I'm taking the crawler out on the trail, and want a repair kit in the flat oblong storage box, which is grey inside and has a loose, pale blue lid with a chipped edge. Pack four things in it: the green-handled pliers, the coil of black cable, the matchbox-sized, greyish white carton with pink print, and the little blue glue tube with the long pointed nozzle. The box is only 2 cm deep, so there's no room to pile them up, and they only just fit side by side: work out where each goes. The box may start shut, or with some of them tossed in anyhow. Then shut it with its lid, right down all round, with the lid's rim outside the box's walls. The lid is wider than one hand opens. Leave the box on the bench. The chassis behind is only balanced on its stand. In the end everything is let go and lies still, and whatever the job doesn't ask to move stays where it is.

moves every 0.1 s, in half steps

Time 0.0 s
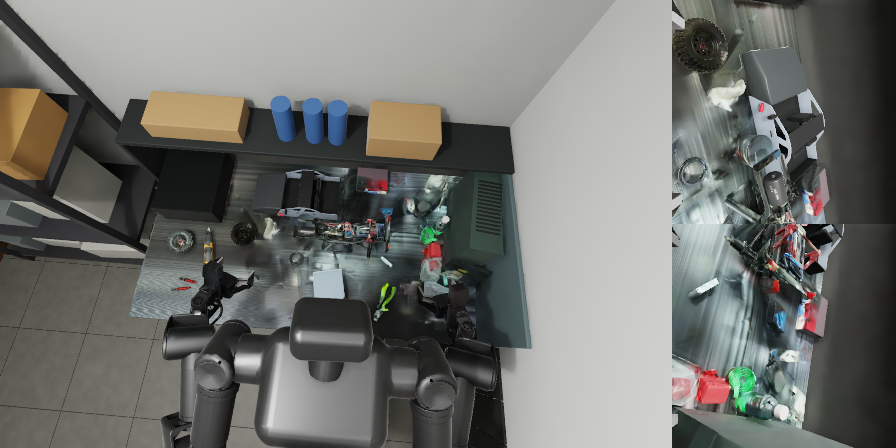C570 R580769298484558580598502518107e564737174 L424767311532556576592499461107e417740187

R476512500492498501460 L522514493492496501460
R454524497486498503460 L545530485482494501460
R416536500478494505460 L585550476472492498460e480522527
R394550499470494506471e553534544 L606564471464490496471e494550553
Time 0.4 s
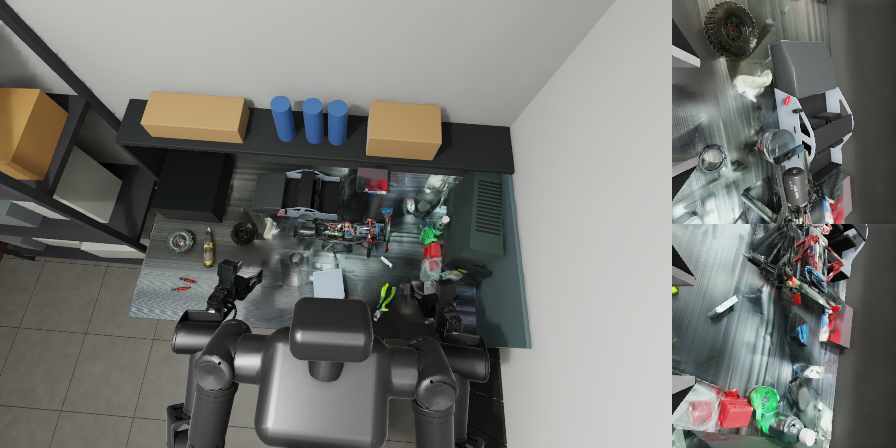C570 R570776296483568571598507518062e566741178 L433776307526568568595494470062e417743191

R378550502470492508484e545556569 L620570466461492493483
R382554500472490506492 L620564474465490492492
R380552504472490508500 L622564474465488488500
R378552504471492510500 L624564473463490487500
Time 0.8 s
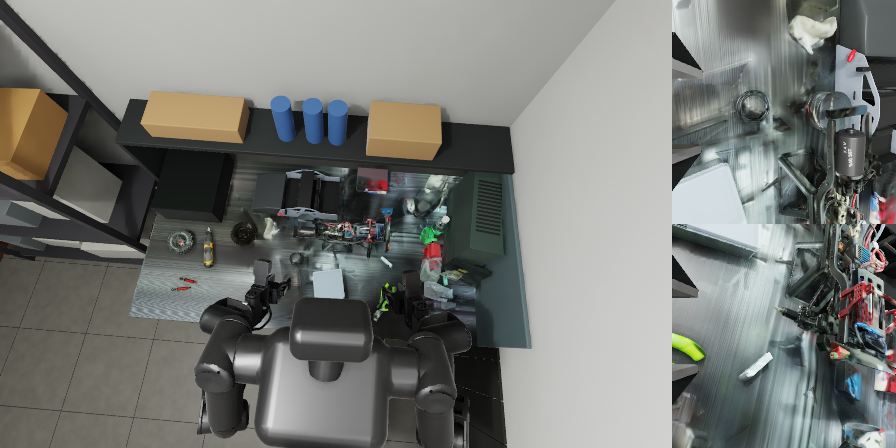C570 R547788295476581554597515520051e569753194 L456790301525582552597483480051e428756203

R382550508471494510500 L614572464455488487500e525542568
R384564498463494509500e526546618 L622576460447484488500e545540567
R359568494453492511500e509548630 L635570455445482482500e548534557
R343570493447490512500e503544638 L643562454444482478500e539526549
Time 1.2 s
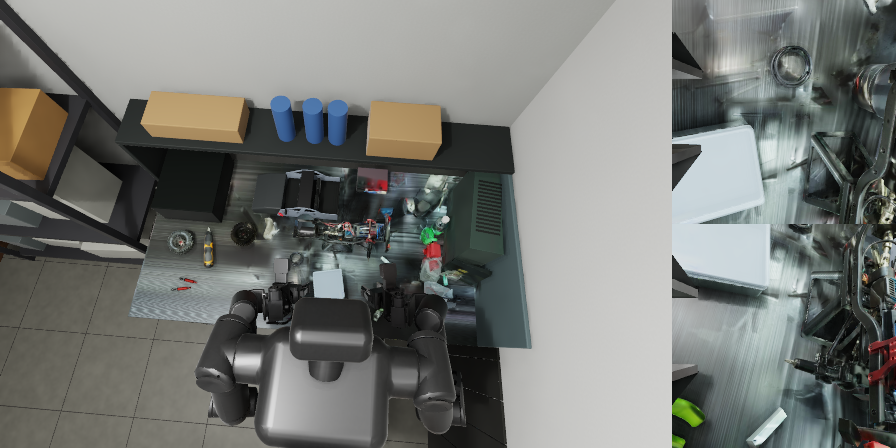C570 R529796296470587541595524519051e571760209 L473801296527590535596473496051e433761210

R347562488447490510500e505534636 L613546458453488483500e521518537
R363554485450488507500e503524626 L572524471471496490500
R409536488468488502500e506510588 L525506490492500497500
R454516497484494501500 L510502497e464500506
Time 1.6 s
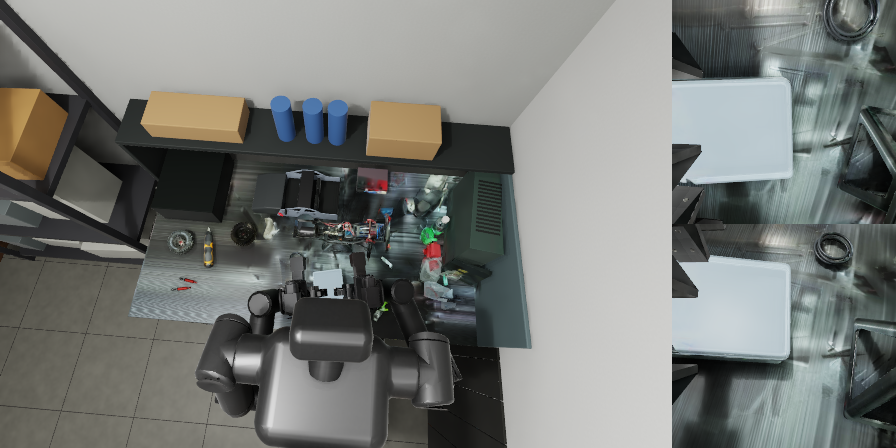C570 R507804294464592515593533516051e572764228 L486805291532593520594466505051e436763215

R482504499494498500500 Le460500507
R494502500e507498510
Re508498505
hold
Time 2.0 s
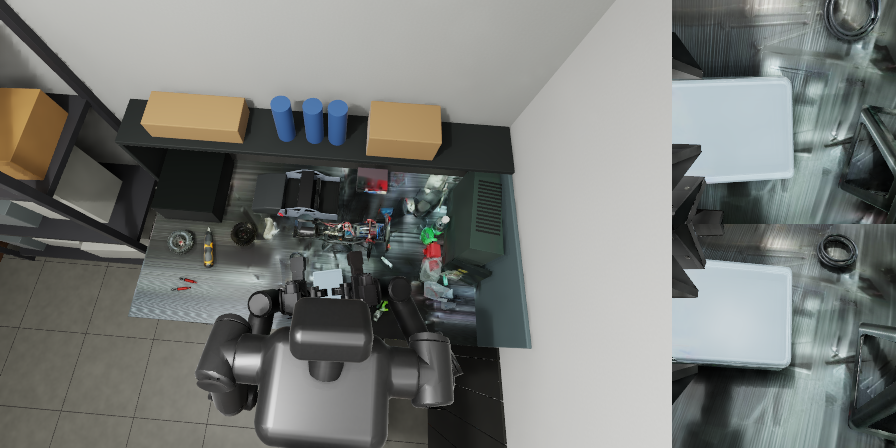C570 R505805294464592513593534516051e573764230 L486805291532593520594466504051e432763215

hold
hold
R500512502 L500510500
R500524502 L498522502
R500532500e525492508 L498530498e460496503
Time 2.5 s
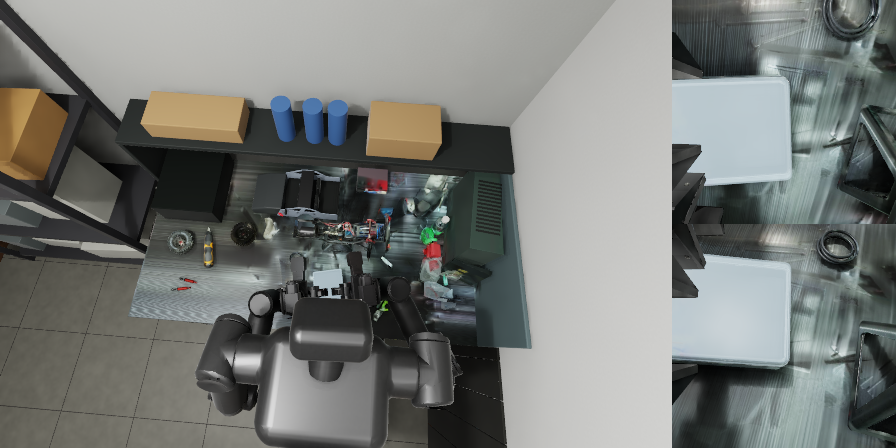C570 R505807294464592513593534516051e573764230 L486808292533592520594466504051e431763215

R500534498e529490510 L496534496e448494506
R506528498 L498526496
R500516498 L500516496
R494508498 L506508500e467496512
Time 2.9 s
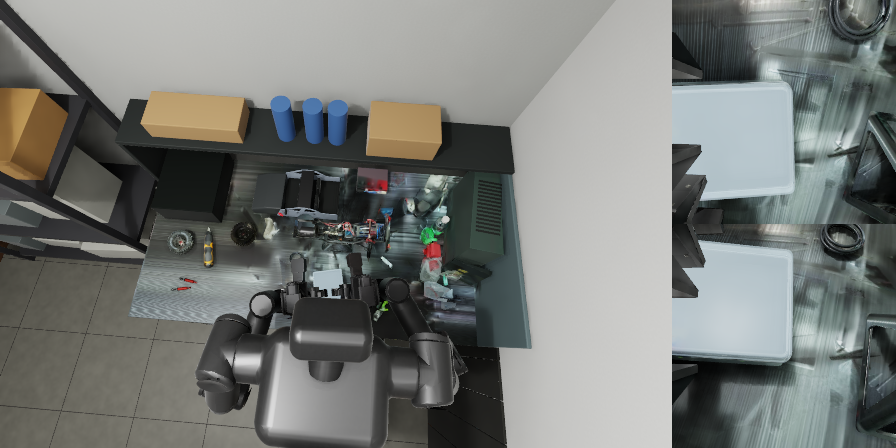C570 R505812294464592513593534516051e576763231 L486812292532592520594466504051e425763217

R488504497 L512504499e461498519
R484502497 L516502499
R484502497e501500510 L516500499
R486502499e505498510 L512502499e485500511
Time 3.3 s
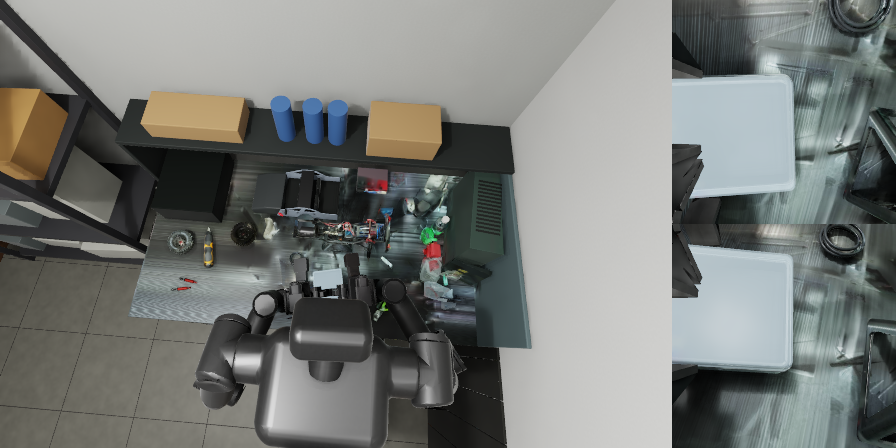C570 R503812295465593514593533516051e575763231 L487812292531593520594467504051e421763220

R488500495 L516500499e479498513
R487500493 L514500495
R487500493 L514498495
R487498493 L512498495
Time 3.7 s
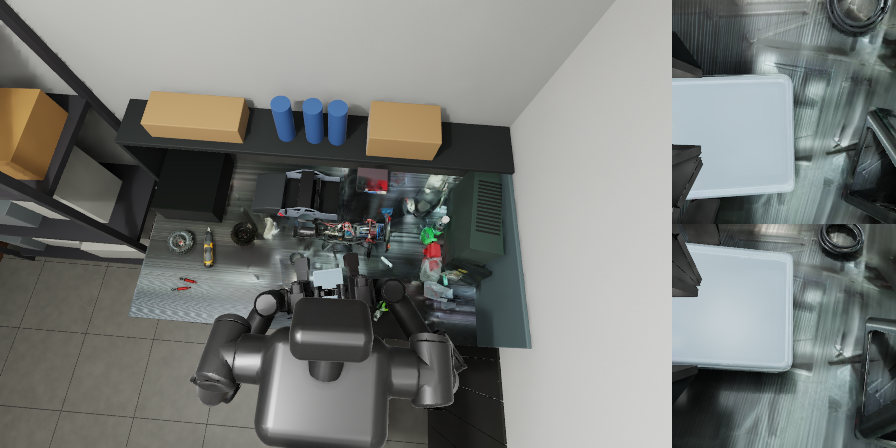C570 R503812295466593514593532516052e576763232 L488812293530593521595468505052e418763222

R487498493 L512498493
R487498493 L512498493
R487498491 L512498493
R487498491 L512498493
R487498493 L512498493
R487472493 L512472493
R487446493 L512446493
R466440500500496504500 L488438501502496496500
R444448504500494504500e495500550 L466446504502494494500e450484505
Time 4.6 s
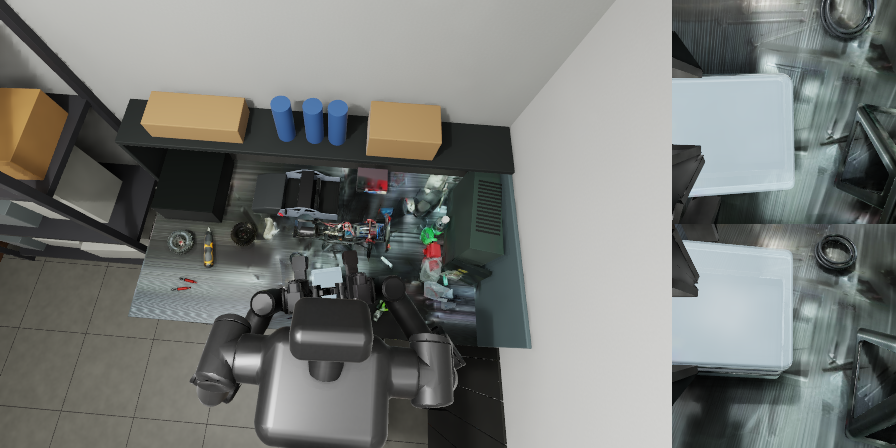C570 R501804295467593513594531516052e574763235 L485804292531593521594468506052e416762221

R412468506498490506500e481502567 L436472506500492496500e424470501
R396484507500486504500 L420490507500492498500
R388500508498484504500 L412506506500490498500
R388508508498486506500e443500568 L412512506500490498500
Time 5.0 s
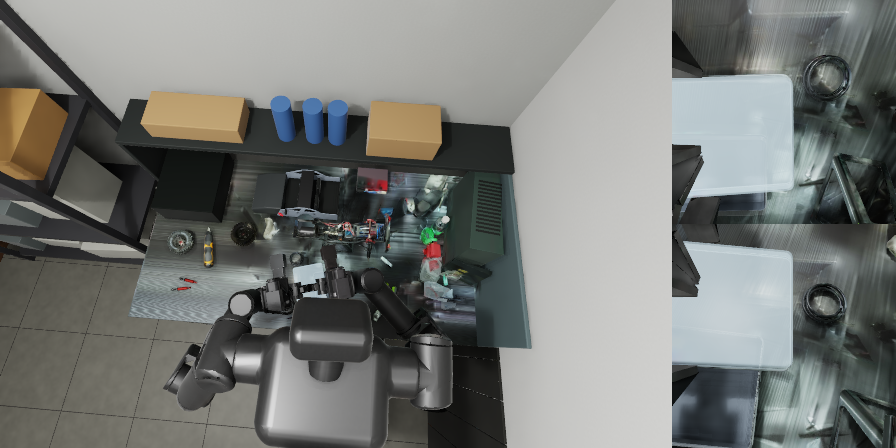C570 R484803298466593511592531522052e566764248 L468803295529593523594468513052e402755219

R390514506498486506500e451492570 L412516504500490498500
R392518503498484504500 L416520504498490496500
R392520503498486504500 L414526504498490496500
R394522503498486504500 L416528506500490498500
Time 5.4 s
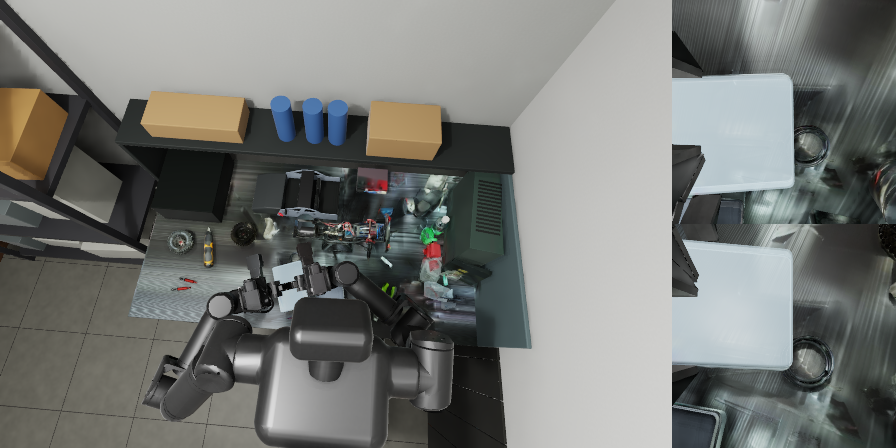C570 R465809301465593509590531529052e556763259 L450808296528593525592467519052e394747214

R414518498498488504500e456478557 L436524502500492498500
R436512496498490504500e476476554 L458518501498494498500e483480491
R448510496498492504500 L470514500500496496500
R448510496498494502500 L470514502500496496500
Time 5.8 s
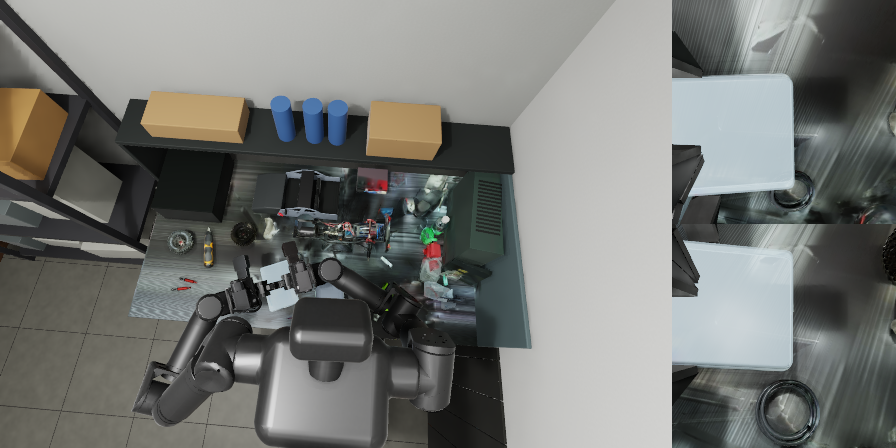C570 R454813303464593507589531534052e549759268 L439812297526593526592467524052e391743212

R459520493498494504500 L482524499
R473528492498496504500e496486524 L496532498
R487528489e506488524 L508530497
R491522491 L514524497
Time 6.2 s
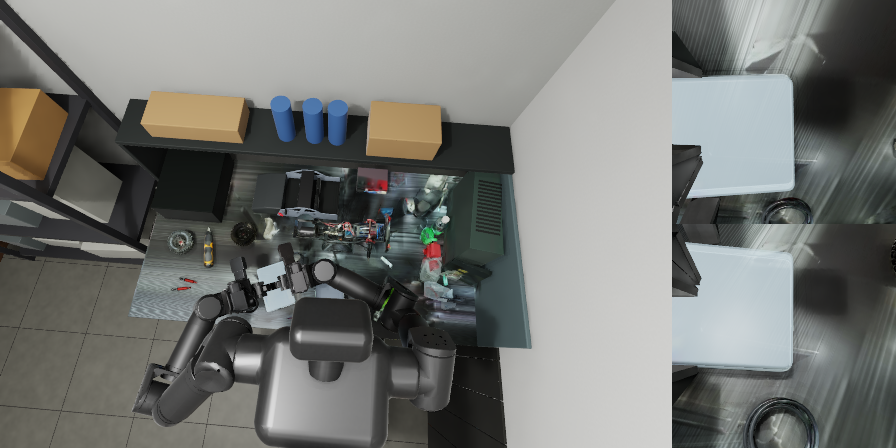C570 R451818303464593507588532535052e548757271 L436818297525593526592468524052e391743212

R491514491 L512514499
R491506493 L512506499
R489498493e501494512 L510500501
R489498491e501494510 L512498499
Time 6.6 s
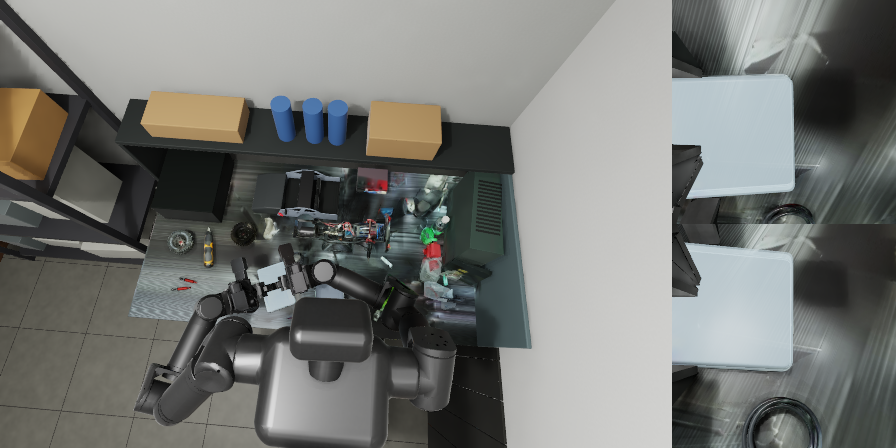C570 R451820303464593506588532535052e548756272 L436820297526593526592468524052e392744213

R491498491 L512498499
R491498491 L512498499
R491498491 L512498499
R491498491 L512496499
R491498491 L512496499
R491498491 L512496499
R500498494 L506496496
R506498496 L498496494
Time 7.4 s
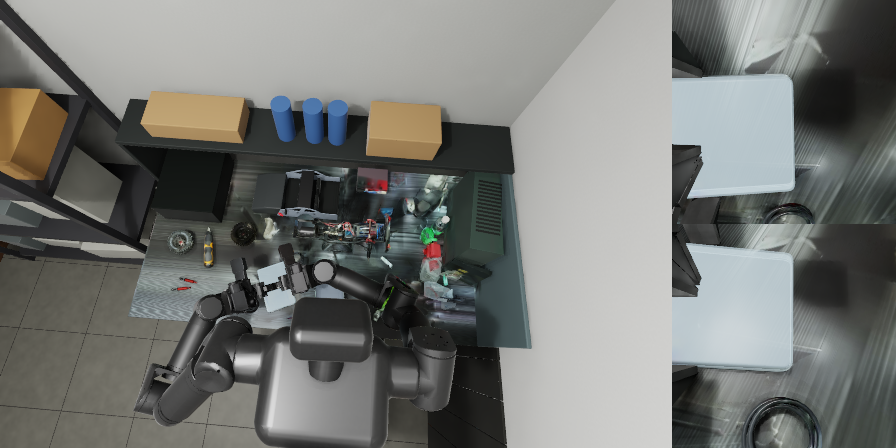C570 R451820303463593506588533535052e549756273 L436820297527593526591467524052e391743212

R512498499 L491498493
R514498503 L483500493
R512486505e519490517 L485490493
R506474504e517488521 L490478495
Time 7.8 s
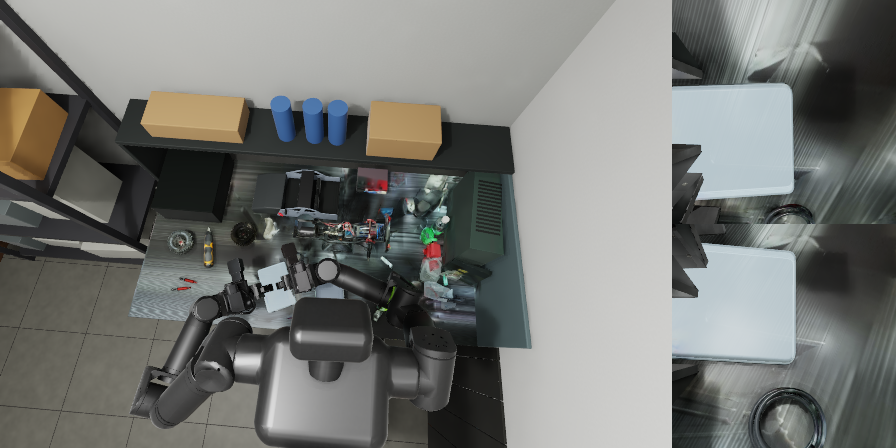C570 R453818303462592505587534535051e552755274 L434818296528592527591466524051e390741211

R506458504 L492460495
R506448502 L490448495
R502464504 L492466497
R500486504 L496490498
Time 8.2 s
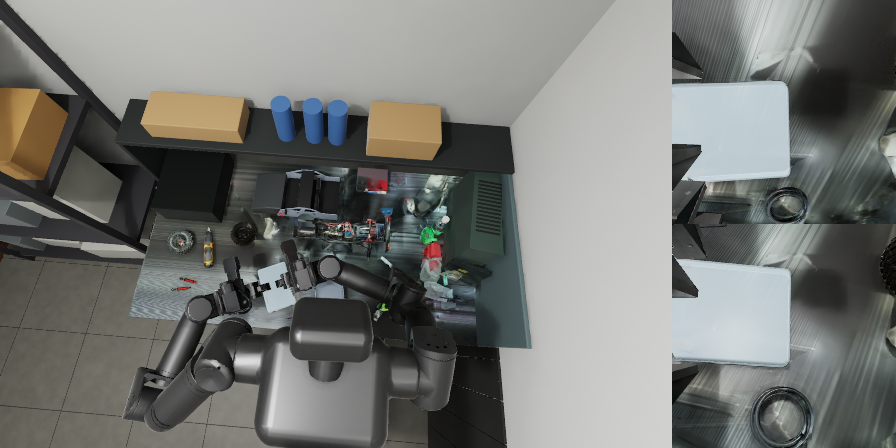C570 R454811303462593505587533535051e554754276 L433811296528592527591466524051e388739210

hold
hold
hold
R524492500506502500486
R548484503516504497486
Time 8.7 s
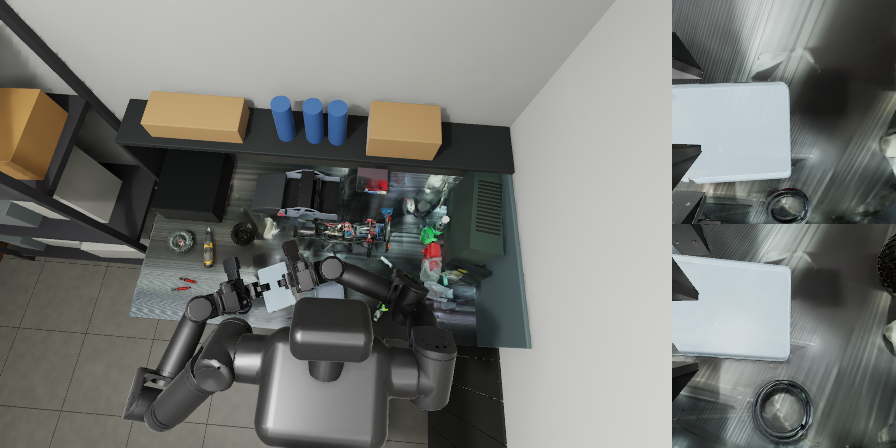C570 R458810304463593509588531536043e558754274 L433811296528592526591466524051e388739210

R584478502528506494490
R604472499534508496500
R618476496536508496500
R618480494538508493500
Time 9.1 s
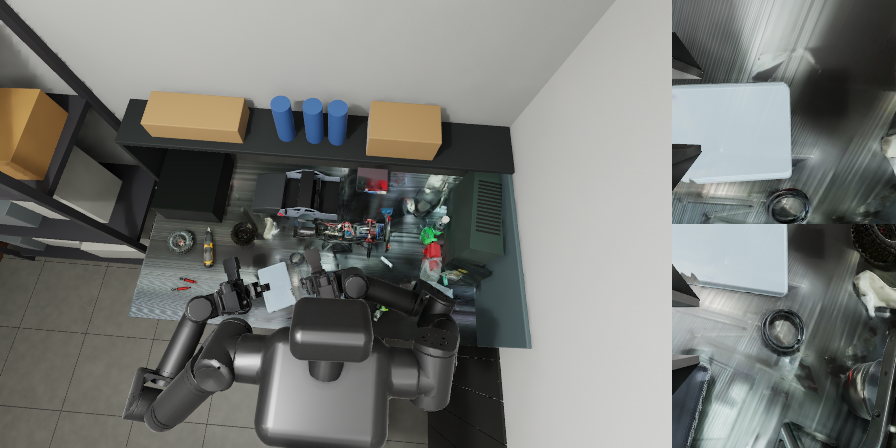C570 R479805305469588535591518537037e577754265 L433811296528592526591466524051e388739210

R620490494540508493500
R618498490538508495500
R605506487532506494500
R589510486528506494500e567474421
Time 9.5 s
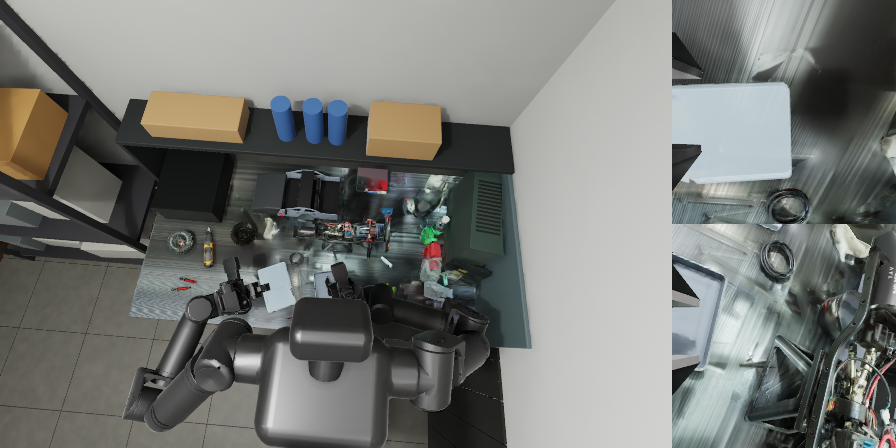C570 R502804306475576560594503535037e596749252 L433811296528592526591466524051e388739210

R561512488518504497500e540484439
R541512487510504497500
R518504497
R504504496
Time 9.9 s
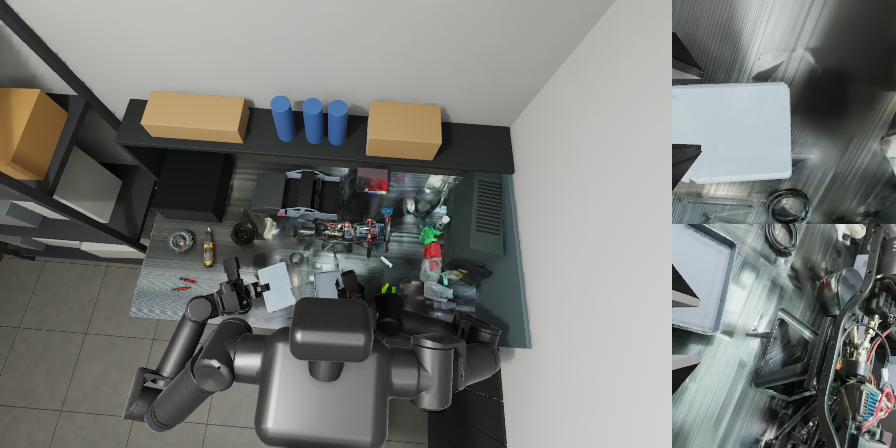C570 R509805305478572566594499533037e601747244 L433811295528592526591466524051e388739210

hold
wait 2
Re492510472
Re484522447
Re475526434
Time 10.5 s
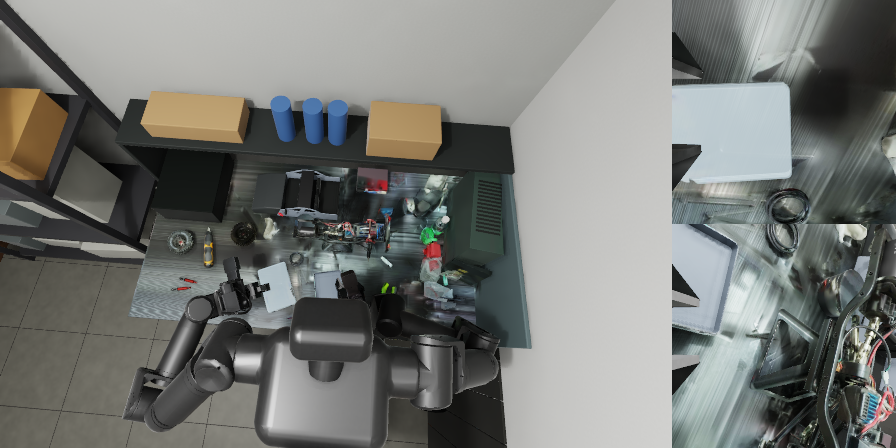C570 R509805305477572566594499534037e599749238 L433811295528592526591466524051e388739210

Re471526434
Re467524434
Re463522434
Re460520437
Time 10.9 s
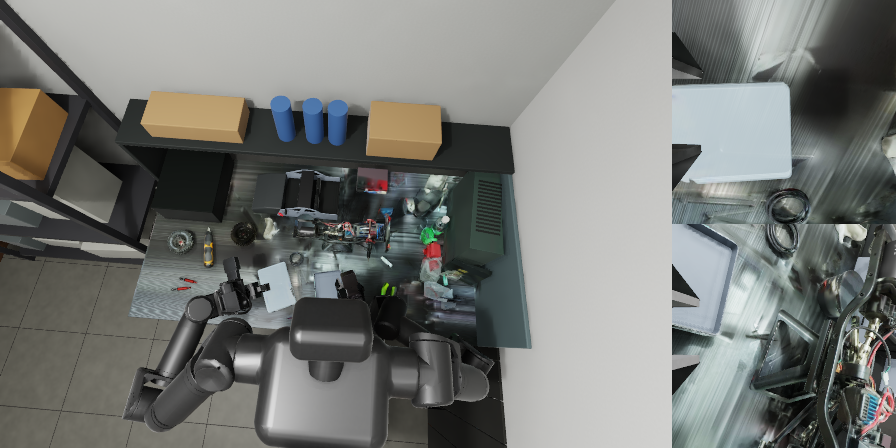C570 R509805305477572566594499534037e593754226 L433811295528592526591466524051e388739210

Re458518439
Re454516441
Re450514443
Re491502487
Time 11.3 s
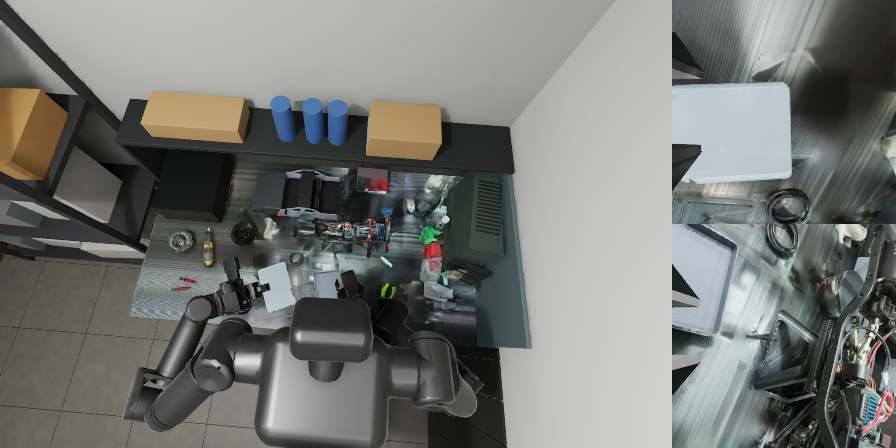C570 R509805305477572566594500533037e585757216 L433811295528592526591466524051e388739210

Re489502487
Re511498509
Re491502489
Re511498509
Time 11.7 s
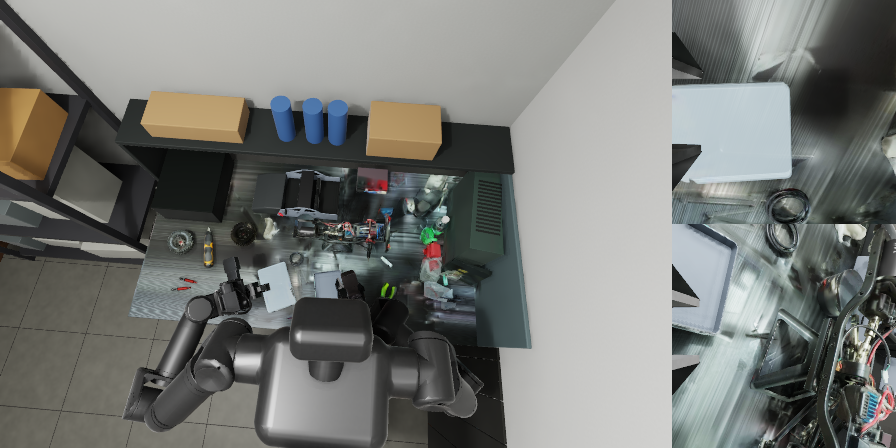C570 R509805305477572566594500533037e585757216 L433811295528592526591466524051e388739210

Re491502489
Re511498509
Re489502489
Re511498509
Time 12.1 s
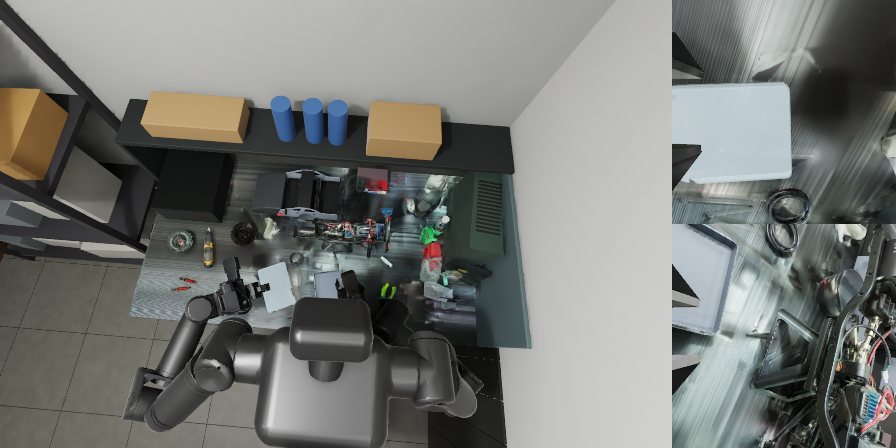C570 R509805305477572566594500533037e585757216 L433811295528592526591466524051e388739210

Re491502489
Re511498509
Re491502489
Re511498509
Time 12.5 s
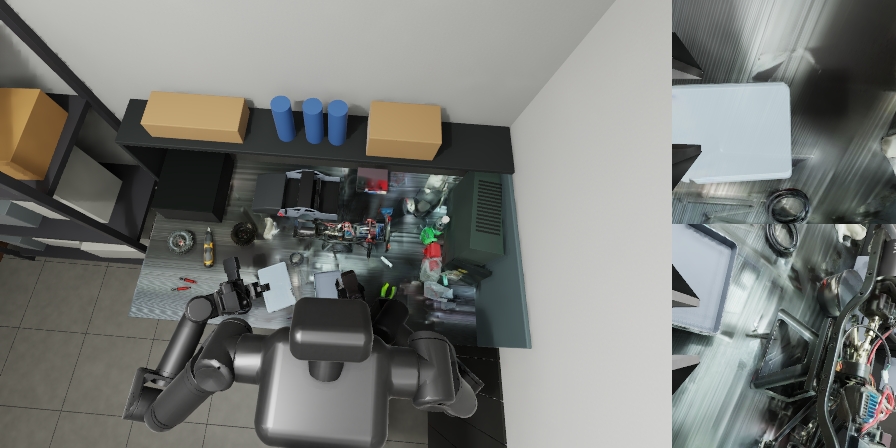C570 R509805305477572566594500533037e585757216 L433811295528592526591466524051e388739210

Re489502489
Re511498509
Re491502489
Re511498509
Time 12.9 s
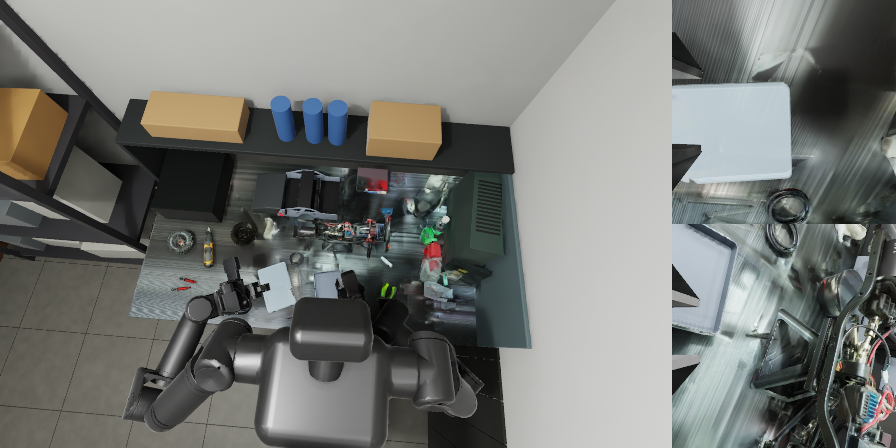C570 R509805305477572566594500533037e585757216 L433811295528592526591466524051e388739210

Re489502489
Re511498509
Re491502489
Re511498509
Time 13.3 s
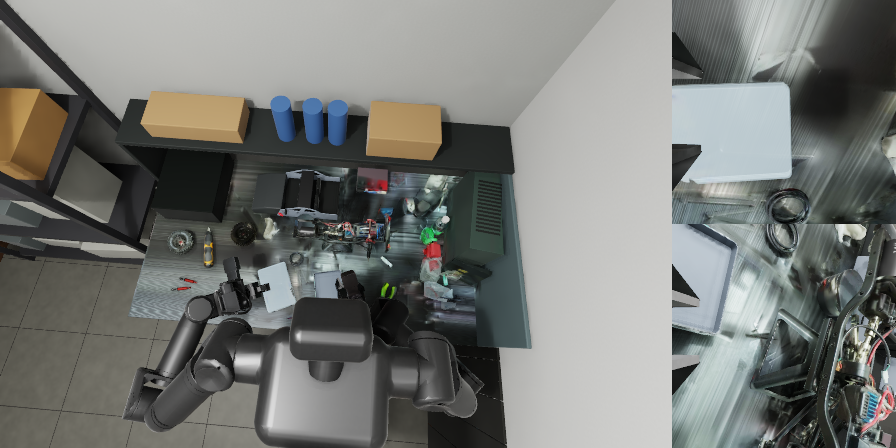C570 R509805305477572566594500533037e585757216 L433811295528592526591466524051e388739210

Re491502489
Re511498509
Re491502489
Re511498509
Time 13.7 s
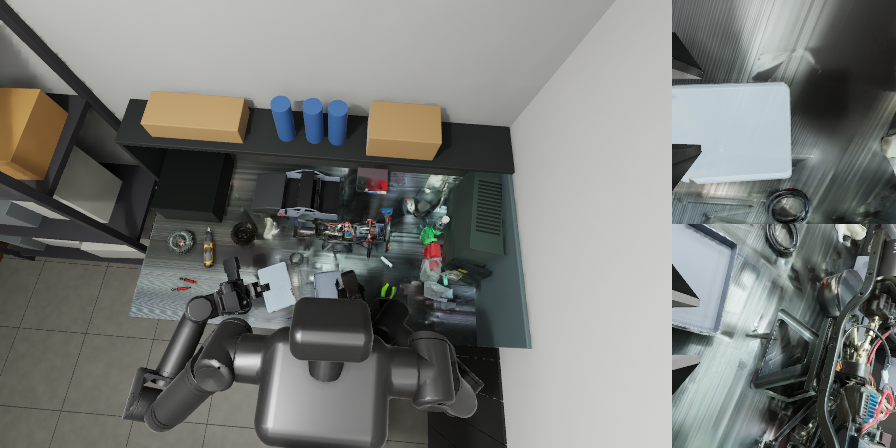C570 R509805305477572566594500533037e585757216 L433811295528592526591466524051e388739210

Re489502489
Re509498509
Re491502489
Re511498509
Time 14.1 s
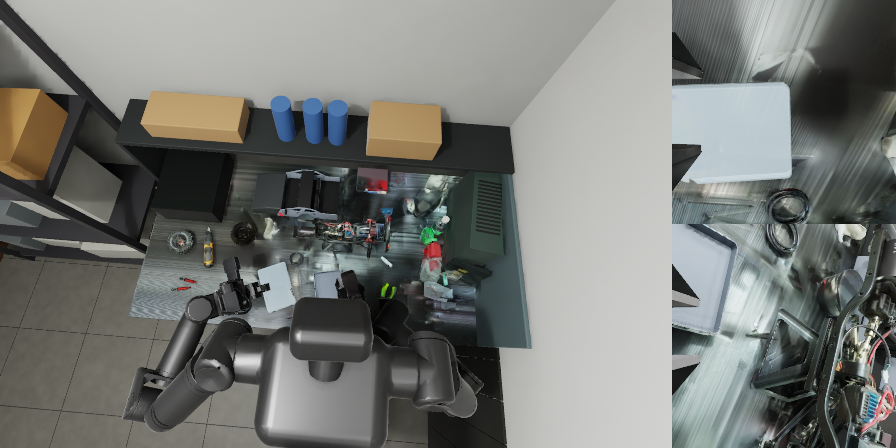C570 R509805305477572566594500533037e585757216 L433811295528592526591466524051e388739210

Re491502489
Re511498509
Re491502489
Re511498509
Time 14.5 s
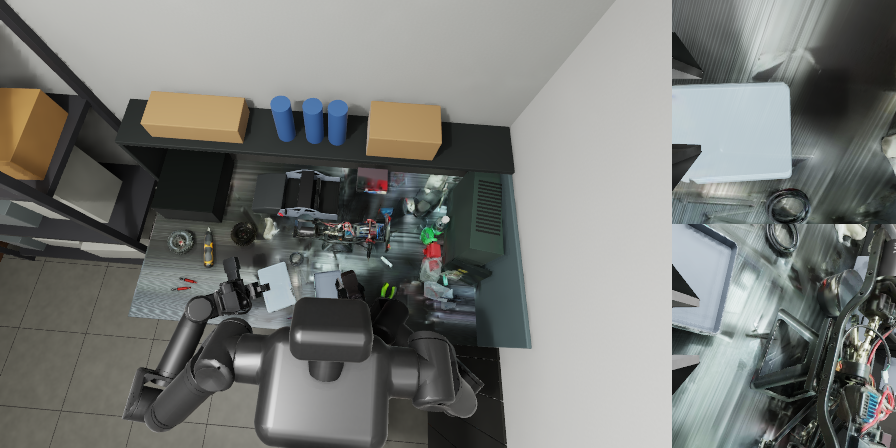C570 R509805305477572566594500533037e585757216 L433811295528592526591466524051e388739210

Re491502489
Re511498509
Re489502489
Re509498509
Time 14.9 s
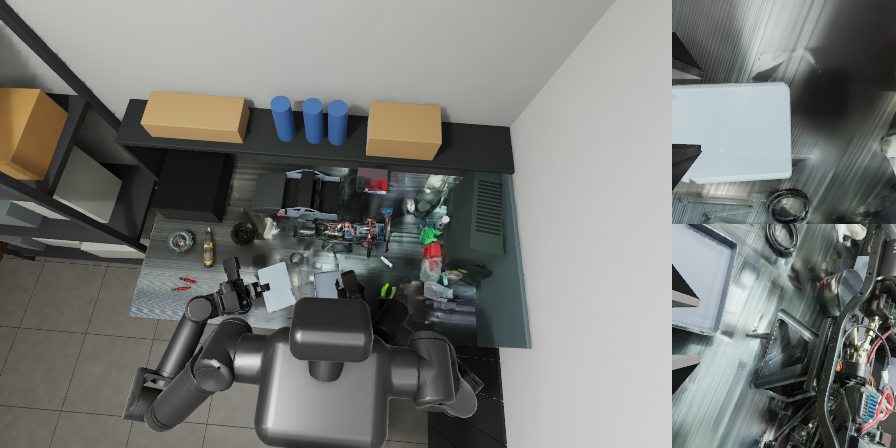C570 R509805305477572566594500533037e585757216 L433811295528592526591466524051e388739210

Re491502489
Re511498509
Re491502489
Re511498509
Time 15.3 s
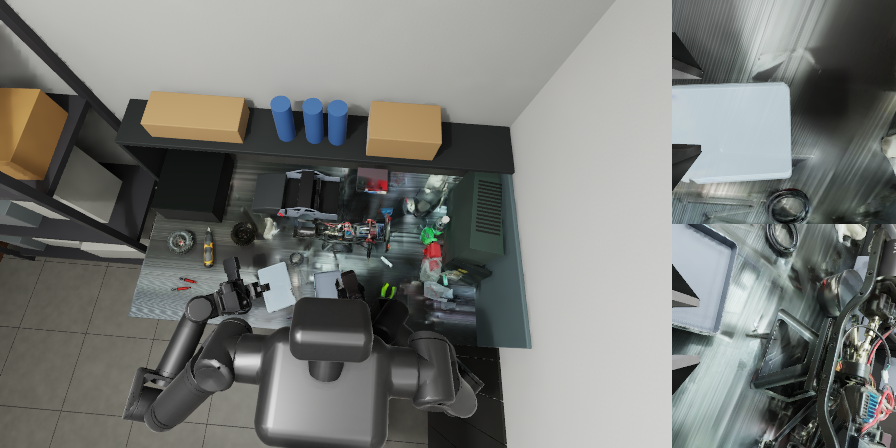C570 R509805305477572566594500533037e585757216 L433811295528592526591466524051e388739210

Re491502489
Re511498509
Re491502489
Re511498509
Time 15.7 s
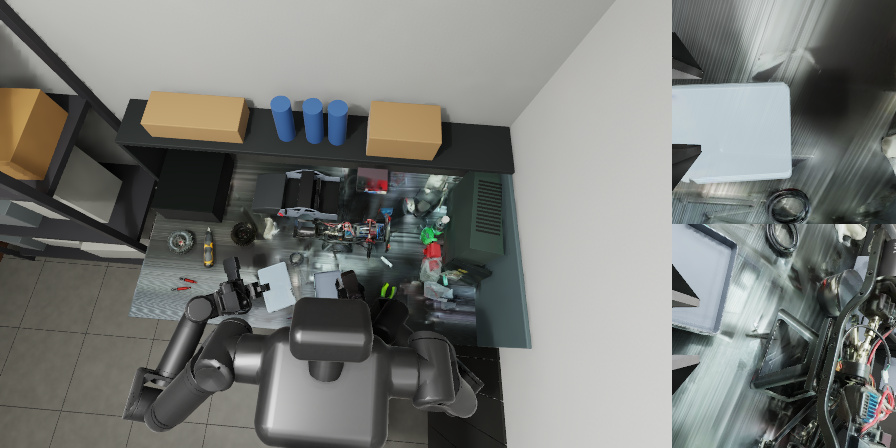C570 R509805305477572566594500533037e585757216 L433811295528592526591466524051e388739210

Re489502489
Re511498509
Re491502489
Re511498509
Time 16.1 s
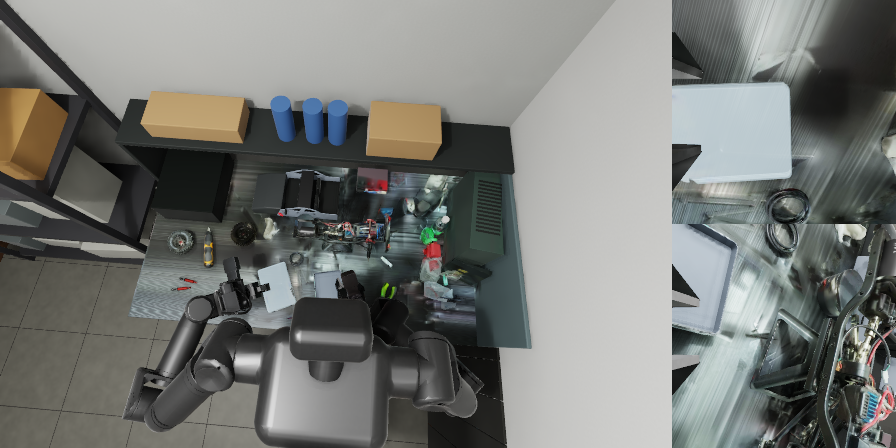C570 R509805305477572566594500533037e584757216 L433811295528592526591466524051e388739210

Re489502489
hold
hold
hold
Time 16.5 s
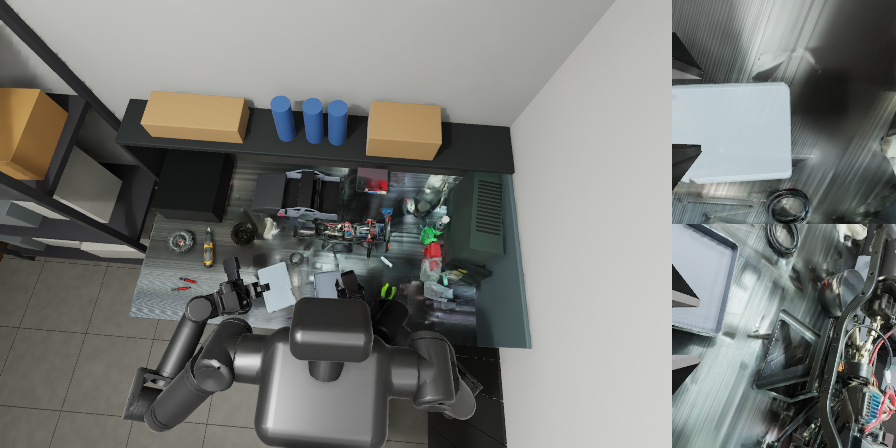C570 R509805305478572566594499533037e584757214 L433811295528592526591466524051e388739210

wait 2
R524492494492502505500
R547486491482504507500
R590478492476506508500
R614472494473508510500
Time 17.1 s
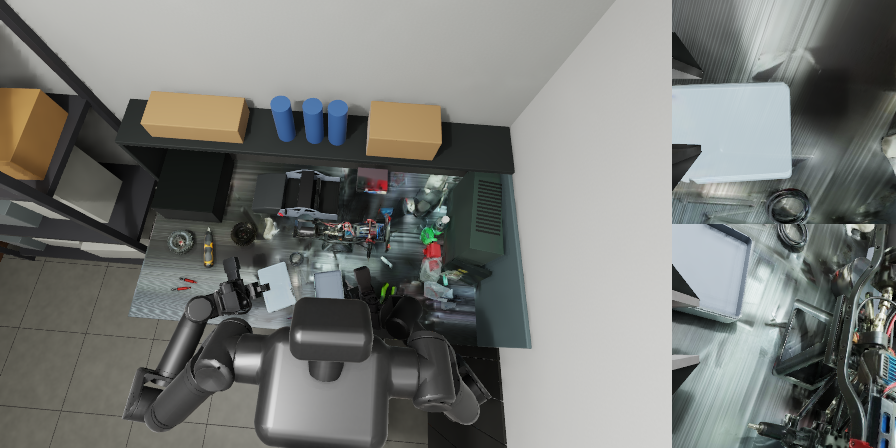C570 R519802301473579554595511531037e589753212 L433811295528592526591466524051e388739210

R633474503480504507500
R635480511486498505500
R632498523504482500500
R629514539520472497500
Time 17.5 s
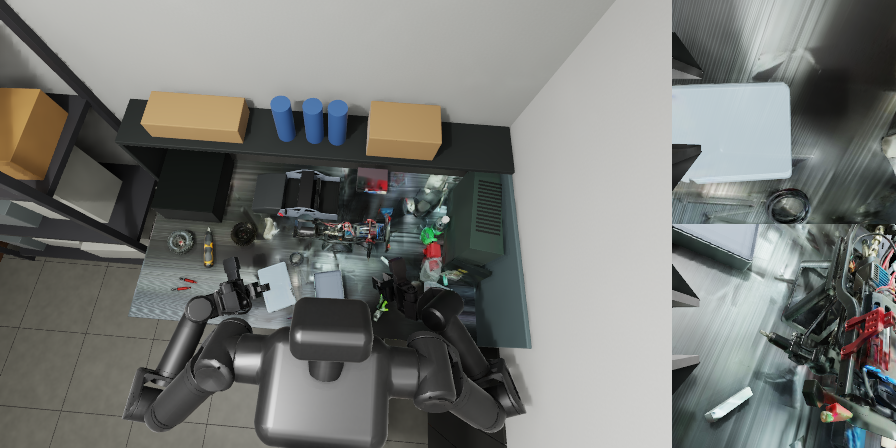C570 R543799306464579550591517538037e604741211 L433811295528592526591466524051e388739210

R597536541536460492500
R569550547549454489500
R532556530543458491500
R522554525537468491500
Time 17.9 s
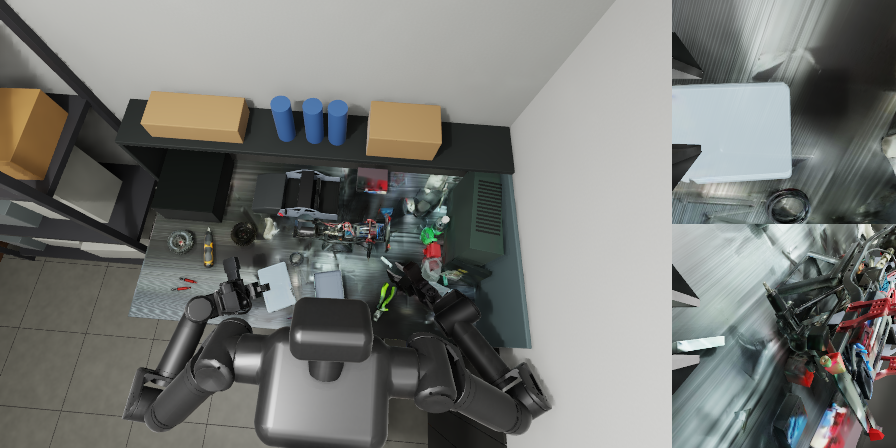C570 R555806316452562562575493565037e612731211 L433811295528592526591466524051e388739210

R510536523528478494500
R507526516516488497500
R503510510508494499500
R502506502
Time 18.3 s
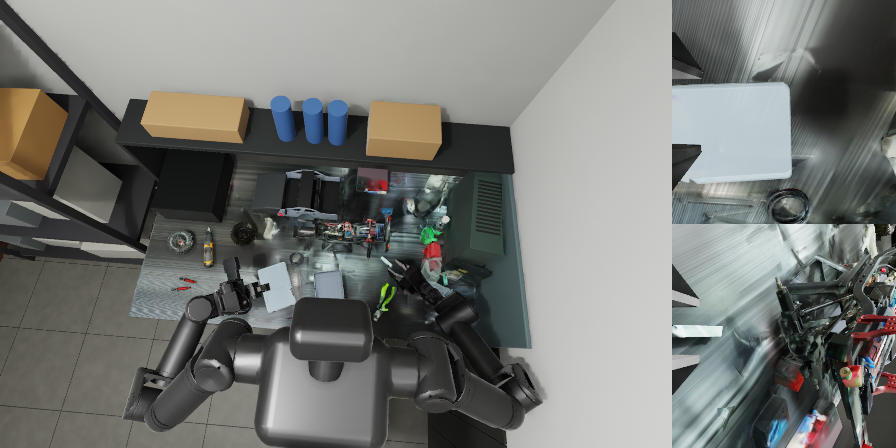C570 R556810318448557564569484570037e610734213 L433811295528592526591466524051e388739210

hold
hold
hold
R496512506
R491522515498500498500
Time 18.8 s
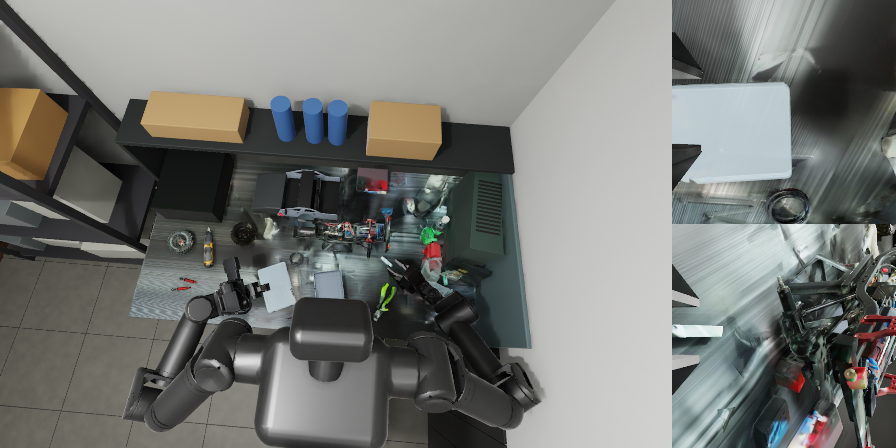C570 R556811319448557564569484571037e609736214 L433811295528592526591466524051e388739210

R485530521
R484530525498498498500
R485526521
R487516519
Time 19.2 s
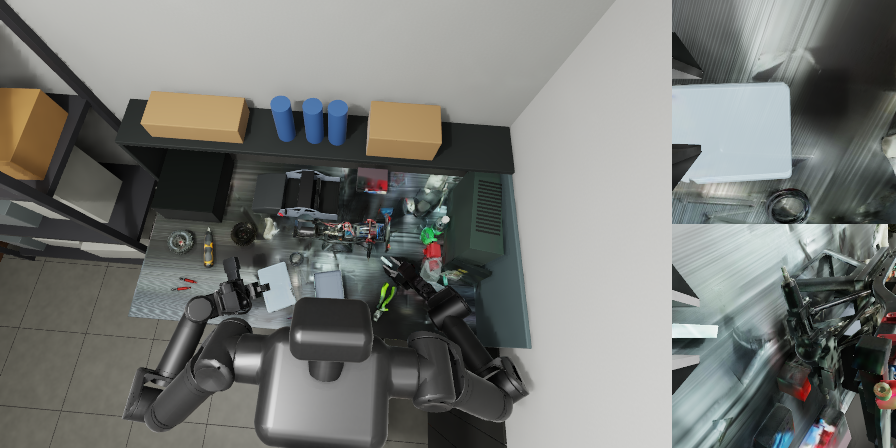C570 R553816323448558562568484571037e606741217 L433811295528592526591466524051e388739210

R491510513
R494506506
R498504502500500500494
R500504500500500500494
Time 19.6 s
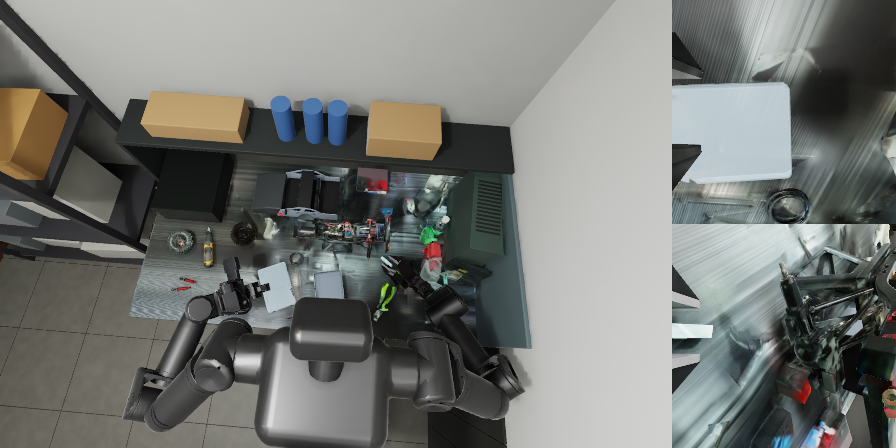C570 R552817324448558562568485571034e605743218 L433811295528592526591466524051e388739210

R500502500500500500487
R500500500500500500487
R500500500500500500487
R500500500500500500487
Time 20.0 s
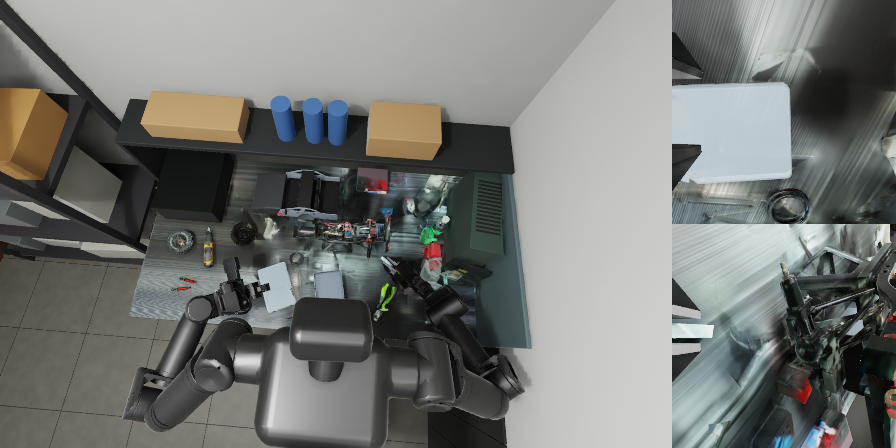C570 R552818324448558563568484571017e605743218 L433811295528592526591466524051e388739210

R500500500500500500489
R500500500500500500491
R500500500500500500493
R500500500500500500495
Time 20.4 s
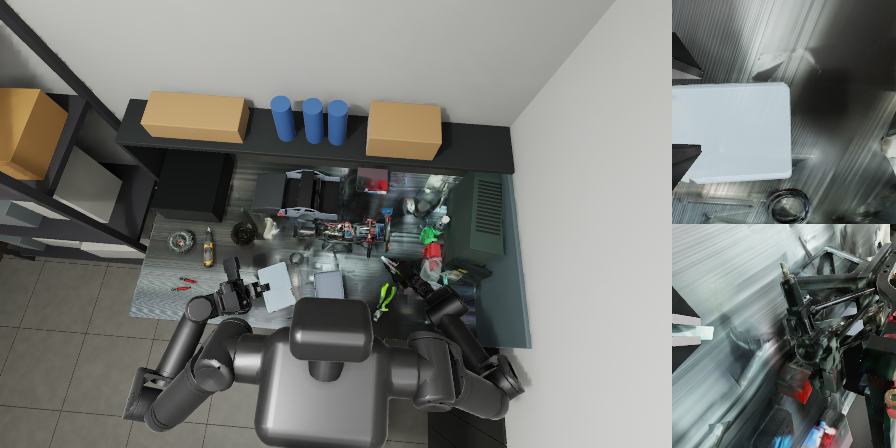C570 R552818324448558562568484571008e605743218 L433811295528592526591466524051e388739210

R500500500500500500495
R500494494500500500495
R499488488500502500504
R492476470500510500500
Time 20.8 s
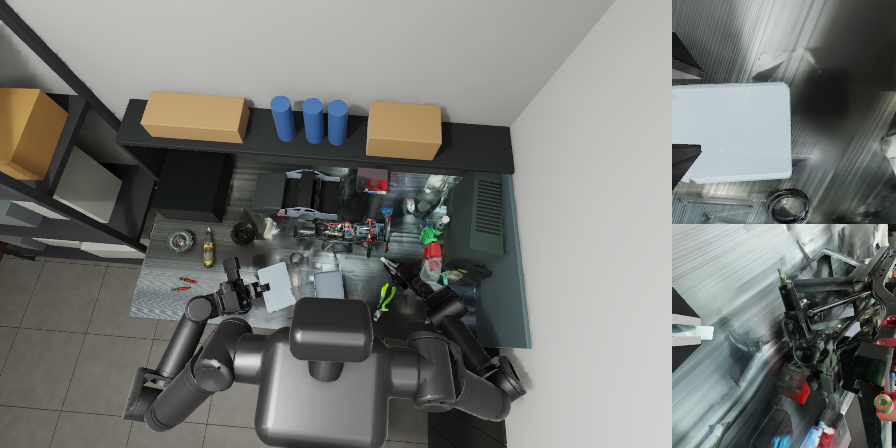C570 R551816323449558564570484570008e605741216 L433811295528592526591466524051e388739210

R483470455500518500500
R466474440500526500500
R456482437498534500500
R443490436498538502500
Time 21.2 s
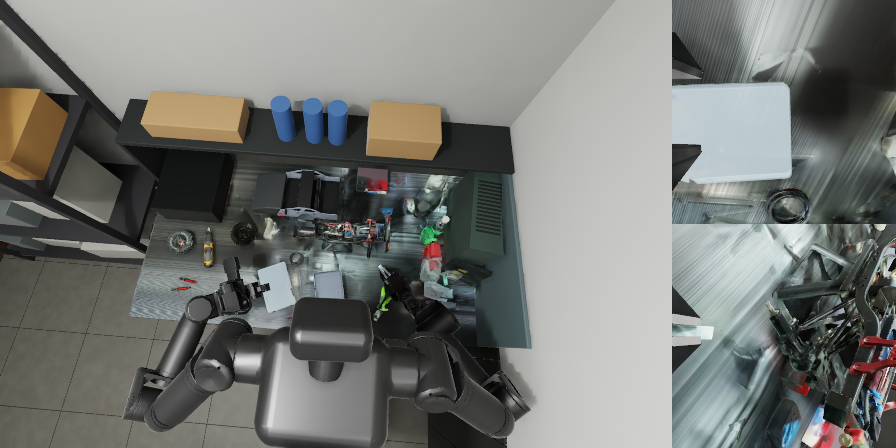C570 R546811313465558574583483553008e602739205 L433811295528592526591466524051e388739210

R439496436498538504500
R436508438498538504500
R436516442498538502500
R445524454498528504500
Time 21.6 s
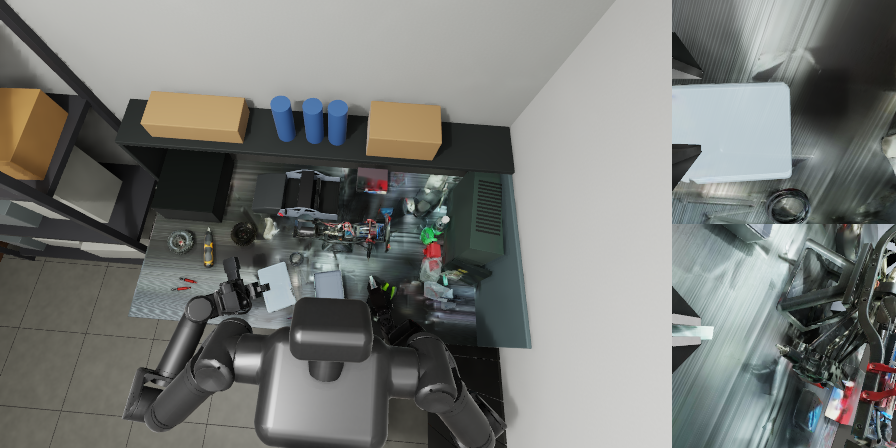C570 R535813302486558580594483529008e589744194 L433811295528592526591466524051e388739210

R455528465498518504500
R479526481498510500500
R485518489
R496508498500502500514
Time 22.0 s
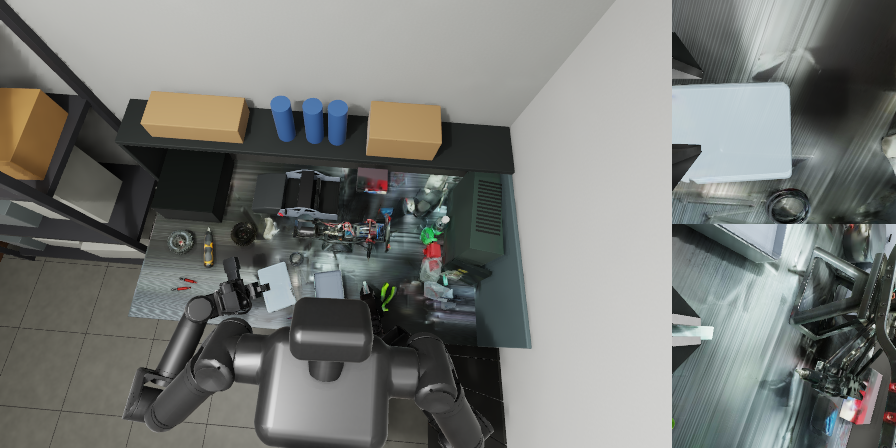C570 R530817298490558581596484523009e582747192 L433811295528592526591466524051e388739210

R500504500500500500513
R490500503500500504527
R480498505499500508520
R472496502497500510527
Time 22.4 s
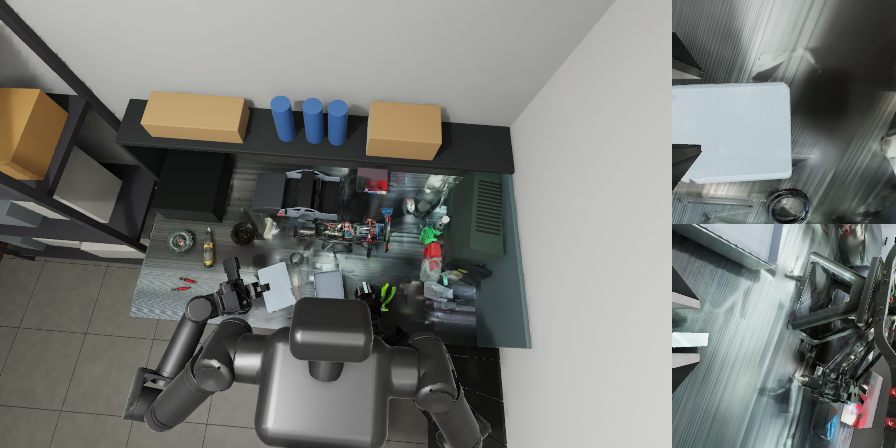C570 R528817299488559580597488523038e581747192 L433811295528592526591466524051e388739210

R474494500499500508517
R476492500499500508510
R480492497498500506500
R482490497498500506500
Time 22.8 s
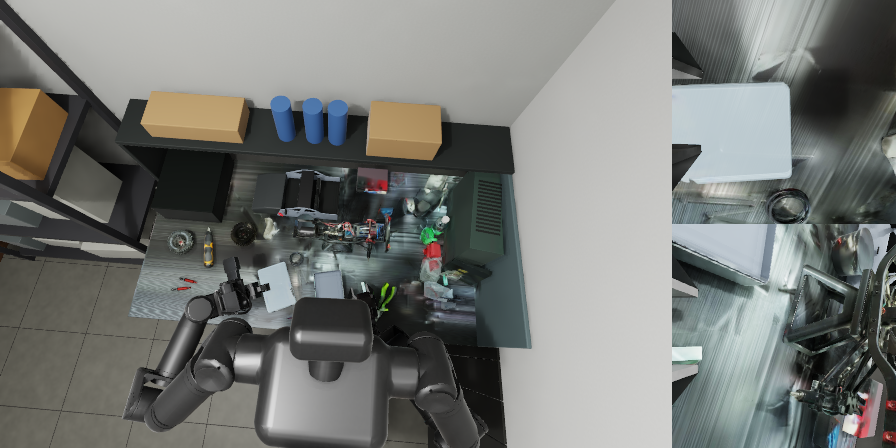C570 R523816298485559580597493523051e579748192 L433811295528592526591466524051e388739210

R482490497
R486482497499500508500
R492472499499500510500
R500480500
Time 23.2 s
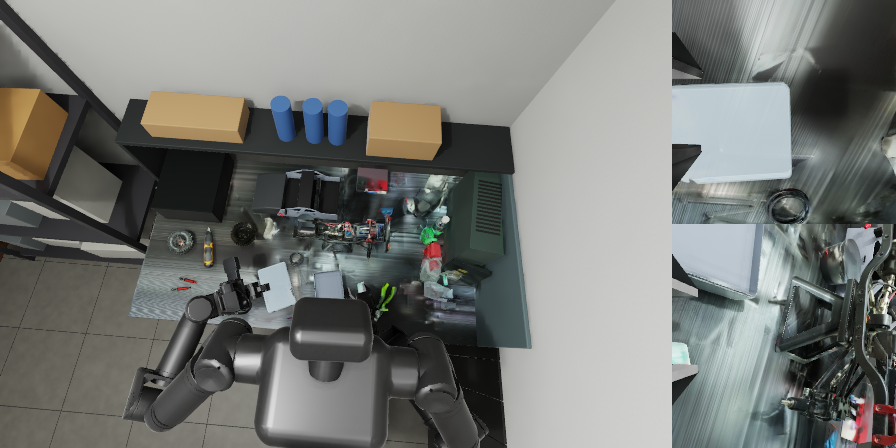C570 R521812298482559579597498523051e579747191 L433811295528592526591466524051e388739210

R504494500
hold
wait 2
R502490500
R502480500
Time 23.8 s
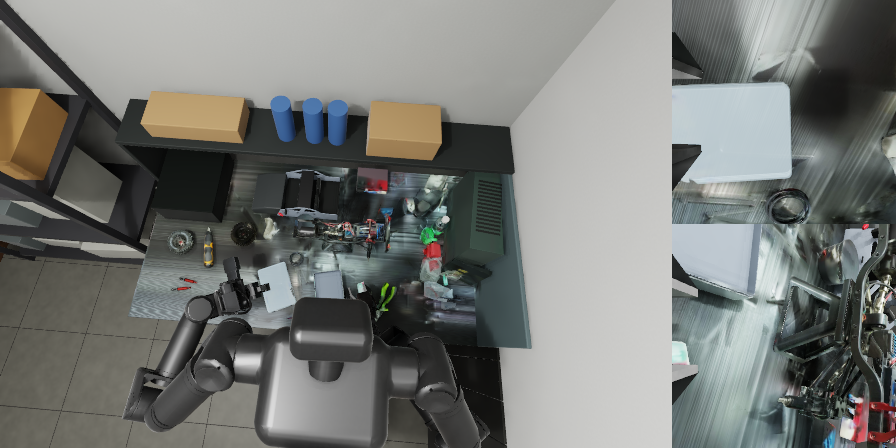C570 R521811298482559579597499523051e579747190 L433811295528592526591466524051e388739210

R528468498490518499494
R556464496478534496494
R576474497470550500487
R592490496466558502487
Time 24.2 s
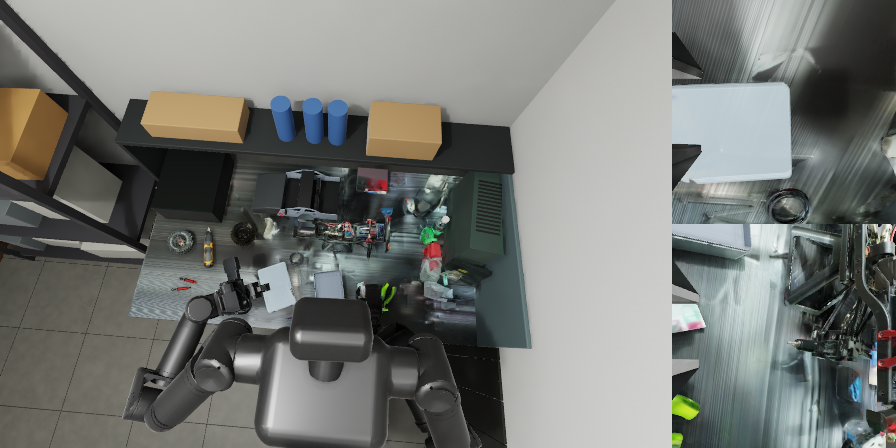C570 R533807296502573568600499497041e570748187 L433811295528592526591466524051e388739210

R600506495462562507488
R604510497464562508493
R594510502471556510500e413542548
R582510502477550510500e484538557
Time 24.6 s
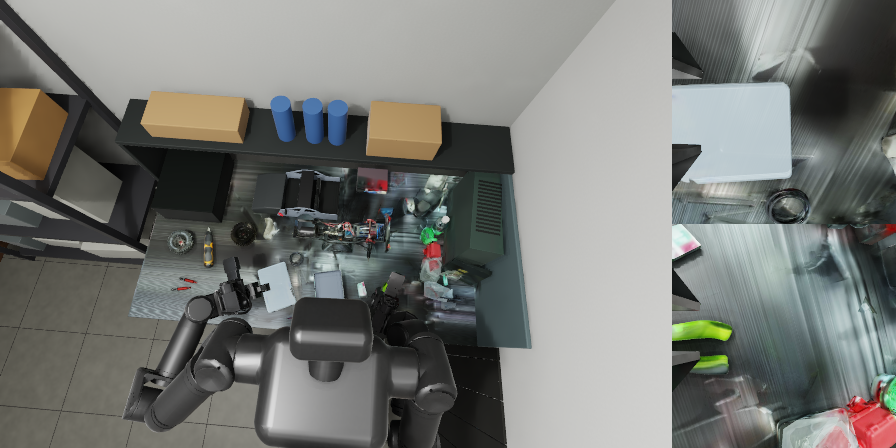C570 R550810293519588543591501458031e550754191 L433811295528592526591466524051e388739210

R562512502482534505500
R542510503490520505500
R518504503496510504500e509508511
R510502501e512502503
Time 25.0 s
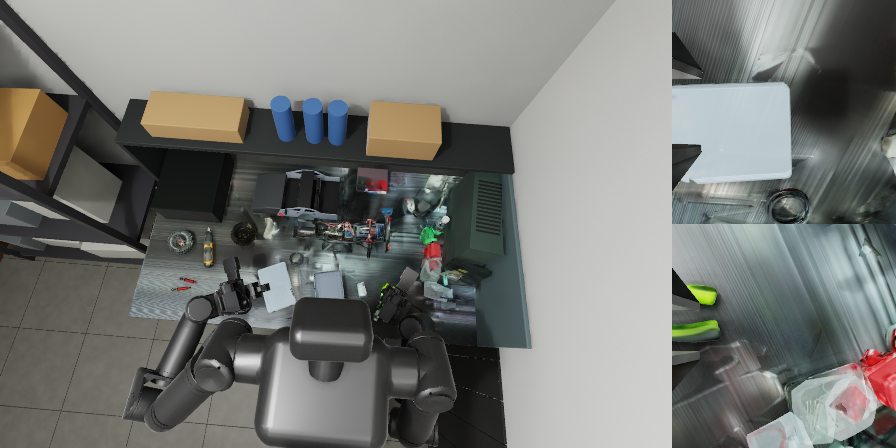C570 R557811294521591534584500446031e551758196 L433811295528592526591466524051e388739210

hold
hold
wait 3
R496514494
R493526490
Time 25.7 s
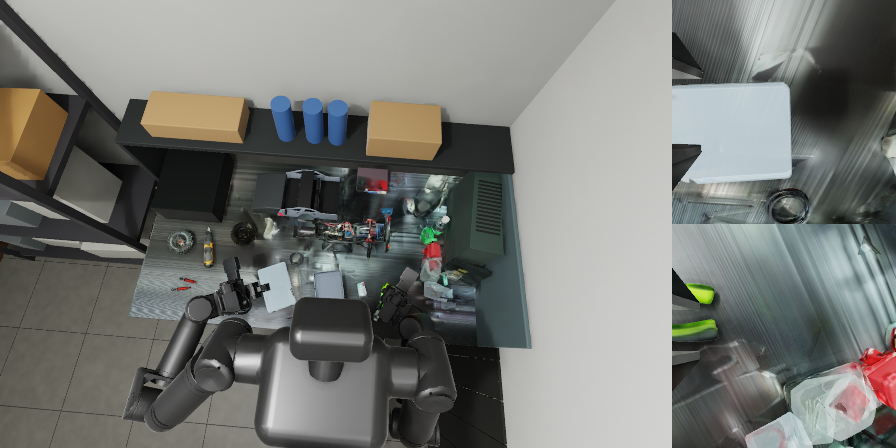C570 R557813294522591535584501446031e552757196 L433811295528592526591466524051e388739210

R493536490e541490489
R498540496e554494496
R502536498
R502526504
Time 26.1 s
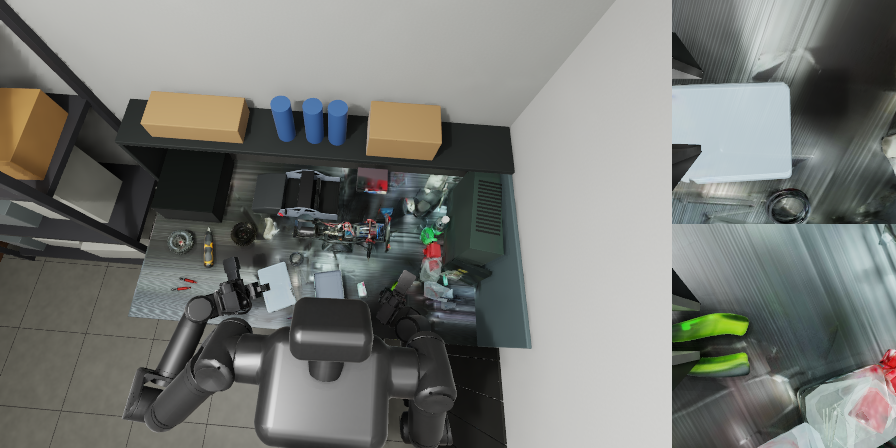C570 R557819293522591534584500446032e559756195 L433811295528592526591466524051e388739210

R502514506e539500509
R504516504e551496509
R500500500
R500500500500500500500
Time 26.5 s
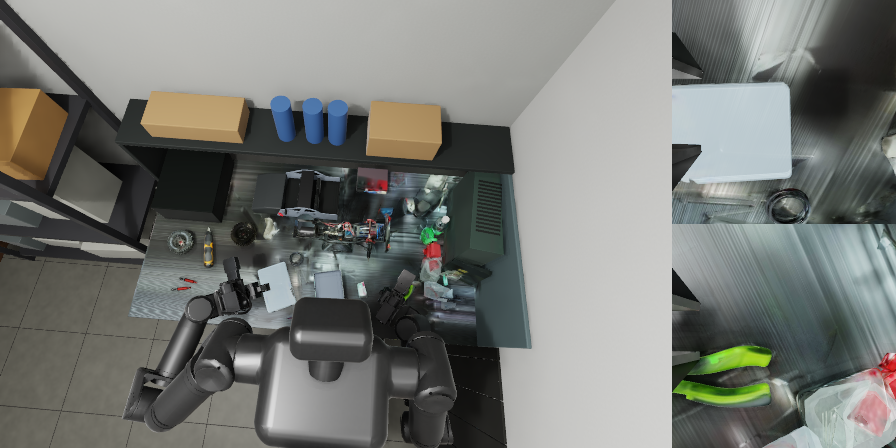C570 R556819294521591535584501446031e559756195 L433811295528592526591466524051e388739210

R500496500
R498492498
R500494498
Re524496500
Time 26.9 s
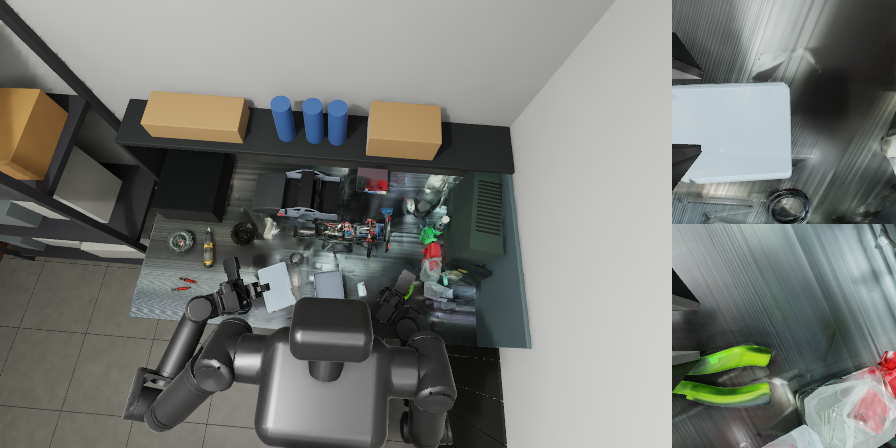C570 R556818294521591535584502445031e559756195 L433811295528592526591466524051e388739210

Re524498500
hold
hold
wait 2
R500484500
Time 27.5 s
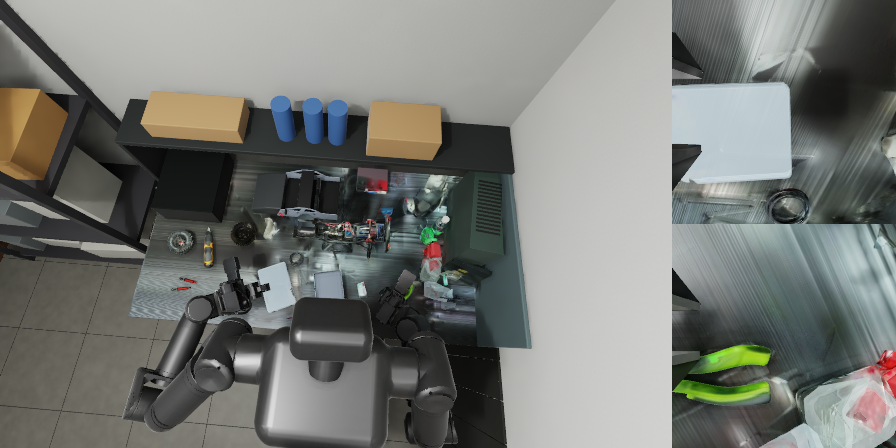C570 R556818293521591535584501446031e562756195 L433811295528592526591466524051e388739210

R500468500
R528448506502504500500e540494505
R555440508502508498500e559492510
R585468514502510494500
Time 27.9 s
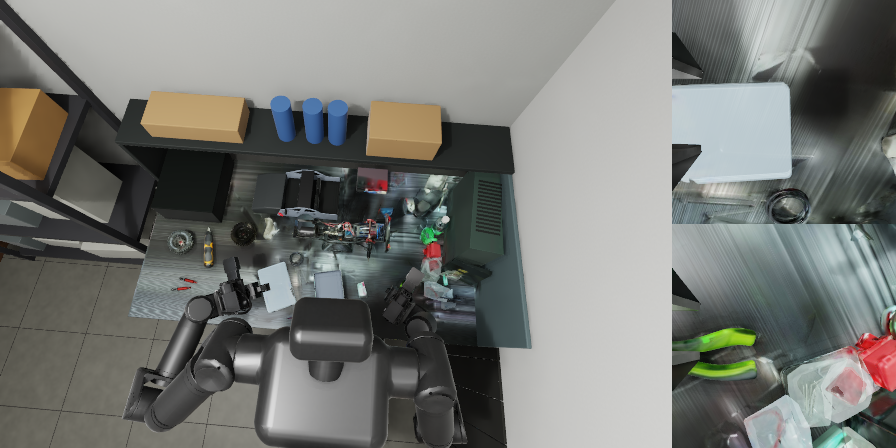C570 R562809294522592533582501443031e569755196 L433811295528592526591466524051e388739210

R589500516502510498500
R573514509500508498500
R550512505500506496500e532492506
R522506502e522494502
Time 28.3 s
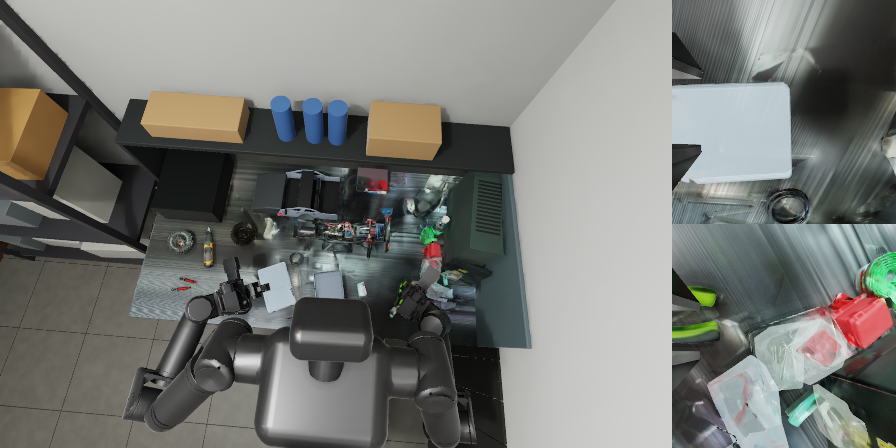C570 R575811296525591533579500439031e574754197 L433811295528592526591466524051e388739210

R508502499
hold
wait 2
R496512494
R491526491
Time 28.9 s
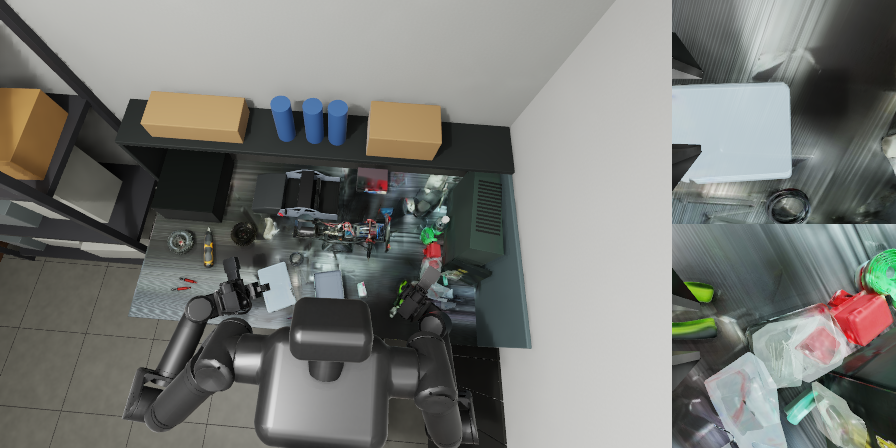C570 R575812295526591533579500439031e575753197 L433811295528592526591466524051e388739210

R491536491
R494540494
R500534502e511500507
R502526506e517500511
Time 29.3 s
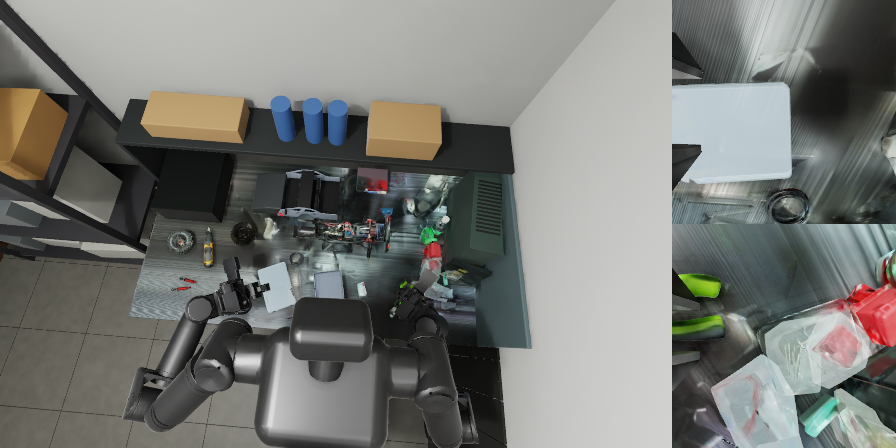C570 R574819295525591532579500439031e575753196 L433811295528592526591466524051e388739210

R505514508
R502508504
R500504502500500500492
R500502502500500500492
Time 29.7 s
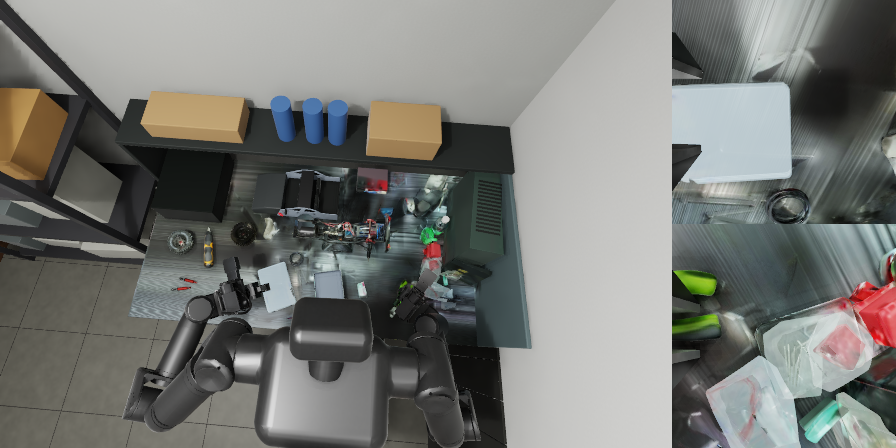C570 R575821295525591532579500439027e576753197 L433811295528592526591466524051e388739210

R500500502500500500484
R502500502500500500485
R502502500500500500487
R502502500500500500492
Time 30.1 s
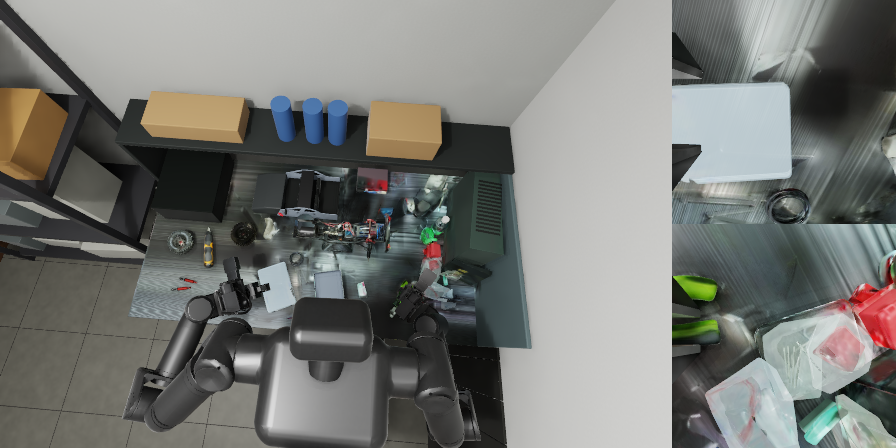C570 R574821295525591532579500439021e577753197 L433811295528592526591466524051e388739210

R502480500500500500492
R502458500500500500492
R502432504
R502420506
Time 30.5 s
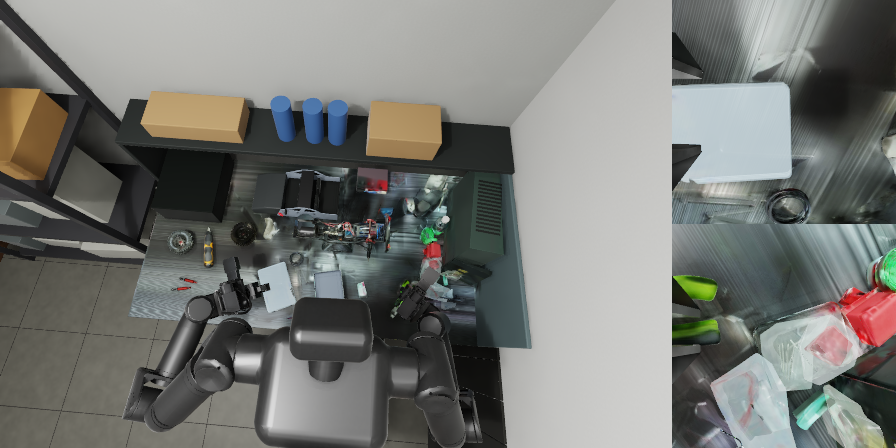C570 R574812294524592531579500439021e577753197 L433811295528592526591466524051e388739210

R471432510502494500490
R437448514502488498490
R397470517502480502490
R377482520502476502490
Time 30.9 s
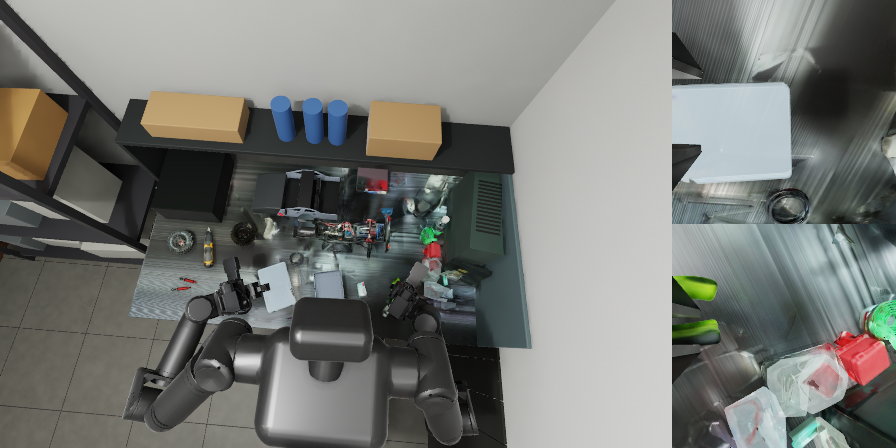C570 R561804296523592533584499446021e575756201 L433811295528592526591466524051e388739210

R371492519502476502490
R369494521502474504490
R371500517502474502490e467528544
R373502519502476502490e463526549
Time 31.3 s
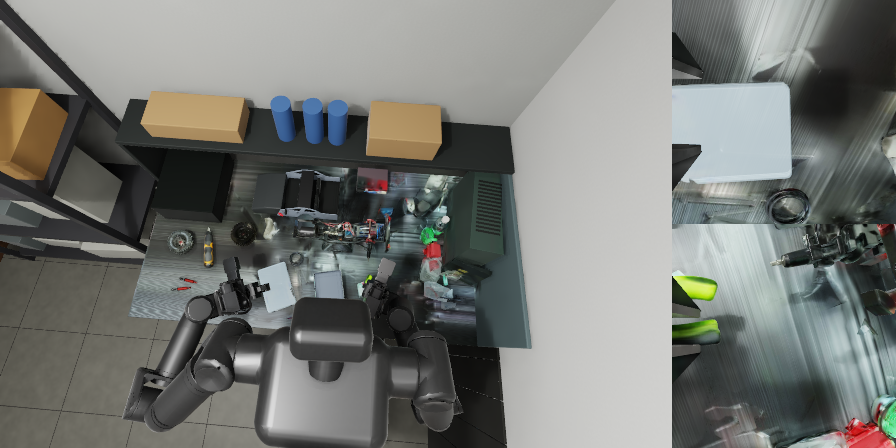C570 R536804299516591537592499462021e567761209 L433811295528592526591466524051e388739210

R371504517500476502490
R373506519500476502490
R373506517502476502490
R375506517502476502490
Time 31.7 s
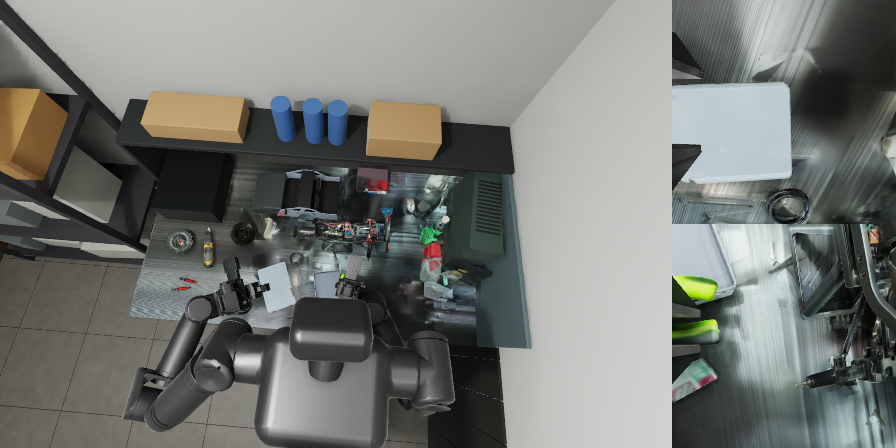C570 R512806302510591539597499477021e557765218 L433811295528592526591466524051e388739210

R387506514500478502490
R403506515500480500490
R433504511502486500490e483506541
R455500509502492502490e498504534
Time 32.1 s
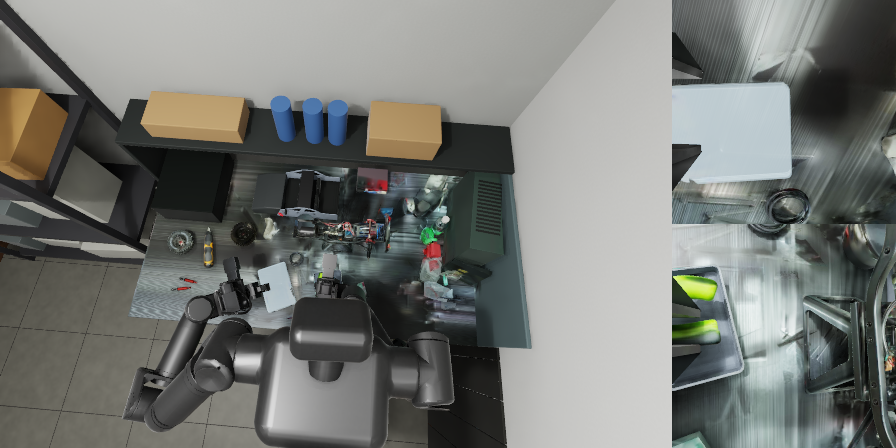C570 R495808304504592540599500489021e550767225 L433811295528592526591466524051e388739210

R482500505
R494498502
hold
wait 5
R500506502500498500490
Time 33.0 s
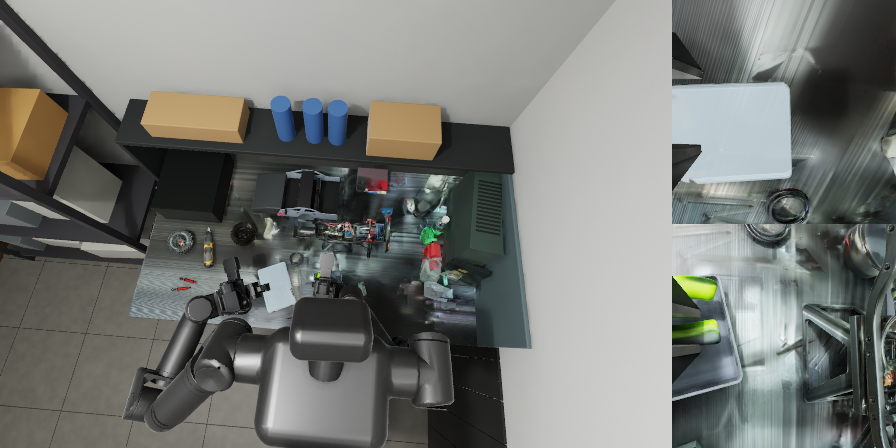C570 R493808305504591540599500490021e551767227 L433811295528592526591466524051e388739210

R500516504500496500490
R500522502
R502524500
R498522498e519500513
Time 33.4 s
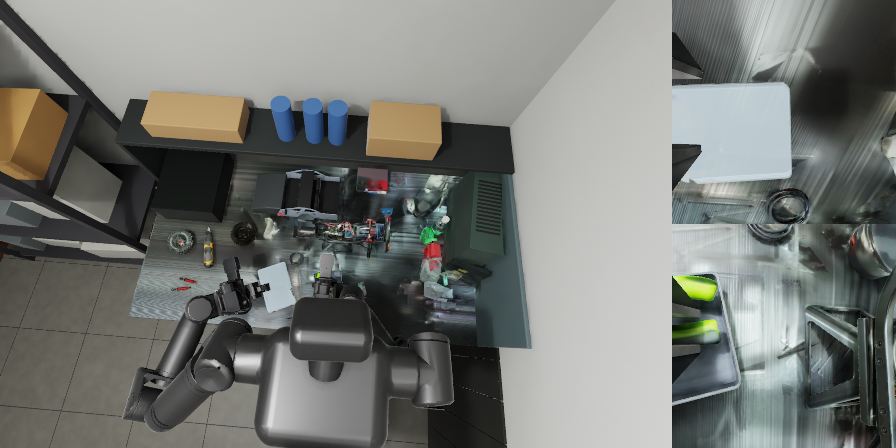C570 R493811305503591541600501491021e552767228 L433811295528592526591466524051e388739210

R498522498e519500517
R496518500
R496516500
R498512500
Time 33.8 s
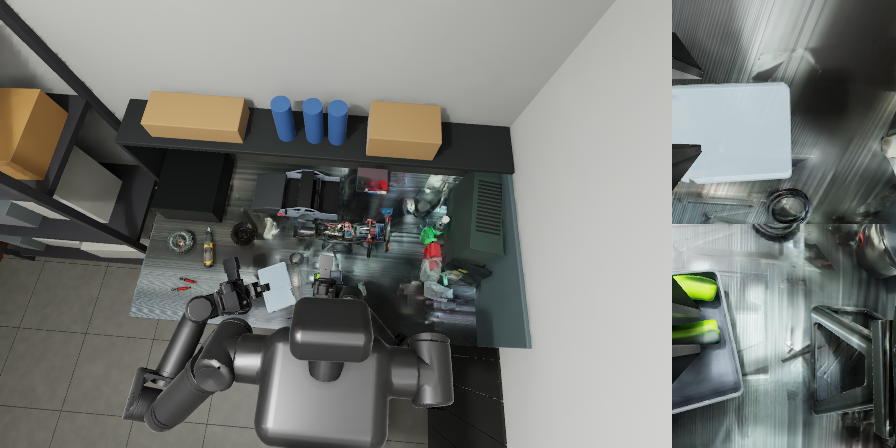C570 R492815305503591541600500491021e554767230 L433811295528592526591466524051e388739210

R500508498
R500504500500500500514
R500504500500500500507e513500513
Re513500513
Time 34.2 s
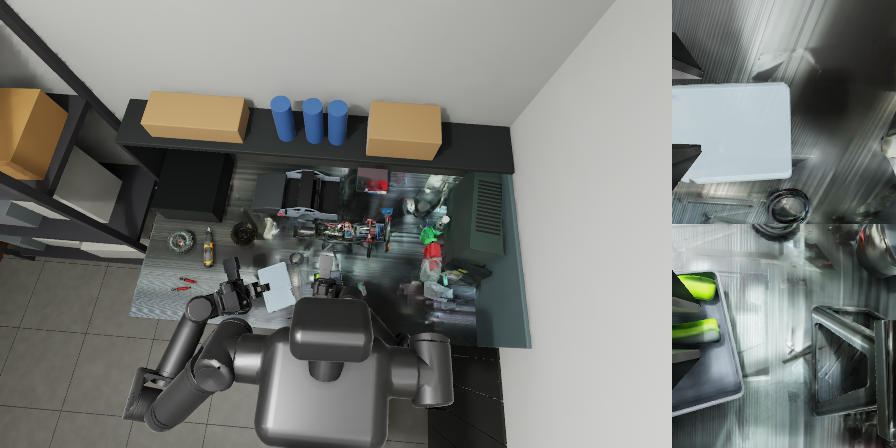C570 R492815305503591541600501491028e555767231 L433811295528592526591466524051e388739210

hold
hold
hold
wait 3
R500480498 L524498500500512502523
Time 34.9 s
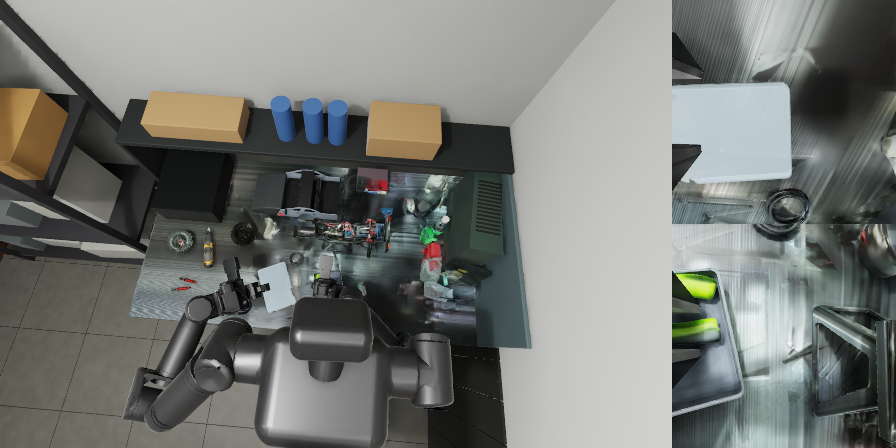C570 R493815305504591540600500491028e555767230 L434811295528593526591466523054e388739212

R500460498 L550498501500524506523
R524434496502504502522 L590492502503542510516
R548422493502508502522 L618488502505554512500
R587438480502516502516 L633484505507560510500
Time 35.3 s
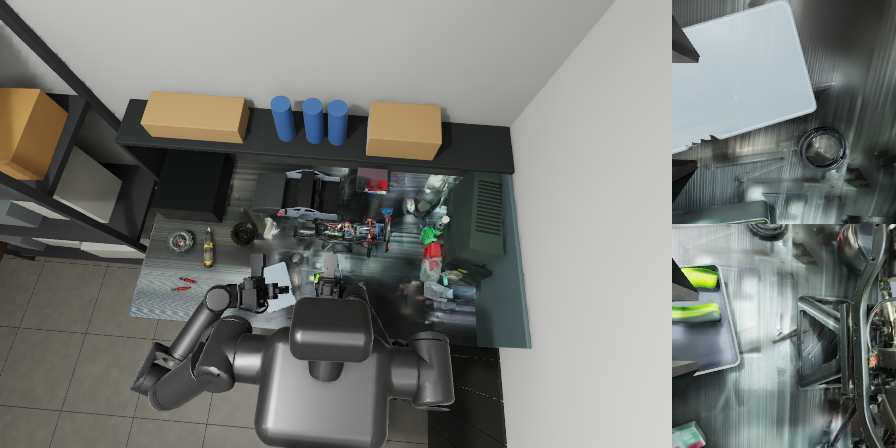C570 R499803303505591542599500489047e549766221 L452810295527595519596474495073e388745225

R616458468500524502500 L633482505507562510500
R636476465502524498500 L631482505509560509500
R634484465504524500500e580478432 L633482507511560507500
R638494464504522498500e602470437 L633484507510560505500
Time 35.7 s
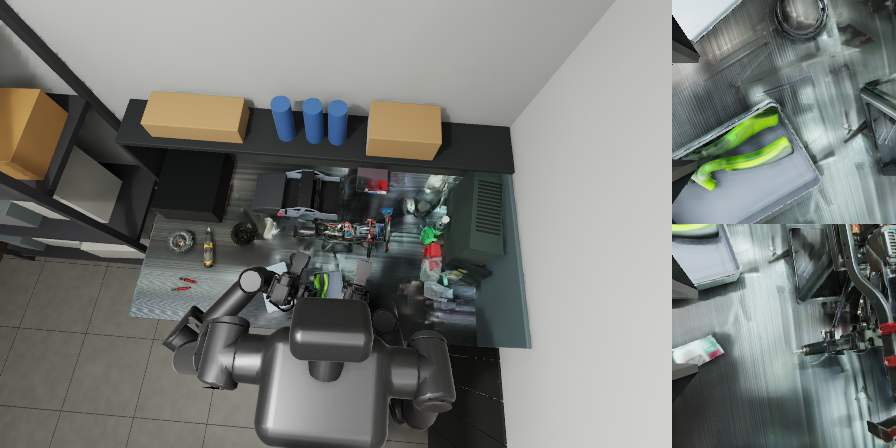C570 R524798297511590542596501474049e555762206 L477807295526596512587482454073e399756248

R638498466504520496500 L631488507512560505500
R638502466504520496500 L631494507514560505500e585508632
R638504464504522498500 L629498505514560505500e591492632
R638506462502522496500 L621510508517562507500
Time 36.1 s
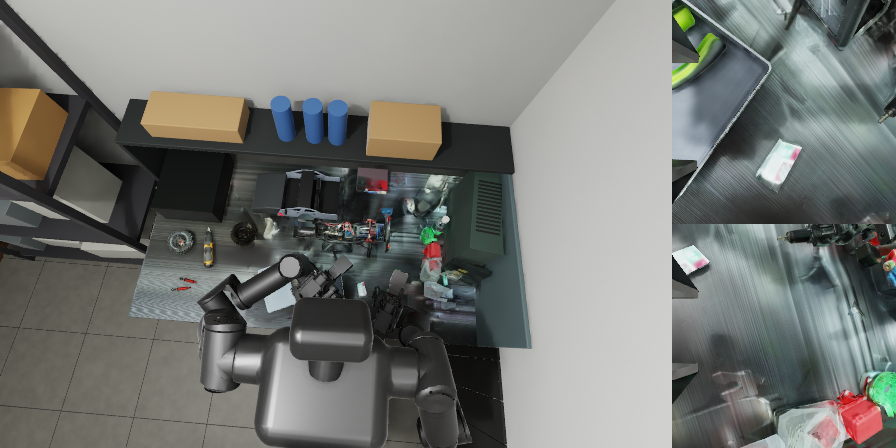C570 R551799291517589543592501460049e571752193 L503807295528596509561490421073e418759272

R640508460502522496500e558430438 L625518503514562505500
R622508466502518496500e547436449 L608522503512554503500
R608508469500516494500 L590524504512546501500e569462571
R573506479500512496500 L558520502508530499500e531456568
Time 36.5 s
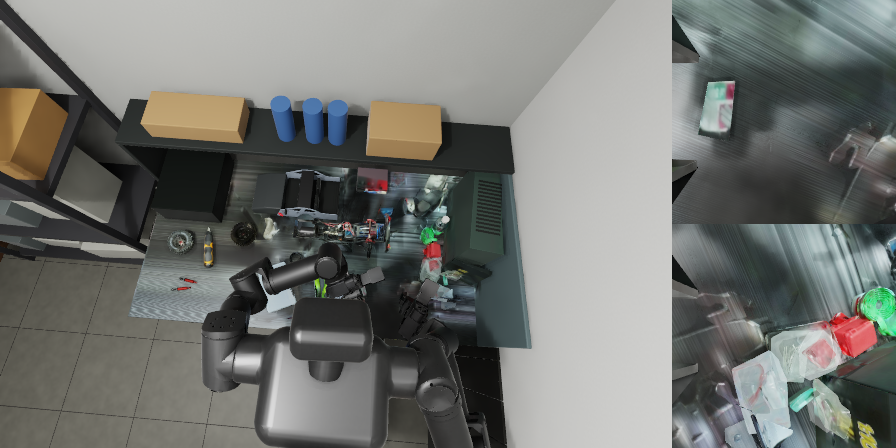C570 R573800285524588541586500449049e579741183 L524811295530595506529497404073e436756285

R551506484500508498500 L533514508508520501500
R524502492 L512510505504510502500
R512502495 L504502502
R502500500
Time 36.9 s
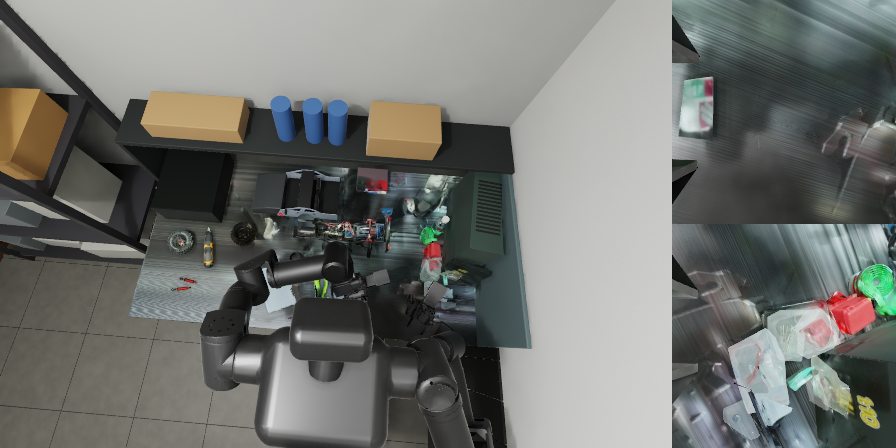C570 R577801284525588541585500447049e579739182 L527813296530595507523499403073e439752290

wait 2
L496514502499498508500
L496526502497498516500
L502534500495498514500
L504538502497498510500e524478524
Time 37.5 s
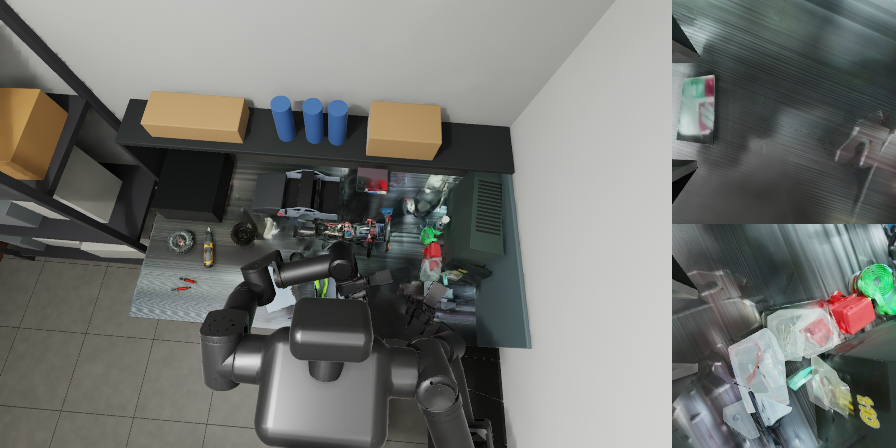C570 R577801284525588541585500447049e579739182 L527818296523597505524499403073e444752290

L502532504500500506500e510474531
L501524508
L502516504
L502510500
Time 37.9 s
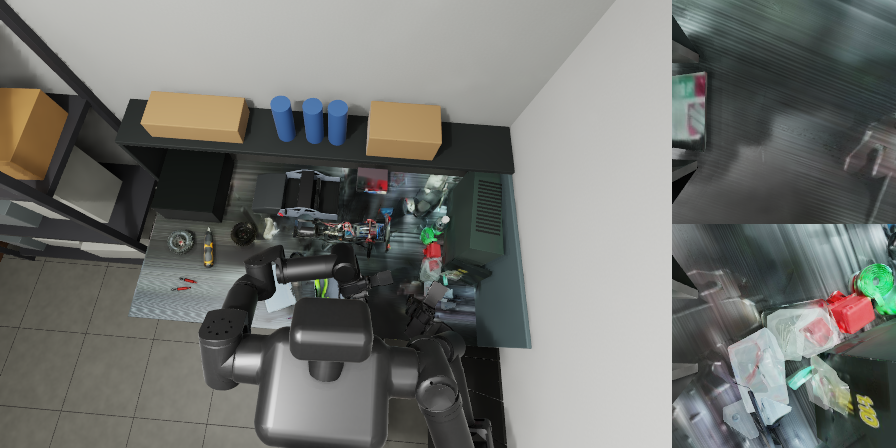C570 R577801284525588541585500447049e579739182 L527823296520598505524500403073e445748294

L502504500500500500494e502478522
L502502502500500500494e500474528
L495502510502500502487
L494502504500500502487
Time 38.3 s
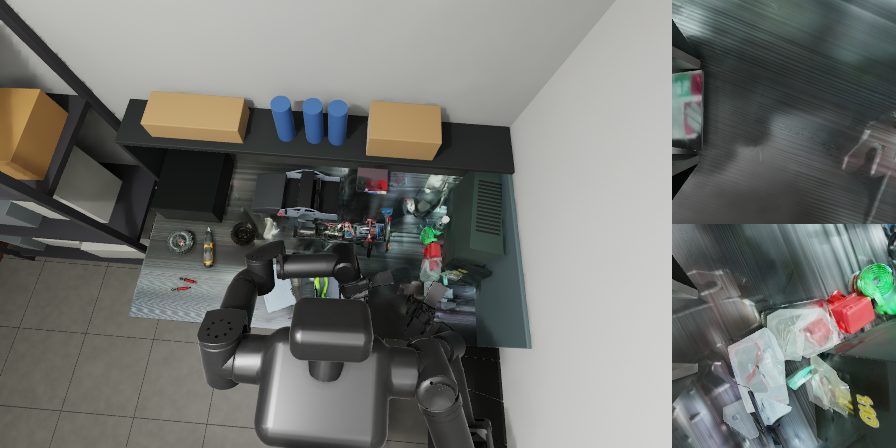C570 R577801284525588541585500447049e579739182 L527823296521598505524500403062e445745296

L498500502500500500487
L498500502500500500487
L498502500500500500487
L498502500500500500489
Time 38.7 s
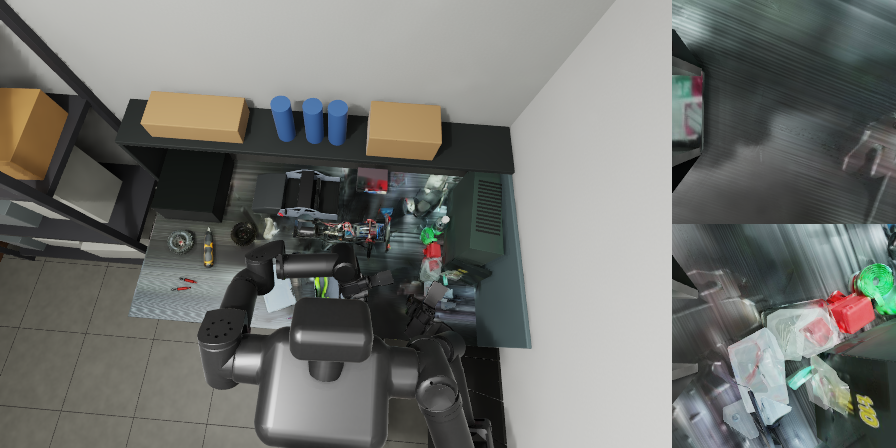C570 R577801284525588541585500447049e579739182 L527823296521598505524500403054e445745297

L498502500500500500494
L498480500500500502494
L498460500500500502494
L504434502500500498491
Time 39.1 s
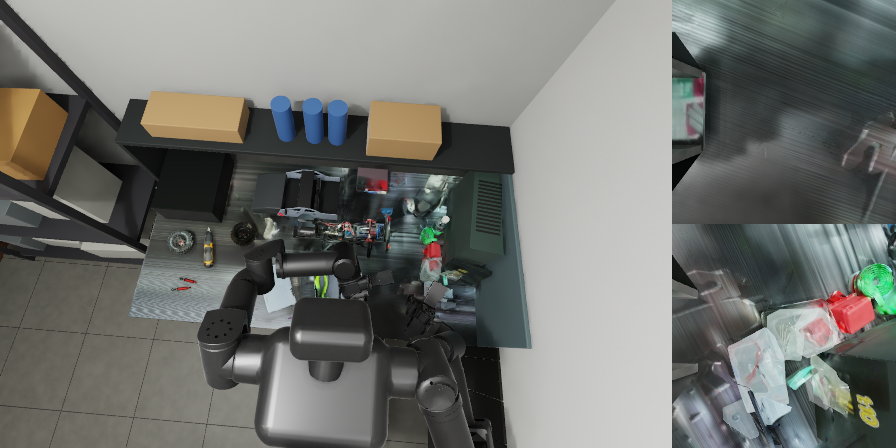C570 R577801284525588541585500447049e579739182 L527818296520598505524500403051e444744298

L506422504500500498492e498466530
L481434511500502498494e477454540
L455450521504506500494
L426482525502510502504
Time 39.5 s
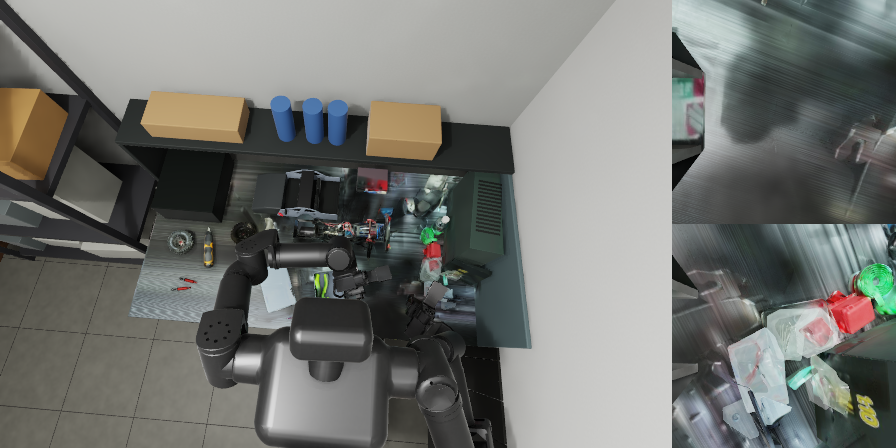C570 R577801284525588541585500447049e579739182 L521806297521598504521499402051e438738303

L413502524502514500500
L415514524502512500500e421464515
L429514515500510500500e433458517
L451512515502508502500
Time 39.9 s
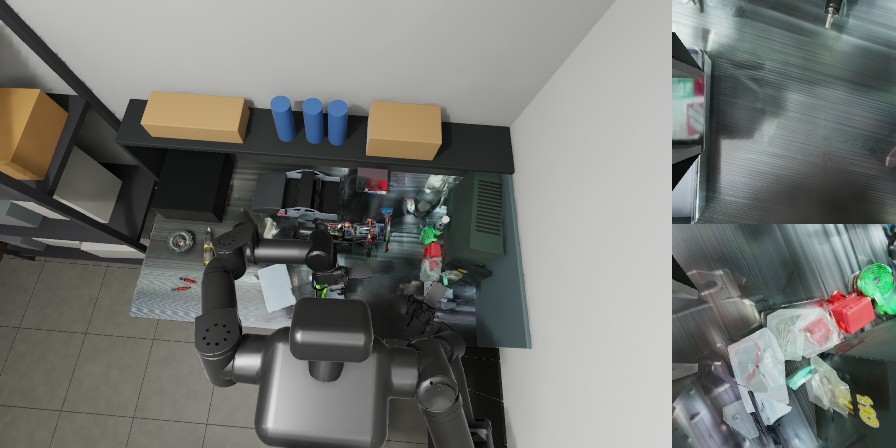C570 R577801284525588541585500447049e579739182 L506809301521598502513499401051e425733305

L467510510
L488502503
L494500502e494488506
Le501488508
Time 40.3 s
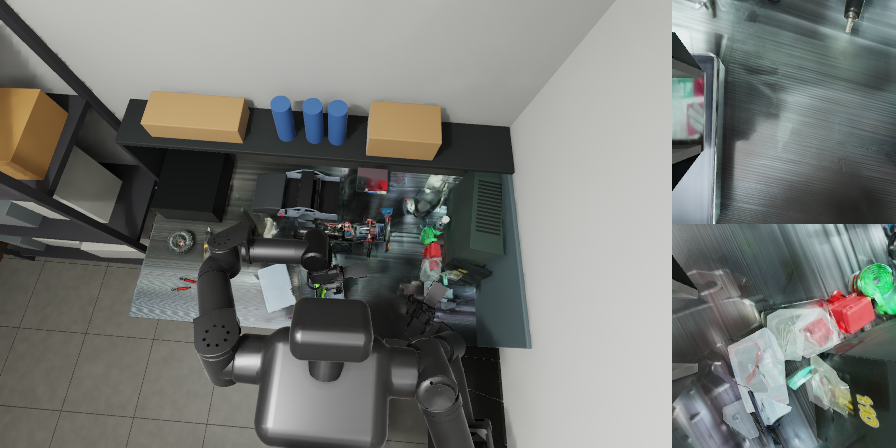C570 R577801284525588541585500447049e579739182 L504810302521598502513500401051e422731305

hold
hold
hold
hold
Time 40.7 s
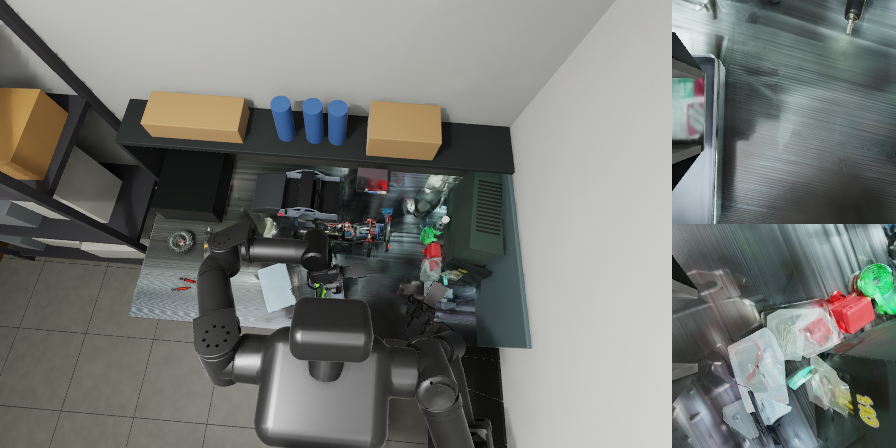C570 R577801284525588541585500447049e579739182 L503809302521598503512500401049e422730306

hold
L500500500500502500506
hold
hold
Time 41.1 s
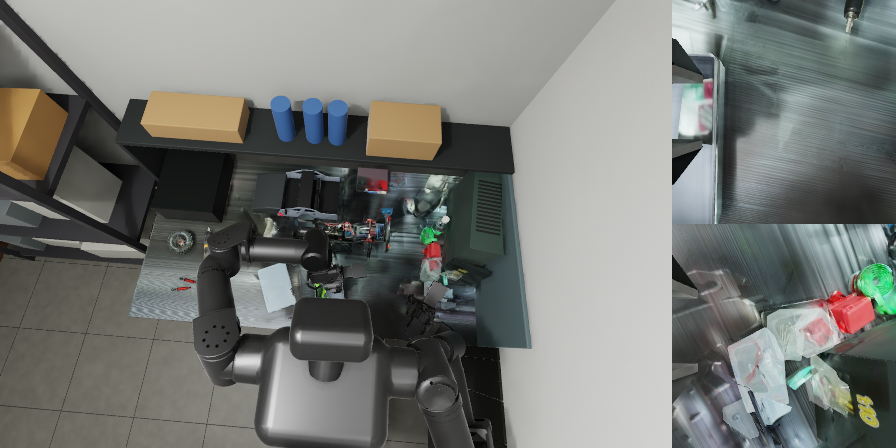C570 R577801284525588541585500447049e579739182 L503809302521598502512500401044e422730306

hold
hold
L502508502
L504518502500504500500
L504522500
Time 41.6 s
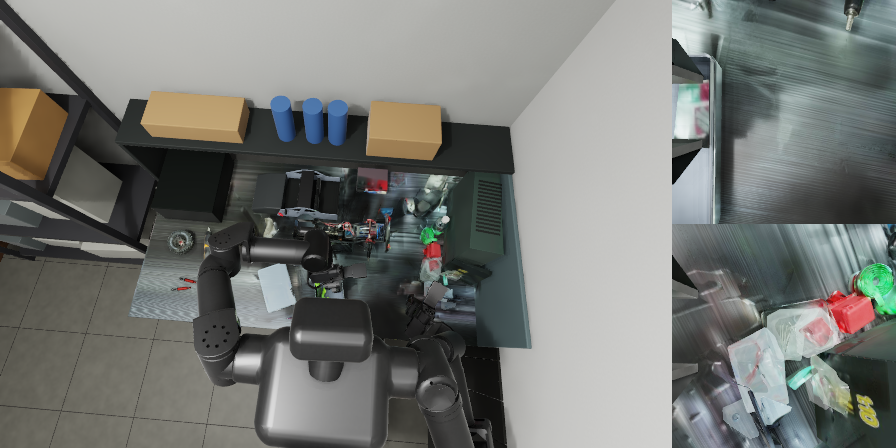C570 R577801284525588541585500447049e579739182 L504811302521598502510500401043e422730306

L500524498
L502524498e506496504
L504522498e510496505
L504518500
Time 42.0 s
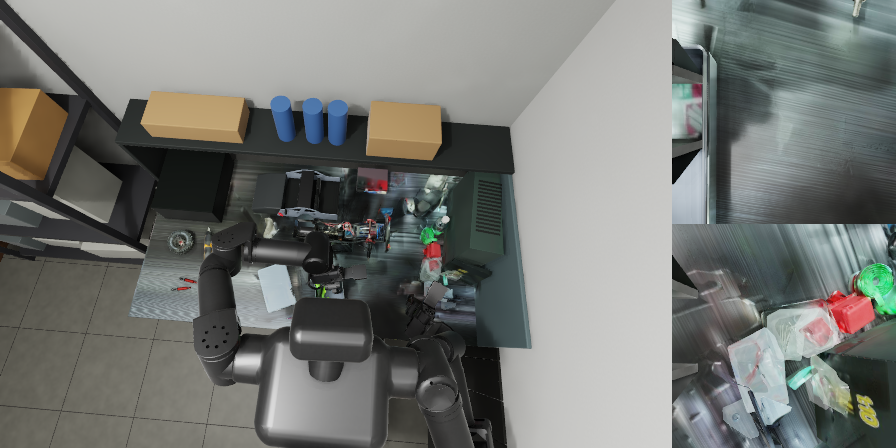C570 R577801284525588541585500447049e579739182 L505815302521598502510500400043e423730306

L504516502
L498518498
L500500500500500500500
L500500500
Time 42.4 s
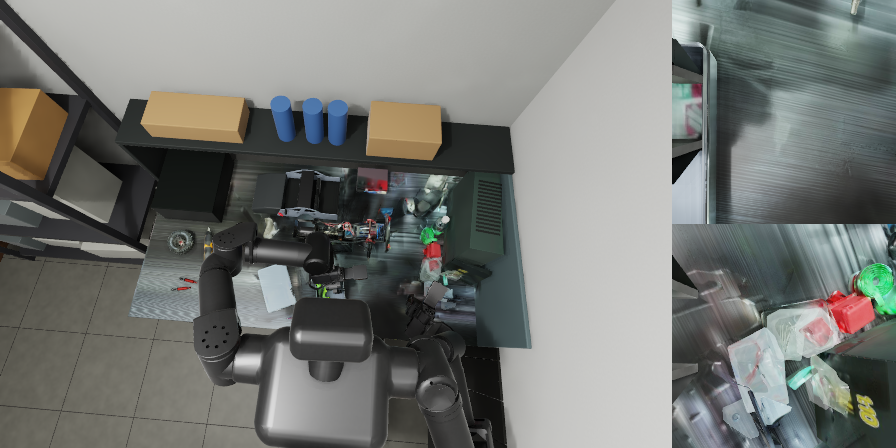C570 R577801284525588541585500447049e579739182 L505816302522598502509500400043e424730306

L500498504
L498504506
hold
hold
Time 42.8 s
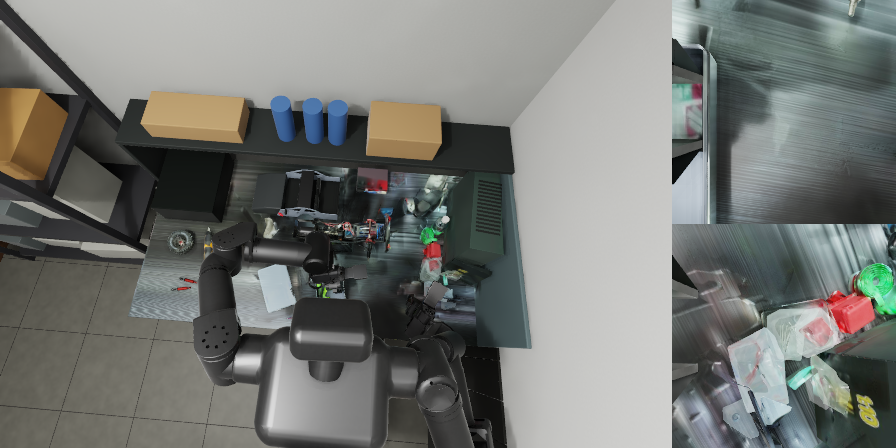C570 R577801284525588541585500447049e579739182 L505816302522598502509500400043e423729307

L496482502502498500514
L494462502
L484456505500528504527
L477462510501554508519
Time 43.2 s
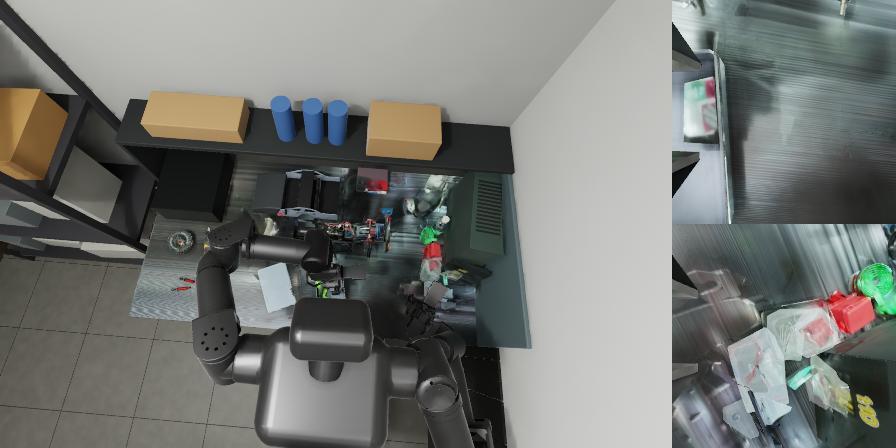C570 R577801284525588541585500447050e579739182 L503810302520598498497499400066e422724309

L461474519507572512512
L451488519507582512500
L438498524509586513500
L430502531511586515500
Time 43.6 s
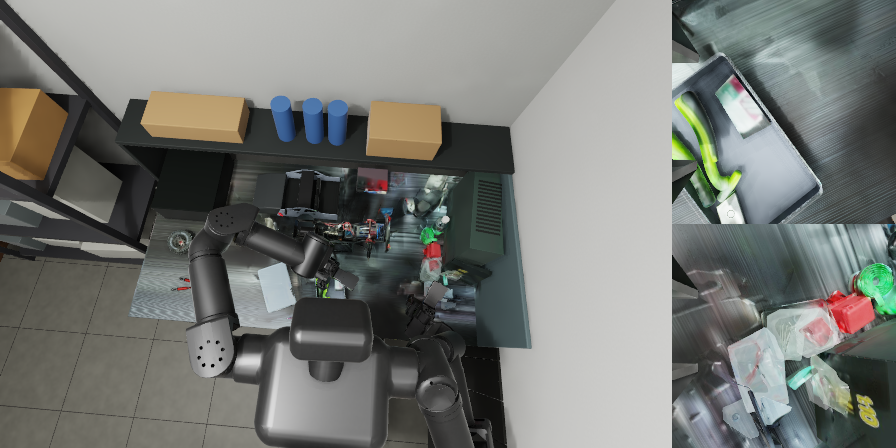C570 R577801284525588541585500447050e579739182 L494807306512599493442501419073e424703315

L424508537513584515500
L421510544515582515500e498432502
L408516556521580515500e488448497
L402520563523578510500
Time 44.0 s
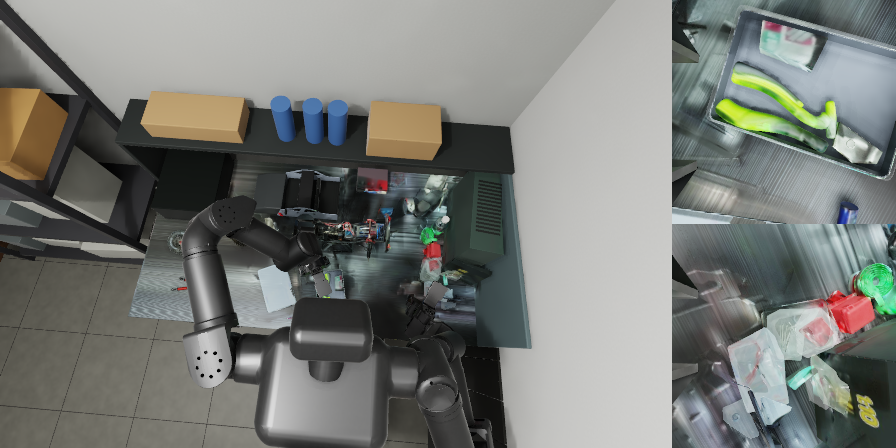C570 R577801284525588541585500447050e579739182 L480809315502600503405503468073e424689316

L402522563521558511500
L412520562521540509500
L441516546514520505500e478496494
L460510535508506503500e476506496
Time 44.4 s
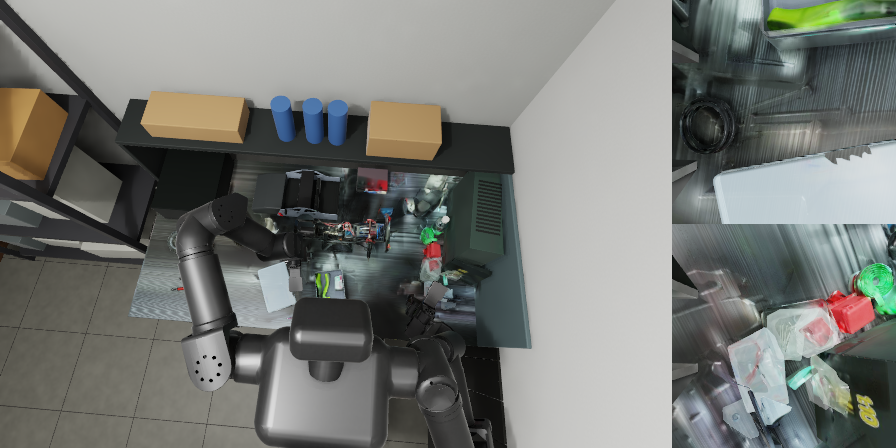C570 R577801284525588541585500447050e579739182 L465813326499599515400500493073e421684315

L485506515
L496502504
hold
hold
L500514496
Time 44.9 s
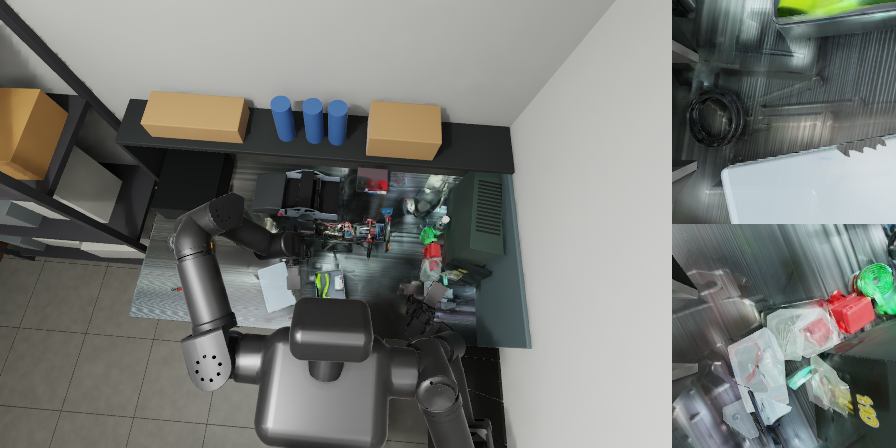C570 R577801284525588541585500447050e579739182 L464814328499599516400500493073e420686315

L497526492
L495536492
L496540496
L498536500
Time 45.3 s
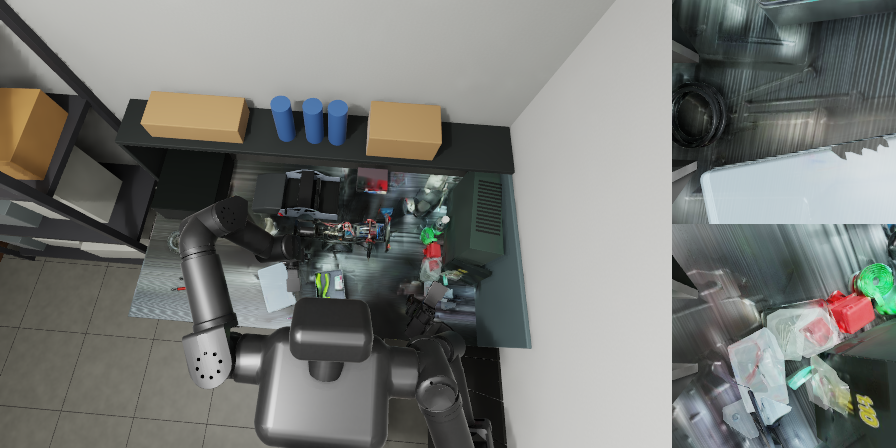C570 R577801284525588541585500447050e579739182 L463820327499599516400501493073e421690316

L500528502
L502516502e494520498
L502510502e490514499
L502506500498500498494
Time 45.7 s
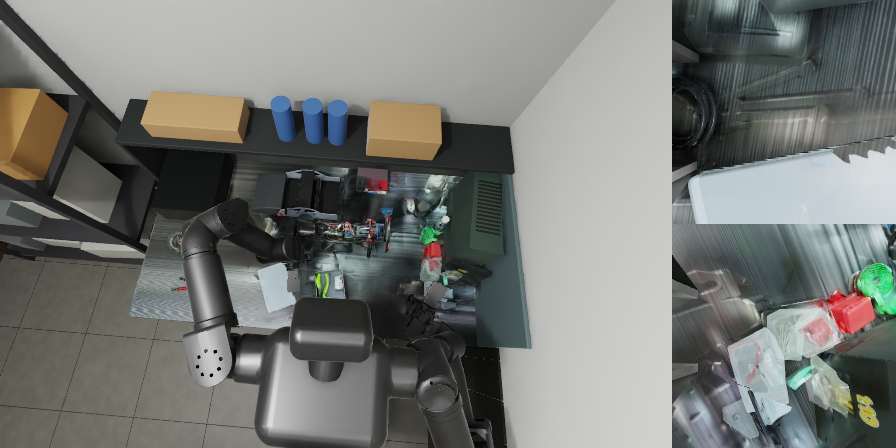C570 R577801284525588541585500447050e579739182 L463823327499599516400500493072e421694316

L502502500500500498494
L502500502500500500487
L502500500500500500487
L502502500500500500487
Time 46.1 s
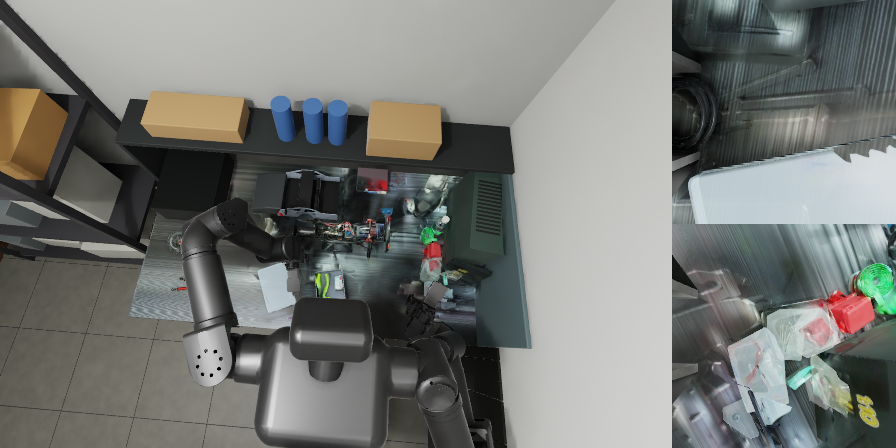C570 R577801284525588541585500447050e579739182 L462823327499599515400500493058e420694316

L502500500500500500487
L502500500500500500487
L502500500500500500487
L502500500500500500494
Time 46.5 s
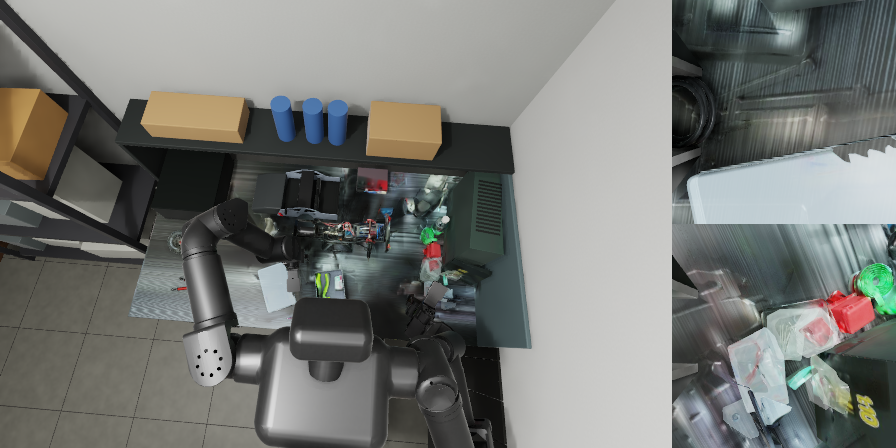C570 R577801284525588541585500447050e579739182 L462824327499599515400500493054e420693315

L502480500500500500494
L502460500500500500494
L502438504502500498504
L502426504
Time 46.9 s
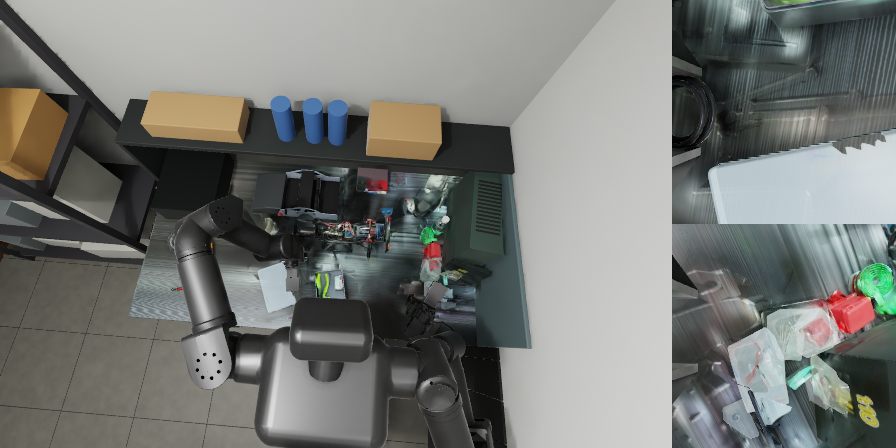C570 R577801284525588541585500447050e579739182 L463815327499599516400500493054e418689315

L515434487500472502500
L530444472498444506500
L551464448494428506500
L558480440495418508500e519582509
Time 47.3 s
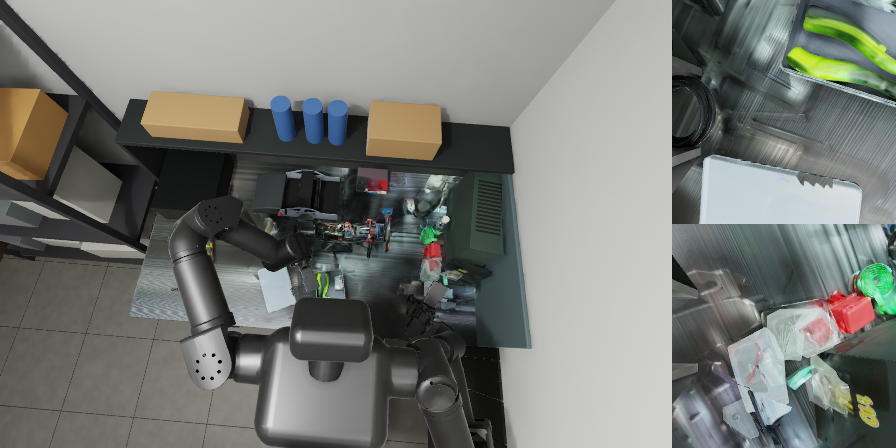C570 R577801284525588541585500447050e579739182 L467805322486598512413494451054e418690314

L567494429491414509500e535612508
L575500421488414505500
L581502418486414503500
L584506412484414503500
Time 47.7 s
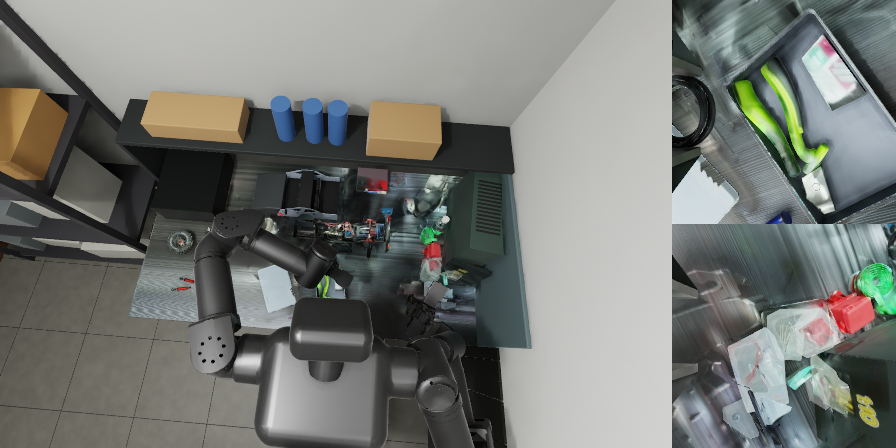C570 R577801284525588541585500447050e579739182 L479805307479597494457485411054e427712314

L595510401478418502500
L607506392476410504500e605546489
L616504378472416504500e601544485
L627500363468422504500e599538485
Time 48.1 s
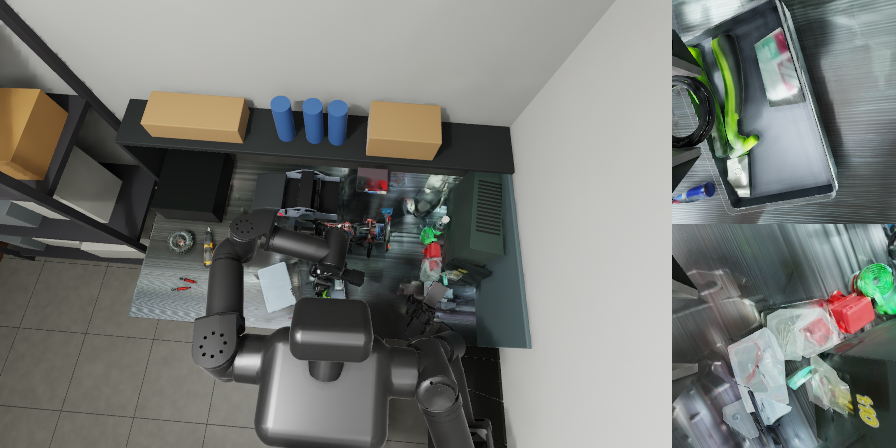C570 R577801284525588541585500447050e579739182 L488809296482596480486477404054e438719313

L622494379472436502500e589522488
L604492407478452504500e576510491
L567494447488470505500e550504495
L521502489498490502500
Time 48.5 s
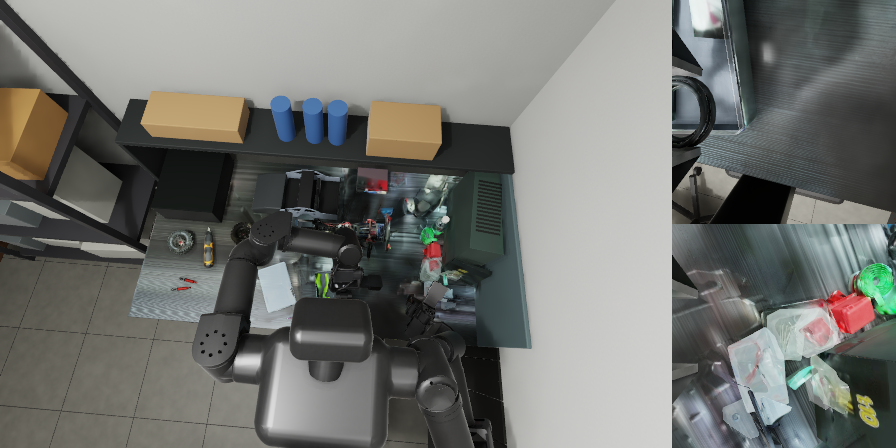C570 R577801284525588541585500447050e579739182 L503808281488593465509466406054e449721312

L498502502
hold
hold
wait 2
L496508502
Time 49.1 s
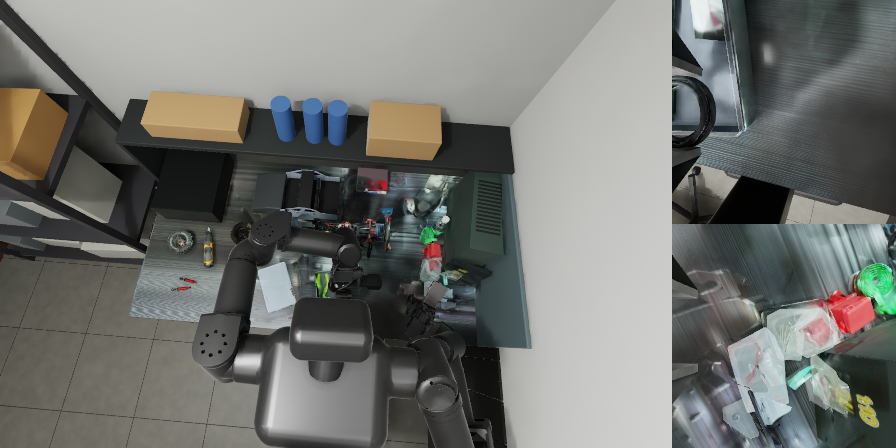C570 R577801284525588541585500447050e579739182 L503809282488593465510466406054e449721312

L492514505
L494518502
L498518500e508490503
L502520498e512488503
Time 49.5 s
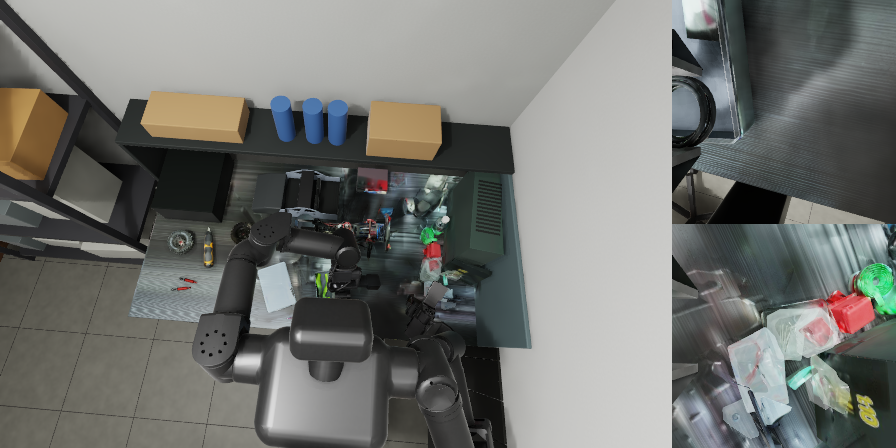C570 R577801284525588541585500447050e579739182 L502812282489593464511466407054e449721312

L500520502
L502516500
L504514498
L504510498
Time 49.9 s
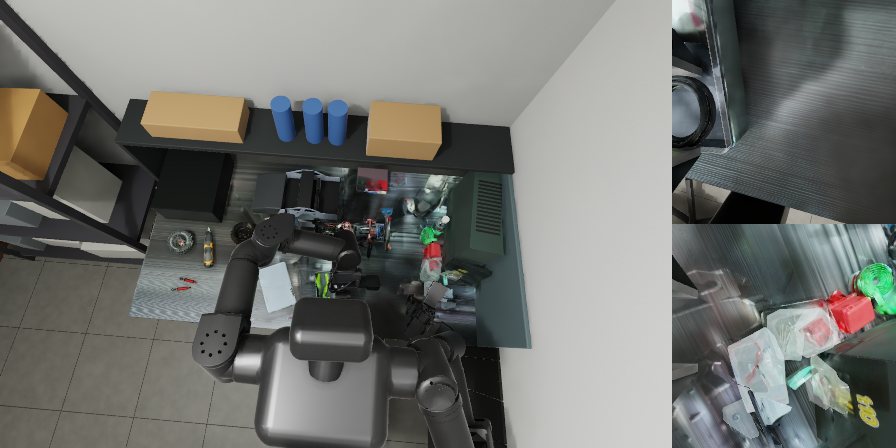C570 R577801284525588541585500447050e579739182 L503815282488593465510466406054e450722311

L502506498
L502502498500500500514
L500502498500500500507
Le506490504
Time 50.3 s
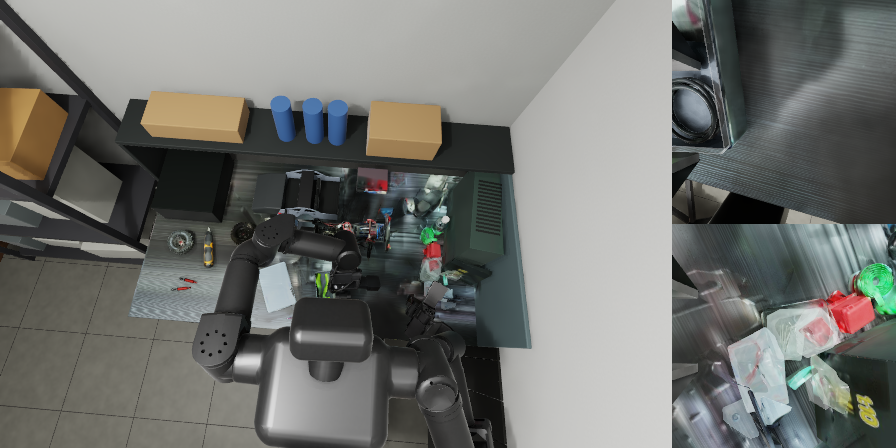C570 R577801284525588541585500447050e579739182 L503816281488593465511466407062e450722311

Le506490504
hold
hold
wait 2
L502478500
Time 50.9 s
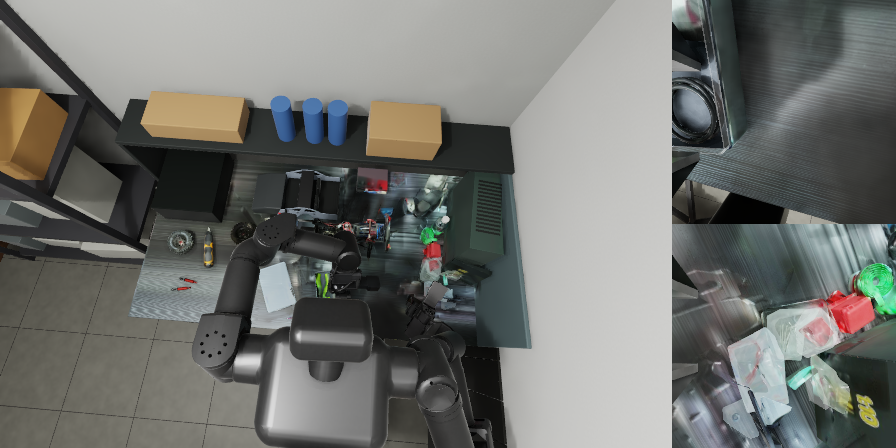C570 R577801284525588541585500447050e579739182 L503815281488593465510466407061e450720312

L502458500
L472444498504496500494
L441442490506492498494
L404468481520486495487
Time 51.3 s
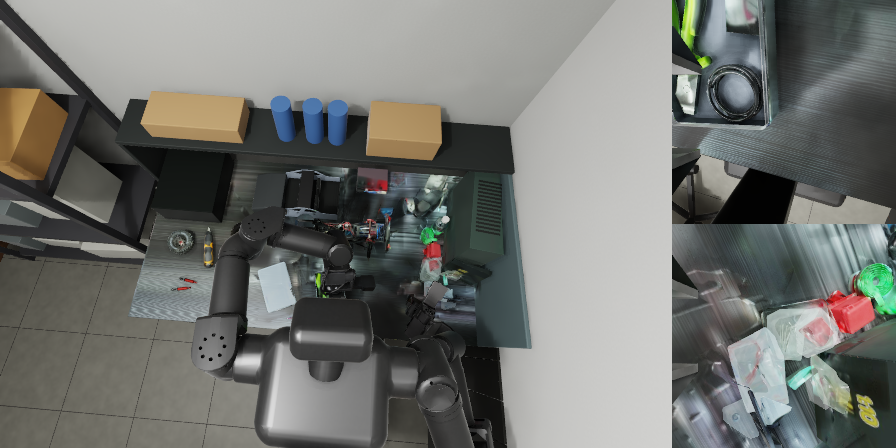C570 R577801284525588541585500447050e579739182 L496805280491595469514471405055e439715314

L382496470532484492487
L379510460534488492487
L399514463536490492487e368530451
L434512468526492494488e411532456
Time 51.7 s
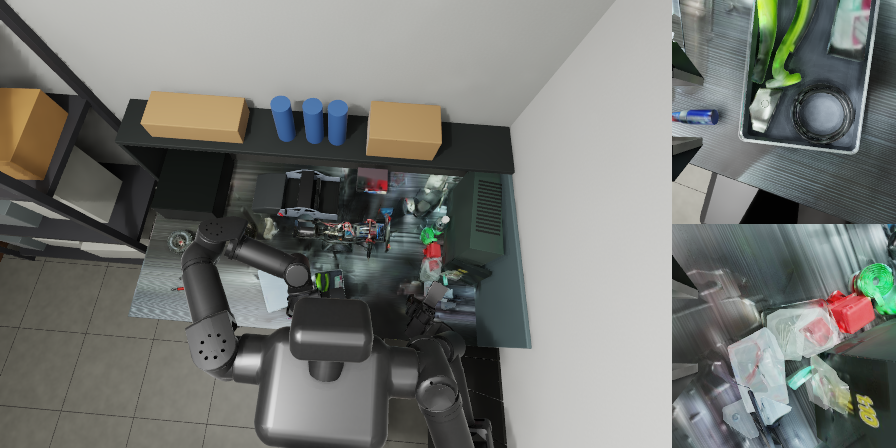C570 R577801284525588541585500447050e579739182 L475807275499600495521495402038e413716309

L456510473516494497492
L481506491508498497500
L491504493
hold
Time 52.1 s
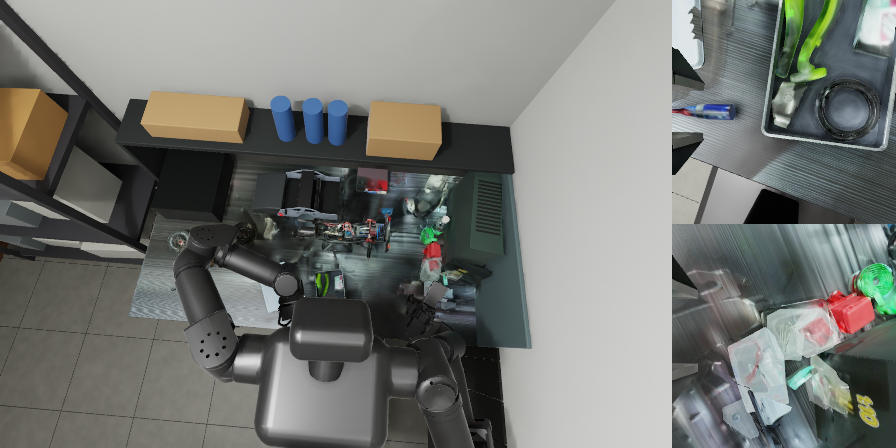C570 R577801284525588541585500447050e579739182 L471808273500600500523500403033e407719306

hold
hold
L498518500
L500534500
L500548498
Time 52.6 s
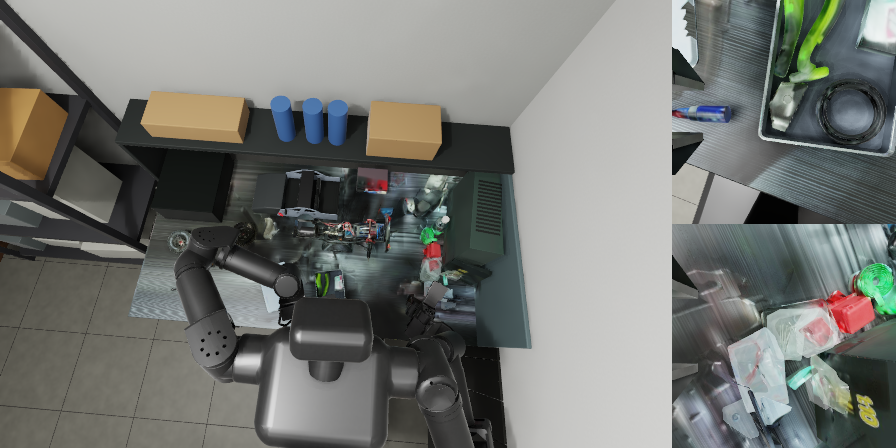C570 R577801284525588541585500447050e579739182 L471813273500600500523500403033e408721305

L500552496
L500546496
L500536496
L500522498
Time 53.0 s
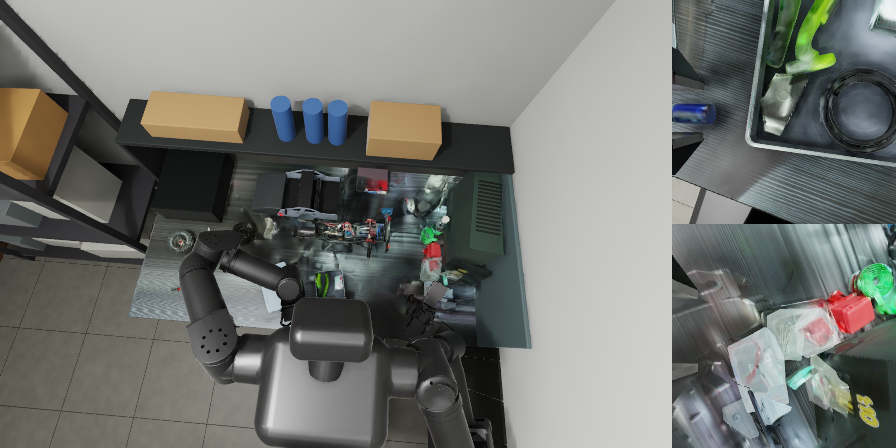C570 R577801284525588541585500447050e579739182 L471821273500600500523500403033e409725304

L500512498
L502506498500500500494
L502504498500500500494e498510494
L502502498500500500487e498508494
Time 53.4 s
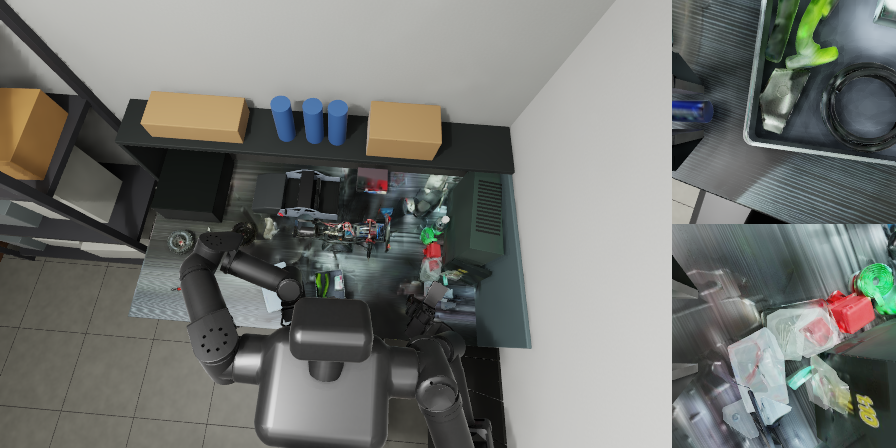C570 R577801284525588541585500447050e579739182 L471822273500600499523499403027e409726303

L500500500502500500487
L500500502502500500487
L500500500500500500489
L500500500500500500490
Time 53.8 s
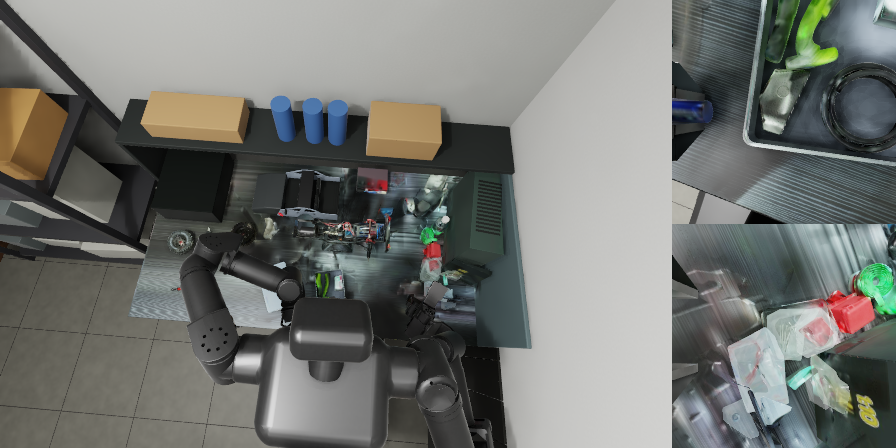C570 R577801284525588541585500447050e579739182 L471822273500600500523500403016e409727303

L500500500500500500494
L500478500500500500494
L500458500500500500494
L502436504500500498504
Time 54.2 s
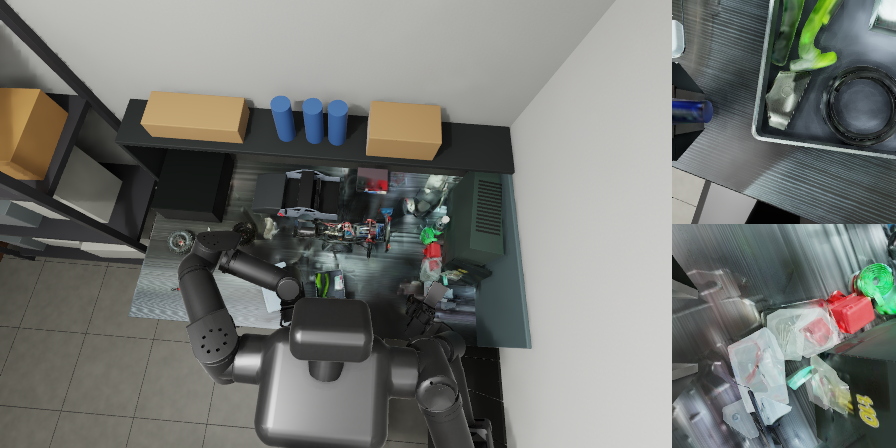C570 R577801284525588541585500447050e579739182 L471817272500600499523500403016e409724304

L502424504
L517434517502526498500
L532452528502554498500
L547472539504574498500e583478540
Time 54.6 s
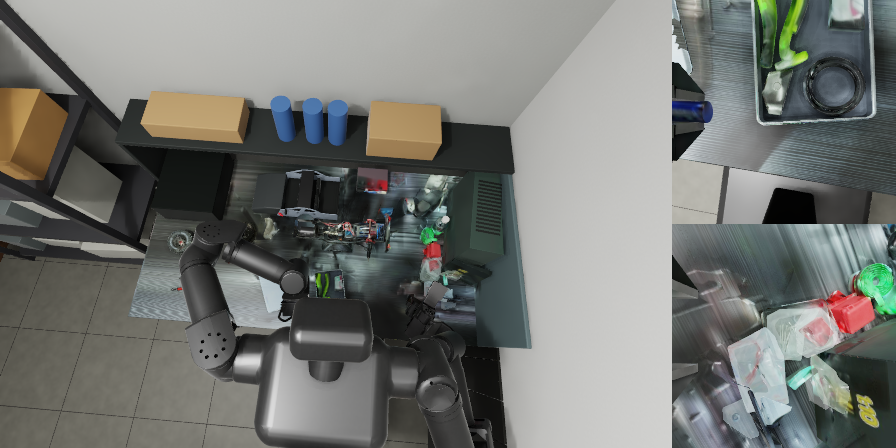C570 R577801284525588541585500447050e579739182 L474806275500600499497499400016e414717309

L549486545504582500500e586486532
L555496540502582500500
L555498540502584498500
L553500538502588498500e587386536
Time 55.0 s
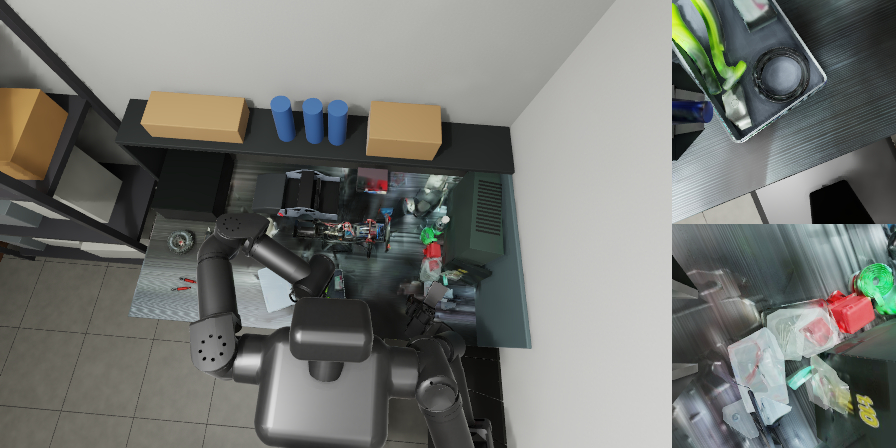C570 R577801284525588541585500447050e579739182 L485805282501600499446500416016e429711314

L549502541502598500500e598360531
L539506547504604504500e595368516
L530512550506602506500e578398503
L521514547506580506500
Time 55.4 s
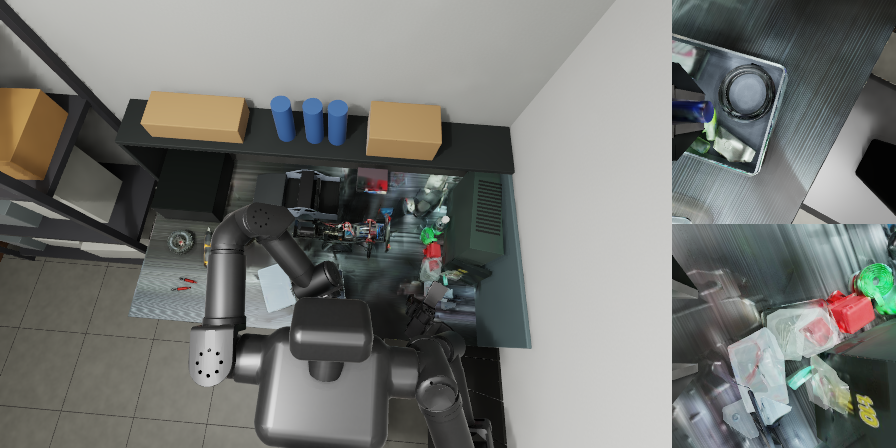C570 R577801284525588541585500447050e579739182 L495807289502600498405501468016e444691318

L519514539504562504500
L516508527502542502500e508498499
L509506521502526502500e484518503
L506504504500510500500
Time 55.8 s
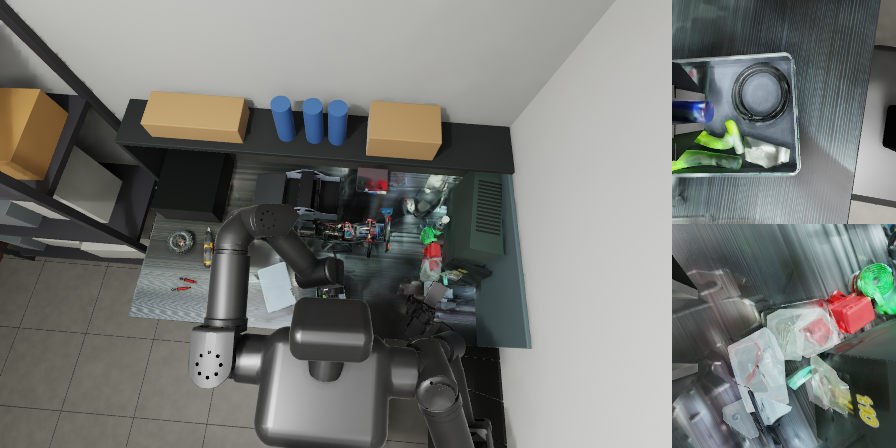C570 R577801284525588541585500447050e579739182 L498808294500600500400500496016e448688317

L504502500
hold
hold
hold
L502508498
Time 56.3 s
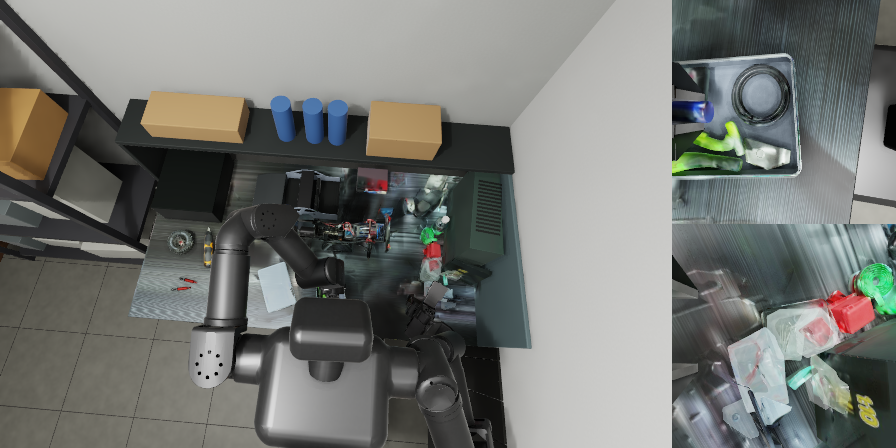C570 R577801284525588541585500447050e579739182 L498809294500600500400500496016e447689317

L502516498
L500522500e478542504
L498524500e468550502
L500520496
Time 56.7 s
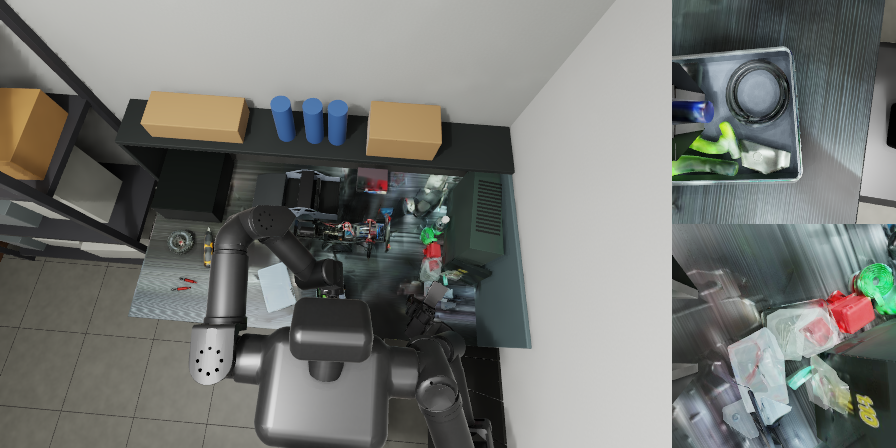C570 R577801284525588541585500447050e579739182 L498813294500600500400500497016e444696318

L502516498
L502510502e474532500
L500506500e466538498
L500504496498498498514
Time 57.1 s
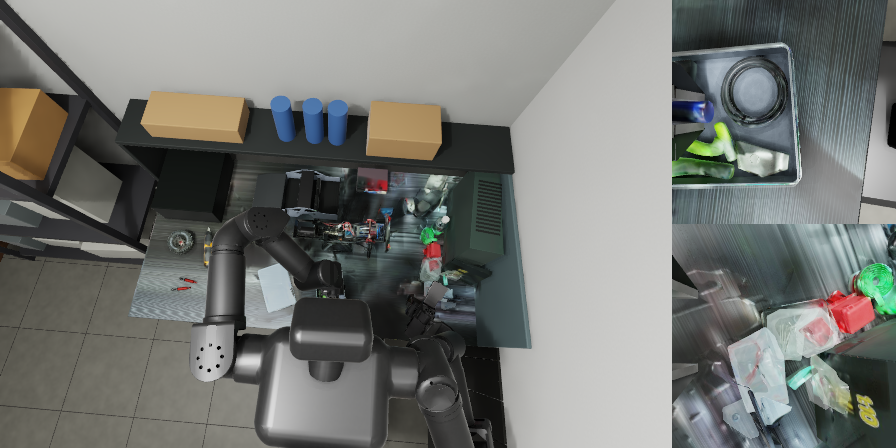C570 R577801284525588541585500447050e579739182 L498815294500600501400500497017e441701317

L502502498498498498505
Le484518497
Le486516497
hold
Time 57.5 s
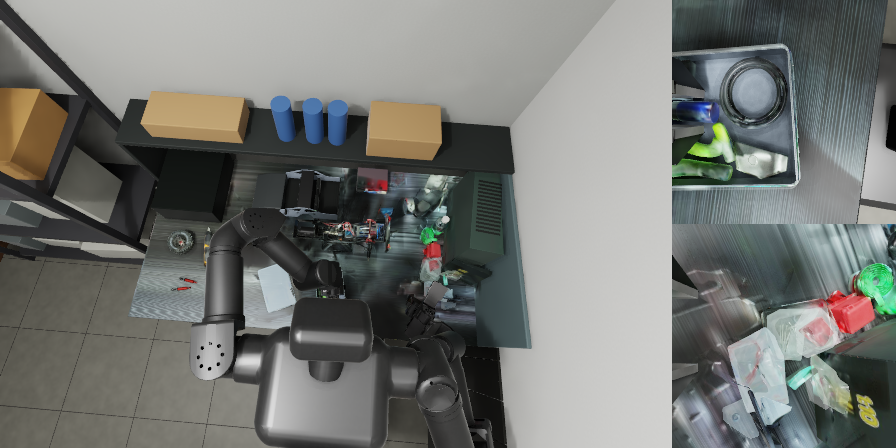C570 R577801284525588541585500447050e579739182 L498815294500600500400500496022e438703317

hold
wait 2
R488500501500498500500 L500484500
R476500504500494502500 L500468500
R452500507500490504500 L462460503498488506528
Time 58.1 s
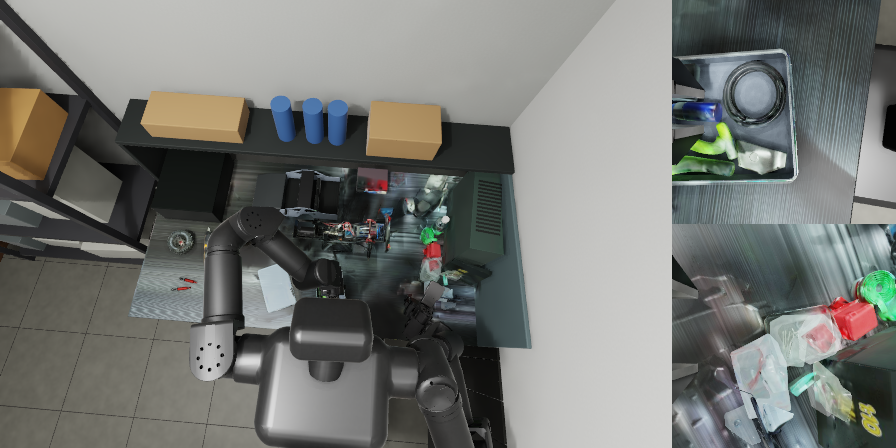C570 R574801284524588541586500449050e579740182 L497811294499600499400499495025e435702317

R441500510498486506500 L422460503495476512528e411492492
R419500514497482508500 L398476503489446513520e380520480
R409500518499480510500 L398494499487418511506
R391500522499476512500 L408504496487410509500
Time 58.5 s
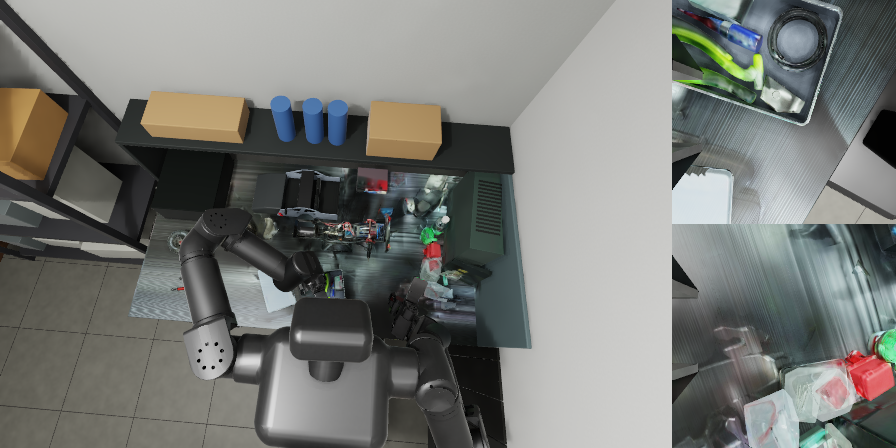C570 R558801287514590542592504460050e578745188 L477807295492599490412488453049e415705312

R385500520497474512500 L423504495488410505500
R379500522495474512500 L436506496488410503500
R379500522495474512500 L444506496488410501500
R377500524497474512500 L450506497490410499500
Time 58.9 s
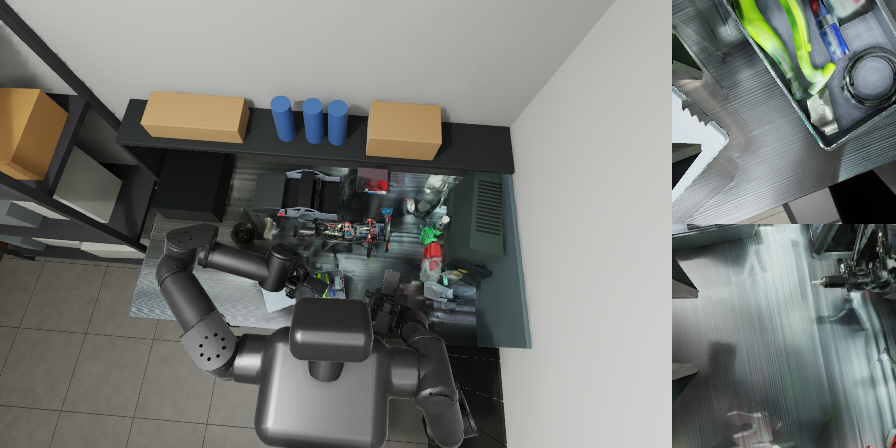C570 R535802290499592539597510477050e573755199 L464809295500598479459481411049e396715299

R379502522495474512500 L452504497490410497500e421566399
R379502522495474512500 L454504499492410495500e430564393
R381504524495474510500e474536586 L454506497492408495500
R379506520493472511500e480532594 L456506501494408494500
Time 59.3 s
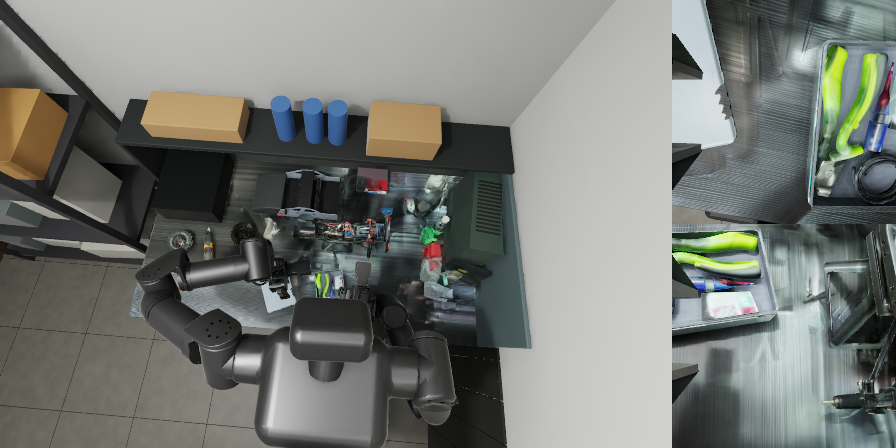C570 R511803294485593533598518494050e565763213 L455809294518596480520476405049e382725279

R381508520493472509500 L454506503494406494500
R381508522493474509500 L452508503494406494500
R379510520493472509500e469514600 L450508505496406494500
R383514520493472509500e477506608 L452510501496408496500
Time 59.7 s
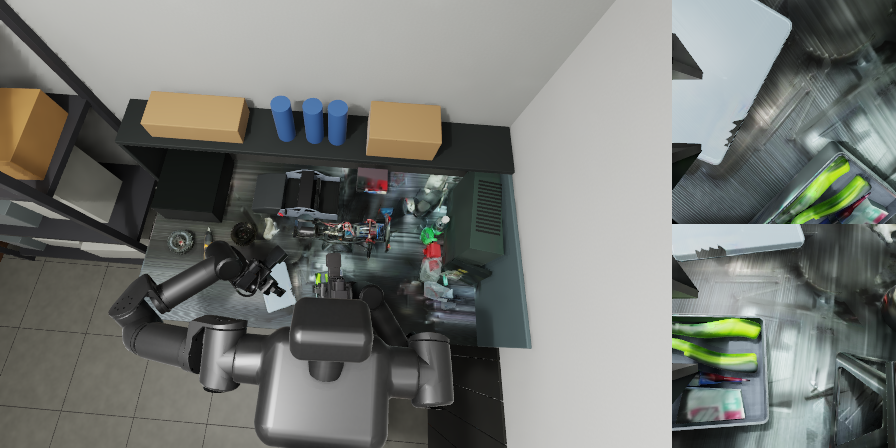C570 R487805297474593524596524511050e558767232 L447810296533594495573471439049e372723261

R387518522492472507500 L450512495496410496500
R385520520490472507500 L451512491498410496500
R385522520490472507500e453484605 L453512485498412496500
R401524517492476505500e467476603 L463512481496422496500
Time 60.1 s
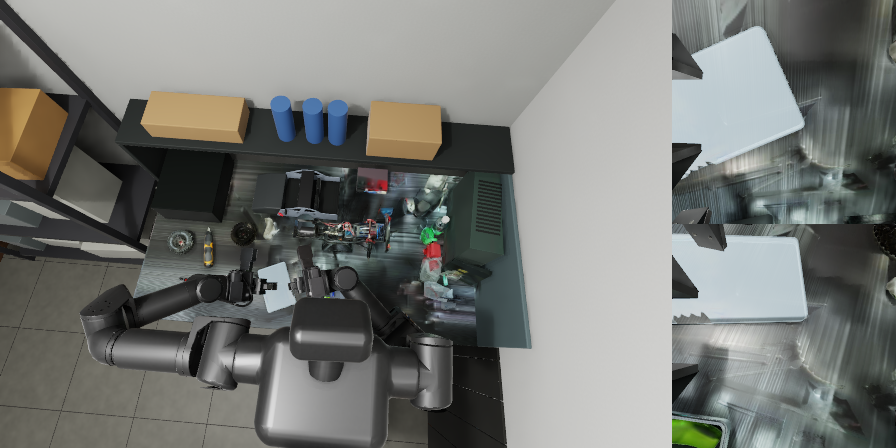C570 R464809301465593511591531527050e549765251 L439811299533593518594467495049e366705254

R421524517494480502500 L468512478496432498500
R445518510496486502500 L481508483498456498500
R465512510498490500500e496474560 L491504485498474498500
R484508505e505484540 L495502492498488498500
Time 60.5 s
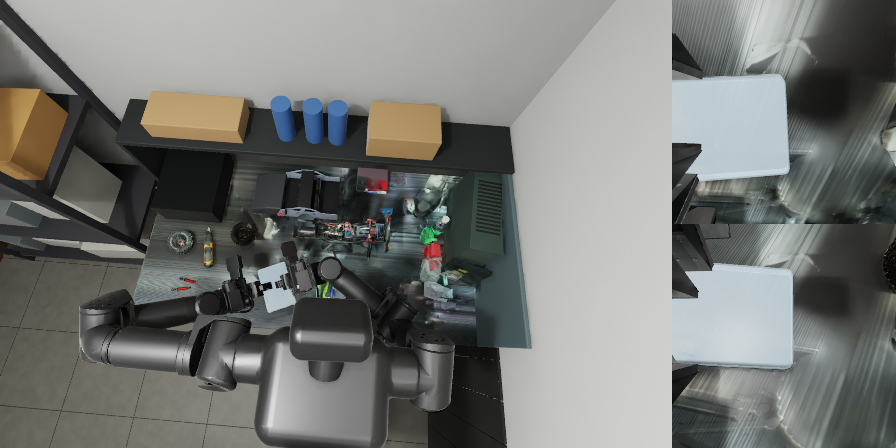C570 R453812303462592505587534535050e546761264 L435812297528592527591466523049e365702253

R500504506 L501502492
R504504500
hold
hold
hold
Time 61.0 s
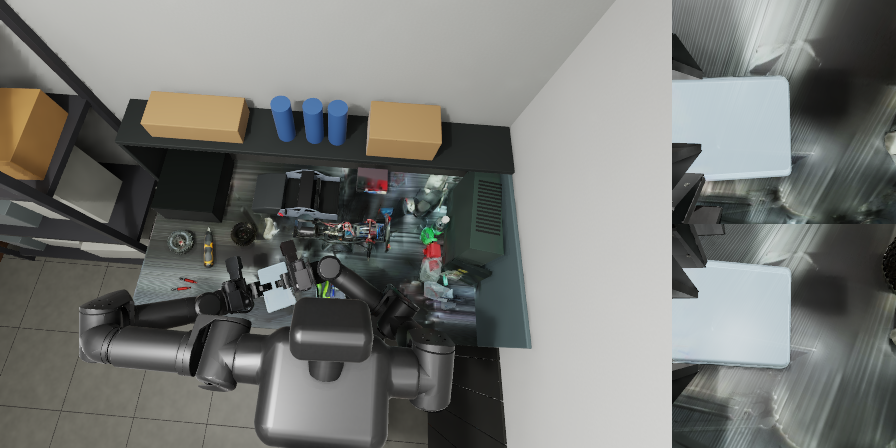C570 R454812303462593505587533535050e546760265 L435812296528592526591466524049e365702253

hold
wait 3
R500512500 L500512498
R500524500 L498524496
R502532500 L498532498
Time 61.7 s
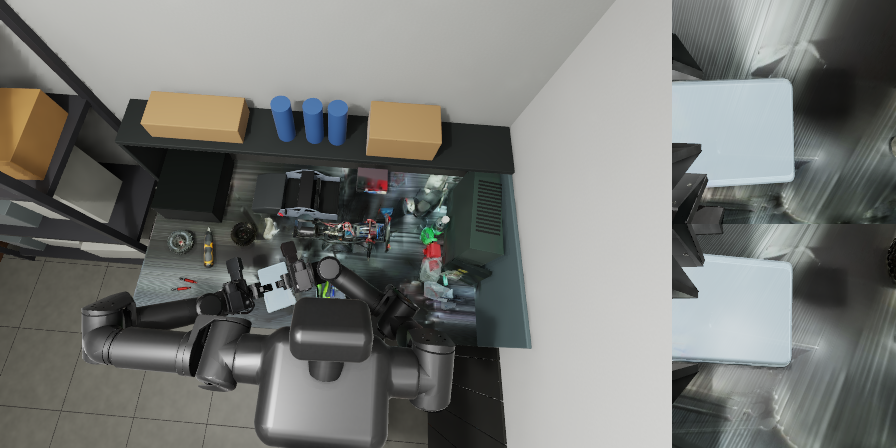C570 R454815303462592505587534535050e547760266 L435815296528592526591466524049e365704252

R502534500e516490523 L500534500
R502526500e518488527 L500526500
R506518504 L498516502
R494506498 L504506504
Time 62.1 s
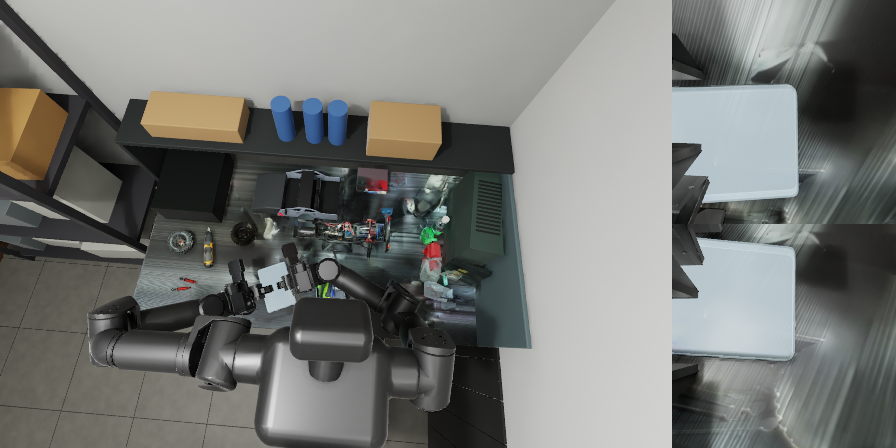C570 R454820303463593505588533535050e549758269 L435820296528593526591466524049e366709251

R488502497 L510502505
R482498495e497490518 L515500507
R482498495e500488522 L515498509
R490500497 L513498509
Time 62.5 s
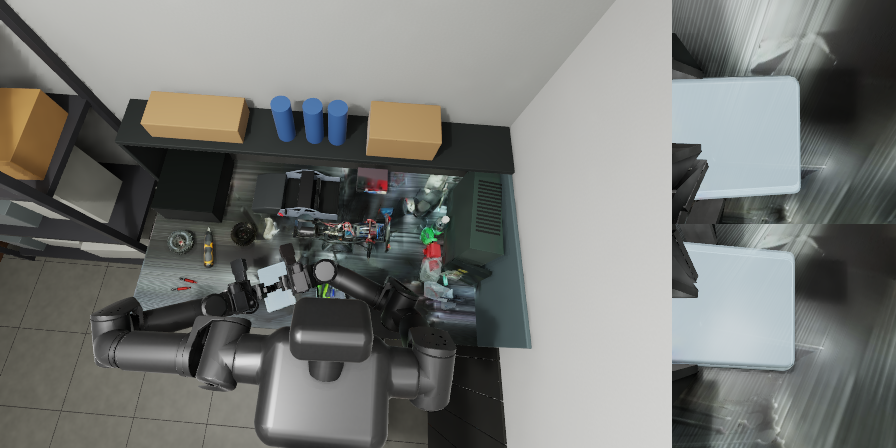C570 R452820303463593506588533535051e548757271 L437821296527593525591467524050e366712250

R490498495 L515496507
R487496493 L512496505
R487496493 L510496505
R489496493 L510496505
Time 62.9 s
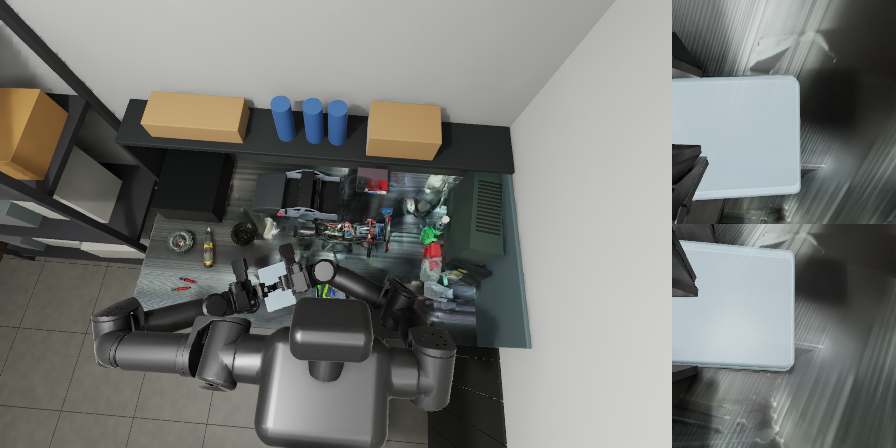C570 R452821303464593506588532535052e548757272 L437821296527593525591467524052e366712250

R489496493 L510496505
R489496493 L510494505
R489494493 L510494503
R489494493 L510494503
R489496493 L510494503
R487472491 L510472505
R485450491 L512448505
R483422493 L511426507
R485408493498498506500e510486523 L511412507
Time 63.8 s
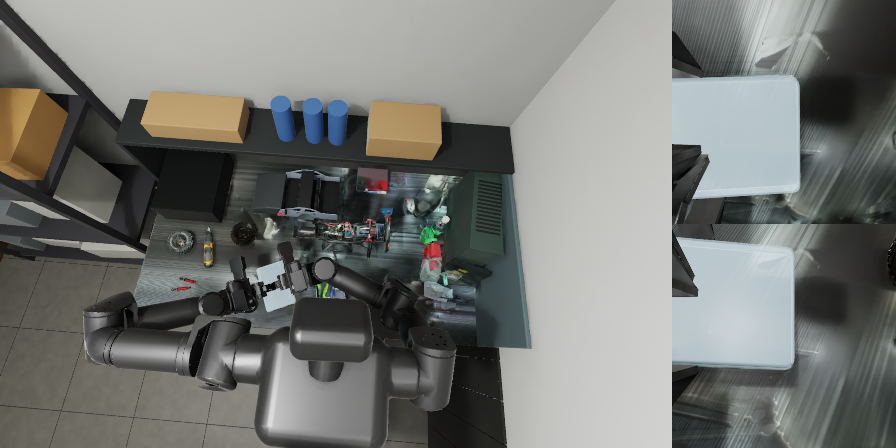C570 R452811302465594505589531534052e549757272 L437811296526593524591468525052e365705253

R507420489500500506500e533488520 L532424504506504498500
R533440484504502504500 L558442500506506496500
R560466474502506502500 L585466488506510494500
R574478469502508502500 L599478487505512492500
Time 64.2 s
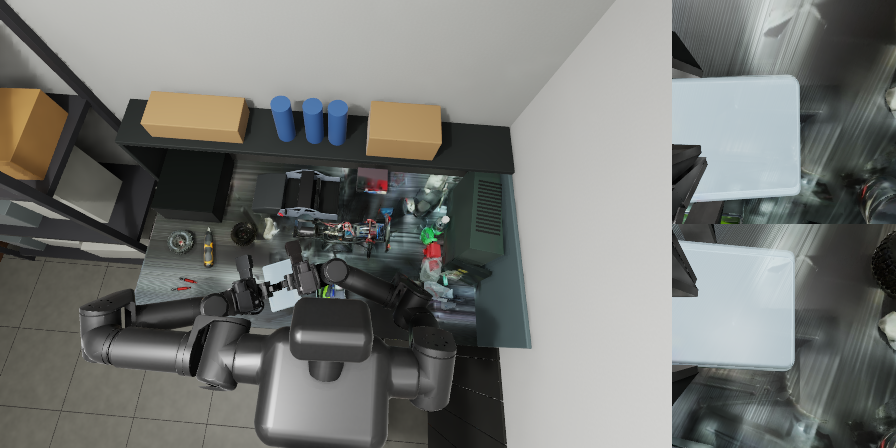C570 R462802300466594509590530531052e560756271 L447803294527593526592468520052e366705253

R582490468502510500500e593496476 L607490483505512490500
R580494468502510500500e593488476 L605494485505512490500
R580498466504508500500 L607498483503510490500e543620461
R578500467504508502500 L605500481503510492500e553618460
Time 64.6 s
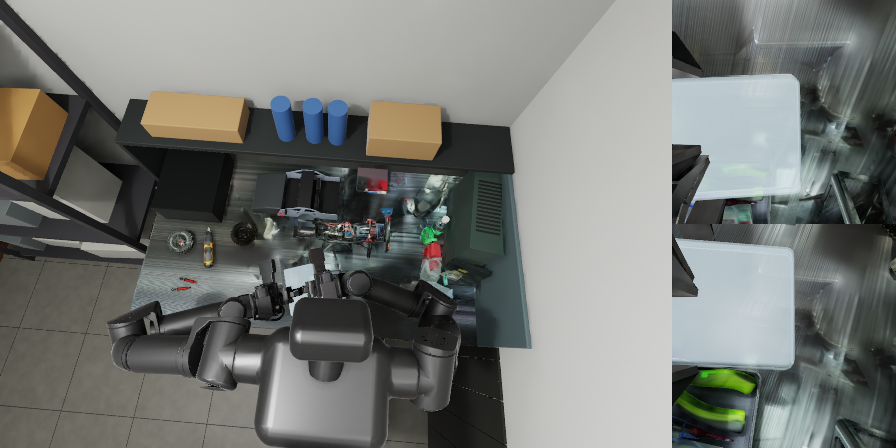C570 R481803296470594514593526524052e578755265 L465803291531591526593465511052e372727247

R578500467502508502500 L605504481503510490500
R578502467500508502500 L603506481503512490500
R566502469500508502500 L591504484503510492500
R554502474502506502500 L581504484503508492500
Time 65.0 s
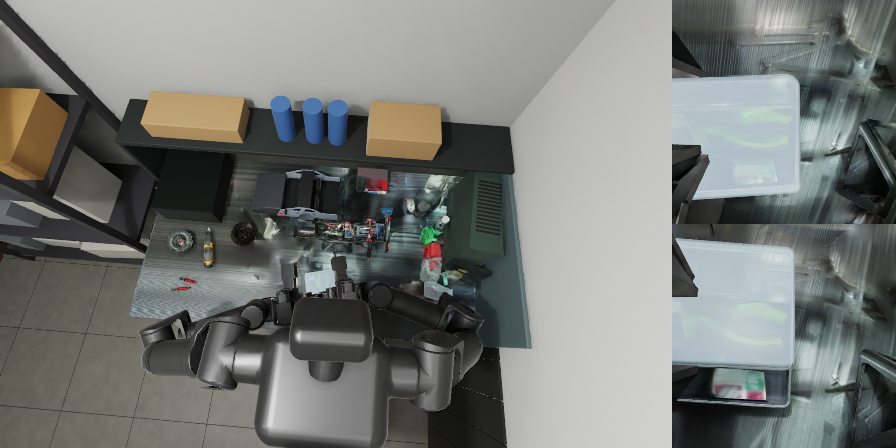C570 R498805291473595518595524518052e592751255 L482806288536590526592462504052e383743244

R533498480e541478479 L559502490502506494500
R515496483500502504500e527482490 L543498491500504494500
R497492488 L526494496500504494500
R489492491498498506500 L516494497
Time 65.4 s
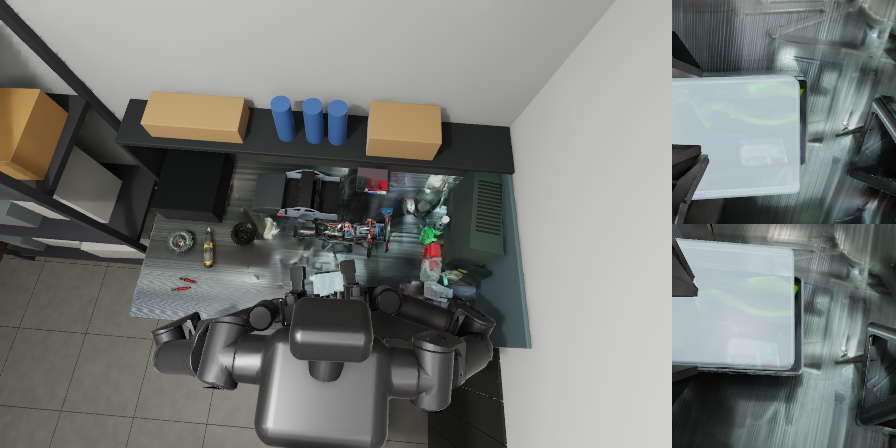C570 R503806289474595520596523516052e598748252 L488807286537589525592461502052e388748243

R485492493498498506500 L512492499e505506490
R483492493498498506500 L512492499e505506490
R483492493 L512492499
R483492493 L512492499
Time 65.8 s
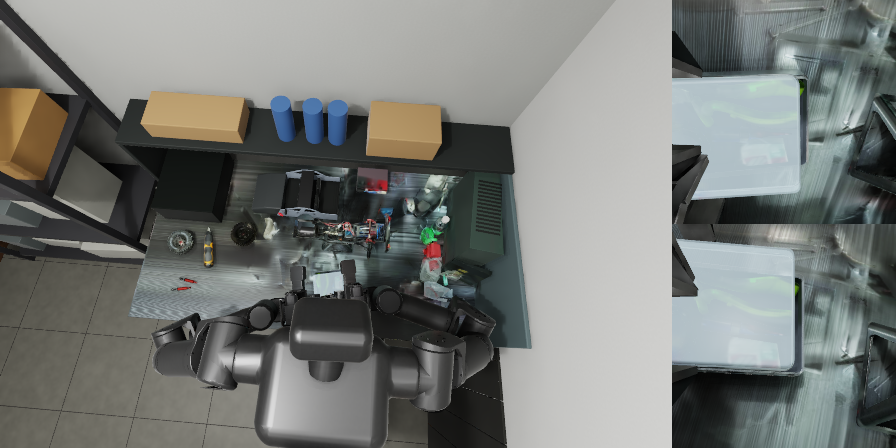C570 R503806289474595519596523516052e598748253 L488807286538589525592461502052e388749243

R483492493 L512492499
R483492493 L512492499
R478496505498498504500 L507496514502500494500
R473500516498500502500 L504500528499502492500
R475504512 L505504522499502492500
R478506500 L509506511
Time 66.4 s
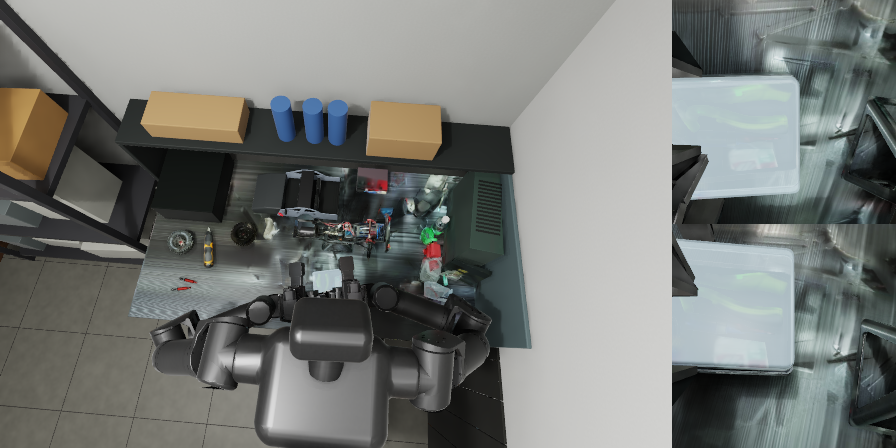C570 R503808293476595519597522515052e596749254 L487809290539589524591459501052e387748244

R481506493498496506500 L512504503
R483504491498496506500 L514502501
R488500497 L518498505
R492496501 L523494510
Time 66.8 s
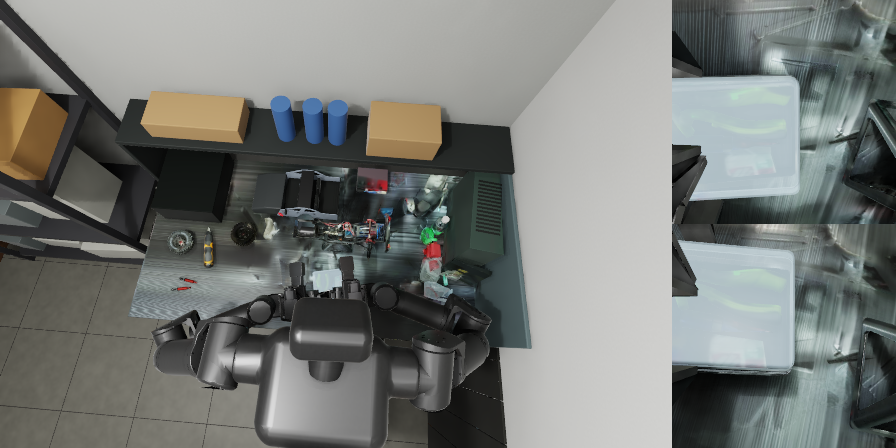C570 R503809293475595519596522515052e596749255 L487811291539589524591460502052e388749244

R494494502 L525490512
R492494503 L523488512
R490494501498498506500e503492512 L521490509
R490494501498498506500e503492512 L521490509
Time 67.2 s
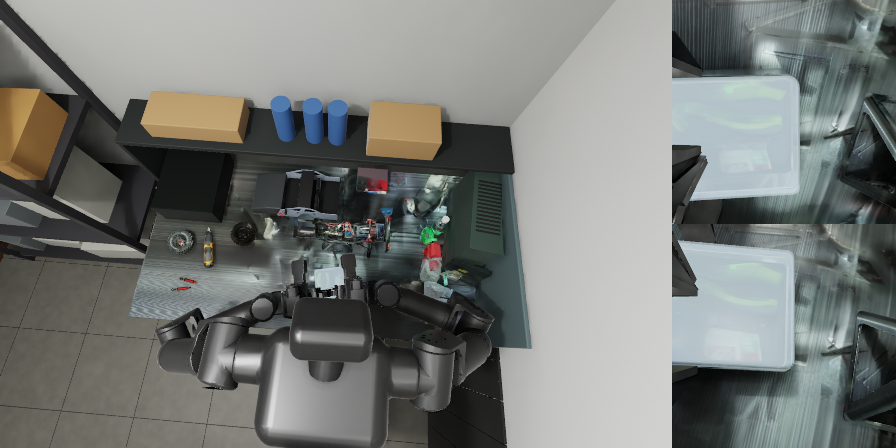C570 R504810295475595519596522515052e597747256 L489811293539589524591459502052e390750246

R490500497495498508500 L518494505498500500500
R488502495493498511500 L518496505496500502500
R488504497493498511500 L518496505496502500500
R488502497495498512500 L518496505496502500500
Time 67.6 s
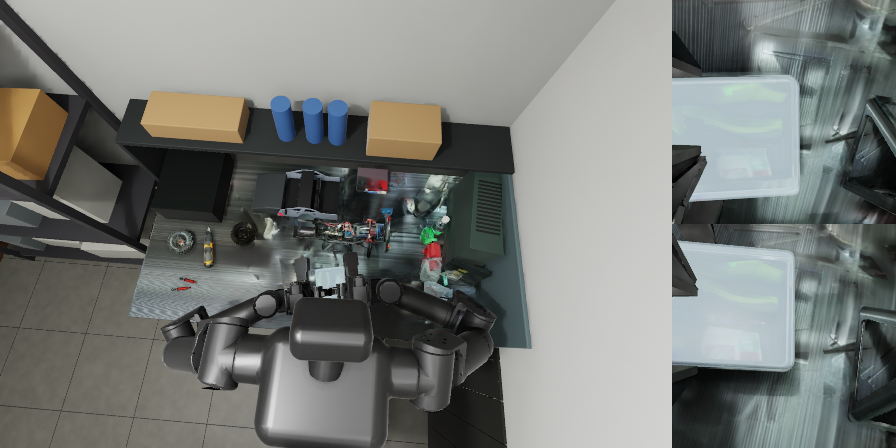C570 R505811296472595516595526514052e598746256 L490812293535591521593464503052e393752247

R488502495495498512500 L516496503496500500500
R487502493493498511500 L516496501494500500500
R485498493495496508500 L516494501
R485494493498496506500 L516492501
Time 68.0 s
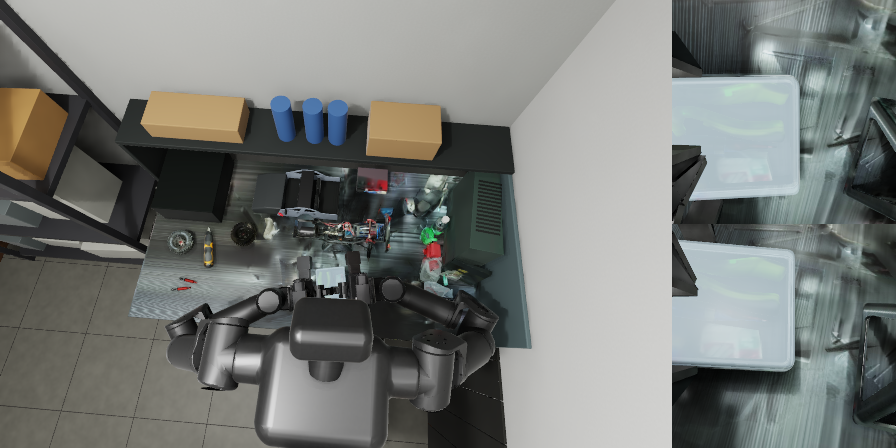C570 R505813296469594513595530513052e599745256 L490813293532593519594467504052e395754249

R483492493498498506500 L514492501
R483492491 L514492499
R483492491 L514492499
R483492491 L514492499
R483492491 L514492499
R483492491 L514492499
R491494493 L506494500
R499496492 L498496498
R506496494 L488496497
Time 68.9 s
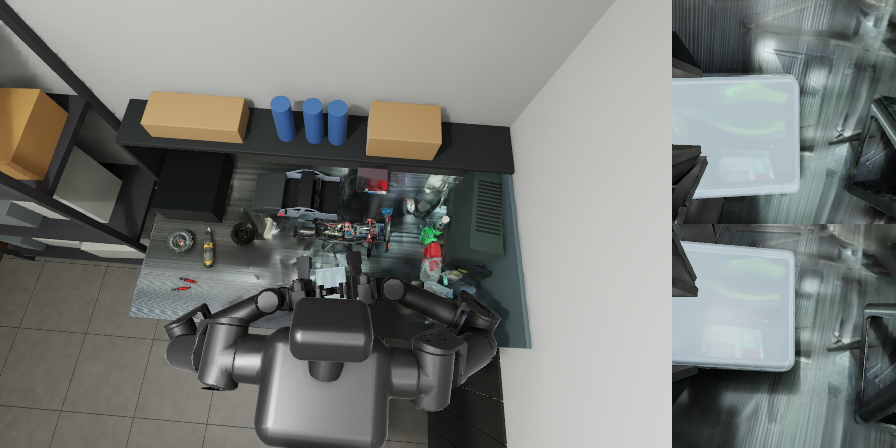C570 R506813296466593513594532513052e600744256 L490813293534592518594465503052e394753249

R514496497 L480496499
R512482501 L482486501
R506468502 L490472501
R502452502 L492454503
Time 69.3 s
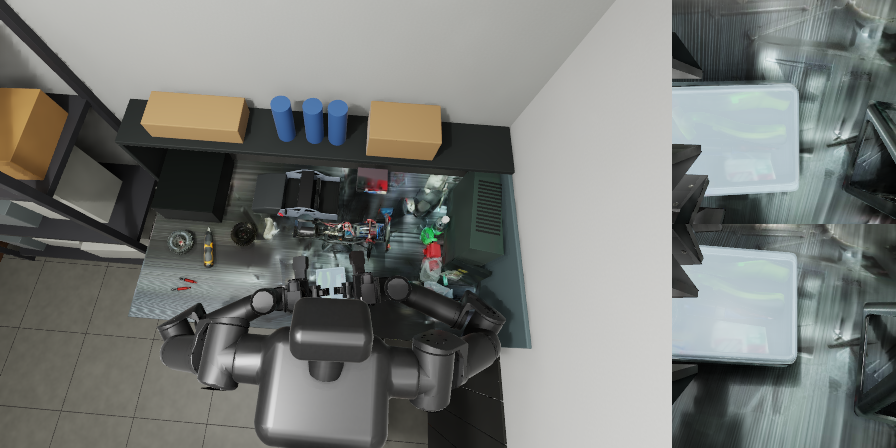C570 R508810295466593512594532513051e602743255 L488810293534592518593465503051e391751249

R506444504 L492446503
R508444505505500490500 L465444492
R512448505511502481500 L438444480
R502454502509502483540 L432454477502500502540
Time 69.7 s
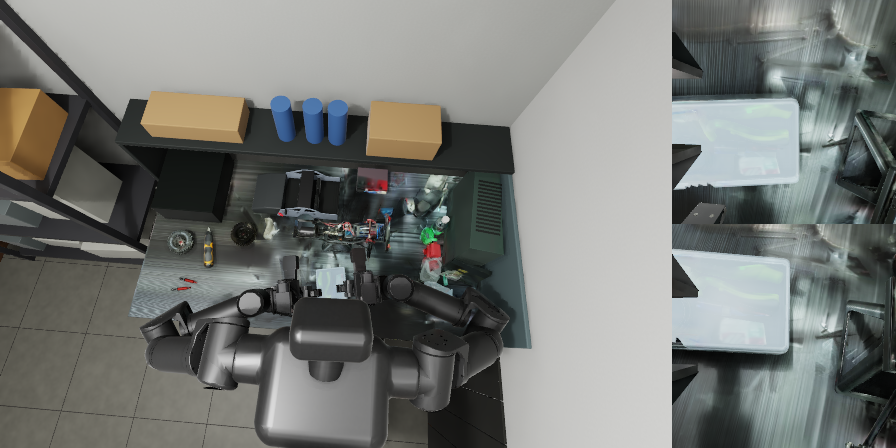C570 R511799296476596516597522513056e603741257 L480798290535592518593464503056e382742248

R500462500507502485540 L444458478502500500540
R498472500505502490540 L461472485500500500540
R496480498504500494526 L473482490500500502526e475464492
R496490498502500498515e501490516 L488490497500498500514e491486491
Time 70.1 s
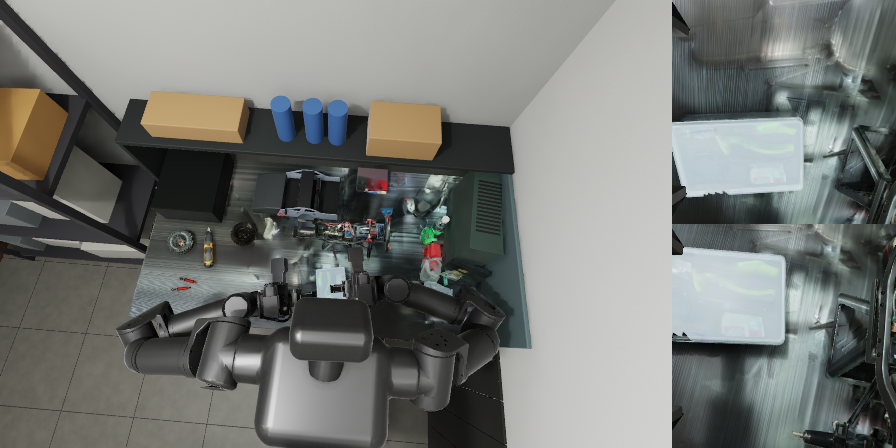C570 R512795296483597519598515512103e602742259 L473793287534592519593465503103e375732247

R494494498500498502506e505488512 L496496498500498500506
hold
hold
hold
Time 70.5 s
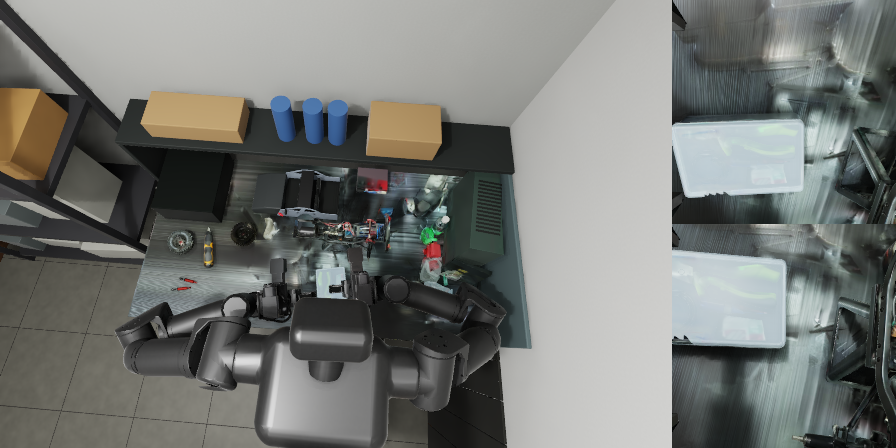C570 R511794296482597519598515512107e602740260 L472793287534592519593465504106e374732246

hold
hold
hold
hold
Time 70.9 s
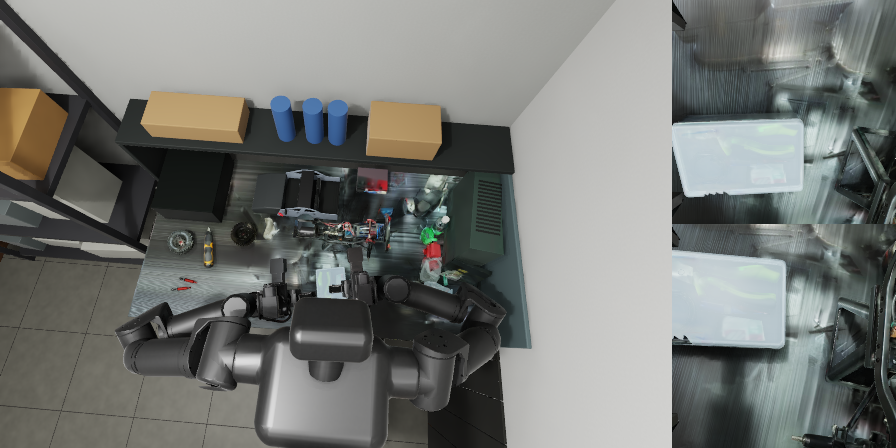C570 R511794296482597519598515513107e602740260 L472793287534592519593465504106e374732246

hold
hold
hold
hold
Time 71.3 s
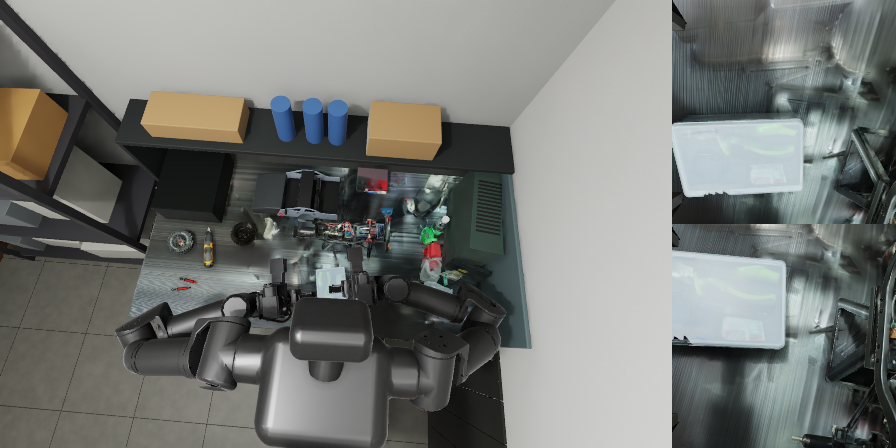C570 R511794296482597519598516513107e602740260 L472793287534592519593465504106e374732246

hold
hold
hold
hold
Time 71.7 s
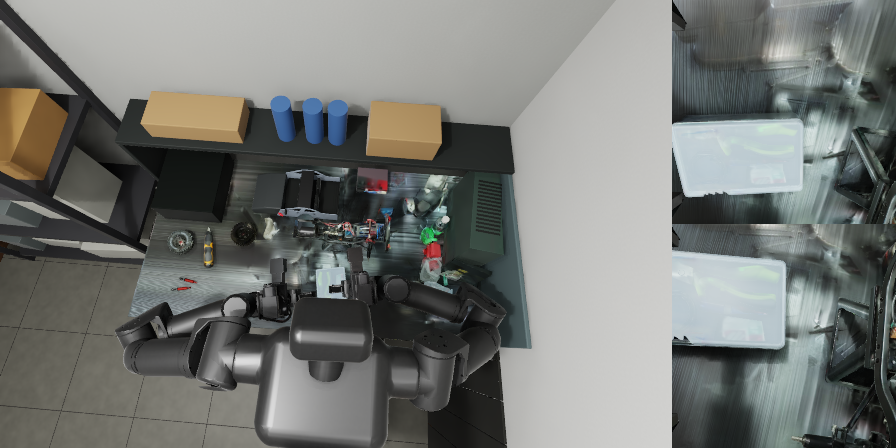C570 R511794296482597519598516513107e602740260 L472793287534592519593465504106e374732246

done
